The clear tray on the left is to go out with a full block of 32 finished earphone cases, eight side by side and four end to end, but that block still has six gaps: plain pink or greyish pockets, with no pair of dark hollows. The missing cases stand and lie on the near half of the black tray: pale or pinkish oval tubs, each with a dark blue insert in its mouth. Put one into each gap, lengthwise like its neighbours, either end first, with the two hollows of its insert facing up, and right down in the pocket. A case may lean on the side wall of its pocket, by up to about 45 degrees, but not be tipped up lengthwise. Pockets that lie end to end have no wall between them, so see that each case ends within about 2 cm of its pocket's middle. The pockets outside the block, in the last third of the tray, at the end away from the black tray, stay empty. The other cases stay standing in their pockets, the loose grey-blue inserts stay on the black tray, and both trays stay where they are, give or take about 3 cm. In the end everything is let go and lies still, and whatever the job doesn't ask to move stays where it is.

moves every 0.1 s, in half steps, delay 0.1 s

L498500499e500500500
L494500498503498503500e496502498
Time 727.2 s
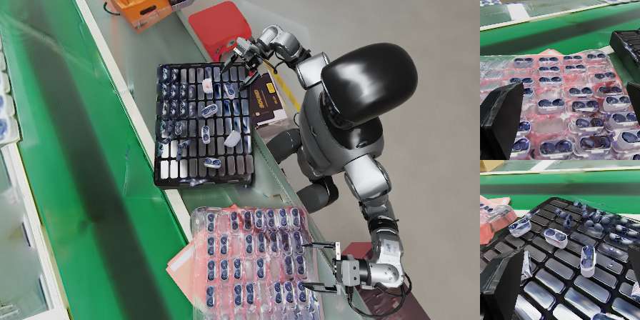C572 R493666367429527435435509575080e559672377 L540667240404526506505496600080e595676275

L486502497506498507500e492504499
L476502495510496508500e487506499
L467504495513496512500e486508497
L459506494516494513500e482510497
L452508496520494515500e477512497
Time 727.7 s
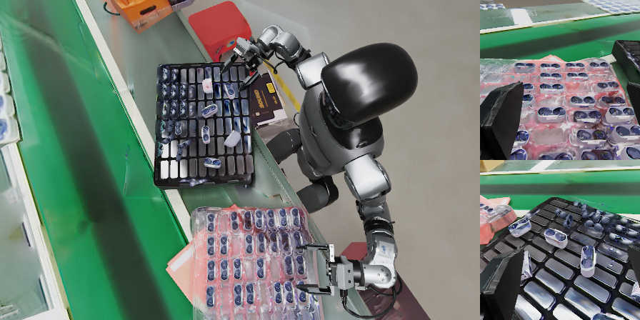C572 R493666367429527435435509575080e559672377 L535668238402521504502491600080e592677275

L444510499524494514500e474512496
L436512502527496513500e469514496
L431516506530496512500e467514497
L424518512532496511500e462514498
L418522521534498507500e460514499
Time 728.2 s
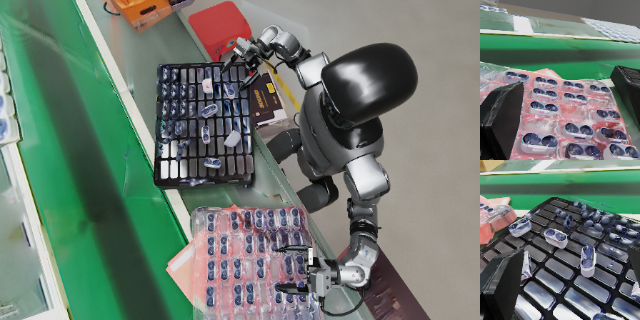C572 R493666367429527435435509575080e559672377 L522671237401511501497473596080e586680274

L413522529535500504500e456512497
L407526542535504499500e453512498
L404528556534506496500e452510500
L403528569533510492500e450508501
L404526582531514489500e448506500
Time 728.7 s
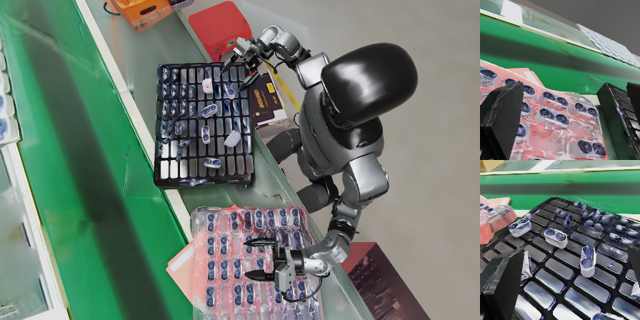C572 R493666367429527435435509575080e559672377 L501678245401512502496448585080e575683274

L408526594526516485500e448504500
L413526609521520480500e446502504
L421522621515524478500e445500503
L431518627510526476500e444496505
L442518632504528474500e446494506
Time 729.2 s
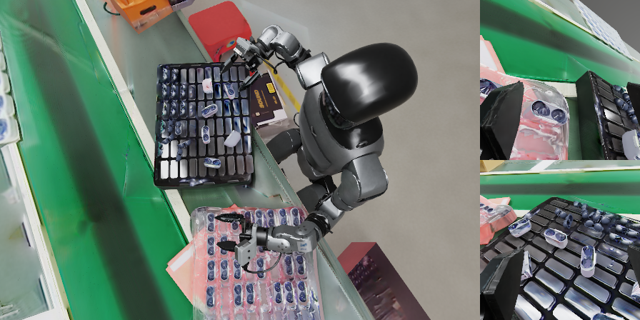C572 R493666367429527435435509575080e559672377 L485683262404524514495437577080e565683275

L455516633496530472500e446492506
L466514631489530474500e448490507
L479512627482532475500e449488508
L490512621477532478500e451486510
L498510611472530480500e452484511
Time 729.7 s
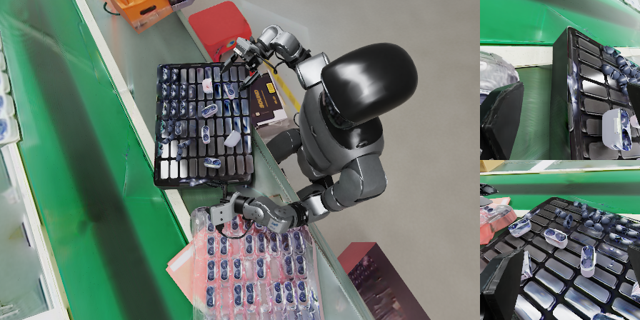C572 R493666367429527435435509575080e559672377 L476688287416546528496443582080e554681276

L504508601468530483500e457484511
L510506588465528486500e457482511
L514504577463526489500e461482510
L513502564464524494500e465482512
L513498553463522496500e468482511
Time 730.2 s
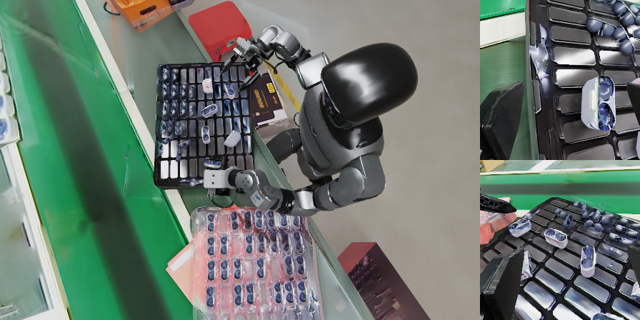C572 R493666367429527435435509575080e559672377 L478691304428564527506466594080e545678277

L512496546465520496500e469482511
L511494537468518500500e473484508
L509494530471516503500e477486508
L506492522474512505500e482488508
L502488520479510504500e482488508
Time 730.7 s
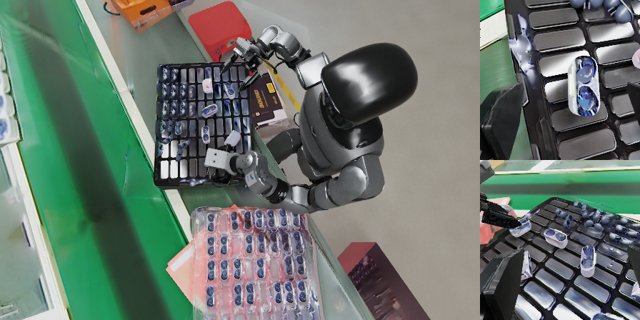C572 R493666367429527435435509575080e559672377 L481693310433572518516490598080e540675279

L501486518483510504500e484488507
L500488515490508503500e487492506
L497488512497506503500e492494503
L496486509
L496486509500504504500
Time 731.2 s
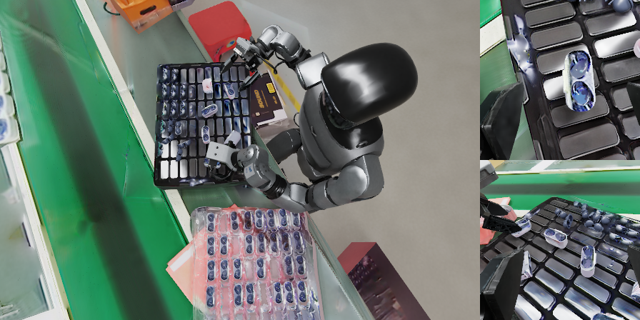C572 R493666367429527435435509575080e559672377 L481693311434574513519500598080e538674280

L496484509500504504500
L495488507
L498492506
L498496504
hold
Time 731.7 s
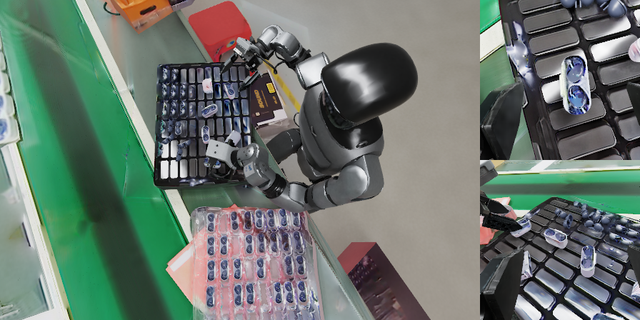C572 R493666367429527435435509575080e559672377 L481691312433573514521500598080e538673280

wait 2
L495510502501498503494
L490520504501498503494
L488526502499496502487
L488534497498496499487
L491534496499498497487
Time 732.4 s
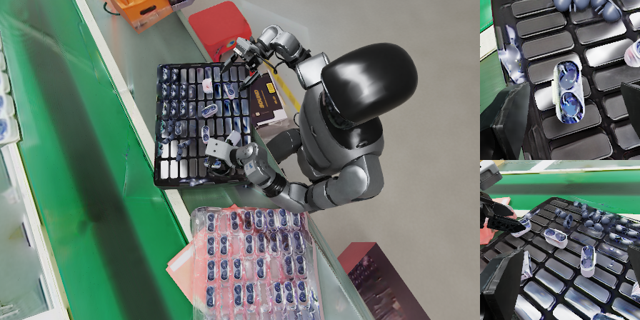C572 R493666367429527435435509575080e559672377 L479693314432571516521499598067e538674280

L494526493497498497487
L496520494496498498488
L494516493498498499493
L496512494500498500487
L497510492498498499487
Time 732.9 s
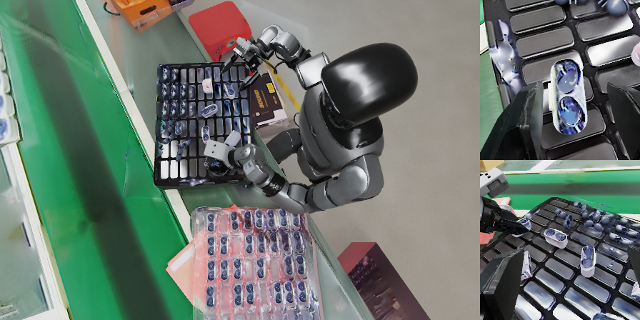C572 R493666367429527435435509575080e559672377 L478697315432572515521499598044e538674279

L499506491498498499487
L499506491498498499487
L501504492498498499487
L500504494498498499487
L500504494499498497487
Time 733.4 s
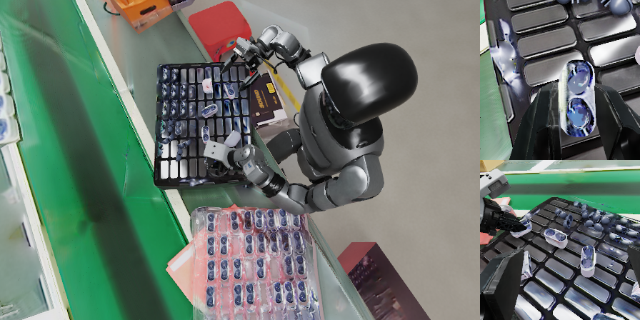C572 R493666367429527435435509575080e559672377 L478698314432572515521499598025e538674279

L500504496499498497494
L502504496499500497494
L501492498498500499494
L501480498498500499504
L508458481500486500500
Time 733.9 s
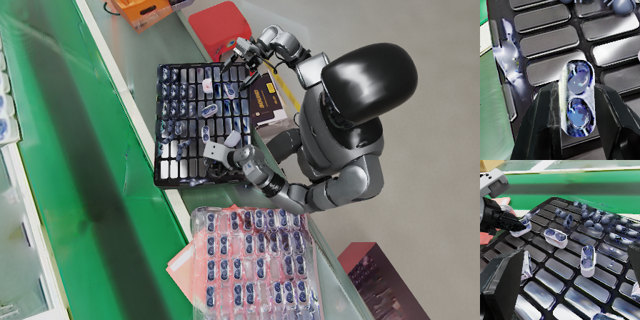C572 R493666367429527435435509575080e559672377 L478697313432572513520501598024e538674279

L513438473504474502500
L510452480506478502500
L505476489504490502500
L501492498
L502494505
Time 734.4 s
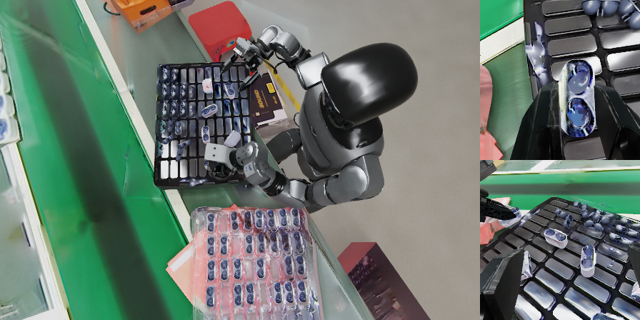C572 R493666367429527435435509575080e559672377 L479690309431572505508501600024e538674283

L501496507
L501496507
L500496504
L500496504
L500498504
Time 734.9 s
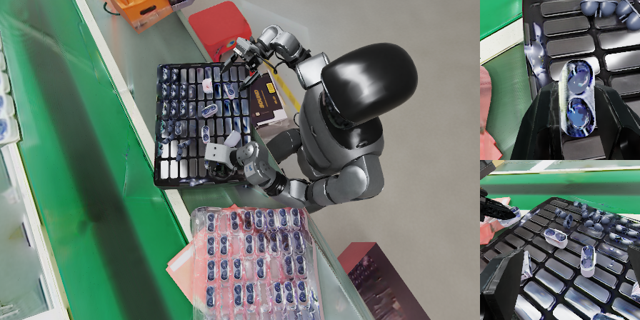C572 R493666367429527435435509575080e559672377 L480690309431572506508500600024e538674283

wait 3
L496498494500498500500e500500500
L488492476501488503500e498500499
L477482450501476507500e499500497
L471474417503462510500e500500496
L468468388504448512500e500500494
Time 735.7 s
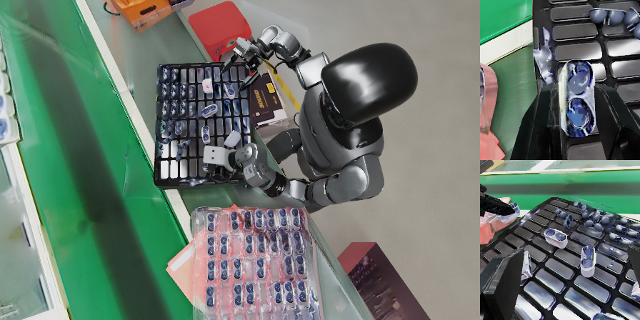C572 R493666367429527435435509575080e559672377 L478688305429571502500498600024e538674283

L474468362504438512500e502502494
L486472337504428512500e503502493
L505480318504422510500e506504491
L529486307504416506500e506504491
L555496302503410503500e504504491
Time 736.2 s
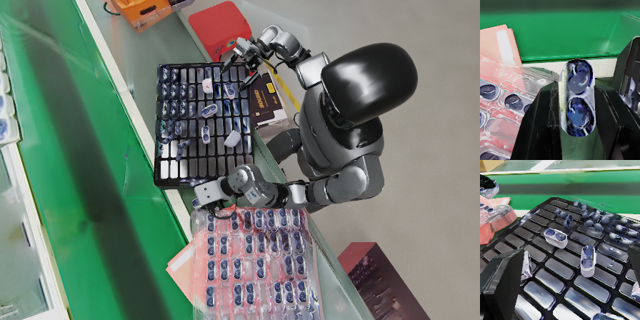C572 R493666367429527435435509575080e559672377 L475682271432565465448492585024e539675281

L582506309503410499500e506504491
L605514322504410495500e506504491
L621520340506414491500e506504491
L632526366505418489500e506504491
L636528389503424486500e507504492
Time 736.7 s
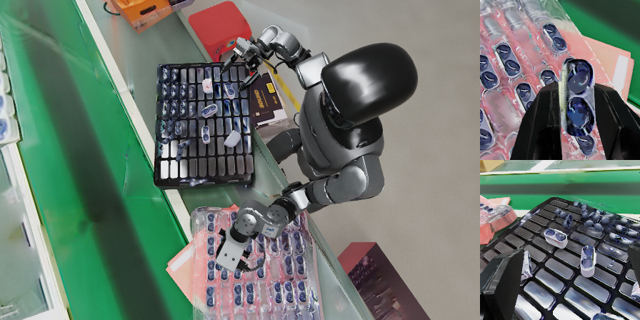C572 R493666367429527435435509575080e559672377 L492685237465569436409491541024e540675280

L629526416503434486500e507504494
L614522438503446486500e505502493
L590516459503460488500e504502495
L557510476501474492500e502502494
L527502487500488496500e502500496
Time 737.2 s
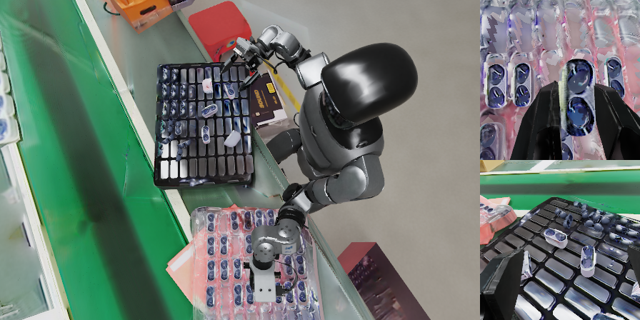C572 R493666367429527435435509575080e559672377 L517690222501574432400499497024e541676280

L509498493
L502496496
L499494497
L497494497
L497494497
L497494497
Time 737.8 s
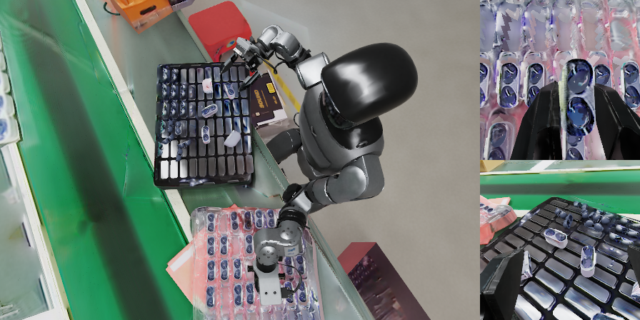C572 R493666367429527435435509575080e559672377 L518691222503574433400500494024e541676280

L499496497
hold
hold
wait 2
L500508494
L503516488
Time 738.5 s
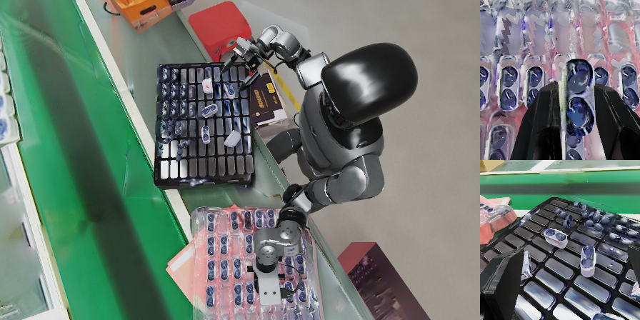C572 R493666367429527435435509575080e559672377 L518690221504573432400501495024e542676279

L504522484
L504522484
L504522484e499500502
L505522483e498500504
L509528489
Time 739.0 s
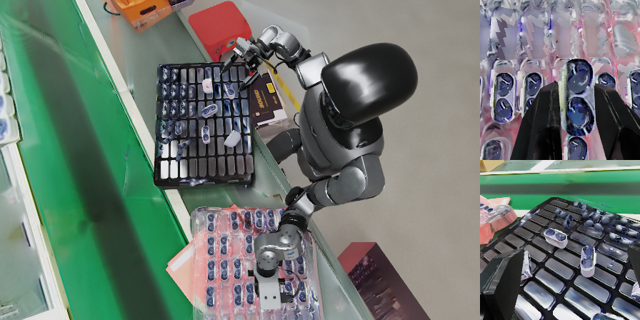C572 R493666367429527435435509575080e559672377 L519694218503573431400500496024e544677278

L505534493
L503534497
L500534500
L498532499
L497524501
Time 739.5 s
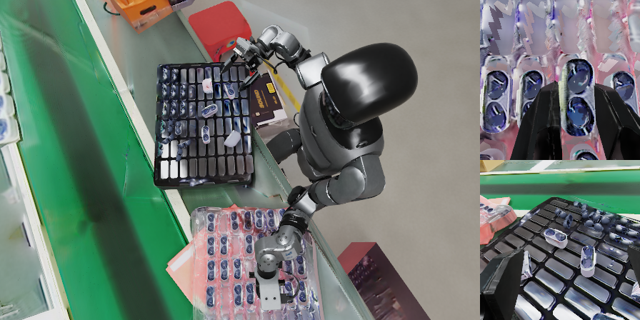C572 R493666367429527435435509575080e559672377 L520702217504573432400501495024e546679279

L497520501
L499520502
L501520503
L501516503
L499508502500500500514
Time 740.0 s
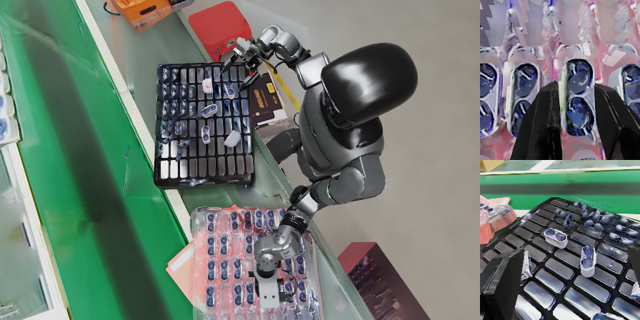C572 R493666367429527435435509575080e559672377 L519706217504573432400501495024e547679279

L499504502500500500507
L501504503
L501504503
L501504503
L501504503
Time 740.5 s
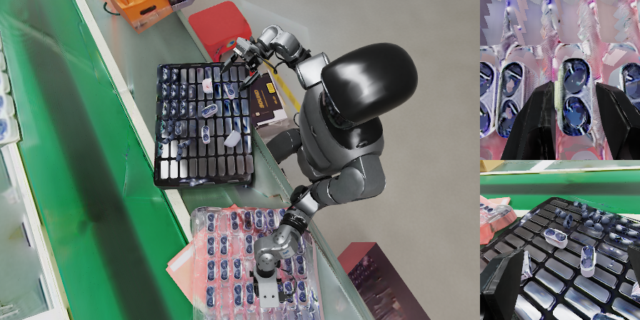C572 R493666367429527435435509575080e559672377 L519706217504573431400501495031e547679279

hold
L501476503
L501450503
L501414513500498500540
L499394528499500502540
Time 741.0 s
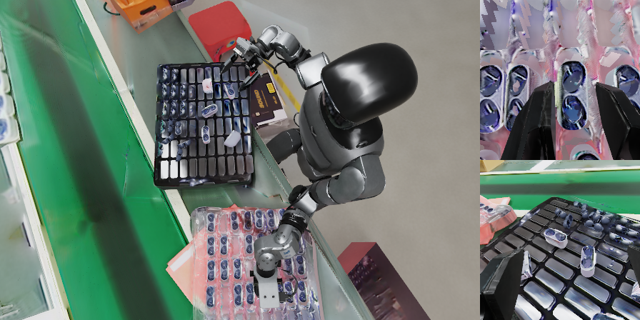C572 R493666367429527435435509575080e559672377 L519699218504573432400501495045e545678279

L502424522499500502533
L504466510500500500514
L504494500500500500505
L498494499
L496494498
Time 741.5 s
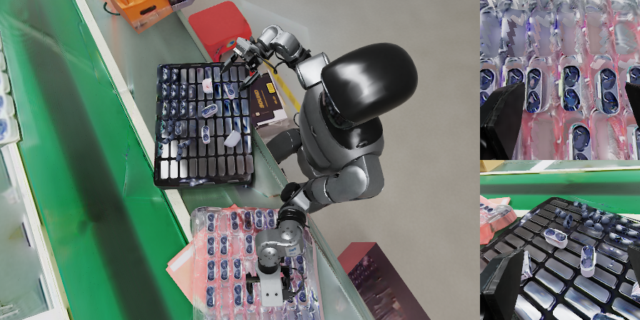C572 R493666367429527435435509575080e559672377 L520691221505573432400502495078e540675280

L496496498
L496496498
L498496499
L498496499
hold
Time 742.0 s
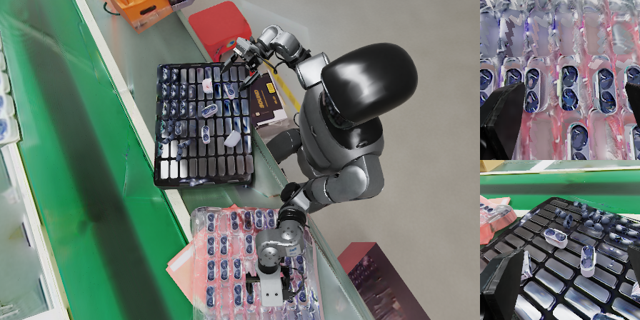C572 R493666367429527435435509575080e559672377 L519690221504573432400501496078e540675280

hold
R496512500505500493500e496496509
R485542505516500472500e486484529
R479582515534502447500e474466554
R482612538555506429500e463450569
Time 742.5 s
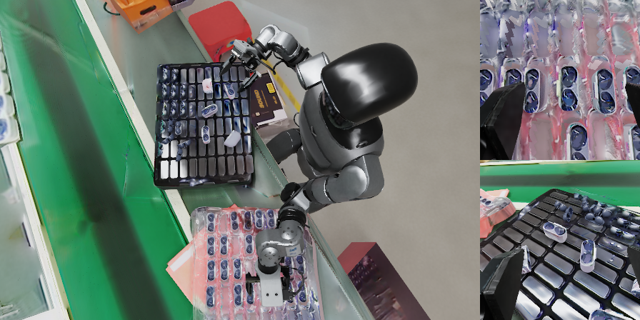C572 R491670367432537436435509575080e558670379 L519690221503573432400501496078e540675280

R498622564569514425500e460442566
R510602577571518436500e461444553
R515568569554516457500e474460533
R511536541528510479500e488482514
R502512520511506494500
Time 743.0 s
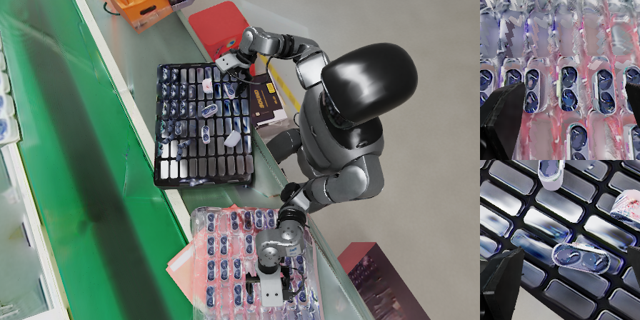C572 R491690378457585468443502582080e551659391 L519690221503573432400501496078e540675280

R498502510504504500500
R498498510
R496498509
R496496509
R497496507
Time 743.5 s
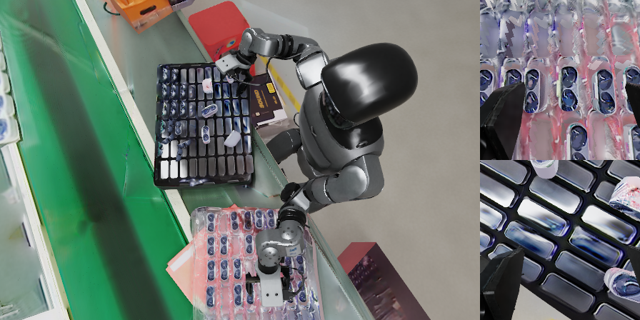C572 R492691379459586471444501583080e550659392 L519690221503573432400501496078e540675280

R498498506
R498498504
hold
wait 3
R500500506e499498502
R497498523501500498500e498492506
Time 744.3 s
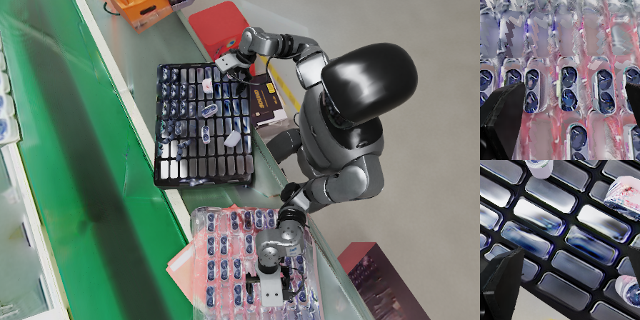C572 R491691380458586472444500583080e550658392 L519690221503573432400501496078e540675280

R493496545e498482510
R491492565501502498500e497476514
R493488577e496472516
R497482576496502500500e496470516
R498476573e497472514
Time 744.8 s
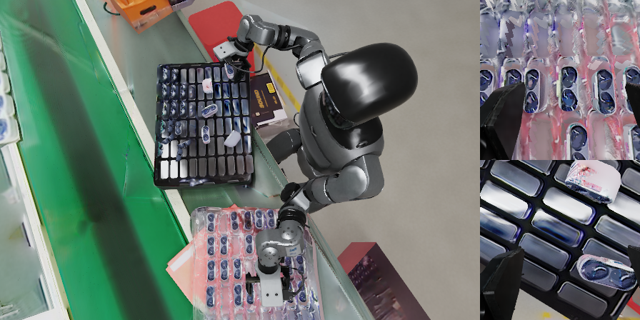C572 R490690393459588475446498584080e550654394 L519690221503573432400501496078e540675280

R501478556494502504500e496476509
R498482536496502505500e498486506
R498490514e499492502
R497494501
R499496497
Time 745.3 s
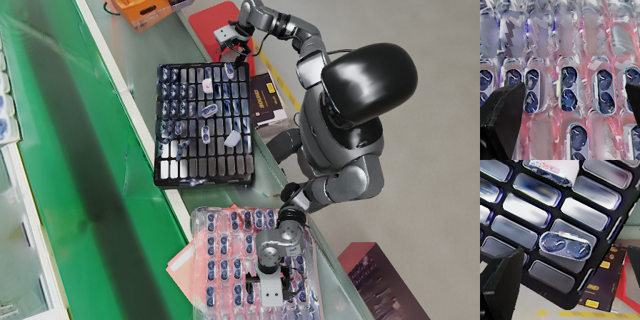C572 R490686403457587475447498585080e549650396 L519690221503573432400501496078e540675280

R499496497
R499496497
R499496497
hold
hold
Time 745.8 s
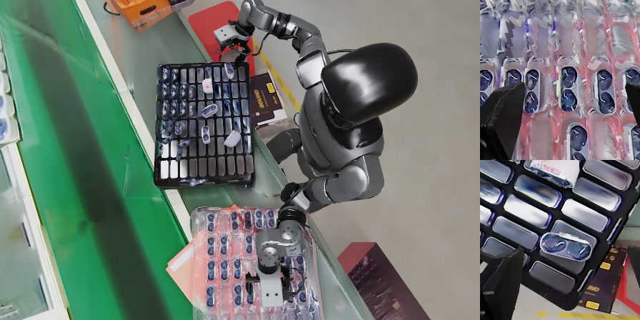C572 R490686403457586474447499585080e549651396 L519690221503573432400501496078e540675280

hold
hold
R502510496498516499500
R504520495498532499500
R507528492498542499500
R509528493500544500500
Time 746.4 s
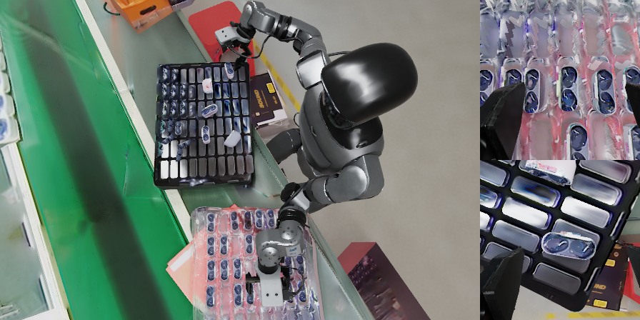C572 R491688403455586478457501590080e550652395 L519690221503573432400501496078e540675280

R502536494500528500500
R495544496503514499500
R492544499
R494540500
R497530501
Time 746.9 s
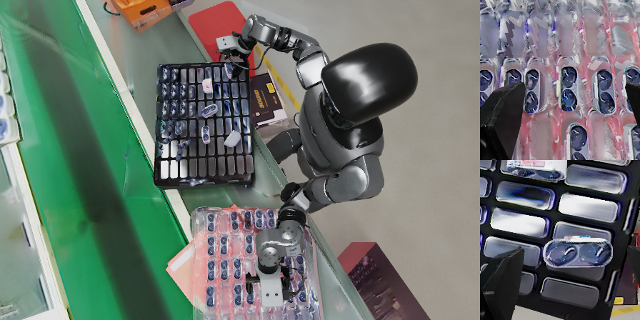C572 R490695401451586485472501596080e551658392 L519690221503573432400501496078e540675280

R498522499
R500514500501498498494
R498508499501498498494
R500506500501500498487
R498504499503500499487
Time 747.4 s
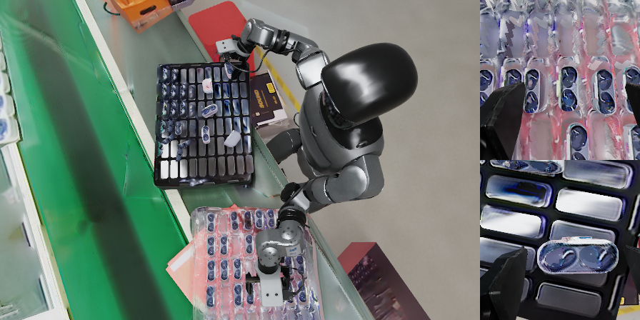C572 R490699401452586485472501596073e550660391 L519690221503573432400501496078e540675280

R500502500503500499487
R501502498503500499487
R501502498502498501487
R499500497502498501487
R498502499500500500487
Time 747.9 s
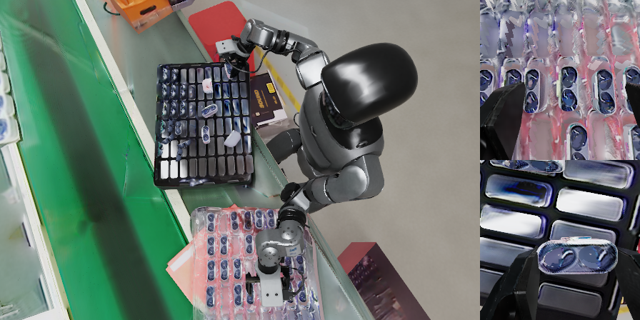C572 R489699401452586485472501596053e550660391 L519690221503573432400501496078e540675280

R500502500500500500494
R500502500500500500494
R502490501500500500494
R502476501500500500504
R498450478500486500500
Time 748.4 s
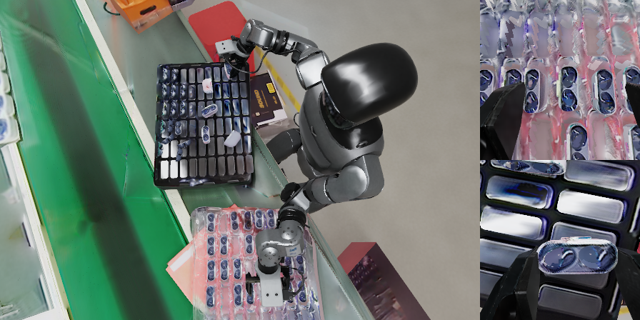C572 R489698401452586485472500596053e550659392 L519690221503573432400501496078e540675280

R492430456499472502500
R493424437497462501500
R495422433496460500500
R495420433497460501500
R496422436496462500500
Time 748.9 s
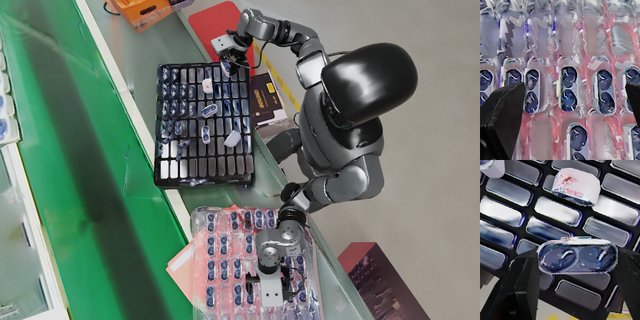C572 R488684392456587476451499587053e548652395 L519690221503573432400501496078e540675280

R498448458497476501500
R499476480497490501500e497478507
R500494494e503488503
R498494495
R497494497
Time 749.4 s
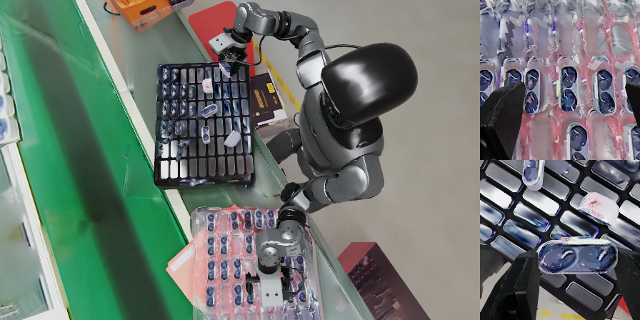C572 R489676385461587470440500580053e546646398 L519690221503573432400501496078e540675280

R498494499
R498496499
hold
hold
hold
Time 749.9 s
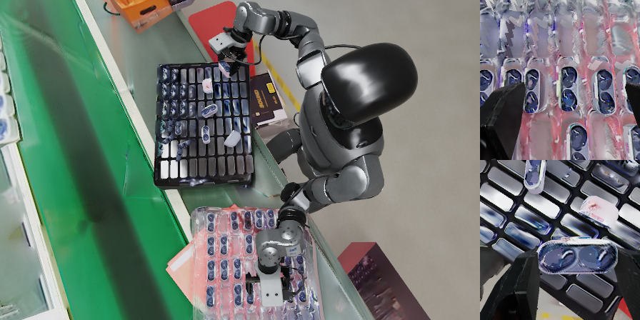C572 R488676385460586470440500580053e546646398 L519690221503573432400500496078e540675280

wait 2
R499502497498498499500e498500499
R496506490496494500500e494504498
R491512475492490499500e486512497
R485518457488482497500e479518494
R484526444486478497500e471522491
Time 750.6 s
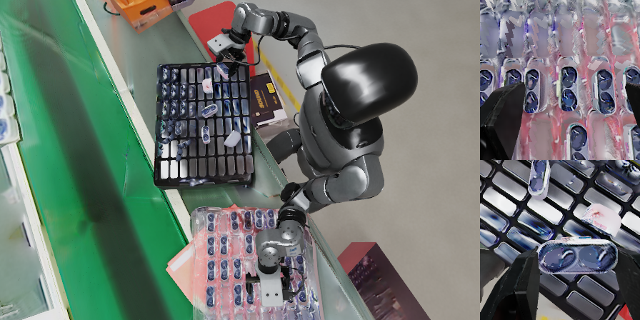C572 R487676382461585465436502577053e544647397 L519690221503573432400500496078e540675280

R484530433484472496500e466526488
R481532419484466496500e459528483
R481530408484460496500e452526480
R485530399484454496500e447524476
R490526392486450497500e444522473
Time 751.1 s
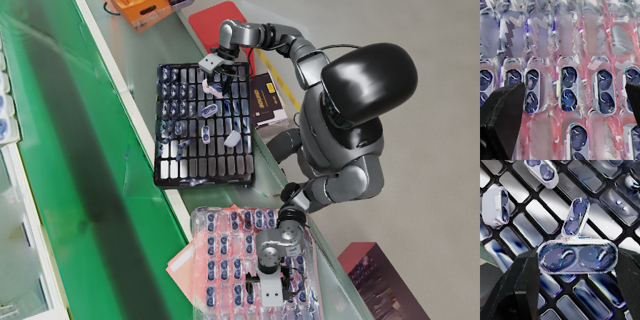C572 R481680366471579446420510559053e535652394 L519690221503573432400500496078e540675280

R493522385488446497500e440518467
R500518383492442499500e437514464
R505514386496440500500e436508461
R511512392501440503500e437500457
R515508398504440506500e438494455
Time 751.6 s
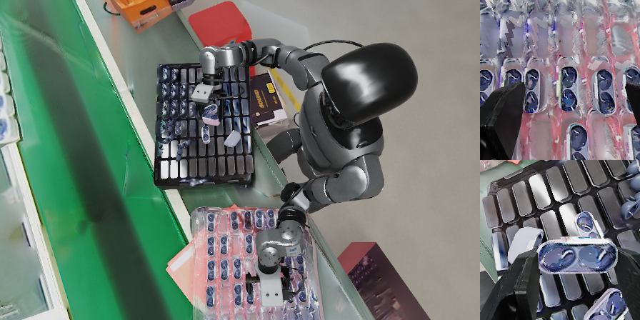C572 R479682341495574433403512520053e521655386 L519690221503573432400500496078e540675280

R519508406508440507500e443488455
R519504417510442508500e445482456
R522506429513446510500e451478456
R519504443515450510500e456476459
R517500453514454512500e462474461
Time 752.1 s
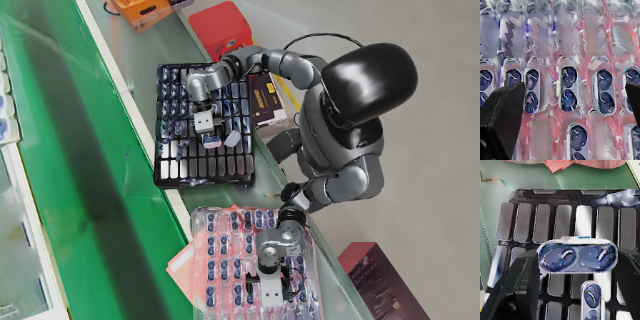C572 R481682323516578440402505480053e509651377 L519690221503573432400500496078e540675280

R513502462515460510500e467474465
R510500470515466510500e473474470
R508500475513472510500e478478474
R505498483510478508500e484482481
R503498488506486507500e490488487
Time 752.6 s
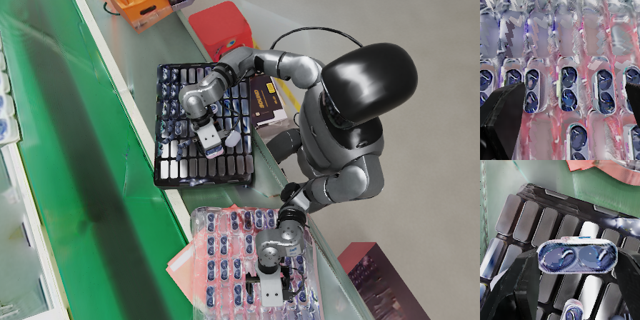C572 R483682316524585453410501456053e503646371 L519690221503573432400500496078e540675280

R501496492502492505500e495494491
R501494492
R499492491
R499492491
R499492491
R499492493
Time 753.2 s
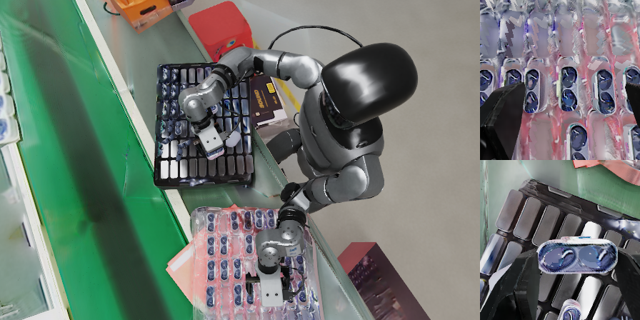C572 R483682316524586456412501453053e502645370 L519690221503573432400500496078e540675280

R500494494
R500498496
hold
hold
hold
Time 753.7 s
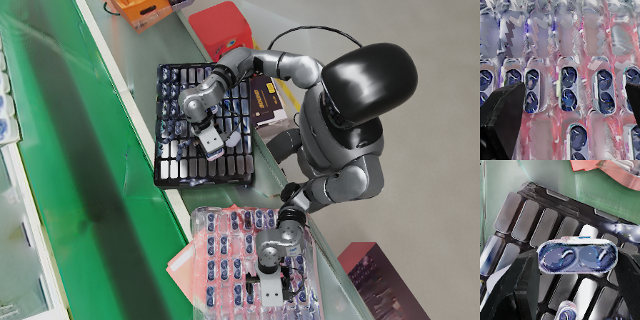C572 R483681315524586456412500452053e502645369 L519690221503573432400500496078e540675280

hold
R498516504
R498532504
R498542506
R498546506e502504501
R501558498e502508496
R508570490
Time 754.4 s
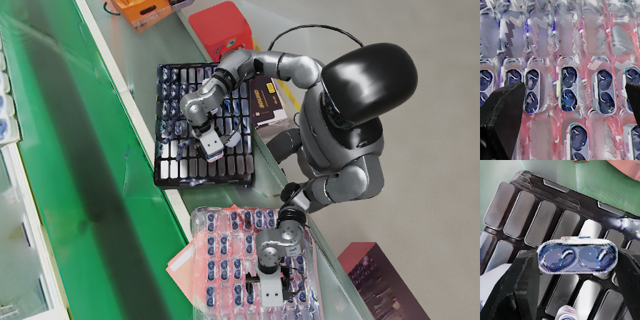C572 R483688316523587456413499451053e502647369 L519690221503573432400500496078e540675280

R512560486
R509546493
R503526499
R502518501
R502510501501500498514
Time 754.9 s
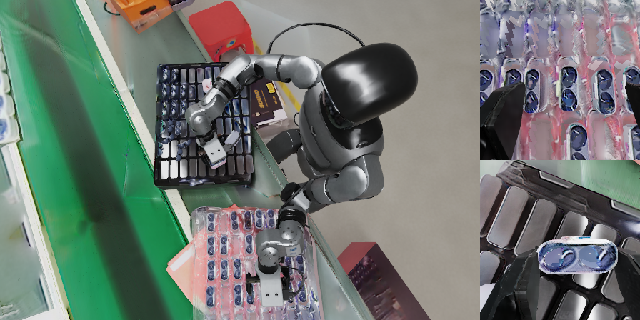C572 R484698314524587456413500451053e503651368 L519690221503573432400500496078e540675280

R502508501501500498514
R502506501501500498510
hold
hold
hold
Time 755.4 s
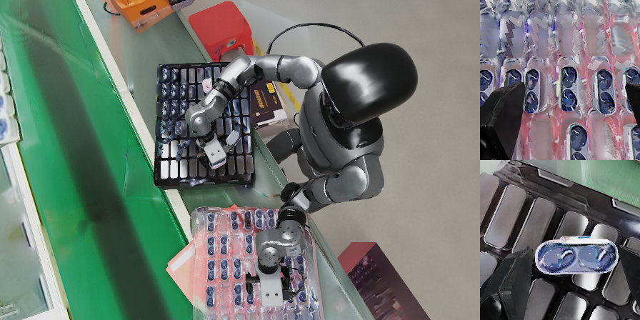C572 R484699314524587456413500451066e503650367 L519690221503573432400500496078e540675280

hold
R502474501
R502448501
R498426521512506503494
R494422541521514506494
R495422554527520507500
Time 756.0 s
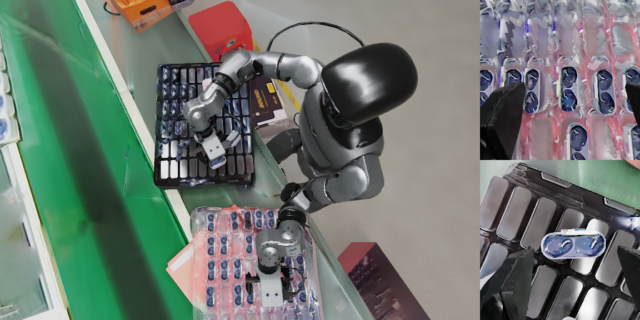C572 R483689317520590462411500454061e502644370 L519690221503573432400500496078e540675280

R496424557529522508500e498422521
R497424555518514503500e507424526
R500432563510508496500
R506464537503500493500
R503482514
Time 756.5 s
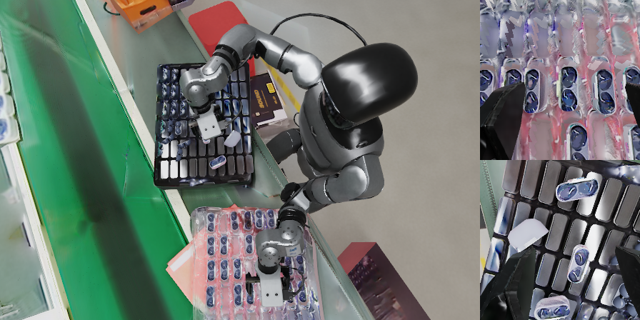C572 R481674329513595473407502463061e503632375 L519690221503573432400500496078e540675280

R501494498
R498496499
R498496499
R498496499
R499496497
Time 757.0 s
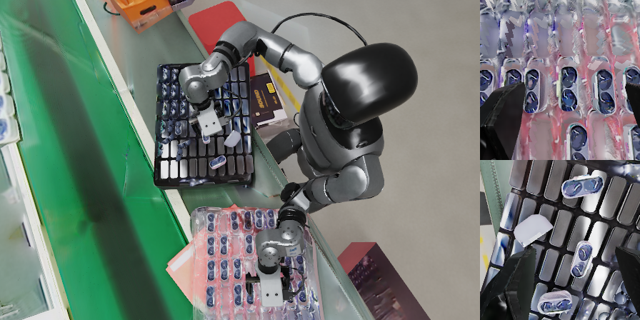C572 R481673330514595473408503462061e503630376 L519690221503573432400500496078e540675280

R500496500
R500498500
hold
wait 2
R486514518503506503500e506504507
R454544572513522510500e516510524
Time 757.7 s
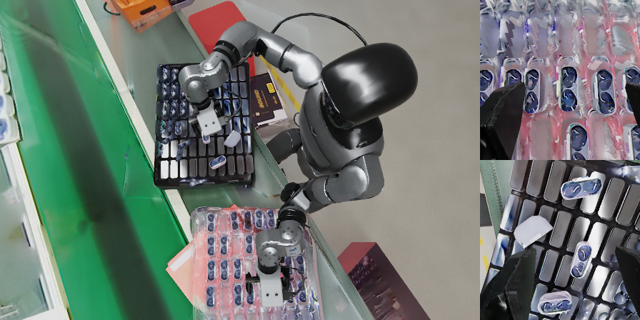C572 R481673330514595472407503462061e504631377 L519690221503573432400500496078e540675280

R426582651529536518500e531514541
R421602731550542525500e544512552
R448596777565534522500e549504550
R484568763566522514500e544500540
R502534697551512508500e531496525
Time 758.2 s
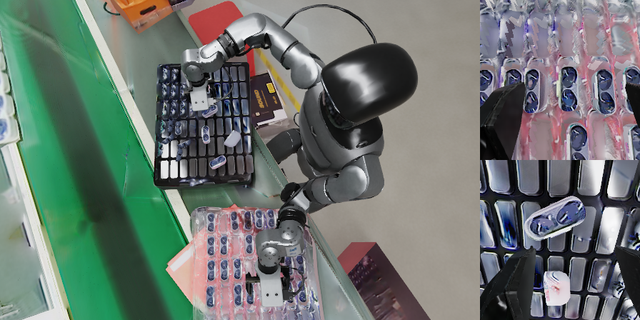C572 R471692375499600505401500490061e511632385 L519690221503573432400500496078e540675280

R505512604527502502500e514496512
R501502539512498503500
R503502519506500500500
R503502514
R506504513
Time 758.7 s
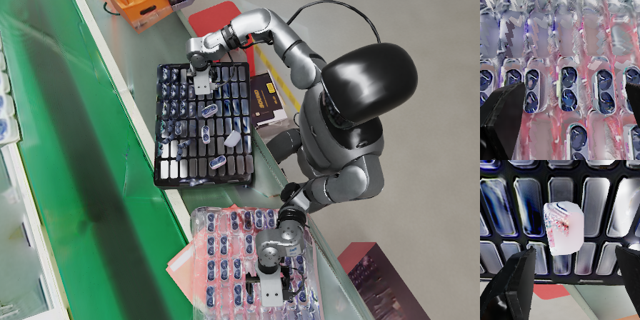C572 R470693387497599515400498491061e514632388 L519690221503573432400500496078e540675280

R504502510
R505502509
R504502506
R503502503
hold
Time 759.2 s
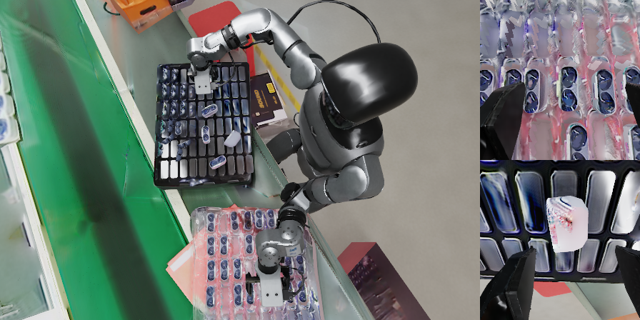C572 R471694388497599517400499491061e514632388 L519690221503573432400500496078e540675280

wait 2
L494498500e500500500
L479490498496508505500e498498499
L455480499492518510500e495496496
L430466502488528514500e494494493
L411454507484538519500e491492490
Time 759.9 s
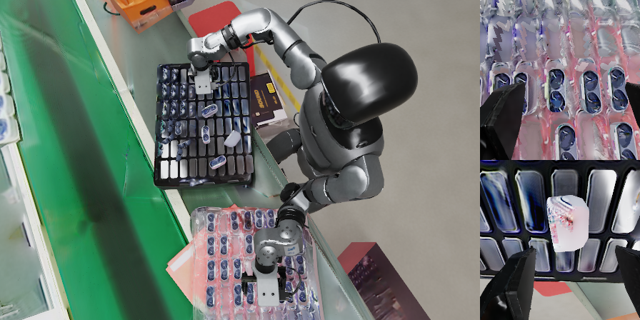C572 R471694388497599517400499491061e514632388 L513687220494570429400496504078e539675279

L389442518480548522500e489490489
L372432532479558526500e487488488
L363422550475566524500e486486486
L358418572475572524500e486484486
L358416595473580524500e485484483
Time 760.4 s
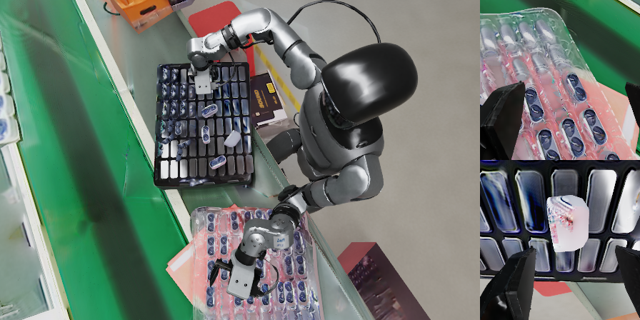C572 R471694388497599517400499491061e514632388 L490674226457555428410483541078e537672277

L365420620472584521500e485482483
L377428642472588517500e485480483
L394440660471590512500e484478485
L411454676472594506500e483476484
L436476683470594499500e484476485
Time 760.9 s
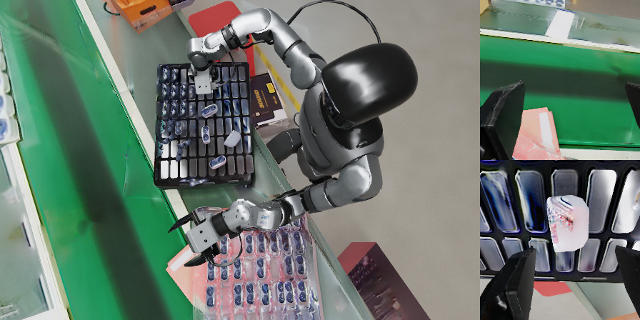C572 R471694388497599517400499491061e514632388 L464657253413533463457488590078e534668273

L461500681471590492500e485476483
L484524677471588486500e489478485
L507542665474584479500e488478487
L525556646476578475500e488478487
L543568623478572469500e490478487
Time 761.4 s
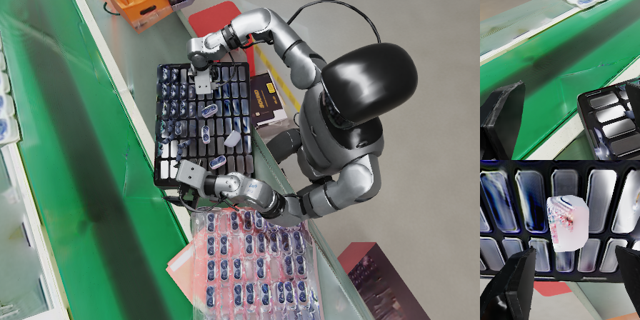C572 R471694388497599517400499491061e514632388 L458660291410539519525511596078e531663269

L553578599477564467500e493480486
L561578579480558464500e492480488
L565580557481550462500e494482489
L565574537483544463500e496484490
L563564521486536464500e496484490
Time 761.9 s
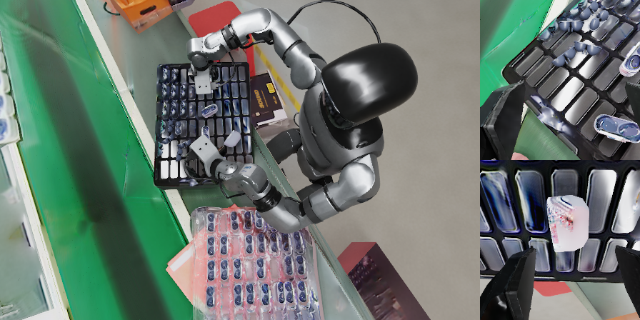C572 R471694388497599517400499491061e514632388 L472678310441566546570513570078e529659267

L555552509489528469500e497486490
L547540502492522473500e497488492
L536526502494516478500e497490497
L524514499498510484500e497492497
L510502497501504492500e497494497
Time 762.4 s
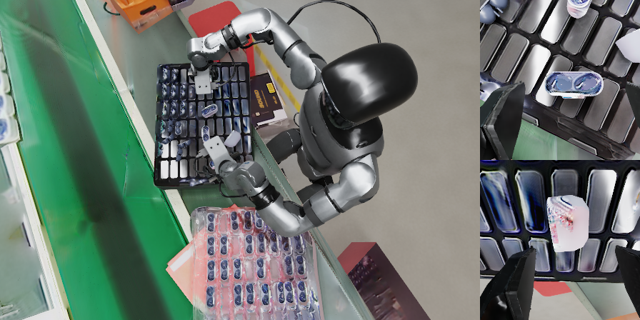C572 R471694388497599517400499491061e514632388 L484691312470583548586501552078e529657265

L497492497e499496497
L490484503506498502500
L487480501505496504500
L486480503505496504500
L486480503507496505500
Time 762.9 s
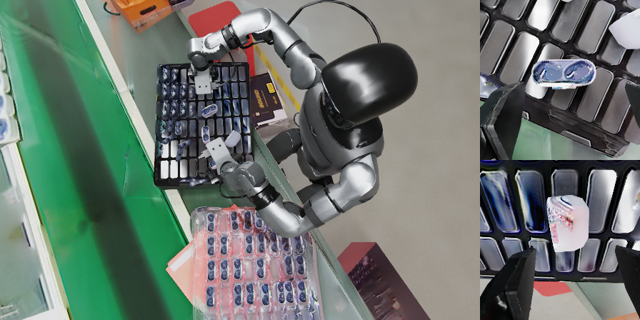C572 R471694388497599517400499491061e514632388 L487693311475585546587499550078e529656264

L486480503507496505500
L488484504505496504500
L491490501
L494496498
L496498498
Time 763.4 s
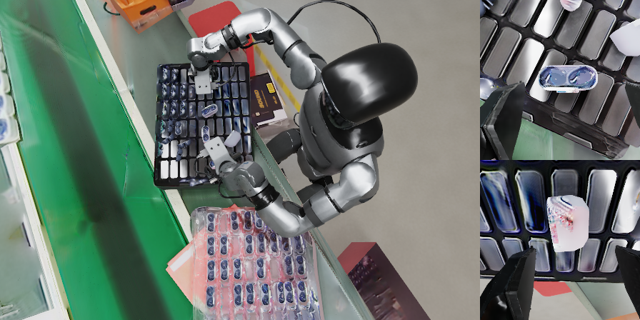C572 R471694388497599517400499491061e514632388 L485691312473583548586499551078e528656264

hold
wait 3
L496510505
L490520509
L487528510502502501500
L493528506
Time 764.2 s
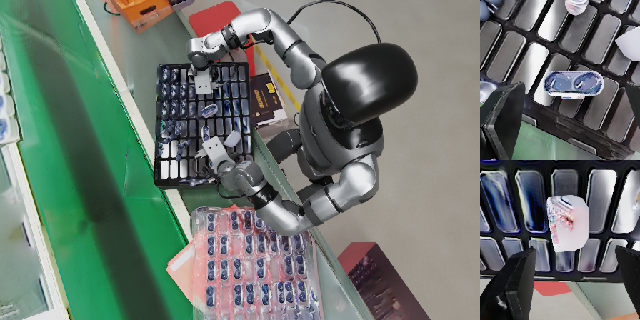C572 R471694388497599517400499491061e514632388 L483692313471583548586500552078e528656265

L497528507
L500530506
L500528506
L500522504
L501514503499500497494
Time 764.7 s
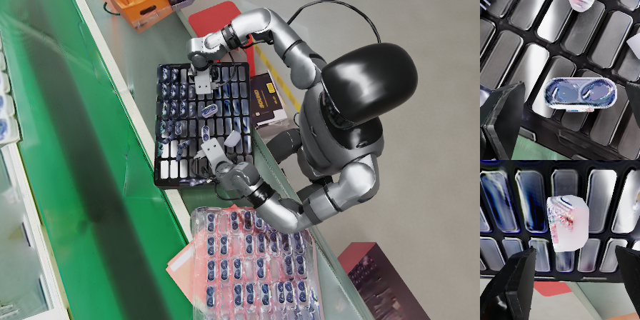C572 R471694388497599517400499491061e514632388 L482697314471582549586499551078e528658267

L504510502499500497494
L506506500499500497487
L506504500498500499487
L506504502498500499487
L506504502501502498487
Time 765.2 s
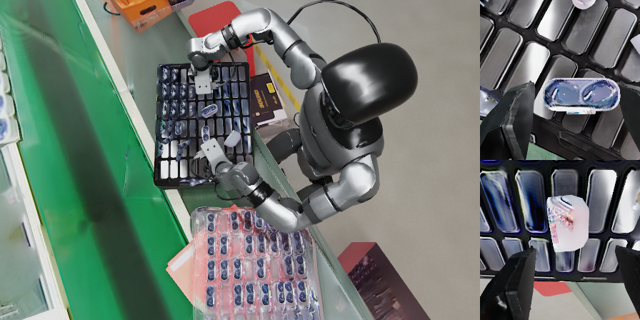C572 R471694388497599517400499491061e514632388 L482698314471583548586499552061e528658267

L504504502501502498487
L504502502501502498487
L501502498500500500487
L501502498500500500494
L502502501500500500494
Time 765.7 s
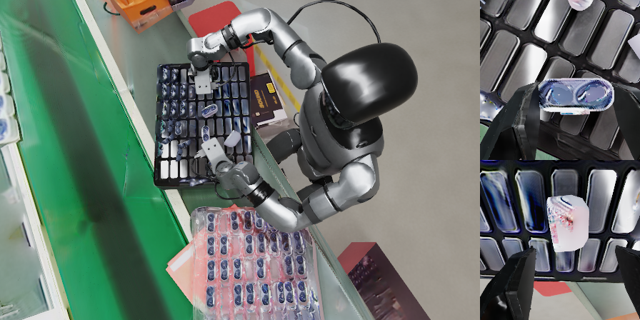C572 R471694388497599517400499491061e514632388 L482698314472583549586499551053e528658267

L501490498500500500494
L503478499500500500504
L504448474500486500500
L501418449502472501500
L500436457502476501500
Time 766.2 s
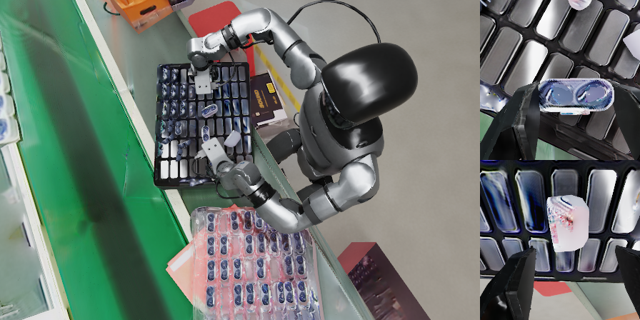C572 R471694388497599517400499491061e514632388 L483693312471583547584499555053e528658266

L499462482502488501500
L497486497
L496490500
L497492503
L497492503
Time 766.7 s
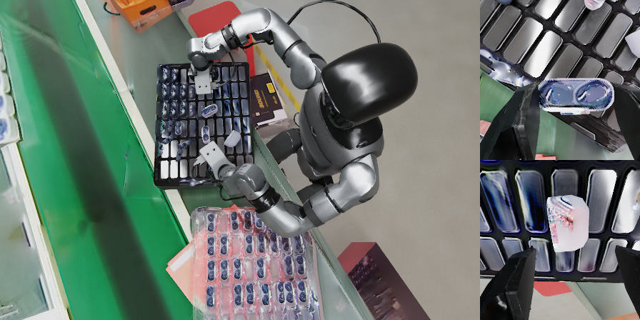C572 R471694388497599517400499491061e514632388 L483688308467583545579498561053e529656264

L497494501
L497496501
hold
hold
hold
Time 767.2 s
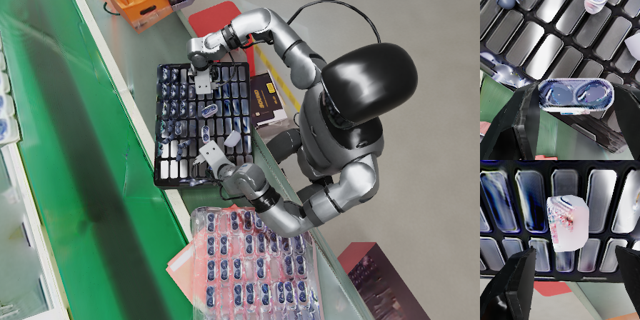C572 R471694388497599517400499491061e514632388 L483687308467583545579499561053e529656263

hold
L490500483502492501500e504502495
L468504431504472500500e515504478
L445512354510446497500e531506456
L438520265510422497500e550504436
L462522206506410500500e565502429
L510518178502410501500e574496431
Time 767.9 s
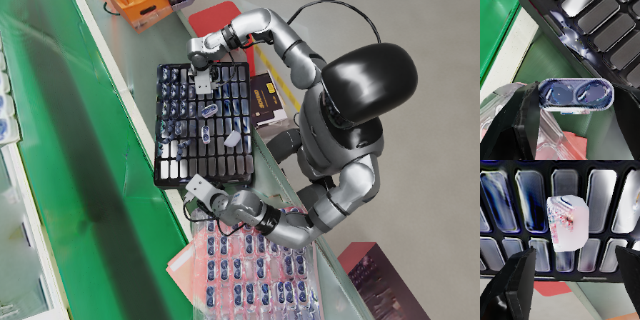C572 R471694388497599517400499491061e514632388 L475690280454581536554493584053e534657257

L521506280497440501500e550494456
L555502291493446501500e550490462
L586500293490448498500e556488462
L609498285487446495500e561482462
L584490353491464496500e540482475
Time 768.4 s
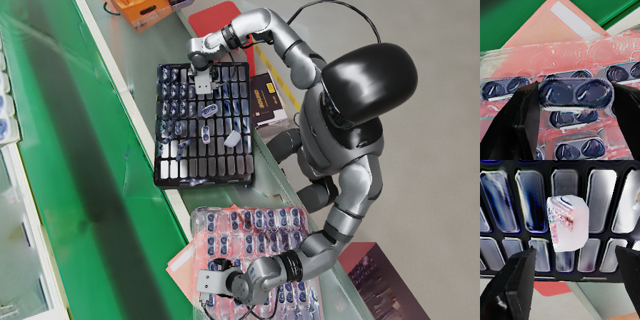C572 R471694388497599517400499491061e514632388 L488692223444583504502497600053e547655246

L545494432494484498500e519492490
L519500473497494497500
L512500486
L510502491
L507502492
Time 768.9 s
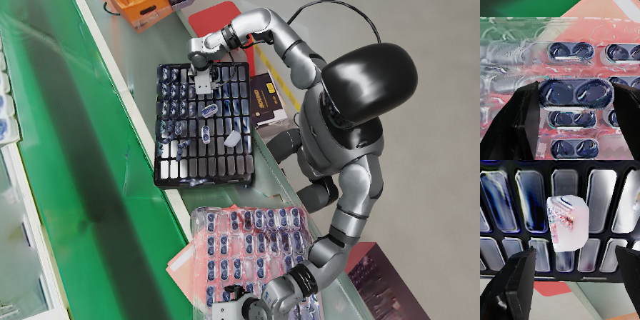C572 R471694388497599517400499491061e514632388 L492691216444583499495498600053e551654243

L507502492
L507502494
L506502496
L503502497
hold
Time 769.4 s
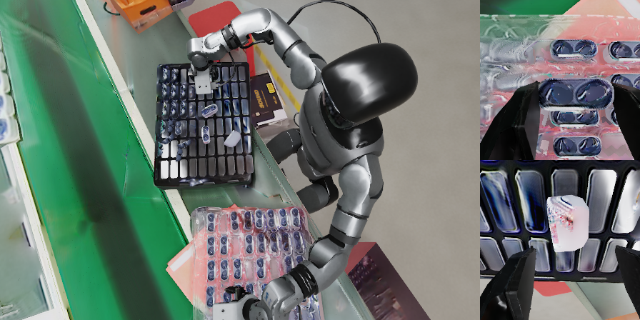C572 R471694388497599517400499491061e514632388 L493691215445583498495499600053e551653243

hold
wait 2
L496508500
L488516502
L483522504
L480524507
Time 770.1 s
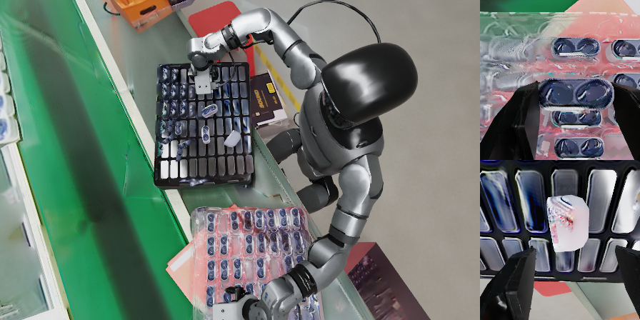C572 R471694388497599517400499491061e514632388 L493693215445583498495499600053e550654244

L487528501
L492532503
L495534502
L496534505
L497536501
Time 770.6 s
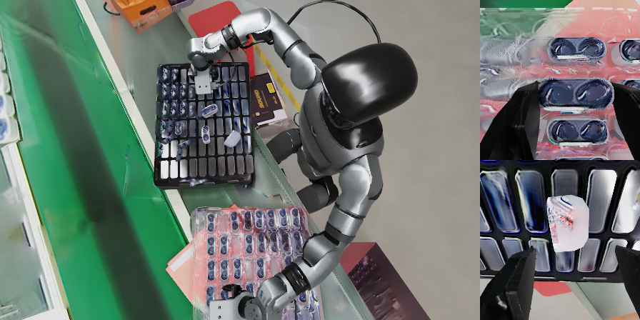C572 R471694388497599517400499491061e514632388 L491700215445583498495499600053e548655246

L497526503
L497522503
L494520504
L495518507
L497514503
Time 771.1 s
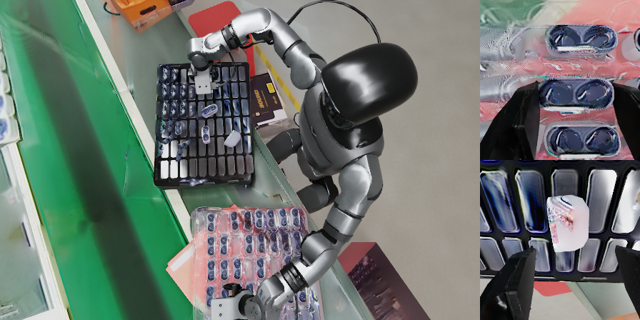C572 R471694388497599517400499491061e514632388 L491704215445584498495499600053e547657247

L494506504501502503514
L496506505502500501507
L493500506
L493500506
L493500508
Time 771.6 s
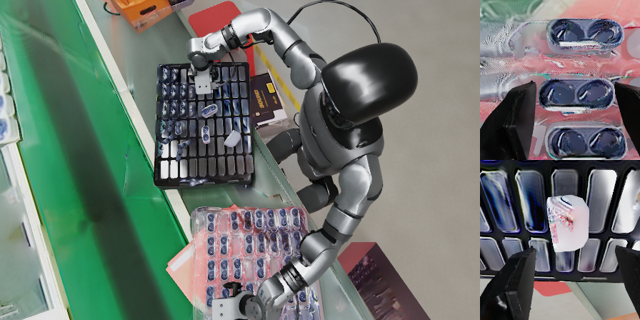C572 R471694388497599517400499491061e514632388 L491706214445584498495499600060e547657247

L493500506
L496500505
L497474503
L499448502
L514414503499502502518
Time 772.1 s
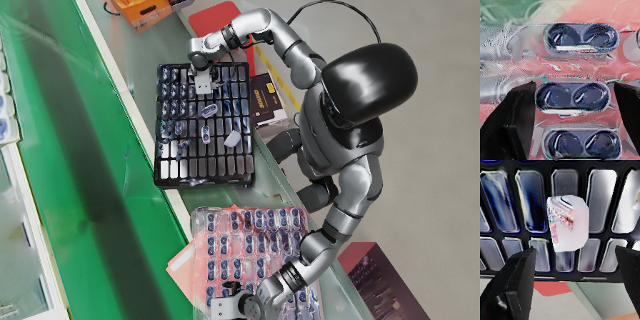C572 R471694388497599517400499491061e514632388 L490702215445583498495499600060e548656246

L532396502500500500518
L526426506502502501511
L509466510
L503498508
L504500500
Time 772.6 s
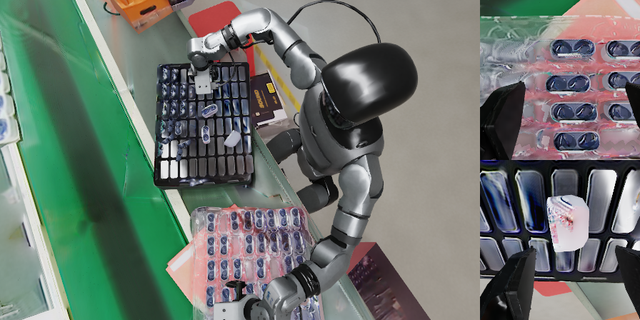C572 R471694388497599517400499491061e514632388 L494689215445583498496500600078e552653243

L503500499
L503498497
hold
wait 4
R502522496501490498500
R503546493501480498500
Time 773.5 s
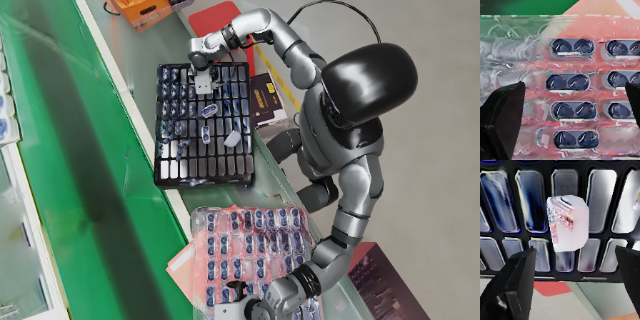C572 R471694388497599517400499491061e514632388 L494689215444583498496499600078e552653243

R502552496501482498500
R498542504502492501500
R498524506
R500518504
R500510504501500498494
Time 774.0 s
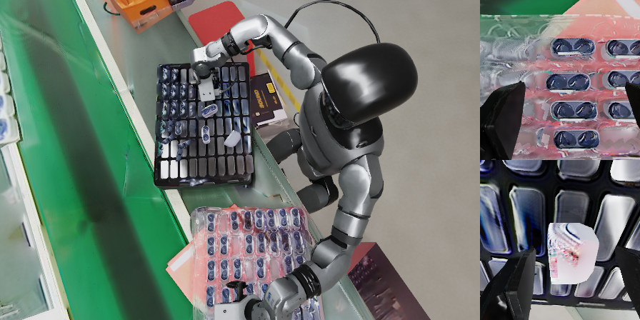C572 R472702387496599516402499482061e513636387 L494689215444583498496499600078e552653243

R499506502501500498494
R501502503501500498487
R500502500500500500487
R498502499500500500487
R498500499500500500487
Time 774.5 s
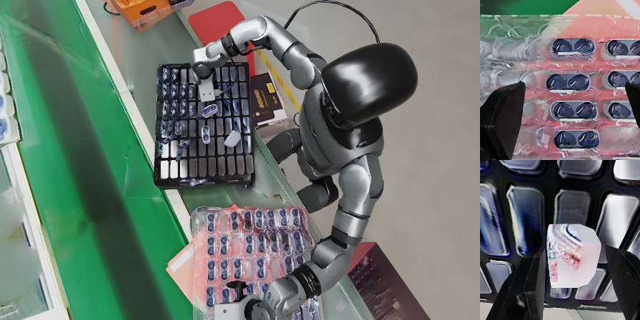C572 R472703387497599516402499483044e513637387 L494689215444583498496499600078e552653243

R499500502502500501487
R500500500500498500487
R500500500500498500487
R500500500500500500494
R500500500500500500494
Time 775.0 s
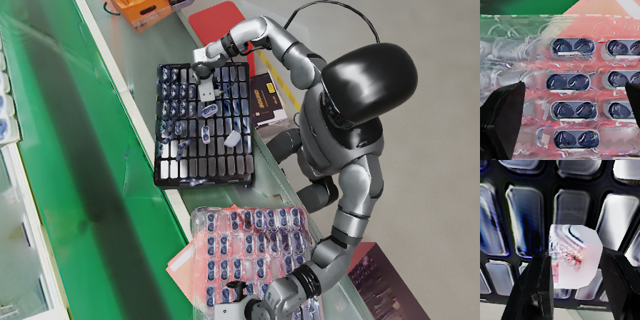C572 R471703388497599516402499483034e513637387 L494689215444583498496499600078e552653243

R500488500500500500494
R500476500500500500504
R502448475490506494500
R505430446477512488500
R506416427467516485500
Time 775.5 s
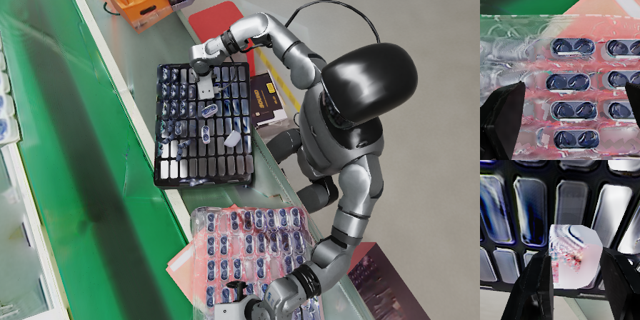C572 R471698386499599515401501484034e513634387 L494689215444583498496499600078e552653243

R512416423464518481500
R508446447476512486500
R506474474488506493500
R504494491494502498500
R499496491
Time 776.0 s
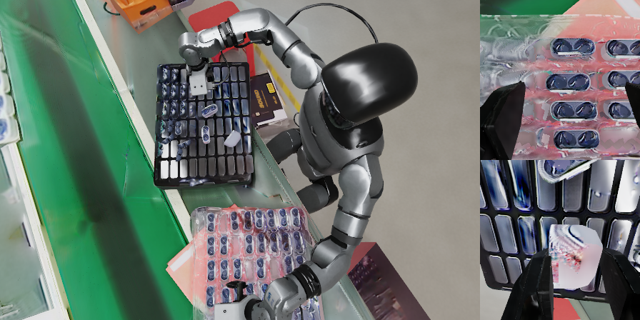C572 R473686376508600499401508492034e512631386 L494689215444583498496499600078e552653243

R499496493
R498496495
R500498496
hold
hold
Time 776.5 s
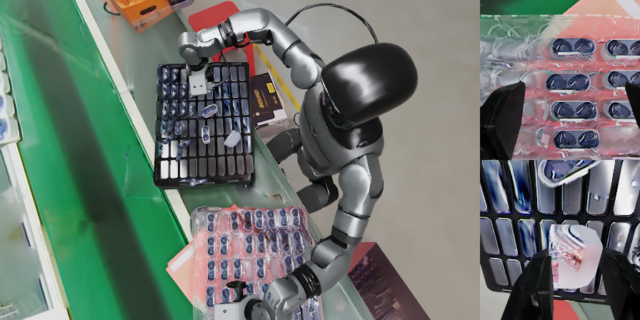C572 R473685375508600498401508492034e512631386 L494689215444583498496499600078e552653243

hold
R496502488496502500500e496504498
R488510450480508501500e490516492
R482516396459516501500e480532481
R480516343437524496500e473548472
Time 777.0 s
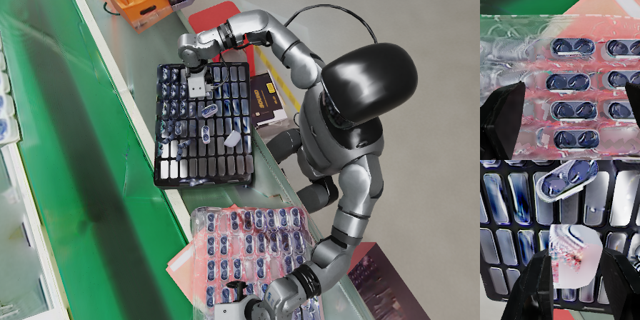C572 R472686370508599490401508493034e511633385 L494689215444583498496499600078e552653243

R485506313424534486500e470560462
R500492293414540472500e470568451
R514472301413544458500e478568448
R529458311417538445500e484566444
R538446338425532439500e490560444
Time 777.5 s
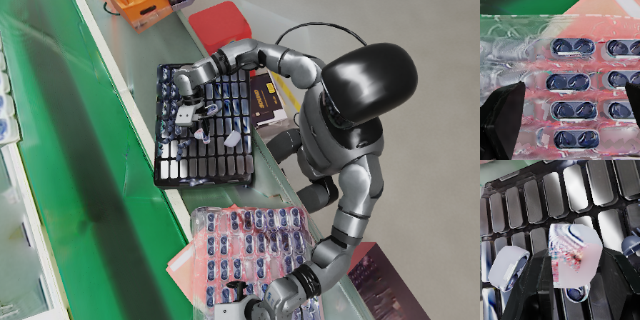C572 R472687328514574435405528511034e506646376 L494689215444583498496499600078e552653243

R544444365436522439500e496552446
R539448404452514448500e501538460
R527462438469506464500e501524470
R514478471485502483500e499510487
R507488488493500495500
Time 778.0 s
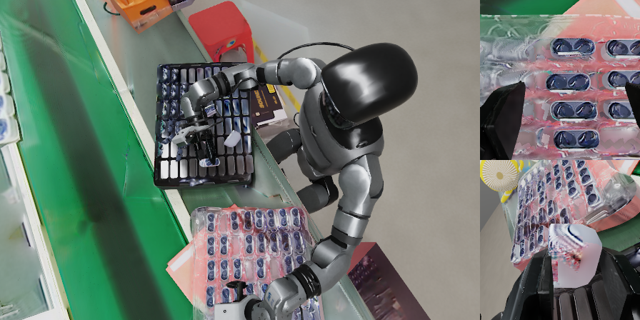C572 R479678305524537410424564507034e505656366 L494689215444583498496499600078e552653243

R506494491
R507494492
R507494492
R507494492
R505496493
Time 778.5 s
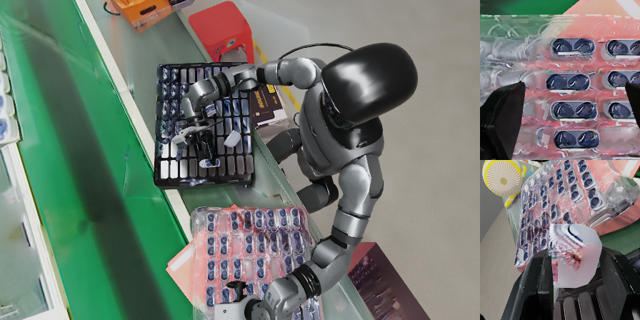C572 R479677304523535409425566506034e505656366 L494689215444583498496499600078e552653243

R504498495
R503498497
R502498496
hold
hold
hold
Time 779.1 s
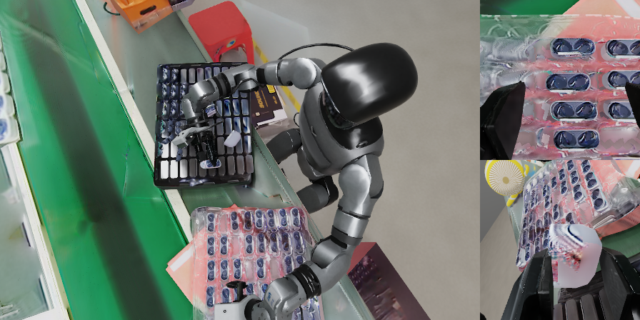C572 R480677304524535409425565505034e505656366 L494689215444583498496499600078e553653243

hold
L498470525493510506500
L495440550488522513500
L491416570484530517500
L485404574484534519500
L490438550490522513500
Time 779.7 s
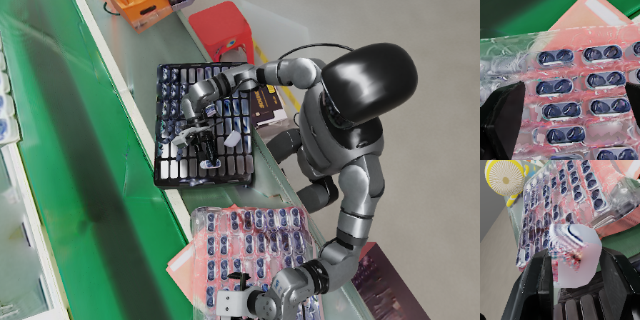C572 R479677304524535409425566505034e505656366 L494678224438579500510508599078e557653241

L497472524497510507500
L498492506
hold
hold
L493500506496504500500e497502501
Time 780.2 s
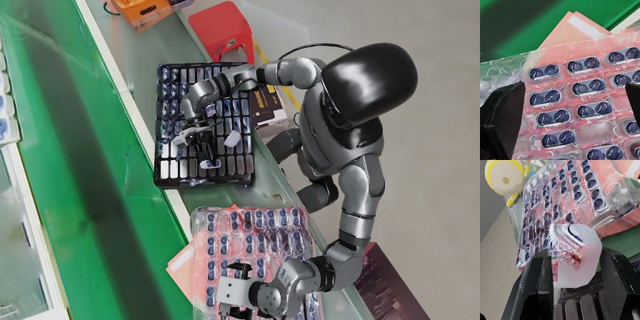C572 R479677304524535409425566505034e505656366 L493674227436577502515510598078e558652241

L481506525485516500500e492506503
L460512555466532504500e486512507
L442514589451550510500e480518511
L432510630443568518500e477520514
L434506674444582527500e474524517
L450496708450590538500e473524519
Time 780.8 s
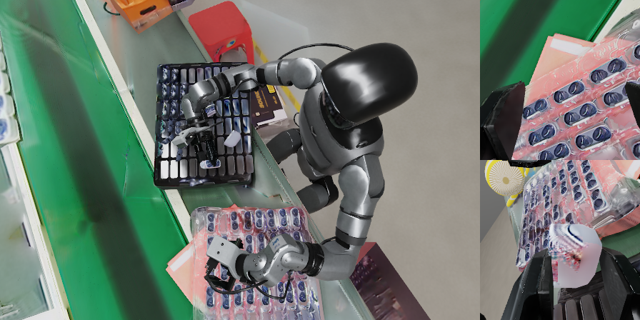C572 R479677304524535409425566505034e505656366 L484677244432573503543537582078e555655243

L479488733462594545500e476524521
L509476737477590547500e479520520
L534470723491582544500e479518520
L546468679498566536500e482514517
L539478617503544525500e489510511
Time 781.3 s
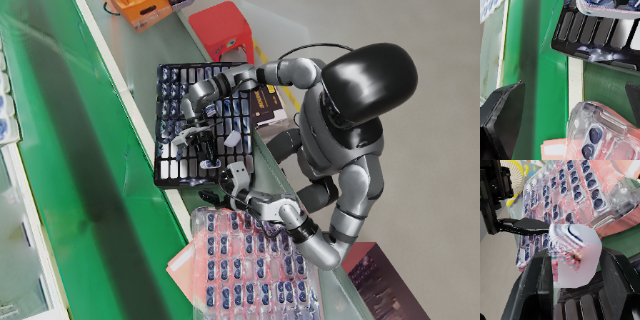C572 R479677304524535409425565505034e505656366 L483674290424554537565568535078e550659247

L521486560503522514500e495506507
L507492525501508507500
L500494511
L498494506
L498494506
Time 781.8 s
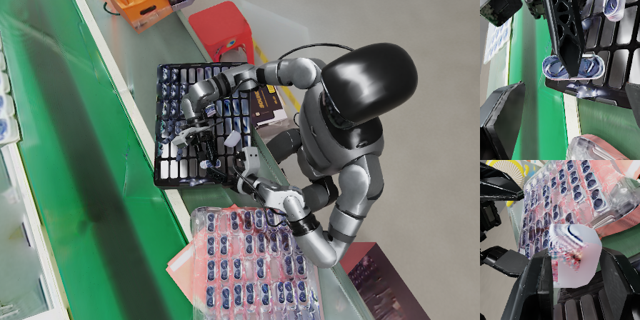C572 R479677304524535409425565505034e505656366 L486673301427548548564572526078e549660248

L498494506
L498496504
hold
hold
hold
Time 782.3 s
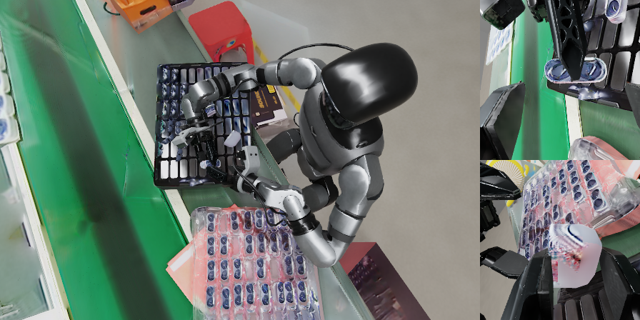C572 R479677304524535409425565505034e505656366 L486672301426547548563573526078e549661248

L496502505
L491506507
L488510508
L487512506
L489510506501500498500
L490508504
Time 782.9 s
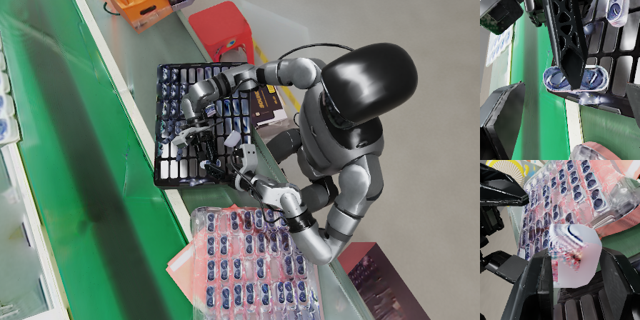C572 R479677304524535409425565505034e505656366 L485673303426547549563573526078e547661249

L490508503
L492506503
L492506503
L492506503
L490508503
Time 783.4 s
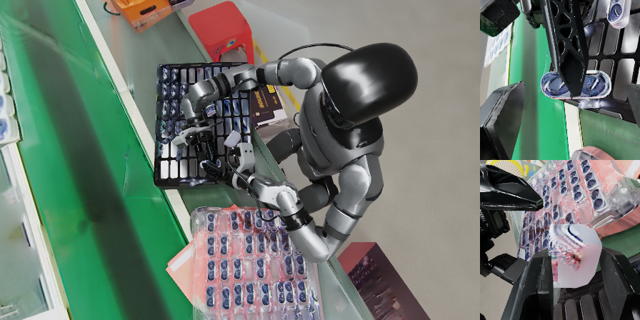C572 R479677304524535409425565505034e505656366 L483674304427547549564572526078e546662251

L490506503
L490506504
L490506504
L493506501
L493504501
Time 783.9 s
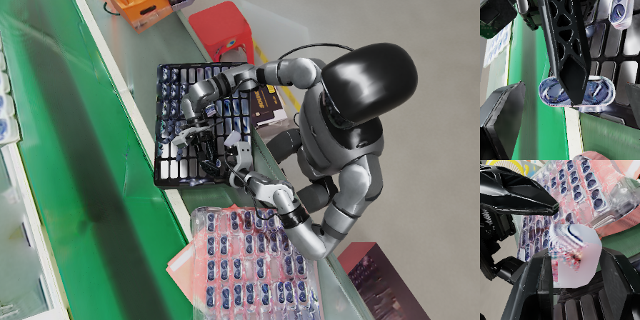C572 R479677304524535409425565505034e505656366 L481676305427547549564572526078e545662252

L492504503
L493504501
L496502500502498501494
L498500499502498501494
L498500499500500500487
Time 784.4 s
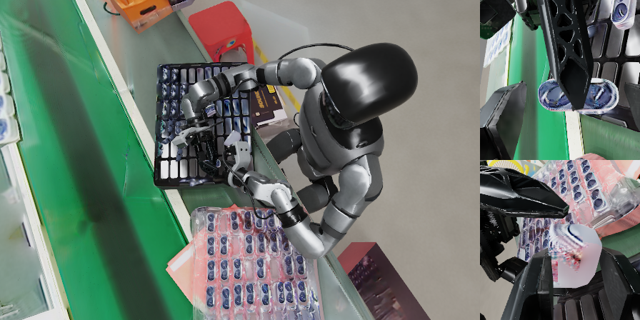C572 R479677304524535409425565505034e505656366 L480676306426547549564573527075e544663252

L499502497500500500487
L498502499501500498487
L499502497500500500487
L499502497501498498487
L498500499500498500487
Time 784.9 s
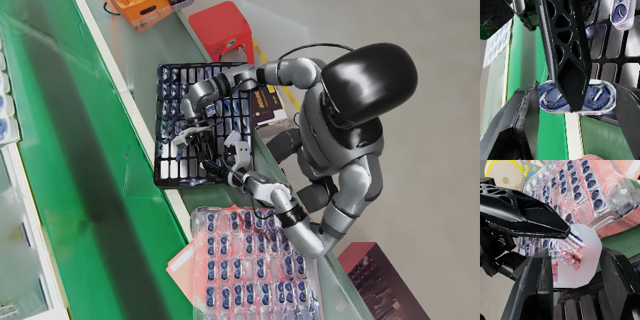C572 R479677304524535409424565505034e505656366 L480676306427547549564572526053e544663253

L499500497500498500487
L499498497500498500494
L499498497500500500494
L499498497500500500494
L498500499500500500504
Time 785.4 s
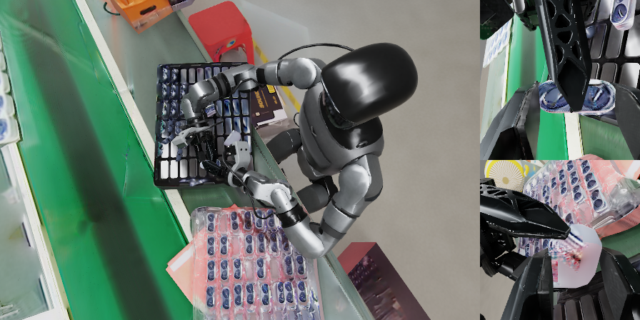C572 R479677304524535409424565505034e505656366 L480676306427547549564572527053e544663253

L499500497
hold
R502500501500500500530
R502500501500500500530
R500500500500500500520
L502500505
L503500503
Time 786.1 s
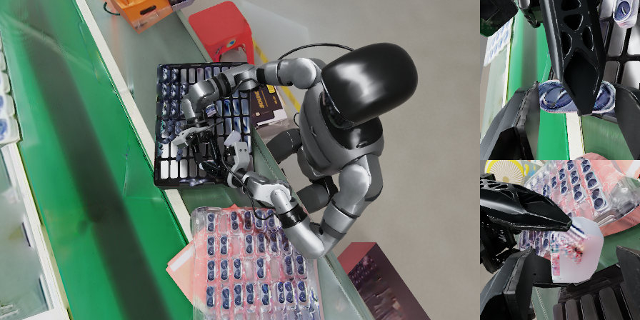C572 R480677304524535409425566505062e505656366 L480676305426547548563572527053e544663252

L503502503
L502500505
L502500505
L503500503
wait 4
L501504498e501500498
L503510493497500497500e500492494
L506520481493498491500e502482486
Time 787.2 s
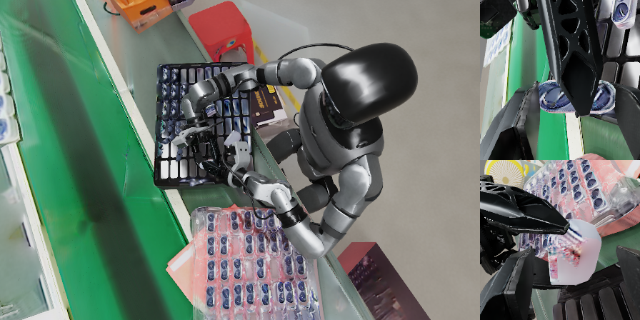C572 R479677304524535409425566505063e505656366 L480676306427547549564572526053e544662252

L508532464489496485500e503472477
L510540448485492479500e507462473
L515546431483488474500e511454468
L520550413482482469500e516444466
L527548397484476465500e523438464
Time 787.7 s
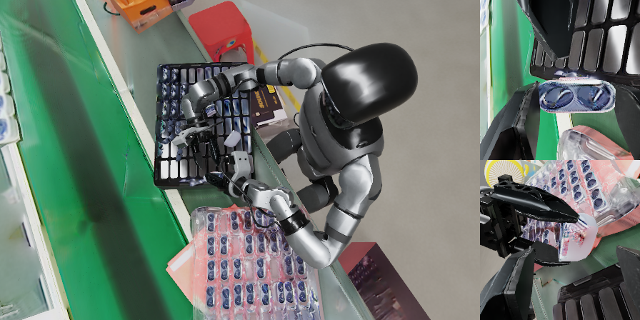C572 R479677304524535409425566505063e505656366 L483683296432561540572566522053e545655247

L534546380485468462500e531434465
L544538371490460461500e538432470
L551528363494452463500e545432473
L560514358498444467500e554432479
L569506362506436470500e560436485
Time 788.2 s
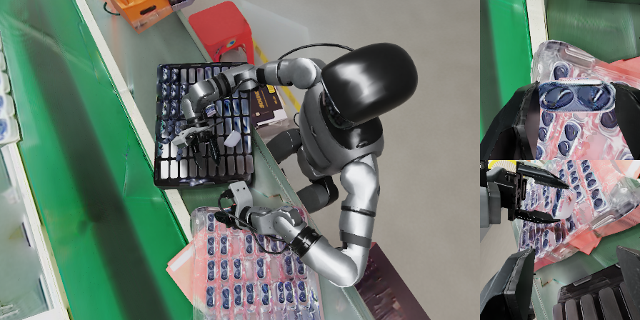C572 R479677304524535409425566505063e505656366 L491689269443581516579549536053e553640240

L578498366511428474500e568442491
L585496386518426477500e570452498
L588492400522424483500e571460505
L588490417528424490500e573468510
L585490435533426494500e572478514
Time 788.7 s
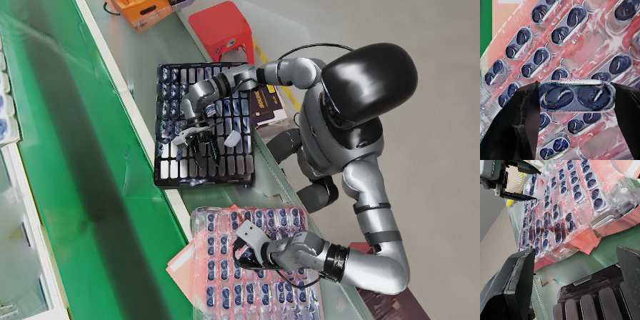C572 R479677304524535409425566505063e505656366 L508686244453588496556533576053e568628239

L578492447535430499500e569486517
L564490464533436503500e562492519
L551490475534442507500e553498519
L542492482531448508500e546504519
L544504488529456503500e539506516
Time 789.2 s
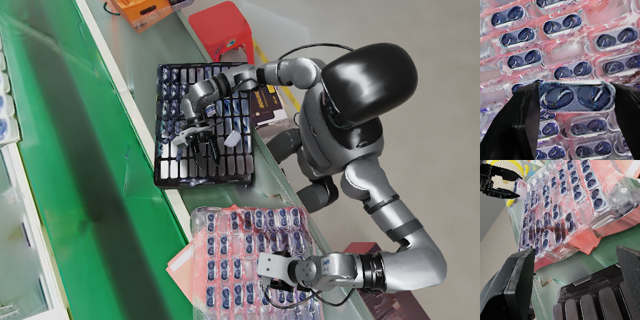C572 R479677304524535409425566505063e505656366 L522682235453588496515512598053e582624242

L533506492523466503500e527506513
L523506492515478500500e516504509
L512504492506486500500e507502503
L508504490503492499500
L506502491501494498500
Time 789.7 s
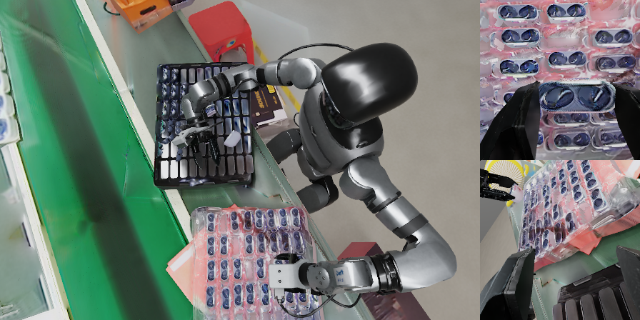C572 R479677304524535409425566505063e505656366 L526682235452587499498500600053e587625244

L505502493
L505502493
L503500493
L500498494
L500498496
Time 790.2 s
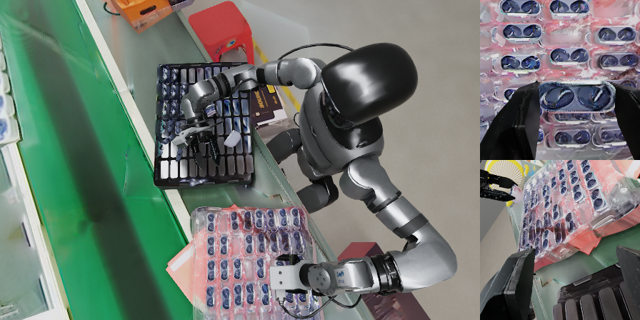C572 R479677304524535409425566505063e505656366 L527683234452588498496500600053e587625244

hold
hold
hold
L499512502
L498524506
L497534507
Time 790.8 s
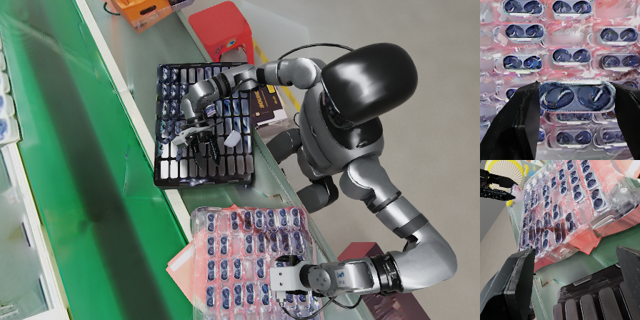C572 R479677304524535409425566505063e505656366 L527683234452588498495500600053e587625244

L496536509502498501500
L498536510
L499526508
L500526506
L498530504
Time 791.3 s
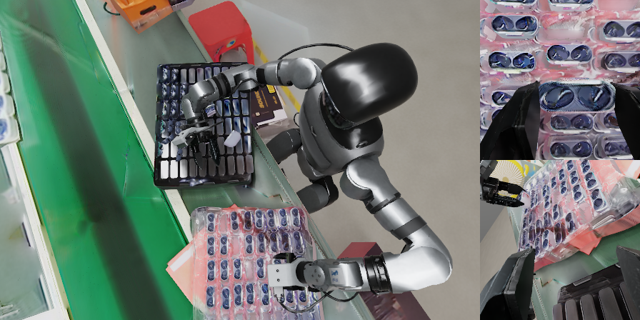C572 R479677304524535409425566505063e505656366 L526690235452588498494500600053e585625243

L502536501
L501536498
L501536498
L501526498
L502526496
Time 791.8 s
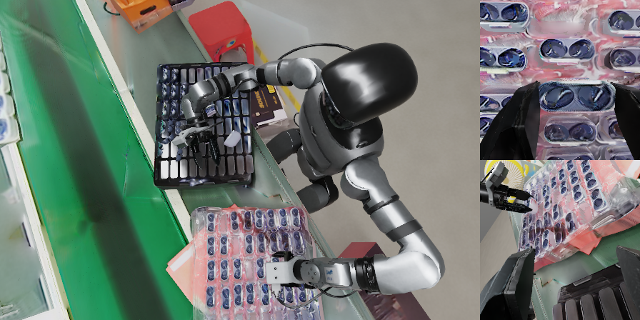C572 R479677304524535409425566505063e505656366 L526697236452588499494498600053e581626241

L503530499
L503534499
L503530499
L503528497
L503522499
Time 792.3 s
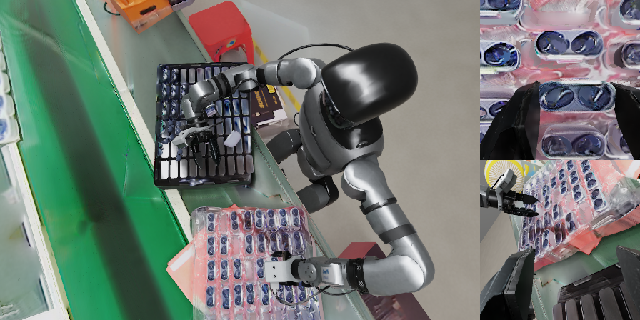C572 R479677304524535409425566505063e505656366 L526703236452588499495499600053e577627240

L503518497
L503510499498500499514
L503506499500500500507
L504504500
L504504502
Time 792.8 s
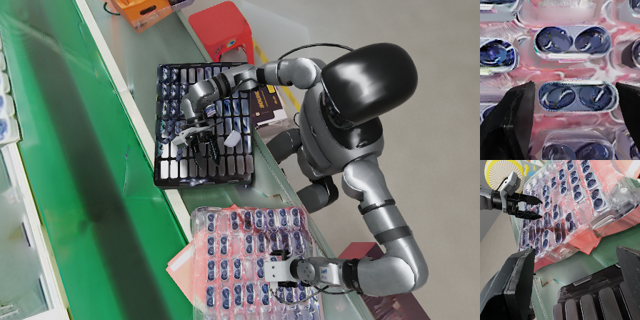C572 R479677304524535409425566505063e505656366 L526706235451587498495500600061e575628239

L506504502
L506504502
L504502502
L502474501
L500448500
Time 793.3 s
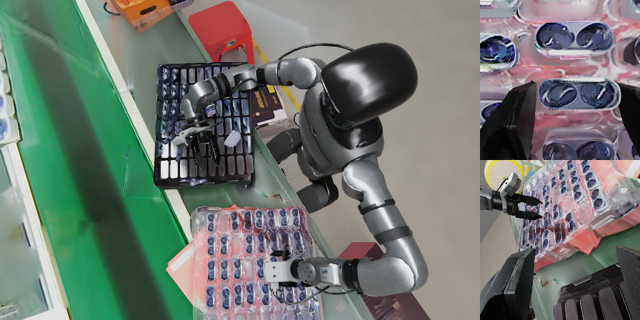C572 R479677304524535409425566505063e505656366 L526705235452588498494500600060e577628240

L518416503498500499519
L533402509499502497519
L529434508500504496510
L513472510500506496500
L500494504499506497500
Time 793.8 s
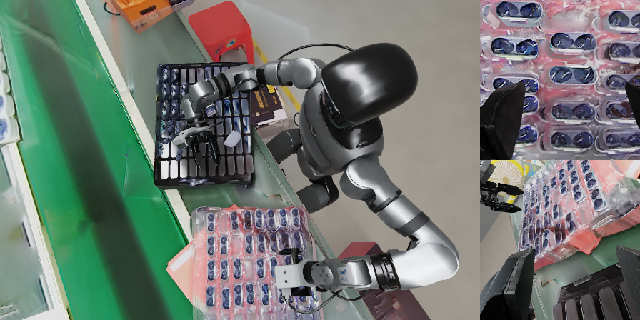C572 R479677304524535409425566505063e505656366 L530690235451587497492499600078e589626245

L497496501
hold
hold
hold
hold
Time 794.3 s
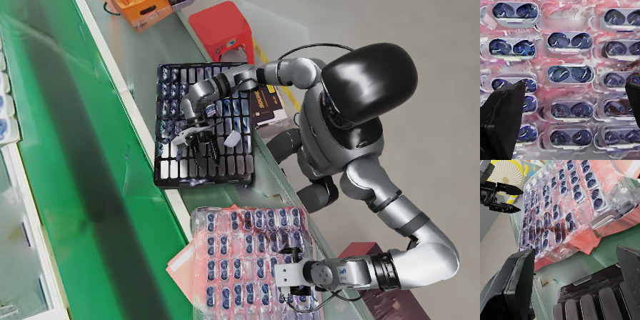C572 R479677304524535409425566505063e505656366 L530690235452588497494500600078e589626245

R496506509504498506500e500498504
R483520532514498523500e504494517
R468540567528496548500e510488534
R463554595544486567500e516484550
R467558618555474576500e520478556
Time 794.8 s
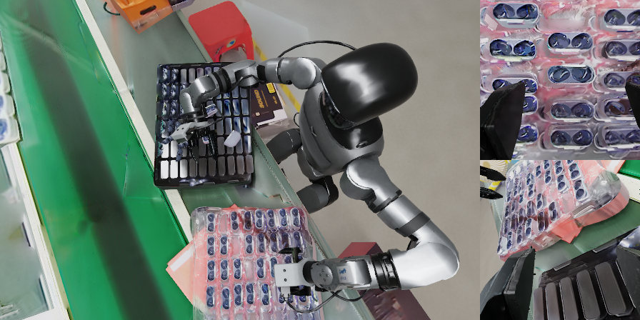C572 R476681311518547414415551510063e506654369 L530690235452588497494500600078e589626245

R476552622561464574500e521474554
R486546620562458564500e524474548
R497534598555458550500e519476538
R501522567538468533500e514484523
R500512537520484515500e508492512
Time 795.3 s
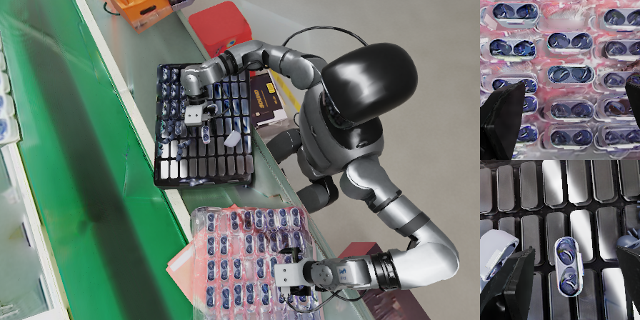C572 R472691337505585447400502494063e510649380 L530690235452588497494500600078e589626245

R499506513509494506500
R499504508
R497502507
R497502507
R497502507
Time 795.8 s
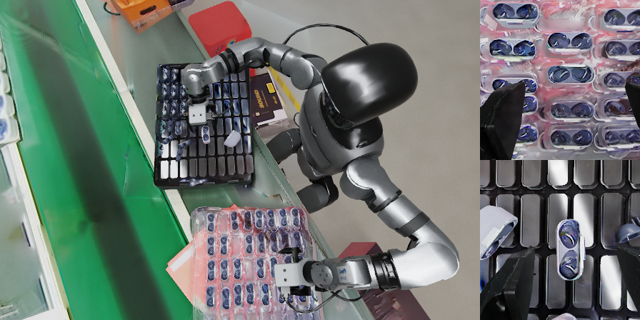C572 R472691338505586449400500491063e511648381 L530690235452588497494500600078e589626245

R498502506
R498502504
hold
hold
hold
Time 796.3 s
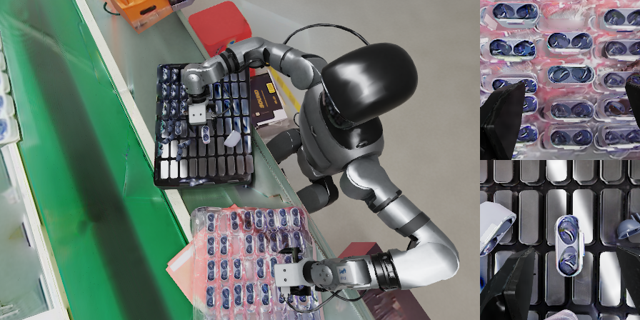C572 R472691339504587450400500491063e511648381 L530690235452588497494500600078e589626245

hold
R502514496498500499494
R506528491498498499494
R504536491498498499487
R504536491500498500490
R502528494500498500494
R502520496
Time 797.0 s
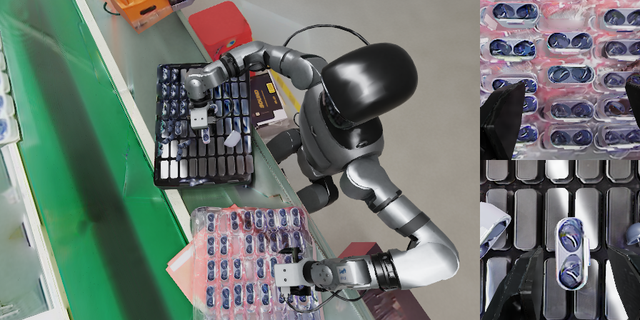C572 R473697337505586449400500491049e511651380 L530690235452588497494500600078e589626245

R502512496501500498494
R503508497501500498494
R503504497501500498487
R502502496500500500487
R503502497500498500487
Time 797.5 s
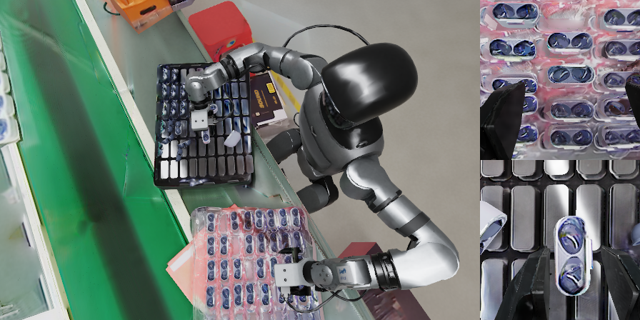C572 R473698337504586450400500491036e511652380 L530690235452588497494500600078e589626245

R503502497500498500487
R503502497500498500487
R502502496500498500487
R501500498500500500494
R501500498500500500494
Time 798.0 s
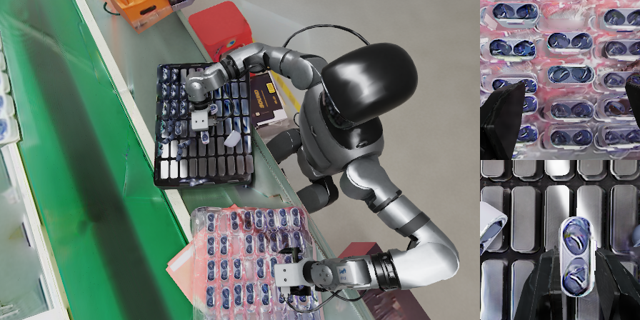C572 R473698337505586450400500491024e511652380 L530690235452588497494500600078e589626245

R500488500500500500494
R500476500500500500504
R505448476500502500500
R507424451498506499500
R514410434e472458489
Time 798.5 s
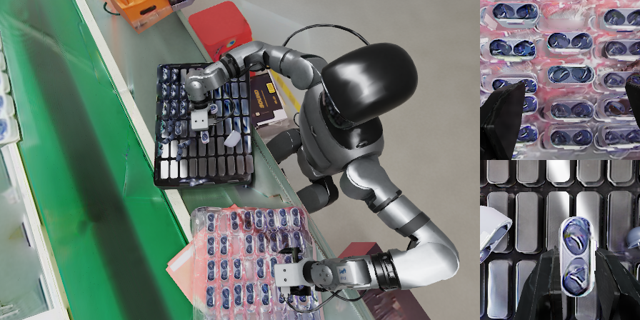C572 R473694335504587451400499491024e510650380 L530690235452588497494500600078e589626245

R517412436e469456481
R518450462
R513482484
R505498498
R502496496
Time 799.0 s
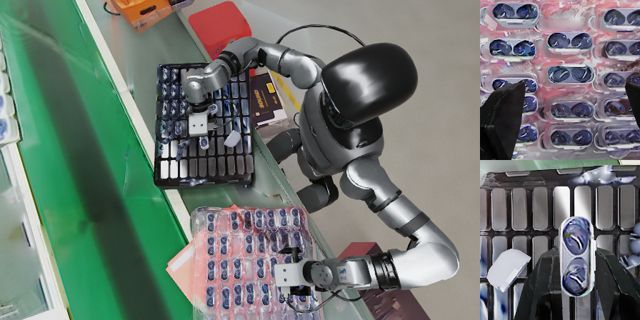C572 R475681326503587451400500493024e506644377 L530690235452588497494500600078e589626245

R501496498
R500496496
R499496497
R498496499
hold
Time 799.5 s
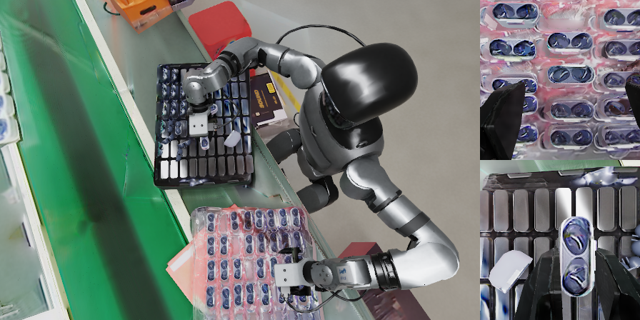C572 R475681325504587450400500493024e505644376 L530690235452588497494500600078e589626245

hold
R499500493e499502497
R496506472493502497500e491506485
R497512443488504493500e483512467
R501522412484504487500e475516449
R507528388484504485500e470514430
R514534376488506482500e471510417
R526538368493504484500e475506403
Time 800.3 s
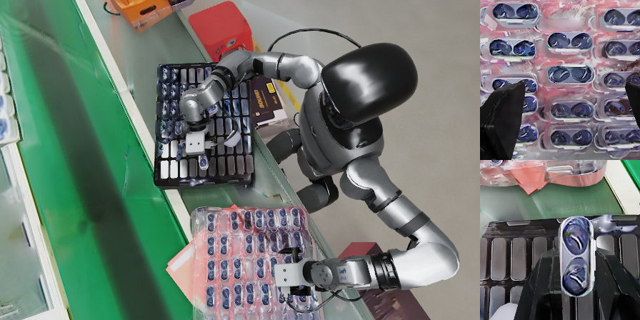C572 R475683307508580440400505494024e501646366 L530690235452588497494500600078e589626245

R536542368501504487500e482498396
R543542377509504493500e491490390
R541540394515504500500e500482394
R544536408519504506500e509478398
R536532426521504513500e517476410
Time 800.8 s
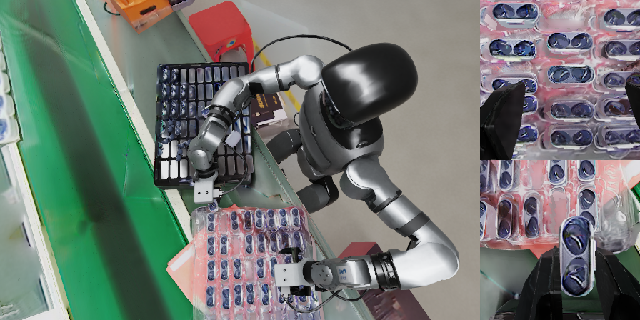C572 R484689275509581442400508495024e498644342 L530690235452588497494500600078e589626245

R524530451522504515500e519480426
R515524469517504516500e518484445
R503518486513504512500e514490467
R502510496507502505500e506494485
R500506500
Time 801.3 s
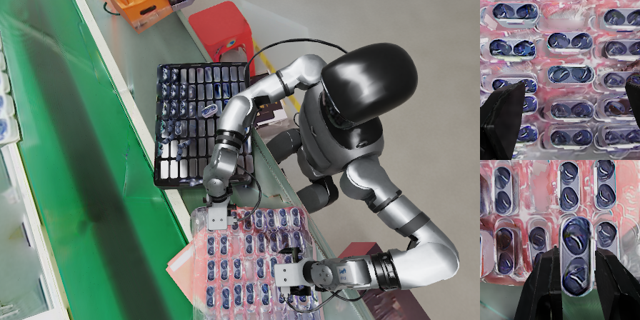C572 R489693267502586449400501497024e501641329 L530690235452588497494500600078e589626245

hold
hold
hold
hold
hold
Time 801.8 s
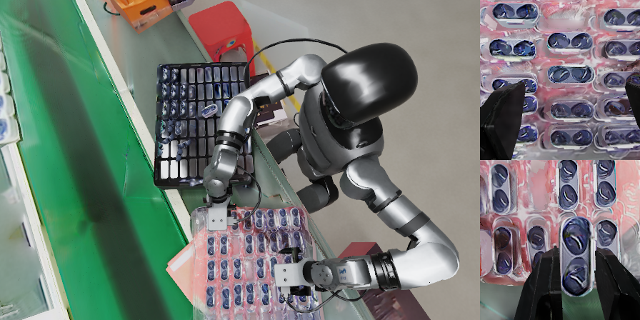C572 R489693267502587450400500497024e501641329 L530690235452588497494500600078e589626245

hold
hold
R502518496501496503500
R505538493499494502500
R502552496
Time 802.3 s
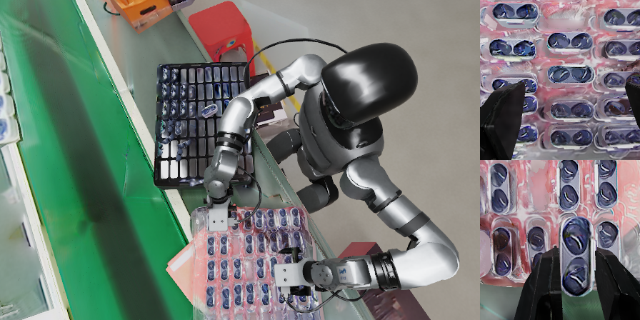C572 R489695266502587450400500496024e502641328 L530690235452588497494500600078e589626245

R495554502
R491544505
R491536505
R496526505
R496522505
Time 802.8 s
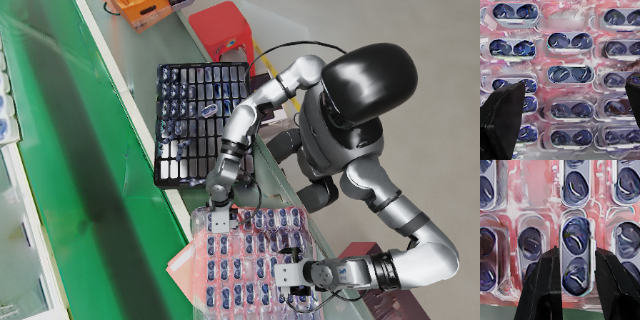C572 R489704266502586449400499495024e504646326 L530690235452588497494500600078e589626245

R498514506504498502514
R498510506504498502507
R498508506
R497504503
R498504504
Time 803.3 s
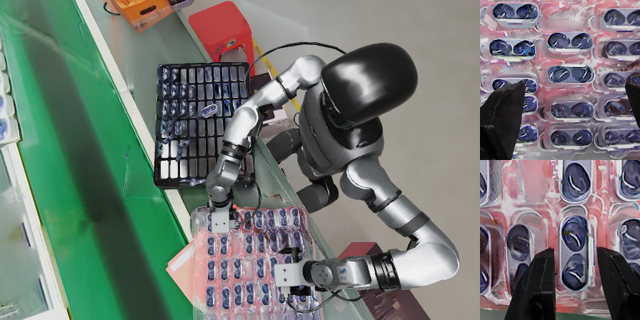C572 R489706266502587450400500494031e505647325 L530690235452588497494500600078e589626245

R498502504
hold
R499488502
R499474502
R500450500
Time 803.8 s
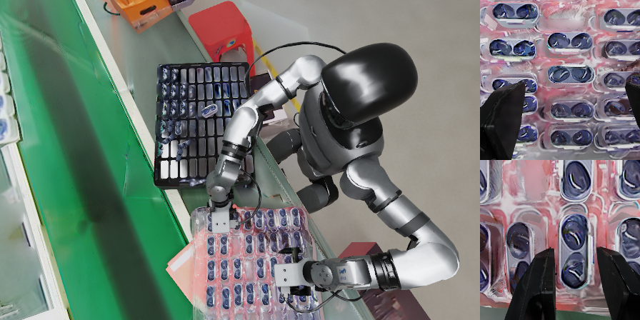C572 R488704267501587451400498493031e504646327 L530690235452588497494500600078e589626245

R505434498
R512430513498514495529
R512436533498530495529
R515456526498522495517
R520478510499508493500
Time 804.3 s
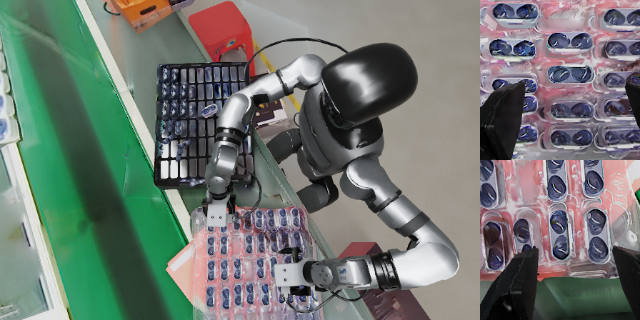C572 R487692270495587452400496504058e500641331 L530690235452588497494500600078e589626245

R512492498
R505494498
R505496498
R505496498
R503496497
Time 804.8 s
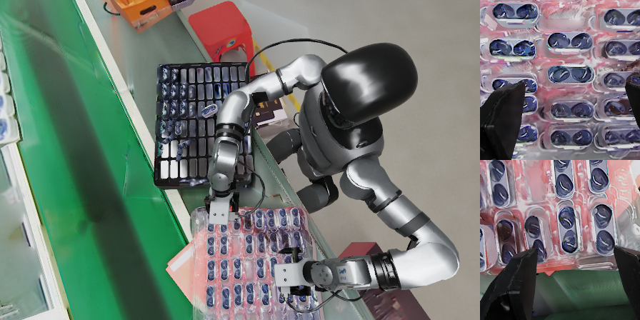C572 R489691271496587452400498506059e500641333 L530690235452588497494500600078e589626245

hold
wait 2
R497500503501500503500e499500502
R488498508500502504500e496498509
R478496517499502508500e492494520
R466492530498500514500e486488533
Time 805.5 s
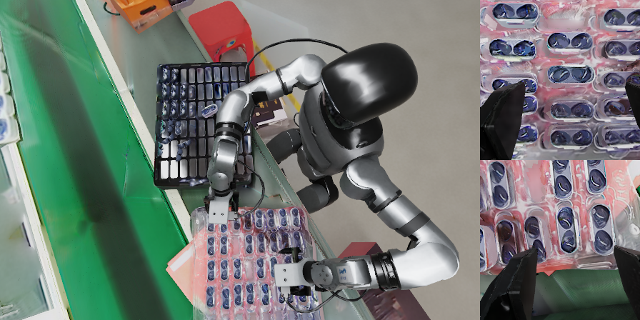C572 R488690271495587451400498507059e499641334 L530690235452588497494500600078e589626245

R463492539498498516500e485484543
R461492549499498519500e485480552
R461492560500500517500e487478559
R466492568501502518500e490474567
R473494577502502516500e496470574
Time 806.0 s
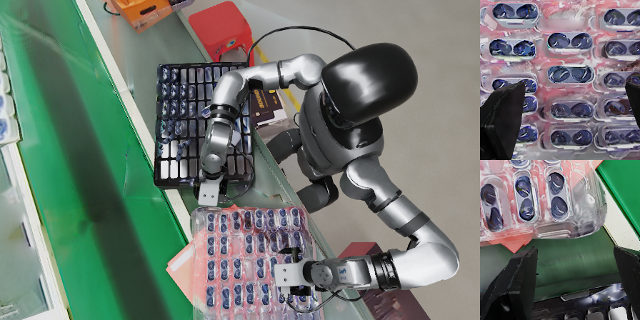C572 R477688285481585451402484510059e496636347 L530690235452588497494500600078e589626245

R487498585502502512500e501466578
R493500597503506508500e509464584
R508506603504510502500e518464583
R521508603503512497500e527466582
R535510599501514492500e535466579
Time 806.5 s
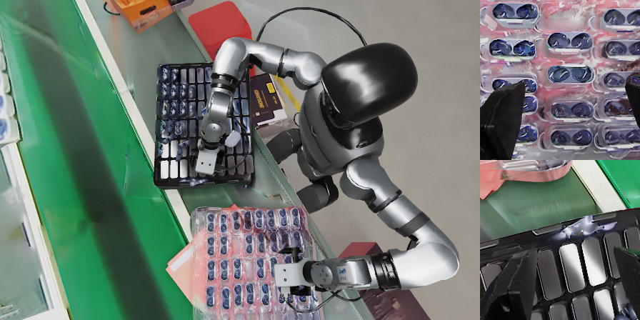C572 R474688309473586456404478517059e499629366 L530690235452588497494500600078e589626245

R543508595499520491500e543468576
R558510586497522486500e548470567
R560506581493526484500e552472562
R565506569492528482500e555476555
R564504556492528484500e555480546
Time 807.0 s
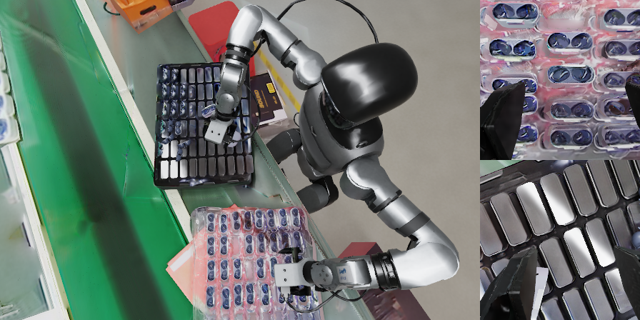C572 R483688327471587460407485534059e508622380 L530690235452588497494500600078e589626245

R561502540492526484500e550484537
R556502533492524484500e546488530
R546500525491522485500e540490523
R538504518494518489500e530494517
R529506509495510491500e518496509
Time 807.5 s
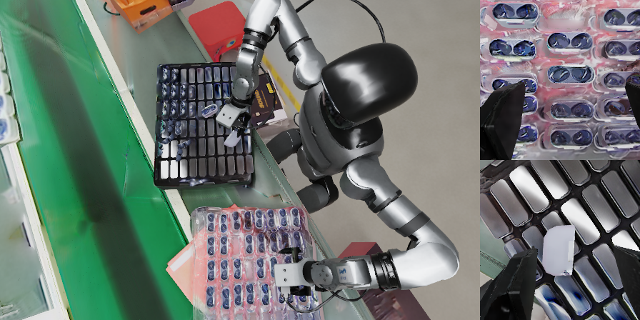C572 R494687336471586459415496552059e519619388 L530690235452588497494500600078e589626245

R517506505499506493500e507498503
R510506506
R507506505
R508510507
R506508507
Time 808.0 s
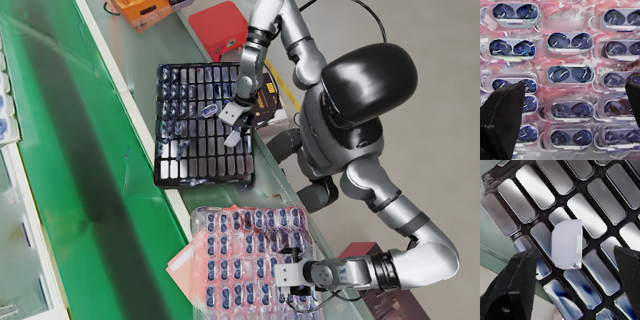C572 R495687336471586458416498554059e521618389 L530690235452588497494500600078e589626245

R504508506
R502506505
R503504503
hold
hold
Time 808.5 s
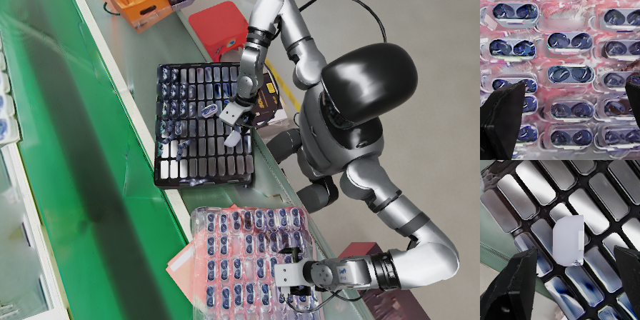C572 R496687336472587459416499554059e520619389 L530690235452588497494500600078e589626245

hold
R503524499500502500500
R506548496500504500500
R499560491
R486556488498502506500
R481544488499502508500
R485532490498500506500
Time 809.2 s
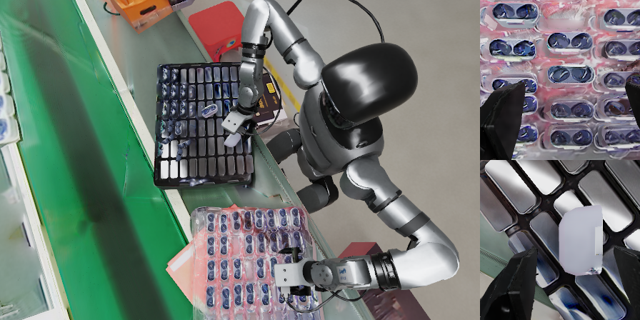C572 R497699335474588460417501556059e514624386 L530690235452588497494500600078e589626245

R487518495
R490512498
R494506498500500504494
R495502496500500504494
R497498497499498502487
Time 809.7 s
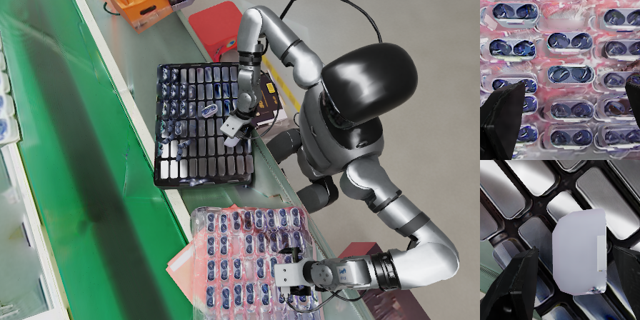C572 R496703334472587460418499557055e511627384 L530690235452588497494500600078e589626245

R499498497499498502487
R498498499499498502487
R498498499499498502487
R500498500500498500487
R500498500500500500487
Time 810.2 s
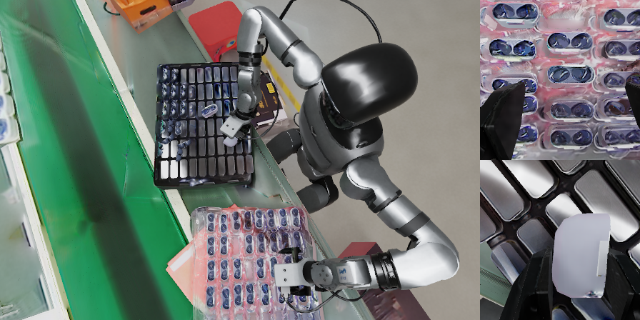C572 R495703334471587460417498556034e510627384 L530690235452588497494500600078e589626245

R500498500500500500487
R500498500500500500494
R501498498500500500494
R501488498500500500494
R501476498500500500504
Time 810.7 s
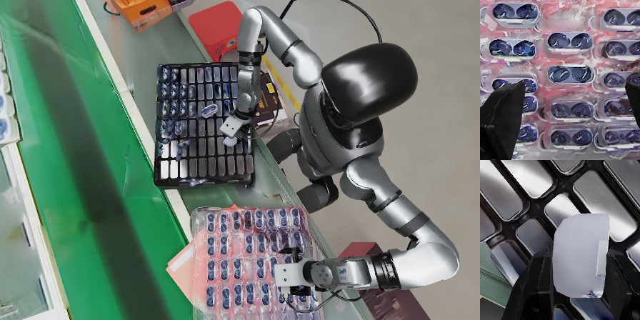C572 R495702334471587460417498556034e511626384 L530690235452588497494500600078e589626245

R504458480496488505500
R507446462494476510500
R508462469496478509500
R506482485498488504500
R502498496
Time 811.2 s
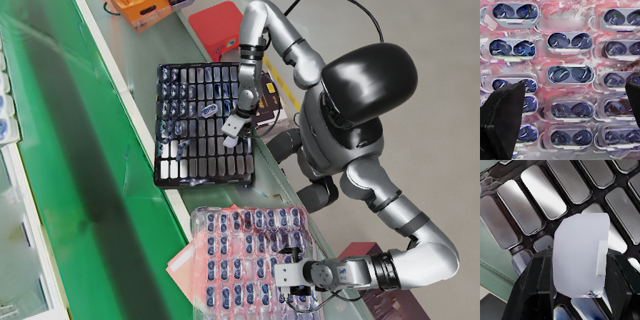C572 R496695330471585456412495548034e512623385 L530690235452588497494500600078e589626245

R500498496
R497498497
R497498497
hold
hold
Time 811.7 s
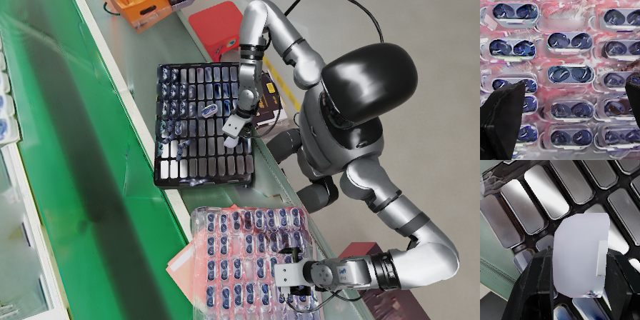C572 R496694330471585455412495547034e512623385 L530690235452588497494500600078e589626245

hold
R495496496498500504500e498500499
R484488481491496507500e496502498
R472476458480490513500e493506495
R456458433469482522500e489508491
R448438414460474529500e487510490
R448416399452464534500e484512487
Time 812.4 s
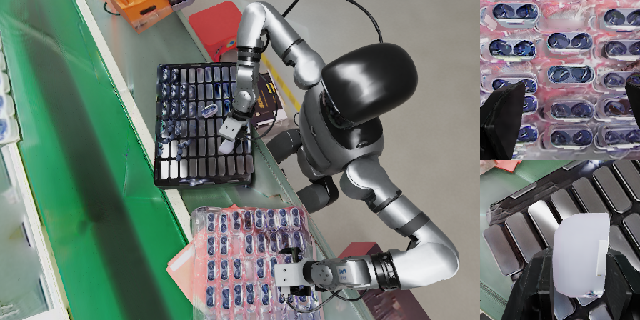C572 R490689320468573440408493539034e510625383 L530690235452588497494500600078e589626245

R456396391447454541500e484516487
R470376388444444548500e483518484
R491364395441436554500e482520482
R515360409445430560500e482520480
R539372432453424563500e482522480
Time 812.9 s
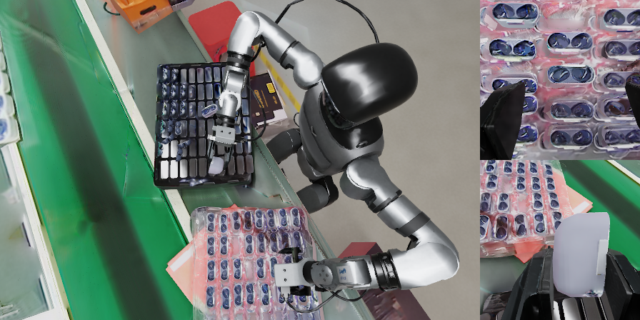C572 R486668299482538409403475508034e506628380 L530690235452588497494500600078e589626245

R553390455460422568500e482524480
R560416479468422573500e485526479
R563446500478424575500e485528479
R555474518485430578500e489526480
R542502530494438578500e489526480
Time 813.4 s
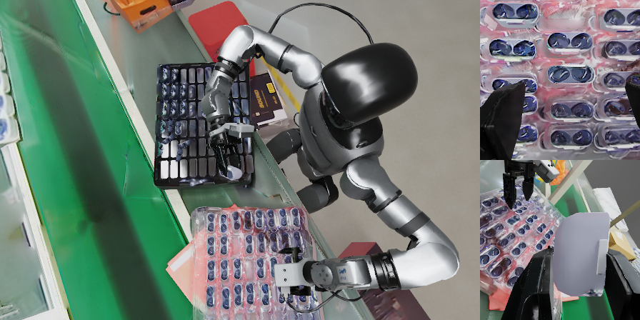C572 R499652292528517406434432468034e503634375 L530690235452588497494500600078e589626245

R525528538502446574500e492526482
R509544542509454568500e494524483
R495550543511462563500e496522483
R485554543514470555500e497520486
R479552541515478549500e497518490
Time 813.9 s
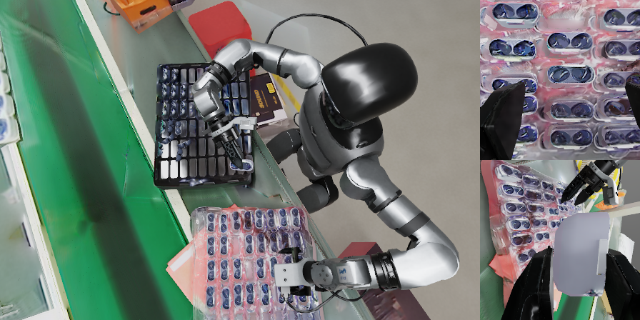C572 R503662301548545425496416447034e501640370 L530690235452588497494500600078e589626245

R477544536512484539500e499514491
R481532527510488528500e500510494
R485516516506494517500e500506496
R493504508501498509500e501502498
R497496503
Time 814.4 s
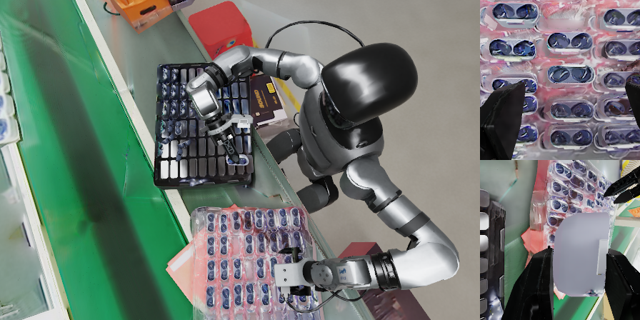C572 R499670306544560433516421440034e501643369 L530690235452588497494500600078e589626245

R498494499
R498492499
R498492499
R498490499
R501492498
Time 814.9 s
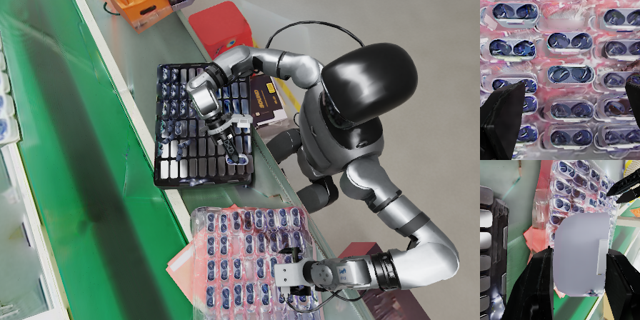C572 R499670307544561433517422440034e501643369 L530690235452588497494500600078e589626245

R501492498
R501494498
hold
hold
L490496503499504502500e496500498
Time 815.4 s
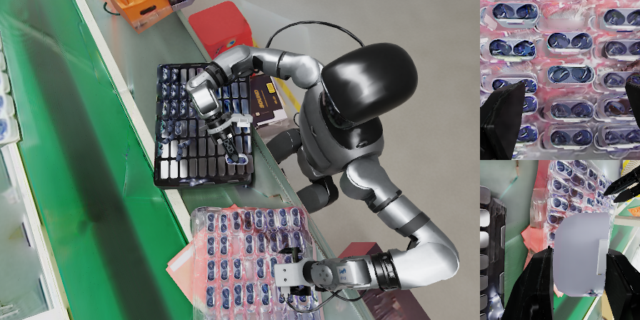C572 R499669307543560433517421441034e501643369 L530690235452588497494500600078e588625245

L468488509499514508500e484498491
L433474522500530517500e468496483
L402460540502548527500e451496478
L379446563505564536500e437500474
L369434594509578542500e428504475
L379428623512590546500e418512479
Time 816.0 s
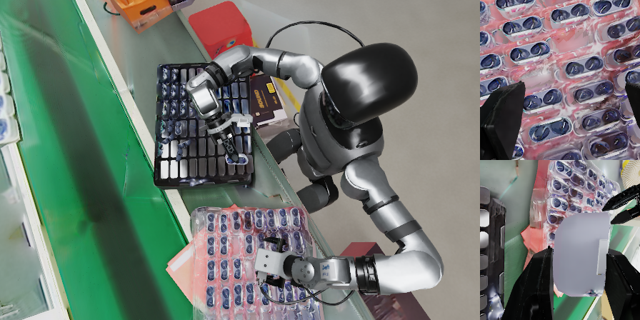C572 R499669307543560433517421441034e501643369 L513684246442579519528497596078e578626241

L401424648516598545500e414518484
L432424658519600544500e417524492
L461424661521600543500e418530499
L484424651521596543500e424532506
L506432628520588541500e433532510
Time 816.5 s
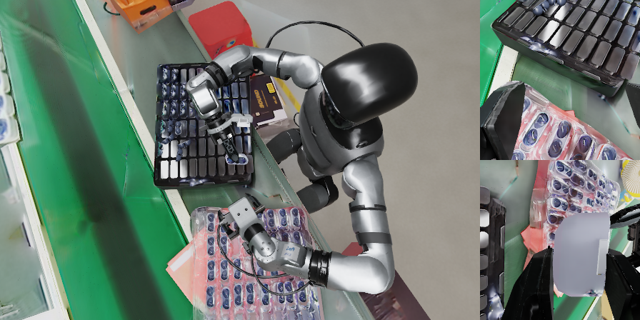C572 R499669307543560433517421441034e501643369 L497672280458555572587502549078e559631239

L518442600515574536500e447530513
L518454568512554529500e463522511
L510464539506534522500e477512508
L503478514503516514500e490502503
L499486502501504507500
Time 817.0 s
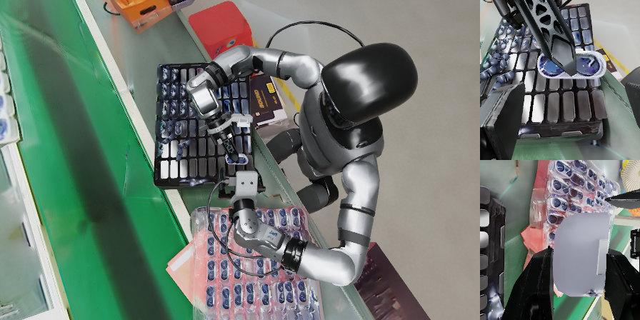C572 R499669307543560433517421441034e501643369 L500664298488541590598516506078e549637241

L496490498
L496492498
L496490498
L496490498
L498492499
L498494499
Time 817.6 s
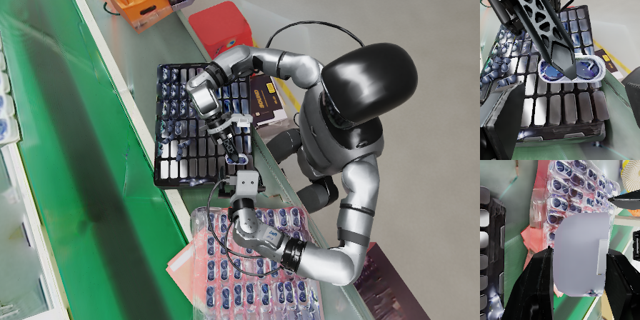C572 R499669307543560433517421441034e501643369 L500663299488540591598518505078e548637241

L498496499
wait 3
L498502506
L495504513
L493506517
L495508517
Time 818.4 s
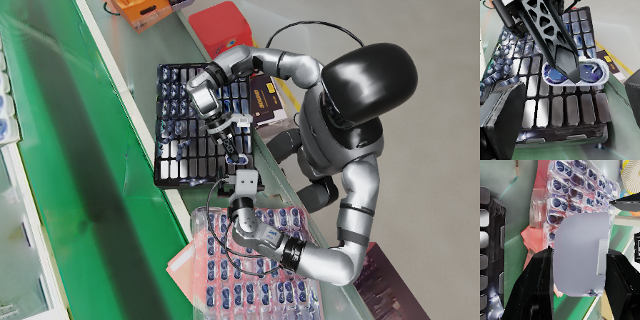C572 R499669307543560433517421441034e501643369 L499663300487539591598519506078e548637241

L497510514
L497510514
L497508514
L497508512
L500508511
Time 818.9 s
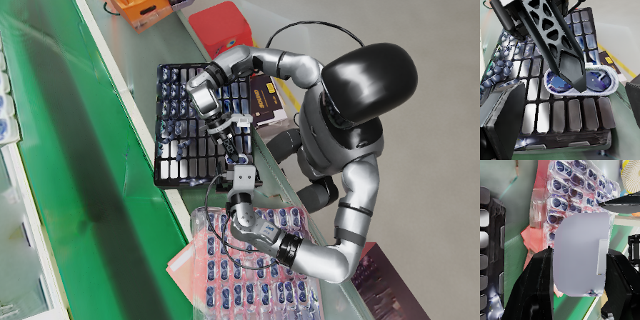C572 R499669307543560433517421441034e501643369 L498664302487539591598518506078e546638242

L500508511
L499508513
L501508513
L501508513
L501508513
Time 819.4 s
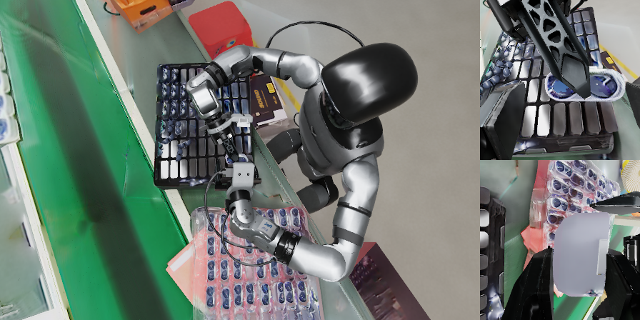C572 R499669307543560433517421441034e501643369 L497665304486540591598518507078e545638243

L502506512
L502506512
L504508512
L504506512
L503506508499502502494
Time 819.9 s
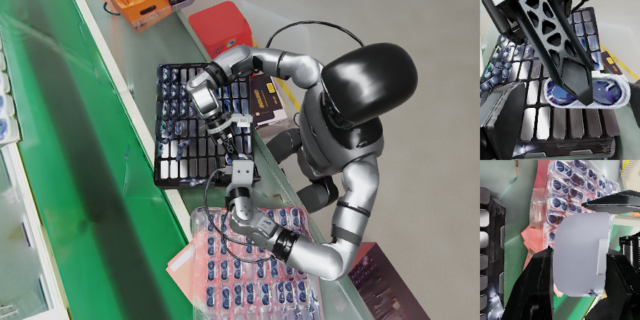C572 R499669307543560433517421441034e501643369 L497666306486540591598518507078e544638243

L502506505497502501494
L502504505499502502487
L505504504500502500487
L505502504500502500487
L501502503499502502487
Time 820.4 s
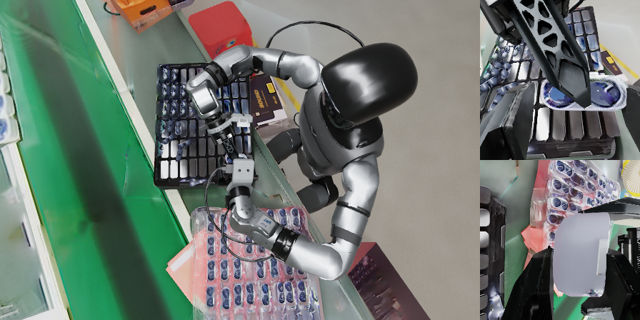C572 R498669307543560433517421441034e501643369 L498666306487540591598519506059e544639243

L499500502499500502487
L496500500499498502487
L496500500500498500487
L496500500500498500494
L496498500500498500494
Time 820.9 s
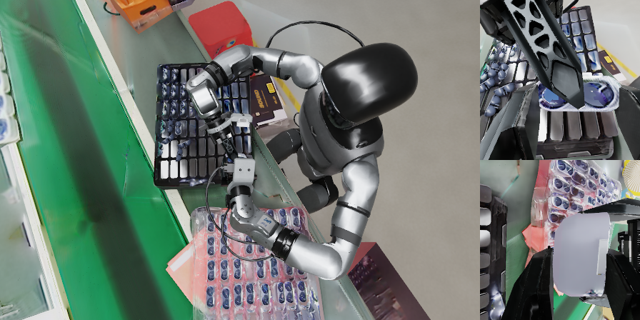C572 R498669307543560433517421440034e501643369 L498666307488540591598519505053e544639243

L497498501500500500494
L497498501500500500504
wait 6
R503498499499498497530
R503498499499498497530
R498502499501500498520
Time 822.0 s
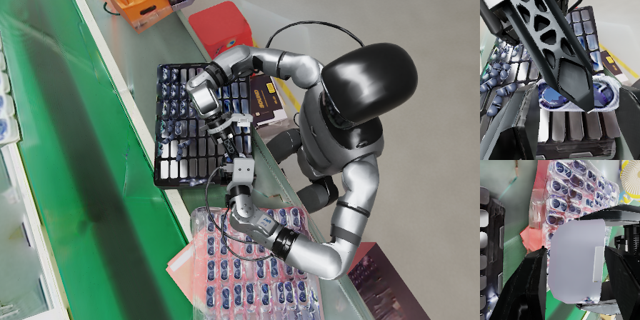C572 R499669306544559433518420442051e501643369 L497666307487540591598519506053e544639243

R495504502
R497504501
hold
hold
hold
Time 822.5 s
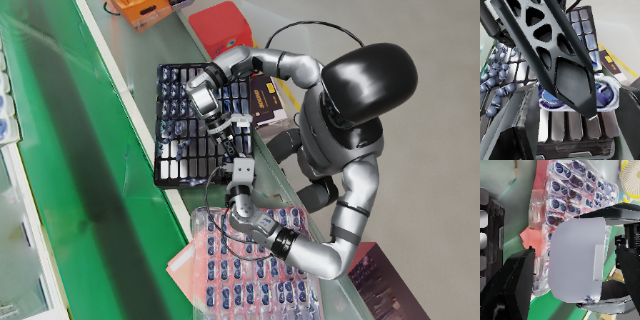C572 R499669306544559433517421442063e501643369 L498666307488540591598519505053e544638243

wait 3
L494504493499492497500e503498497
L477510471497476490500e511492494
L454524438495450481500e522484489
L440542398491424470500e532476485
L438558356485404462500e544470483
L455574318481390456500e550468484
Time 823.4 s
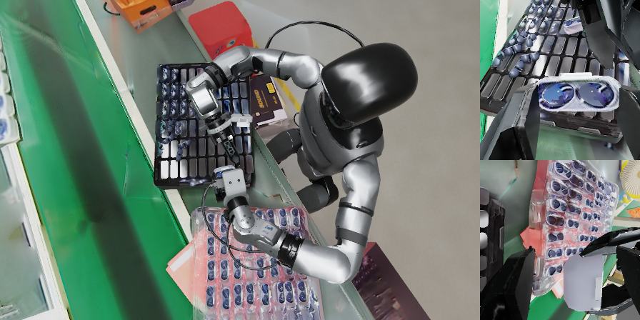C572 R499669306544559433517421441063e501643369 L488670291458548577590507544053e549635241

L490586295482384449500e555470486
L529592279479380446500e561472488
L572592290480388444500e559476492
L606584314481400445500e558480495
L617570355485418451500e548486498
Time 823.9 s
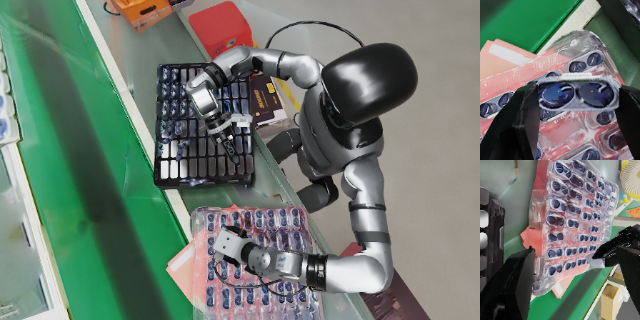C572 R499669306544559433517421441063e501643369 L491684251437573524533497594053e560629239

L612560399490436455500e539492501
L582542441496460468500e523496501
L546524471499480482500e511498500
L522514487499492493500
L513510490498496495500
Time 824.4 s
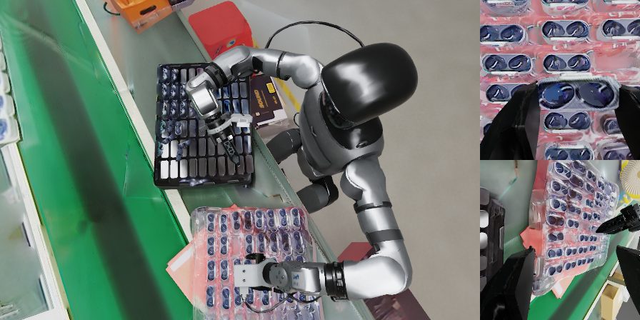C572 R499669306544559433517421441063e501643369 L507691235451587500497499600053e566627238

L509508493
L509508493
L509508493
L507506494
L506506496
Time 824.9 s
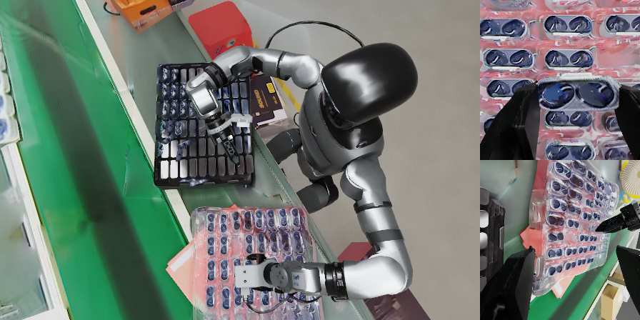C572 R499669306544559433517421441063e501643369 L508692234452587499495499600053e567627238

L503504497
hold
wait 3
L502512501
L502524501
L502532501
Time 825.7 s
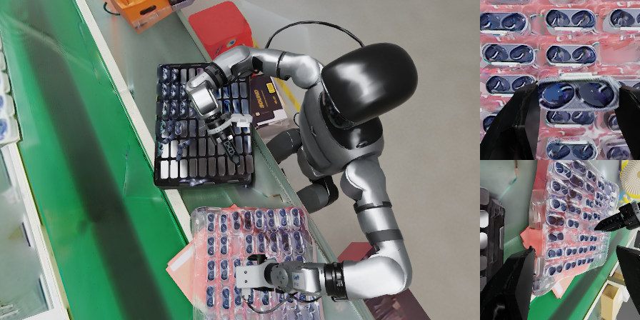C572 R499669306544559433517421441063e501643369 L509694234453588499495499600053e566627238

L498530499498502504500
L498530499
L496528498
L496526500
L497526497
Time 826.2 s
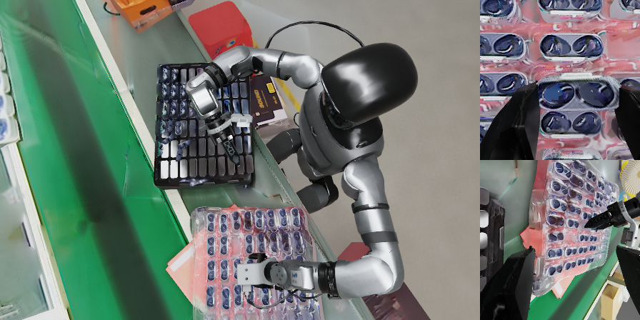C572 R499669306544559433517421441063e501643369 L509701235452588499496499600053e564630238

L498526495
L498520495
L498514499
L498506499500500500514
L501502498500500500507
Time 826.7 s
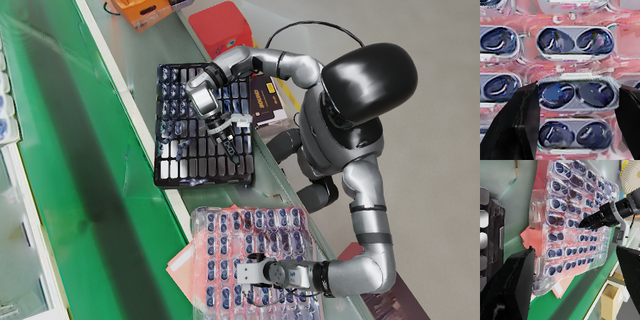C572 R499669306544559433517421441063e501643369 L509706235452588499496499600056e562632238

hold
hold
hold
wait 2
L501474498
L500446500
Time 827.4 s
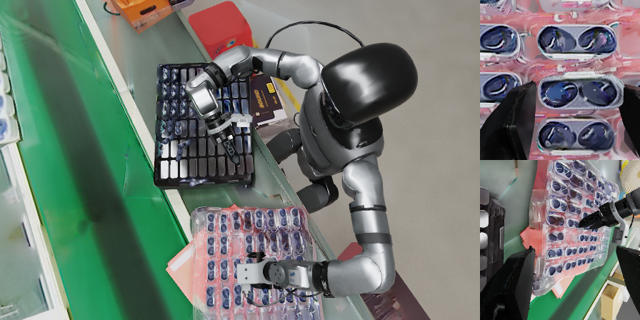C572 R499669306544559433517421441063e501643369 L509706234452588498495499600060e563632238

L517418505501500498519
L531404513501502498519
L528436511502502496511
L516478513502506494500
L503500510502506496500
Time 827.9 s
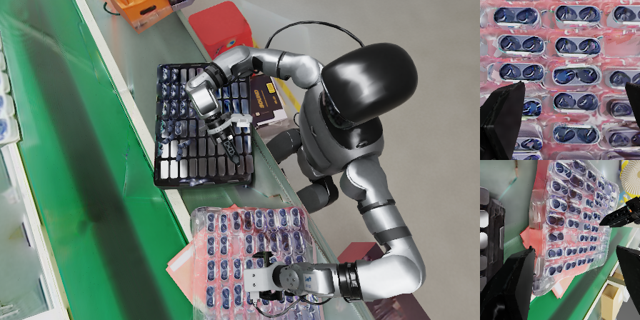C572 R499669306544559433517421441063e501643369 L513690233451587497493500600078e572626239

L497498507
L496498505
L496498505
L498498504
hold
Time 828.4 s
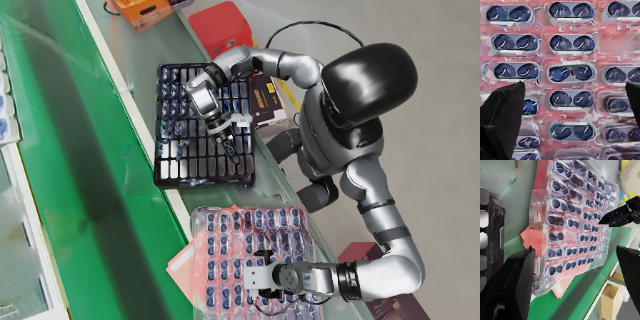C572 R499669306544559433517421441063e501643369 L513689234452588498495500600078e572626239

hold
hold
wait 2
R489506506507508499500e502496505
R462526525522526494500e504488512
R425550556545552484500e506480522
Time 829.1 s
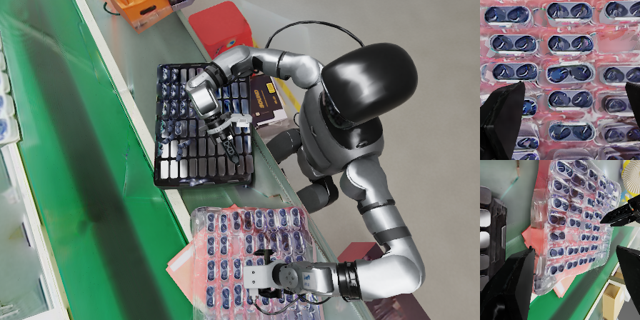C572 R498670307543561433515423439063e501642369 L512689234452588498496500600078e572626239

R401568596564576474500e508472527
R389576641578594467500e512466533
R400570682582604462500e517464537
R424554702577608460500e520464536
R455534700566602460500e521468532
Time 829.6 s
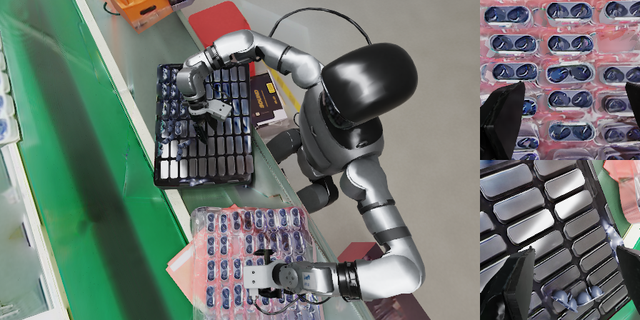C572 R476684339520588457450472418063e504636376 L512689234452588498496500600078e572626239

R482518667551586465500e518476525
R497508613531558476500e513486516
R502502559516532487500e507492509
R501500524506512496500
R500500511503506499500
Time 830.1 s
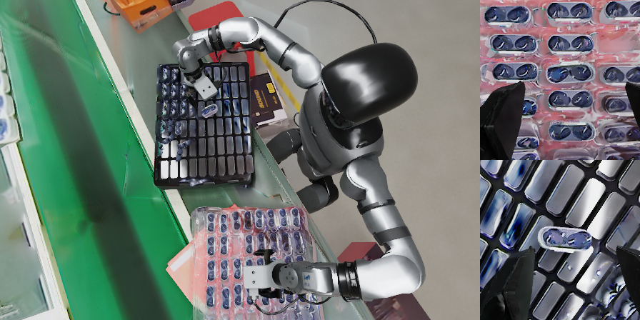C572 R474686361520594471420499441063e506632380 L512689234452588498496500600078e572626239

R501500509
R500500506
R500500504
R500500504
hold
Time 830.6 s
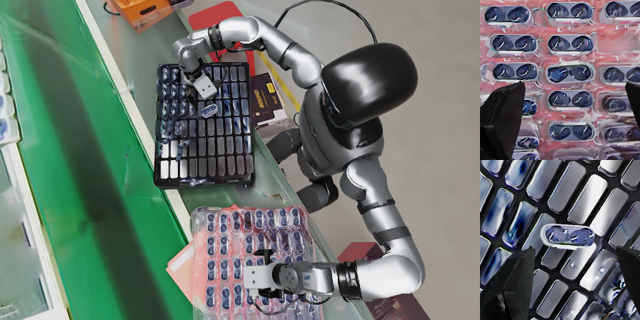C572 R474686361520594472419500442063e507631380 L513689234452588498496500600078e572626239

hold
R504520502500508500515
R507538503500514500515
R511552500501510498509
R510554497
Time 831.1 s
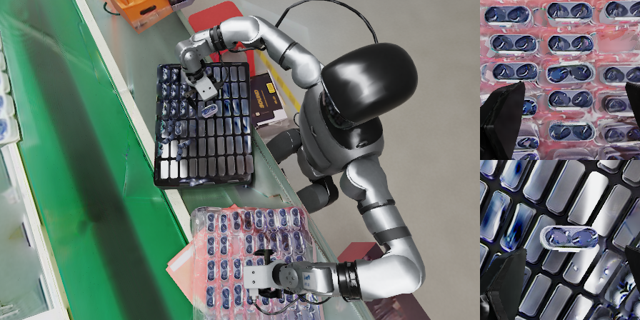C572 R474689362518594470415499447077e507632381 L513689234452588498496500600078e572626239

R506546496
R504540500
R504528502
R503522503
R503512503503498499494
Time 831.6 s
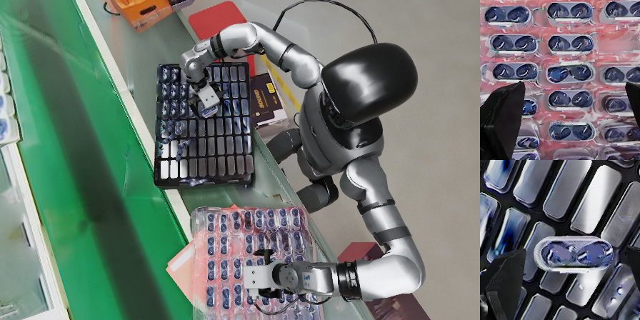C572 R475697360518594469415499448077e507636380 L513689234452588498496500600078e572626239

R505508504503498499494
R505506504503498499487
R505506504503498499487
R505506504503498499487
R505506504503498499487
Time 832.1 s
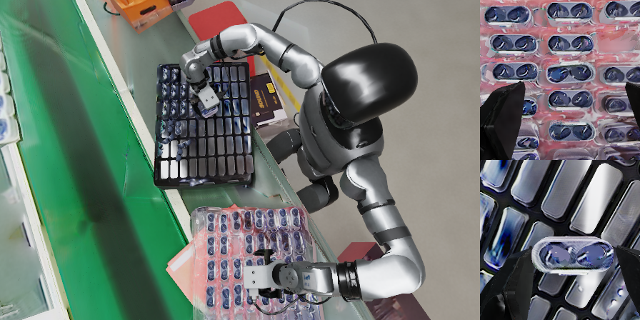C572 R475698360518594470415499447061e506636380 L513689234452588498496500600078e572626239

R504504502501500498487
R503502499500500500487
R503502499500500500494
R503502499501500498494
R502490501501500498494
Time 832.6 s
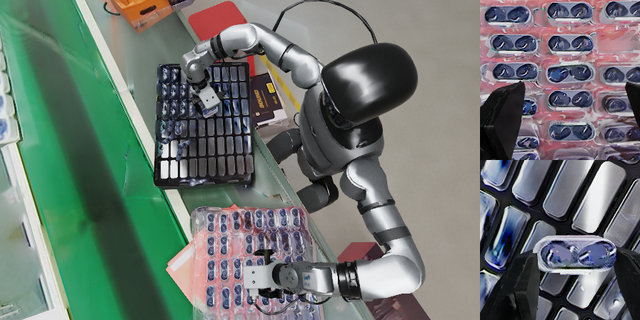C572 R476699361517594470415499447053e507636380 L513689234452588498496500600078e572626239

R500476500500500500504
R501456481500490500500
R498440462499480502500
R498456467497484501500
R500480483497492501500
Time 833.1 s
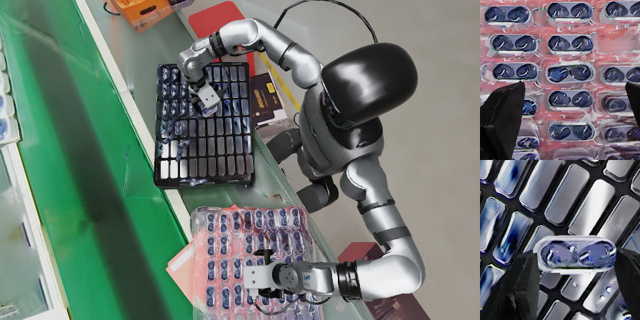C572 R476692358520594472419500441053e507633380 L513689234452588498496500600078e572626239

R499492497
R497494497
R496494498
R494494498
R496496498
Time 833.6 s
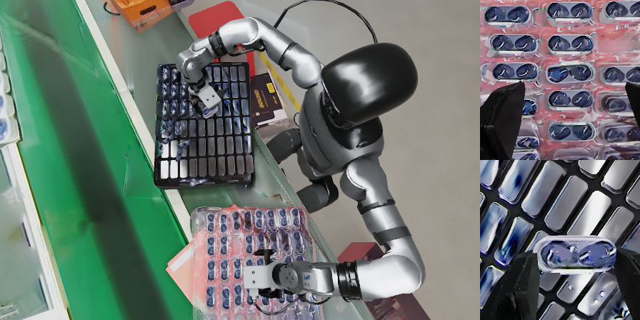C572 R476691357521594472420500440053e506632380 L513689234452588498496500600078e572626239

R496496498
hold
hold
R496500488500498500500e496502494
R494504457499494497500e484508481
R492510415499488497500e471516460
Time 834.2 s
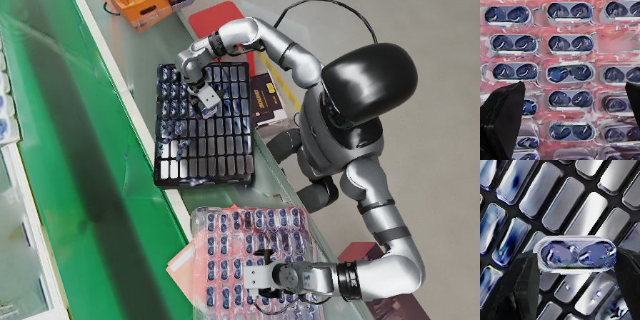C572 R476690355521594472421499439053e506632379 L513689234452588498496500600078e572626239

R494514377501482498500e462522439
R500510356503480499500e461522426
R512502349502478501500e464520418
R518494360503480503500e472512420
R518490391504486506500e482506432
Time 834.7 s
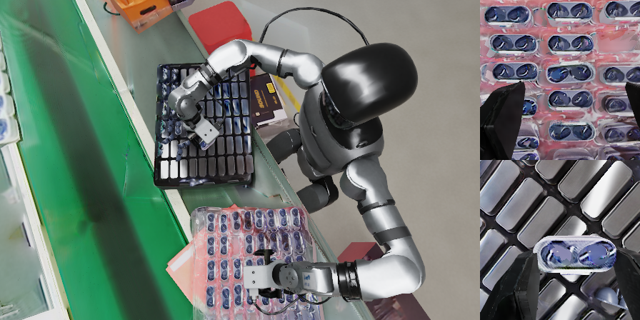C572 R476692326526593474430500429053e499637366 L513689234452588498496500600078e572626239

R516492422503490503500e489504452
R508496464e496502477
R501496487
R498496495
R498496495
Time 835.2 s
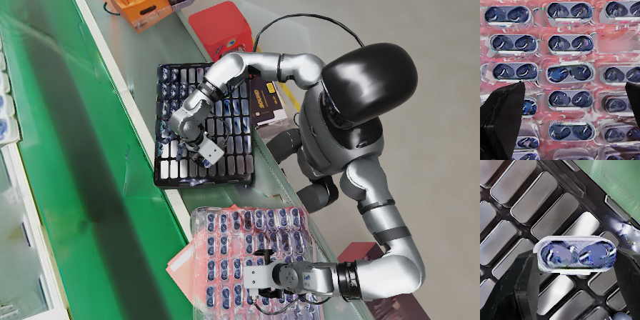C572 R479692314527593477434501425053e496638357 L513689234452588498496500600078e572626239

R498496495
R500496496
R502498496
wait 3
R503518497
R506536496499498502500
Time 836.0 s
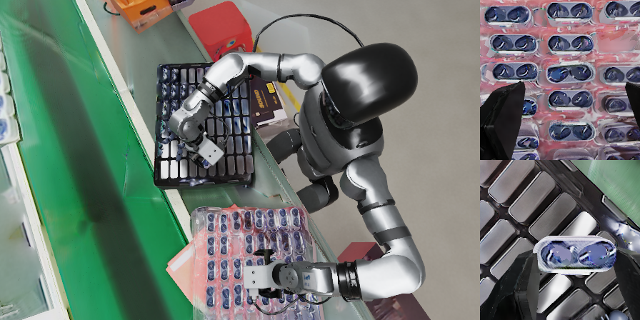C572 R478691314526594477434500425053e496638357 L513689234452588498496500600078e572626239

R506544496
R504540502
R503528503
R502520505
R502512505503500499514
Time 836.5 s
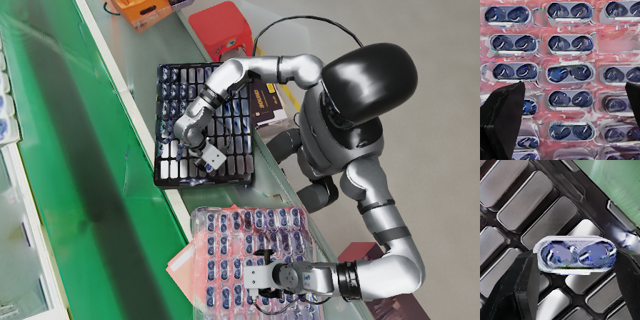C572 R479697312526594477435499424053e497641356 L513689234452588498496500600078e572626239

R503508503503500499514
R502506505503500499510
R502506505
R502506505
R503504503
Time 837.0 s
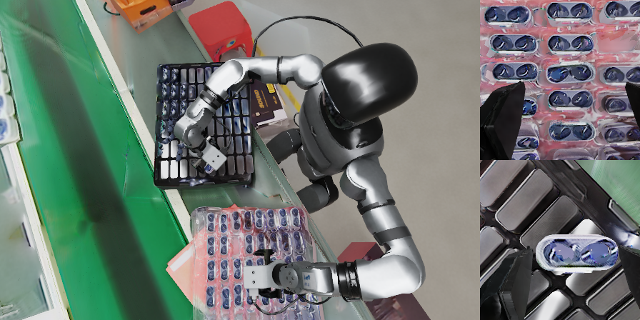C572 R479698313526594477435499424066e497641355 L513689234452588498496500600078e572626239

R503504503
R501476503
R499450502
R503432514494514498500
R505428526489528495500
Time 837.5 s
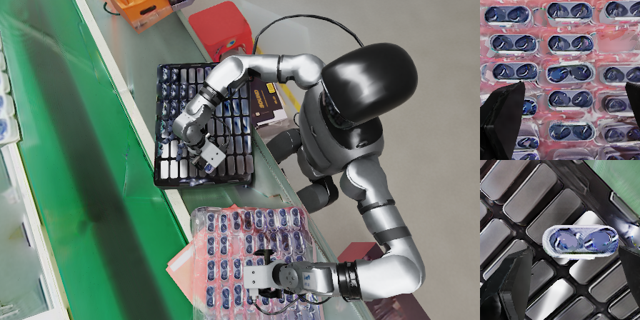C572 R478693315524594478433499425066e497638358 L513689234452588498496500600078e572626239

R510454517490520494500e508464544
R514478497493506495500e503480514
R509492489
R503496497
R502496496
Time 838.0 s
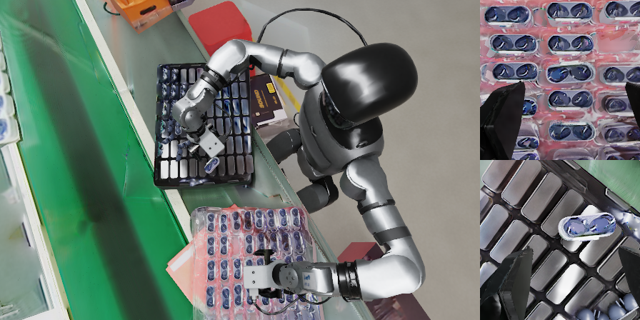C572 R479687318524593473427499432066e498633364 L513689234452588498496500600078e572626239

R502496496
R501496498
R499496497
hold
hold
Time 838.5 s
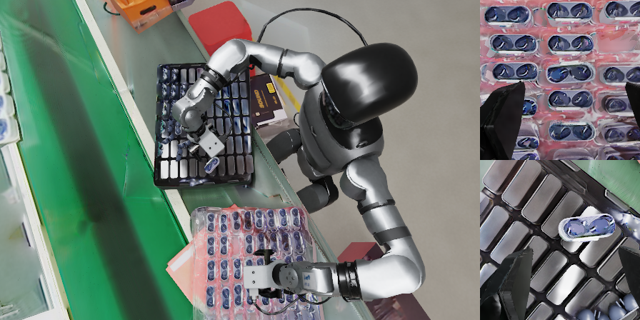C572 R480687318524593472427499432066e498633364 L513689234452588498496500600078e572626239

R500500506497504497500e501502507
R502504527495512491500e508502523
R503506557490524483500e518504546
R503508588487536478500e529502566
R507502604483542474500e541500575
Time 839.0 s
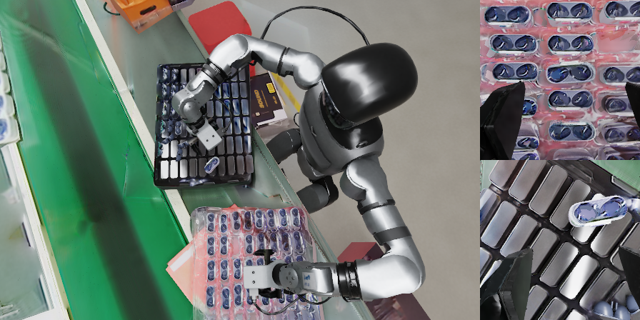C572 R479688325526591467420501440066e500633370 L513689234452588498496500600078e572626239

R503490620481552477500e554488580
R502476628480556485500e563478578
R505464627481556494500e570466567
R502454628487554501500e571458555
R502446611490546509500e562454538
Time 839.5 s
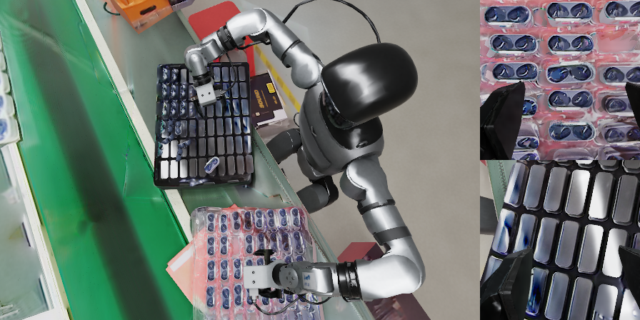C572 R481684353519583447403508477066e513629386 L513689234452588498496500600078e572626239

R502446596495538511500e553456524
R500452574497528512500e540462514
R499468549499520508500e526476506
R503490529501510503500e512490503
R506502517503506499500
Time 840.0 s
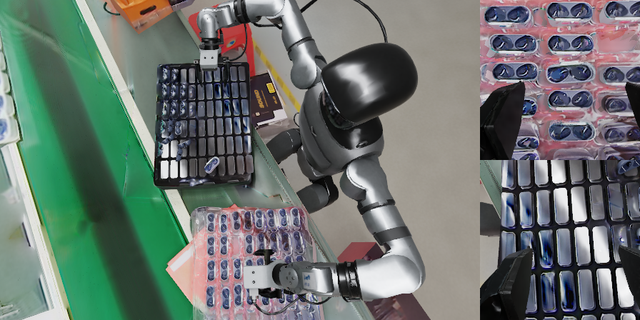C572 R481674369500581442400499499066e522621391 L513689234452588498496500600078e572626239

R505504515
R504504512
R504504512
R504504512
R503502510
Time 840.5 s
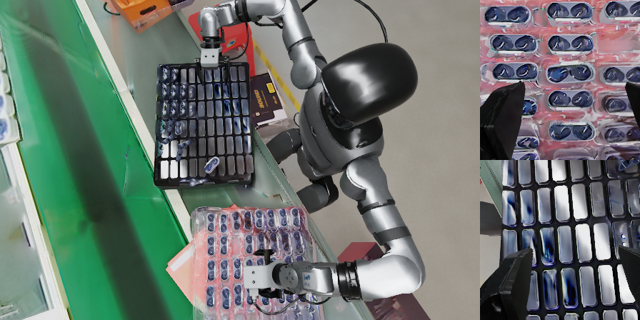C572 R481674370499581442400499500066e523620391 L513689234452588498496500600078e572626239

R501502507
R500502504
hold
hold
hold
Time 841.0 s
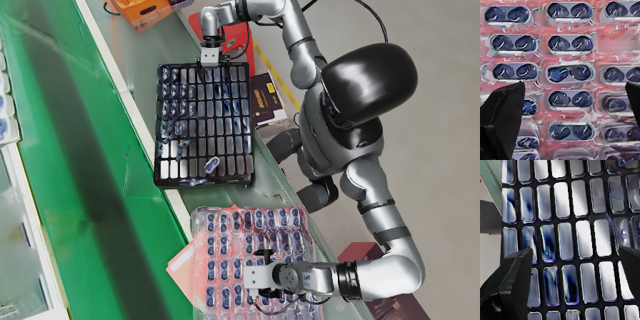C572 R481674371499582443400500501066e523620391 L513689234452588498496500600078e571626239

hold
L494500504e496500500
L482500512497506501500e484500498
L463498526497514501500e469502496
L444496542497520503500e454504496
L429496558494524504500e438506499
L418490575495528507500e429506504
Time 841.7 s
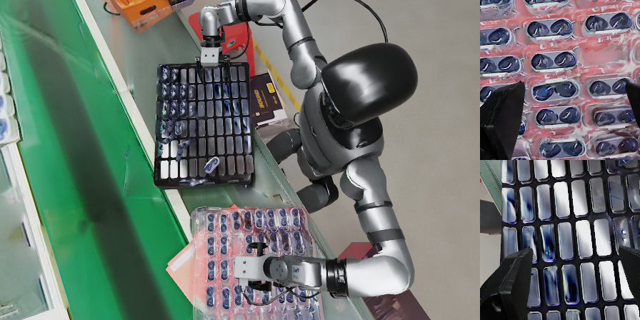C572 R481674371499582443400500501066e523620391 L506690240452588502506501600078e565626239

L415490593496532509500e421508509
L414490610498536510500e416510516
L418488627500538511500e415514524
L426486639502538512500e416516533
L439484650506536511500e419516540
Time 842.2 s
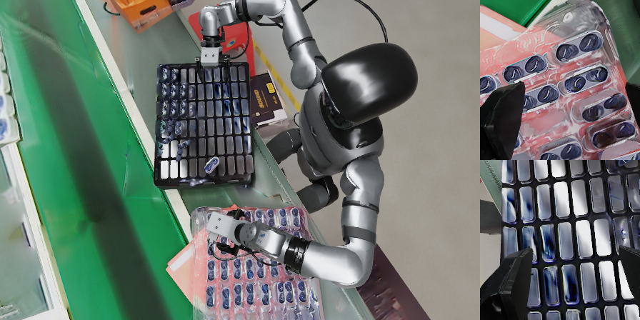C572 R481674371499582443400500501066e523620391 L487689268450585517538504592078e545629243

L453484652507534509500e425516547
L467482646509532510500e433516548
L479480643510530508500e443514550
L489480627510526508500e453512548
L496482606509520506500e464510541
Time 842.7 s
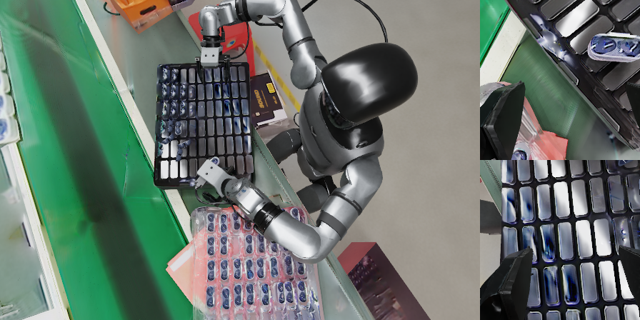C572 R481674371499582443400500501066e523620391 L481688298452581534559501581078e532633252

L499484577507514505500e475506531
L500486552505508504500e485504520
L499490523e494500509
L497490507
L498492506
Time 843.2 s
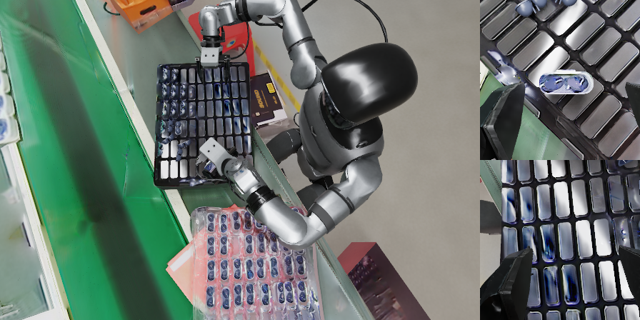C572 R481674371499582443400500501066e523620391 L482686311454579541565500576078e527635258

L496492505
L496492505
L498492506
L498492504
L498494504
L497496501
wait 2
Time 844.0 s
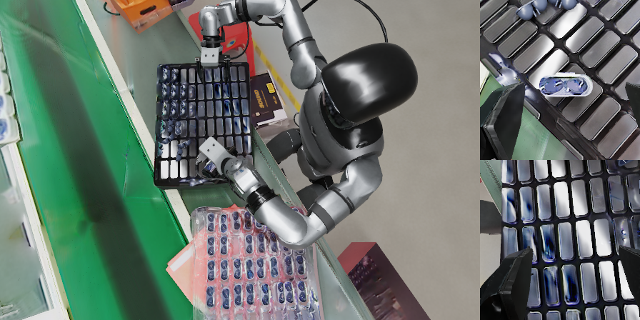C572 R481674371499582443400500501066e523620391 L481685311453578541565500576078e527635258

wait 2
L496510498
L493520495500502500500
L492528493
L491534485
L492536493e501534503
L492536499e500536506
L490534503
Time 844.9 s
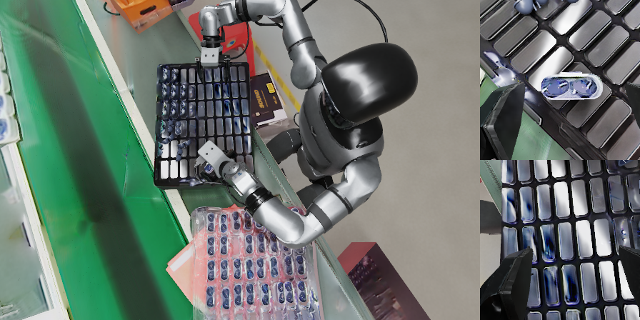C572 R481674371499582443400500501066e523620391 L480692311454578542566499575078e526639259

L489518500
L492522499
L495528502
L496530500
L496524498
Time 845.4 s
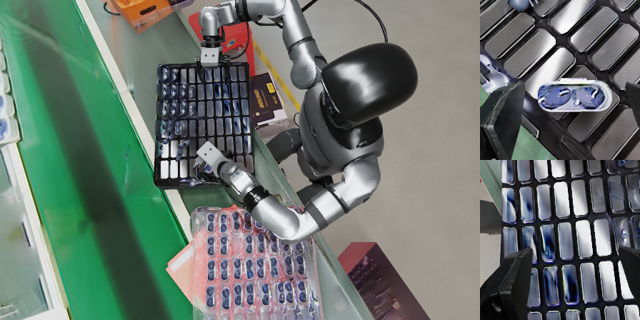C572 R481674371499582443400500501066e523620391 L478696312453578542566499575078e526643261

L500514496500500500494
L502510496500500500494
L503508497499500497487
L502508494498500499487
L504508495499500497487
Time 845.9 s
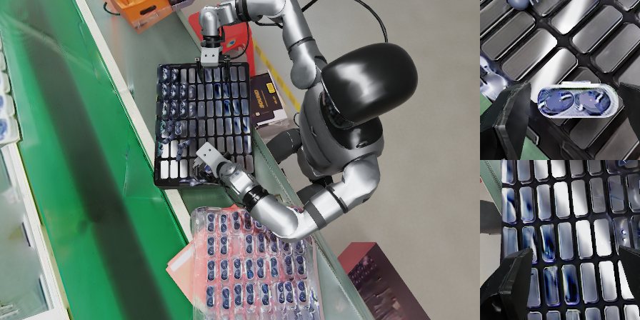C572 R481674371499582443400500501066e523620391 L477697312453577542566499575066e525644262

L503506497498500499487
L502504496498500499487
L500502496498500499487
L501502498500500500487
L501502498498500499494
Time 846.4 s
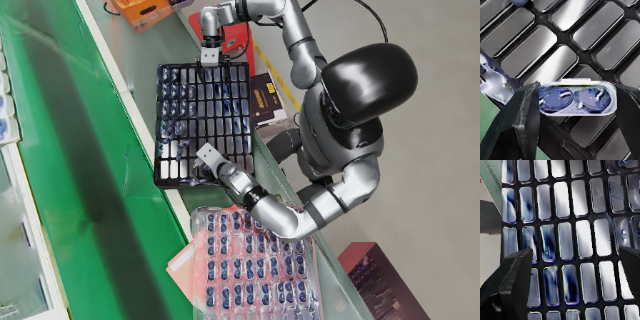C572 R481674371499582443400500501066e523620391 L477698312453578542566499575053e525644262

L501502498500500500494
L501490498498500499494
L501478498500500500504
L508452480499486497500
L512430464503472497500
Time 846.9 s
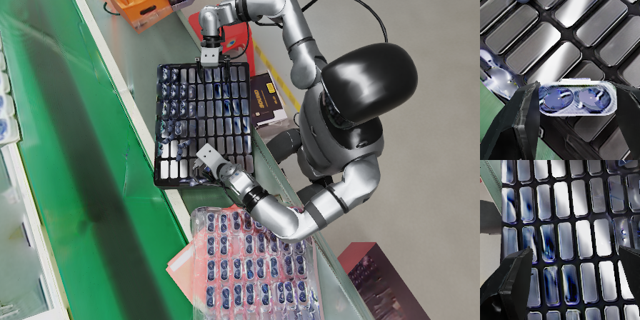C572 R481674371499582443400500501066e523620391 L478696310453579540565501576053e526643261

L520416456504466495500
L524416462504468495500e525482465
L521416459503480497500e528506468
L520412461504494500500
L513438473
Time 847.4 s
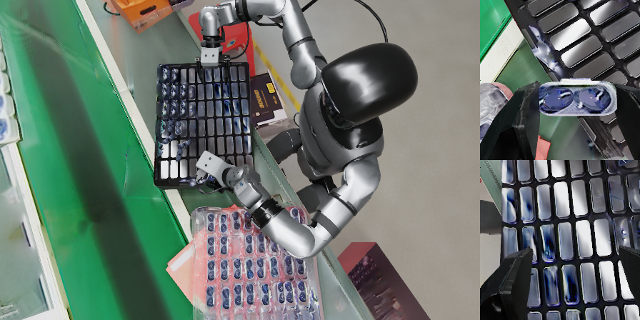C572 R481674371499582443400500501066e523620391 L481682299448581528547499588053e531639253

L505460489
L497478503
L500490506
L500494506
L500494506
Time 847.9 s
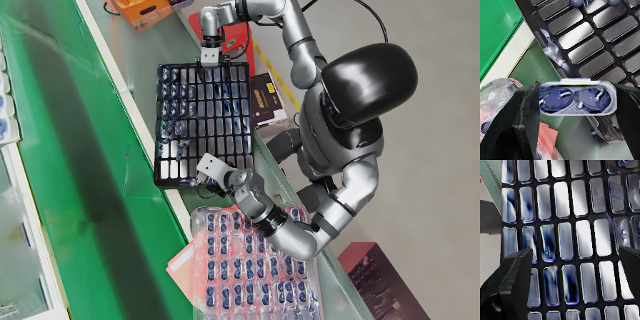C572 R481674371499582443400500501066e523620391 L482676296448580529548500588053e532643252

L500496506
L498498504
hold
hold
L500504489502496501500e507504494
L501518461505484498500e524508479
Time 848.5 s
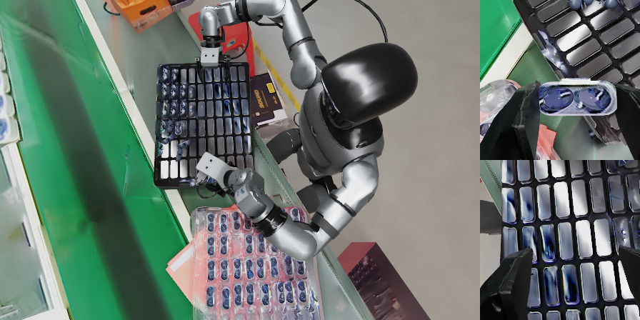C572 R481674371499582443400500501066e523620391 L482675296448580530547498588053e535644251

L505534420506468496500e547514463
L511548383506458496500e569514452
L525556363504452495500e586510448
L538552349498450499500e597498453
L551544354494454500500e596488461
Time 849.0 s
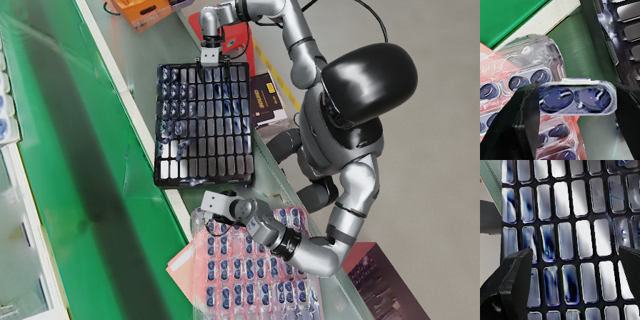C572 R481674371499582443400500501066e523620391 L488687270446583514515493599053e547645243

L555534371489462500500e587480473
L550520399488472502500e567478484
L535510436490484503500e544482492
L514500471495494502500e521490496
L501496492
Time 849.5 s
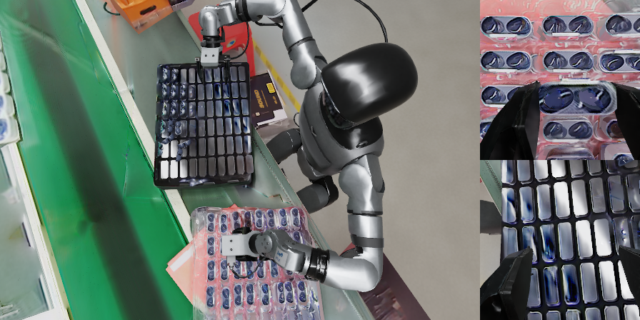C572 R481674371499582443400500501066e523620391 L497693251445583498495499600053e562643238

L502500496
L502500494
L502500494
L502500494
L502500494
hold
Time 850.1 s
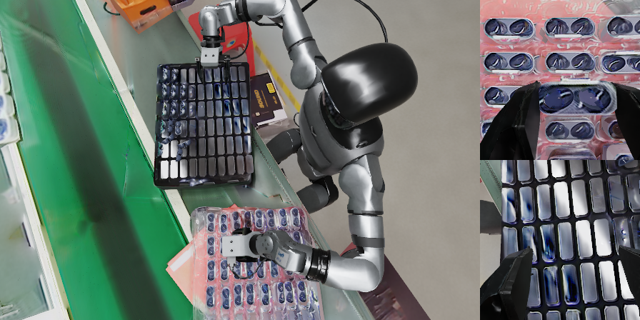C572 R481674371499582443400500501066e523620391 L497693251445583498495499600053e562643238

hold
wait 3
L496510500
L493522501
L490532503
L493532501
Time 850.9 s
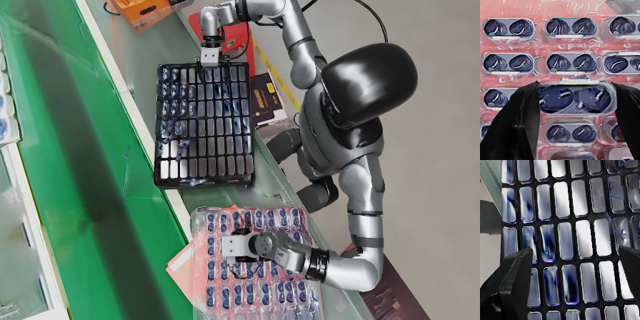C572 R481674371499582443400500501066e523620391 L497695250444583498495499600053e562644238

L496530498
L498534499
L500536500
L499534502
L499530502
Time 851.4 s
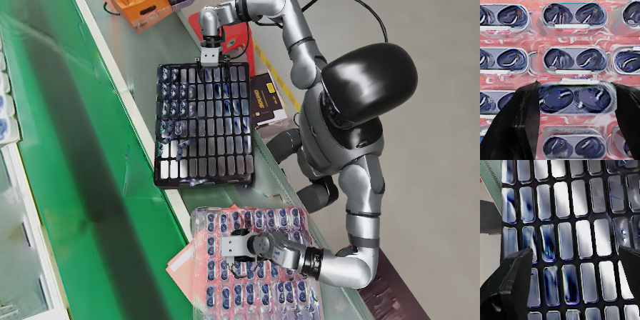C572 R481674371499582443400500501066e523620391 L496701250445583498495499600053e561647239

L499524502
L499520502e500520504
L501512503500500500514e500516504
L497504501500500500507
L496498500
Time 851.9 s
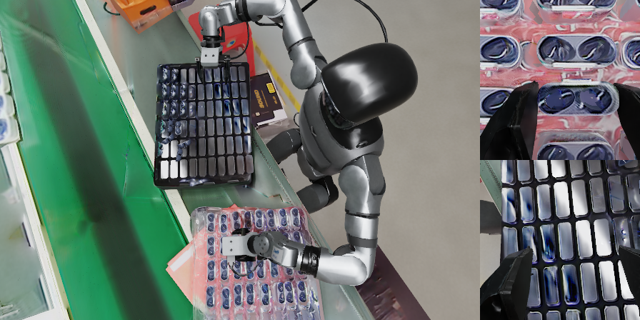C572 R481674371499582443400500501066e523620391 L496705250445583498495499600062e561651240

hold
L497500503
L497500503
hold
L499474502
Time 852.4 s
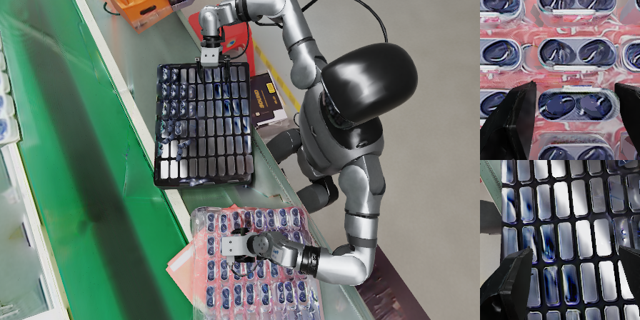C572 R481674371499582443400500501066e523620391 L496706251445583498495499600060e561649240

L500448500
L517416507503500499519
L534400507503500499519
L530432512504502500510
L514468514
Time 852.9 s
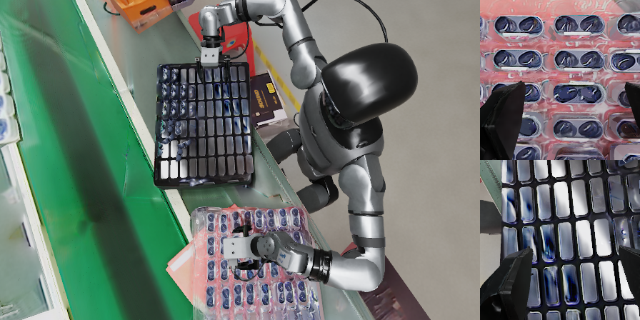C572 R481674371499582443400500501066e523620391 L499690249444583495494501600078e563643238

L502494512
L503500503
L504500502
hold
hold
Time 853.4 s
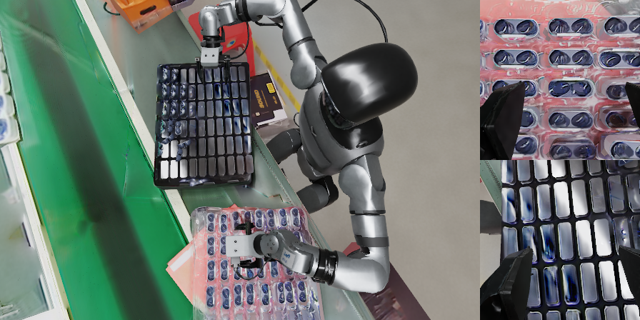C572 R481674371499582443400500501066e523620391 L499689250444583497495500600078e565641238

hold
hold
hold
hold
hold
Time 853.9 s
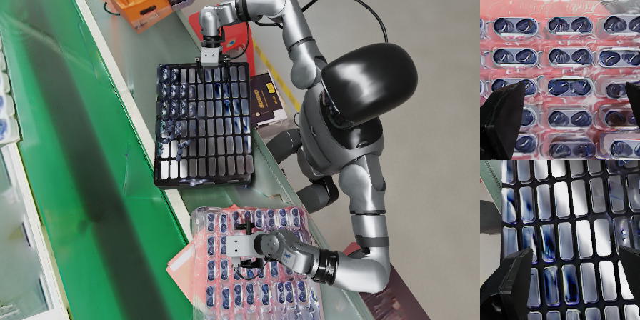C572 R481674371499582443400500501066e523620391 L500689251444583498495499600078e565641238

hold
hold
hold
hold
hold
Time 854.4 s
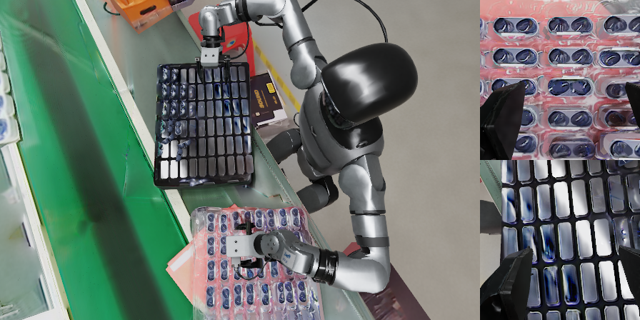C572 R481674371499582443400500501066e523620391 L500689251444583498495499600078e565641238

hold
hold
hold
hold
hold
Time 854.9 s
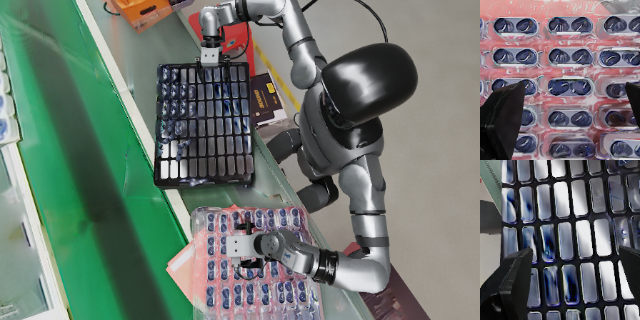C572 R481674371499582443400500501066e523620391 L500689251444583498495499600078e565641238

done
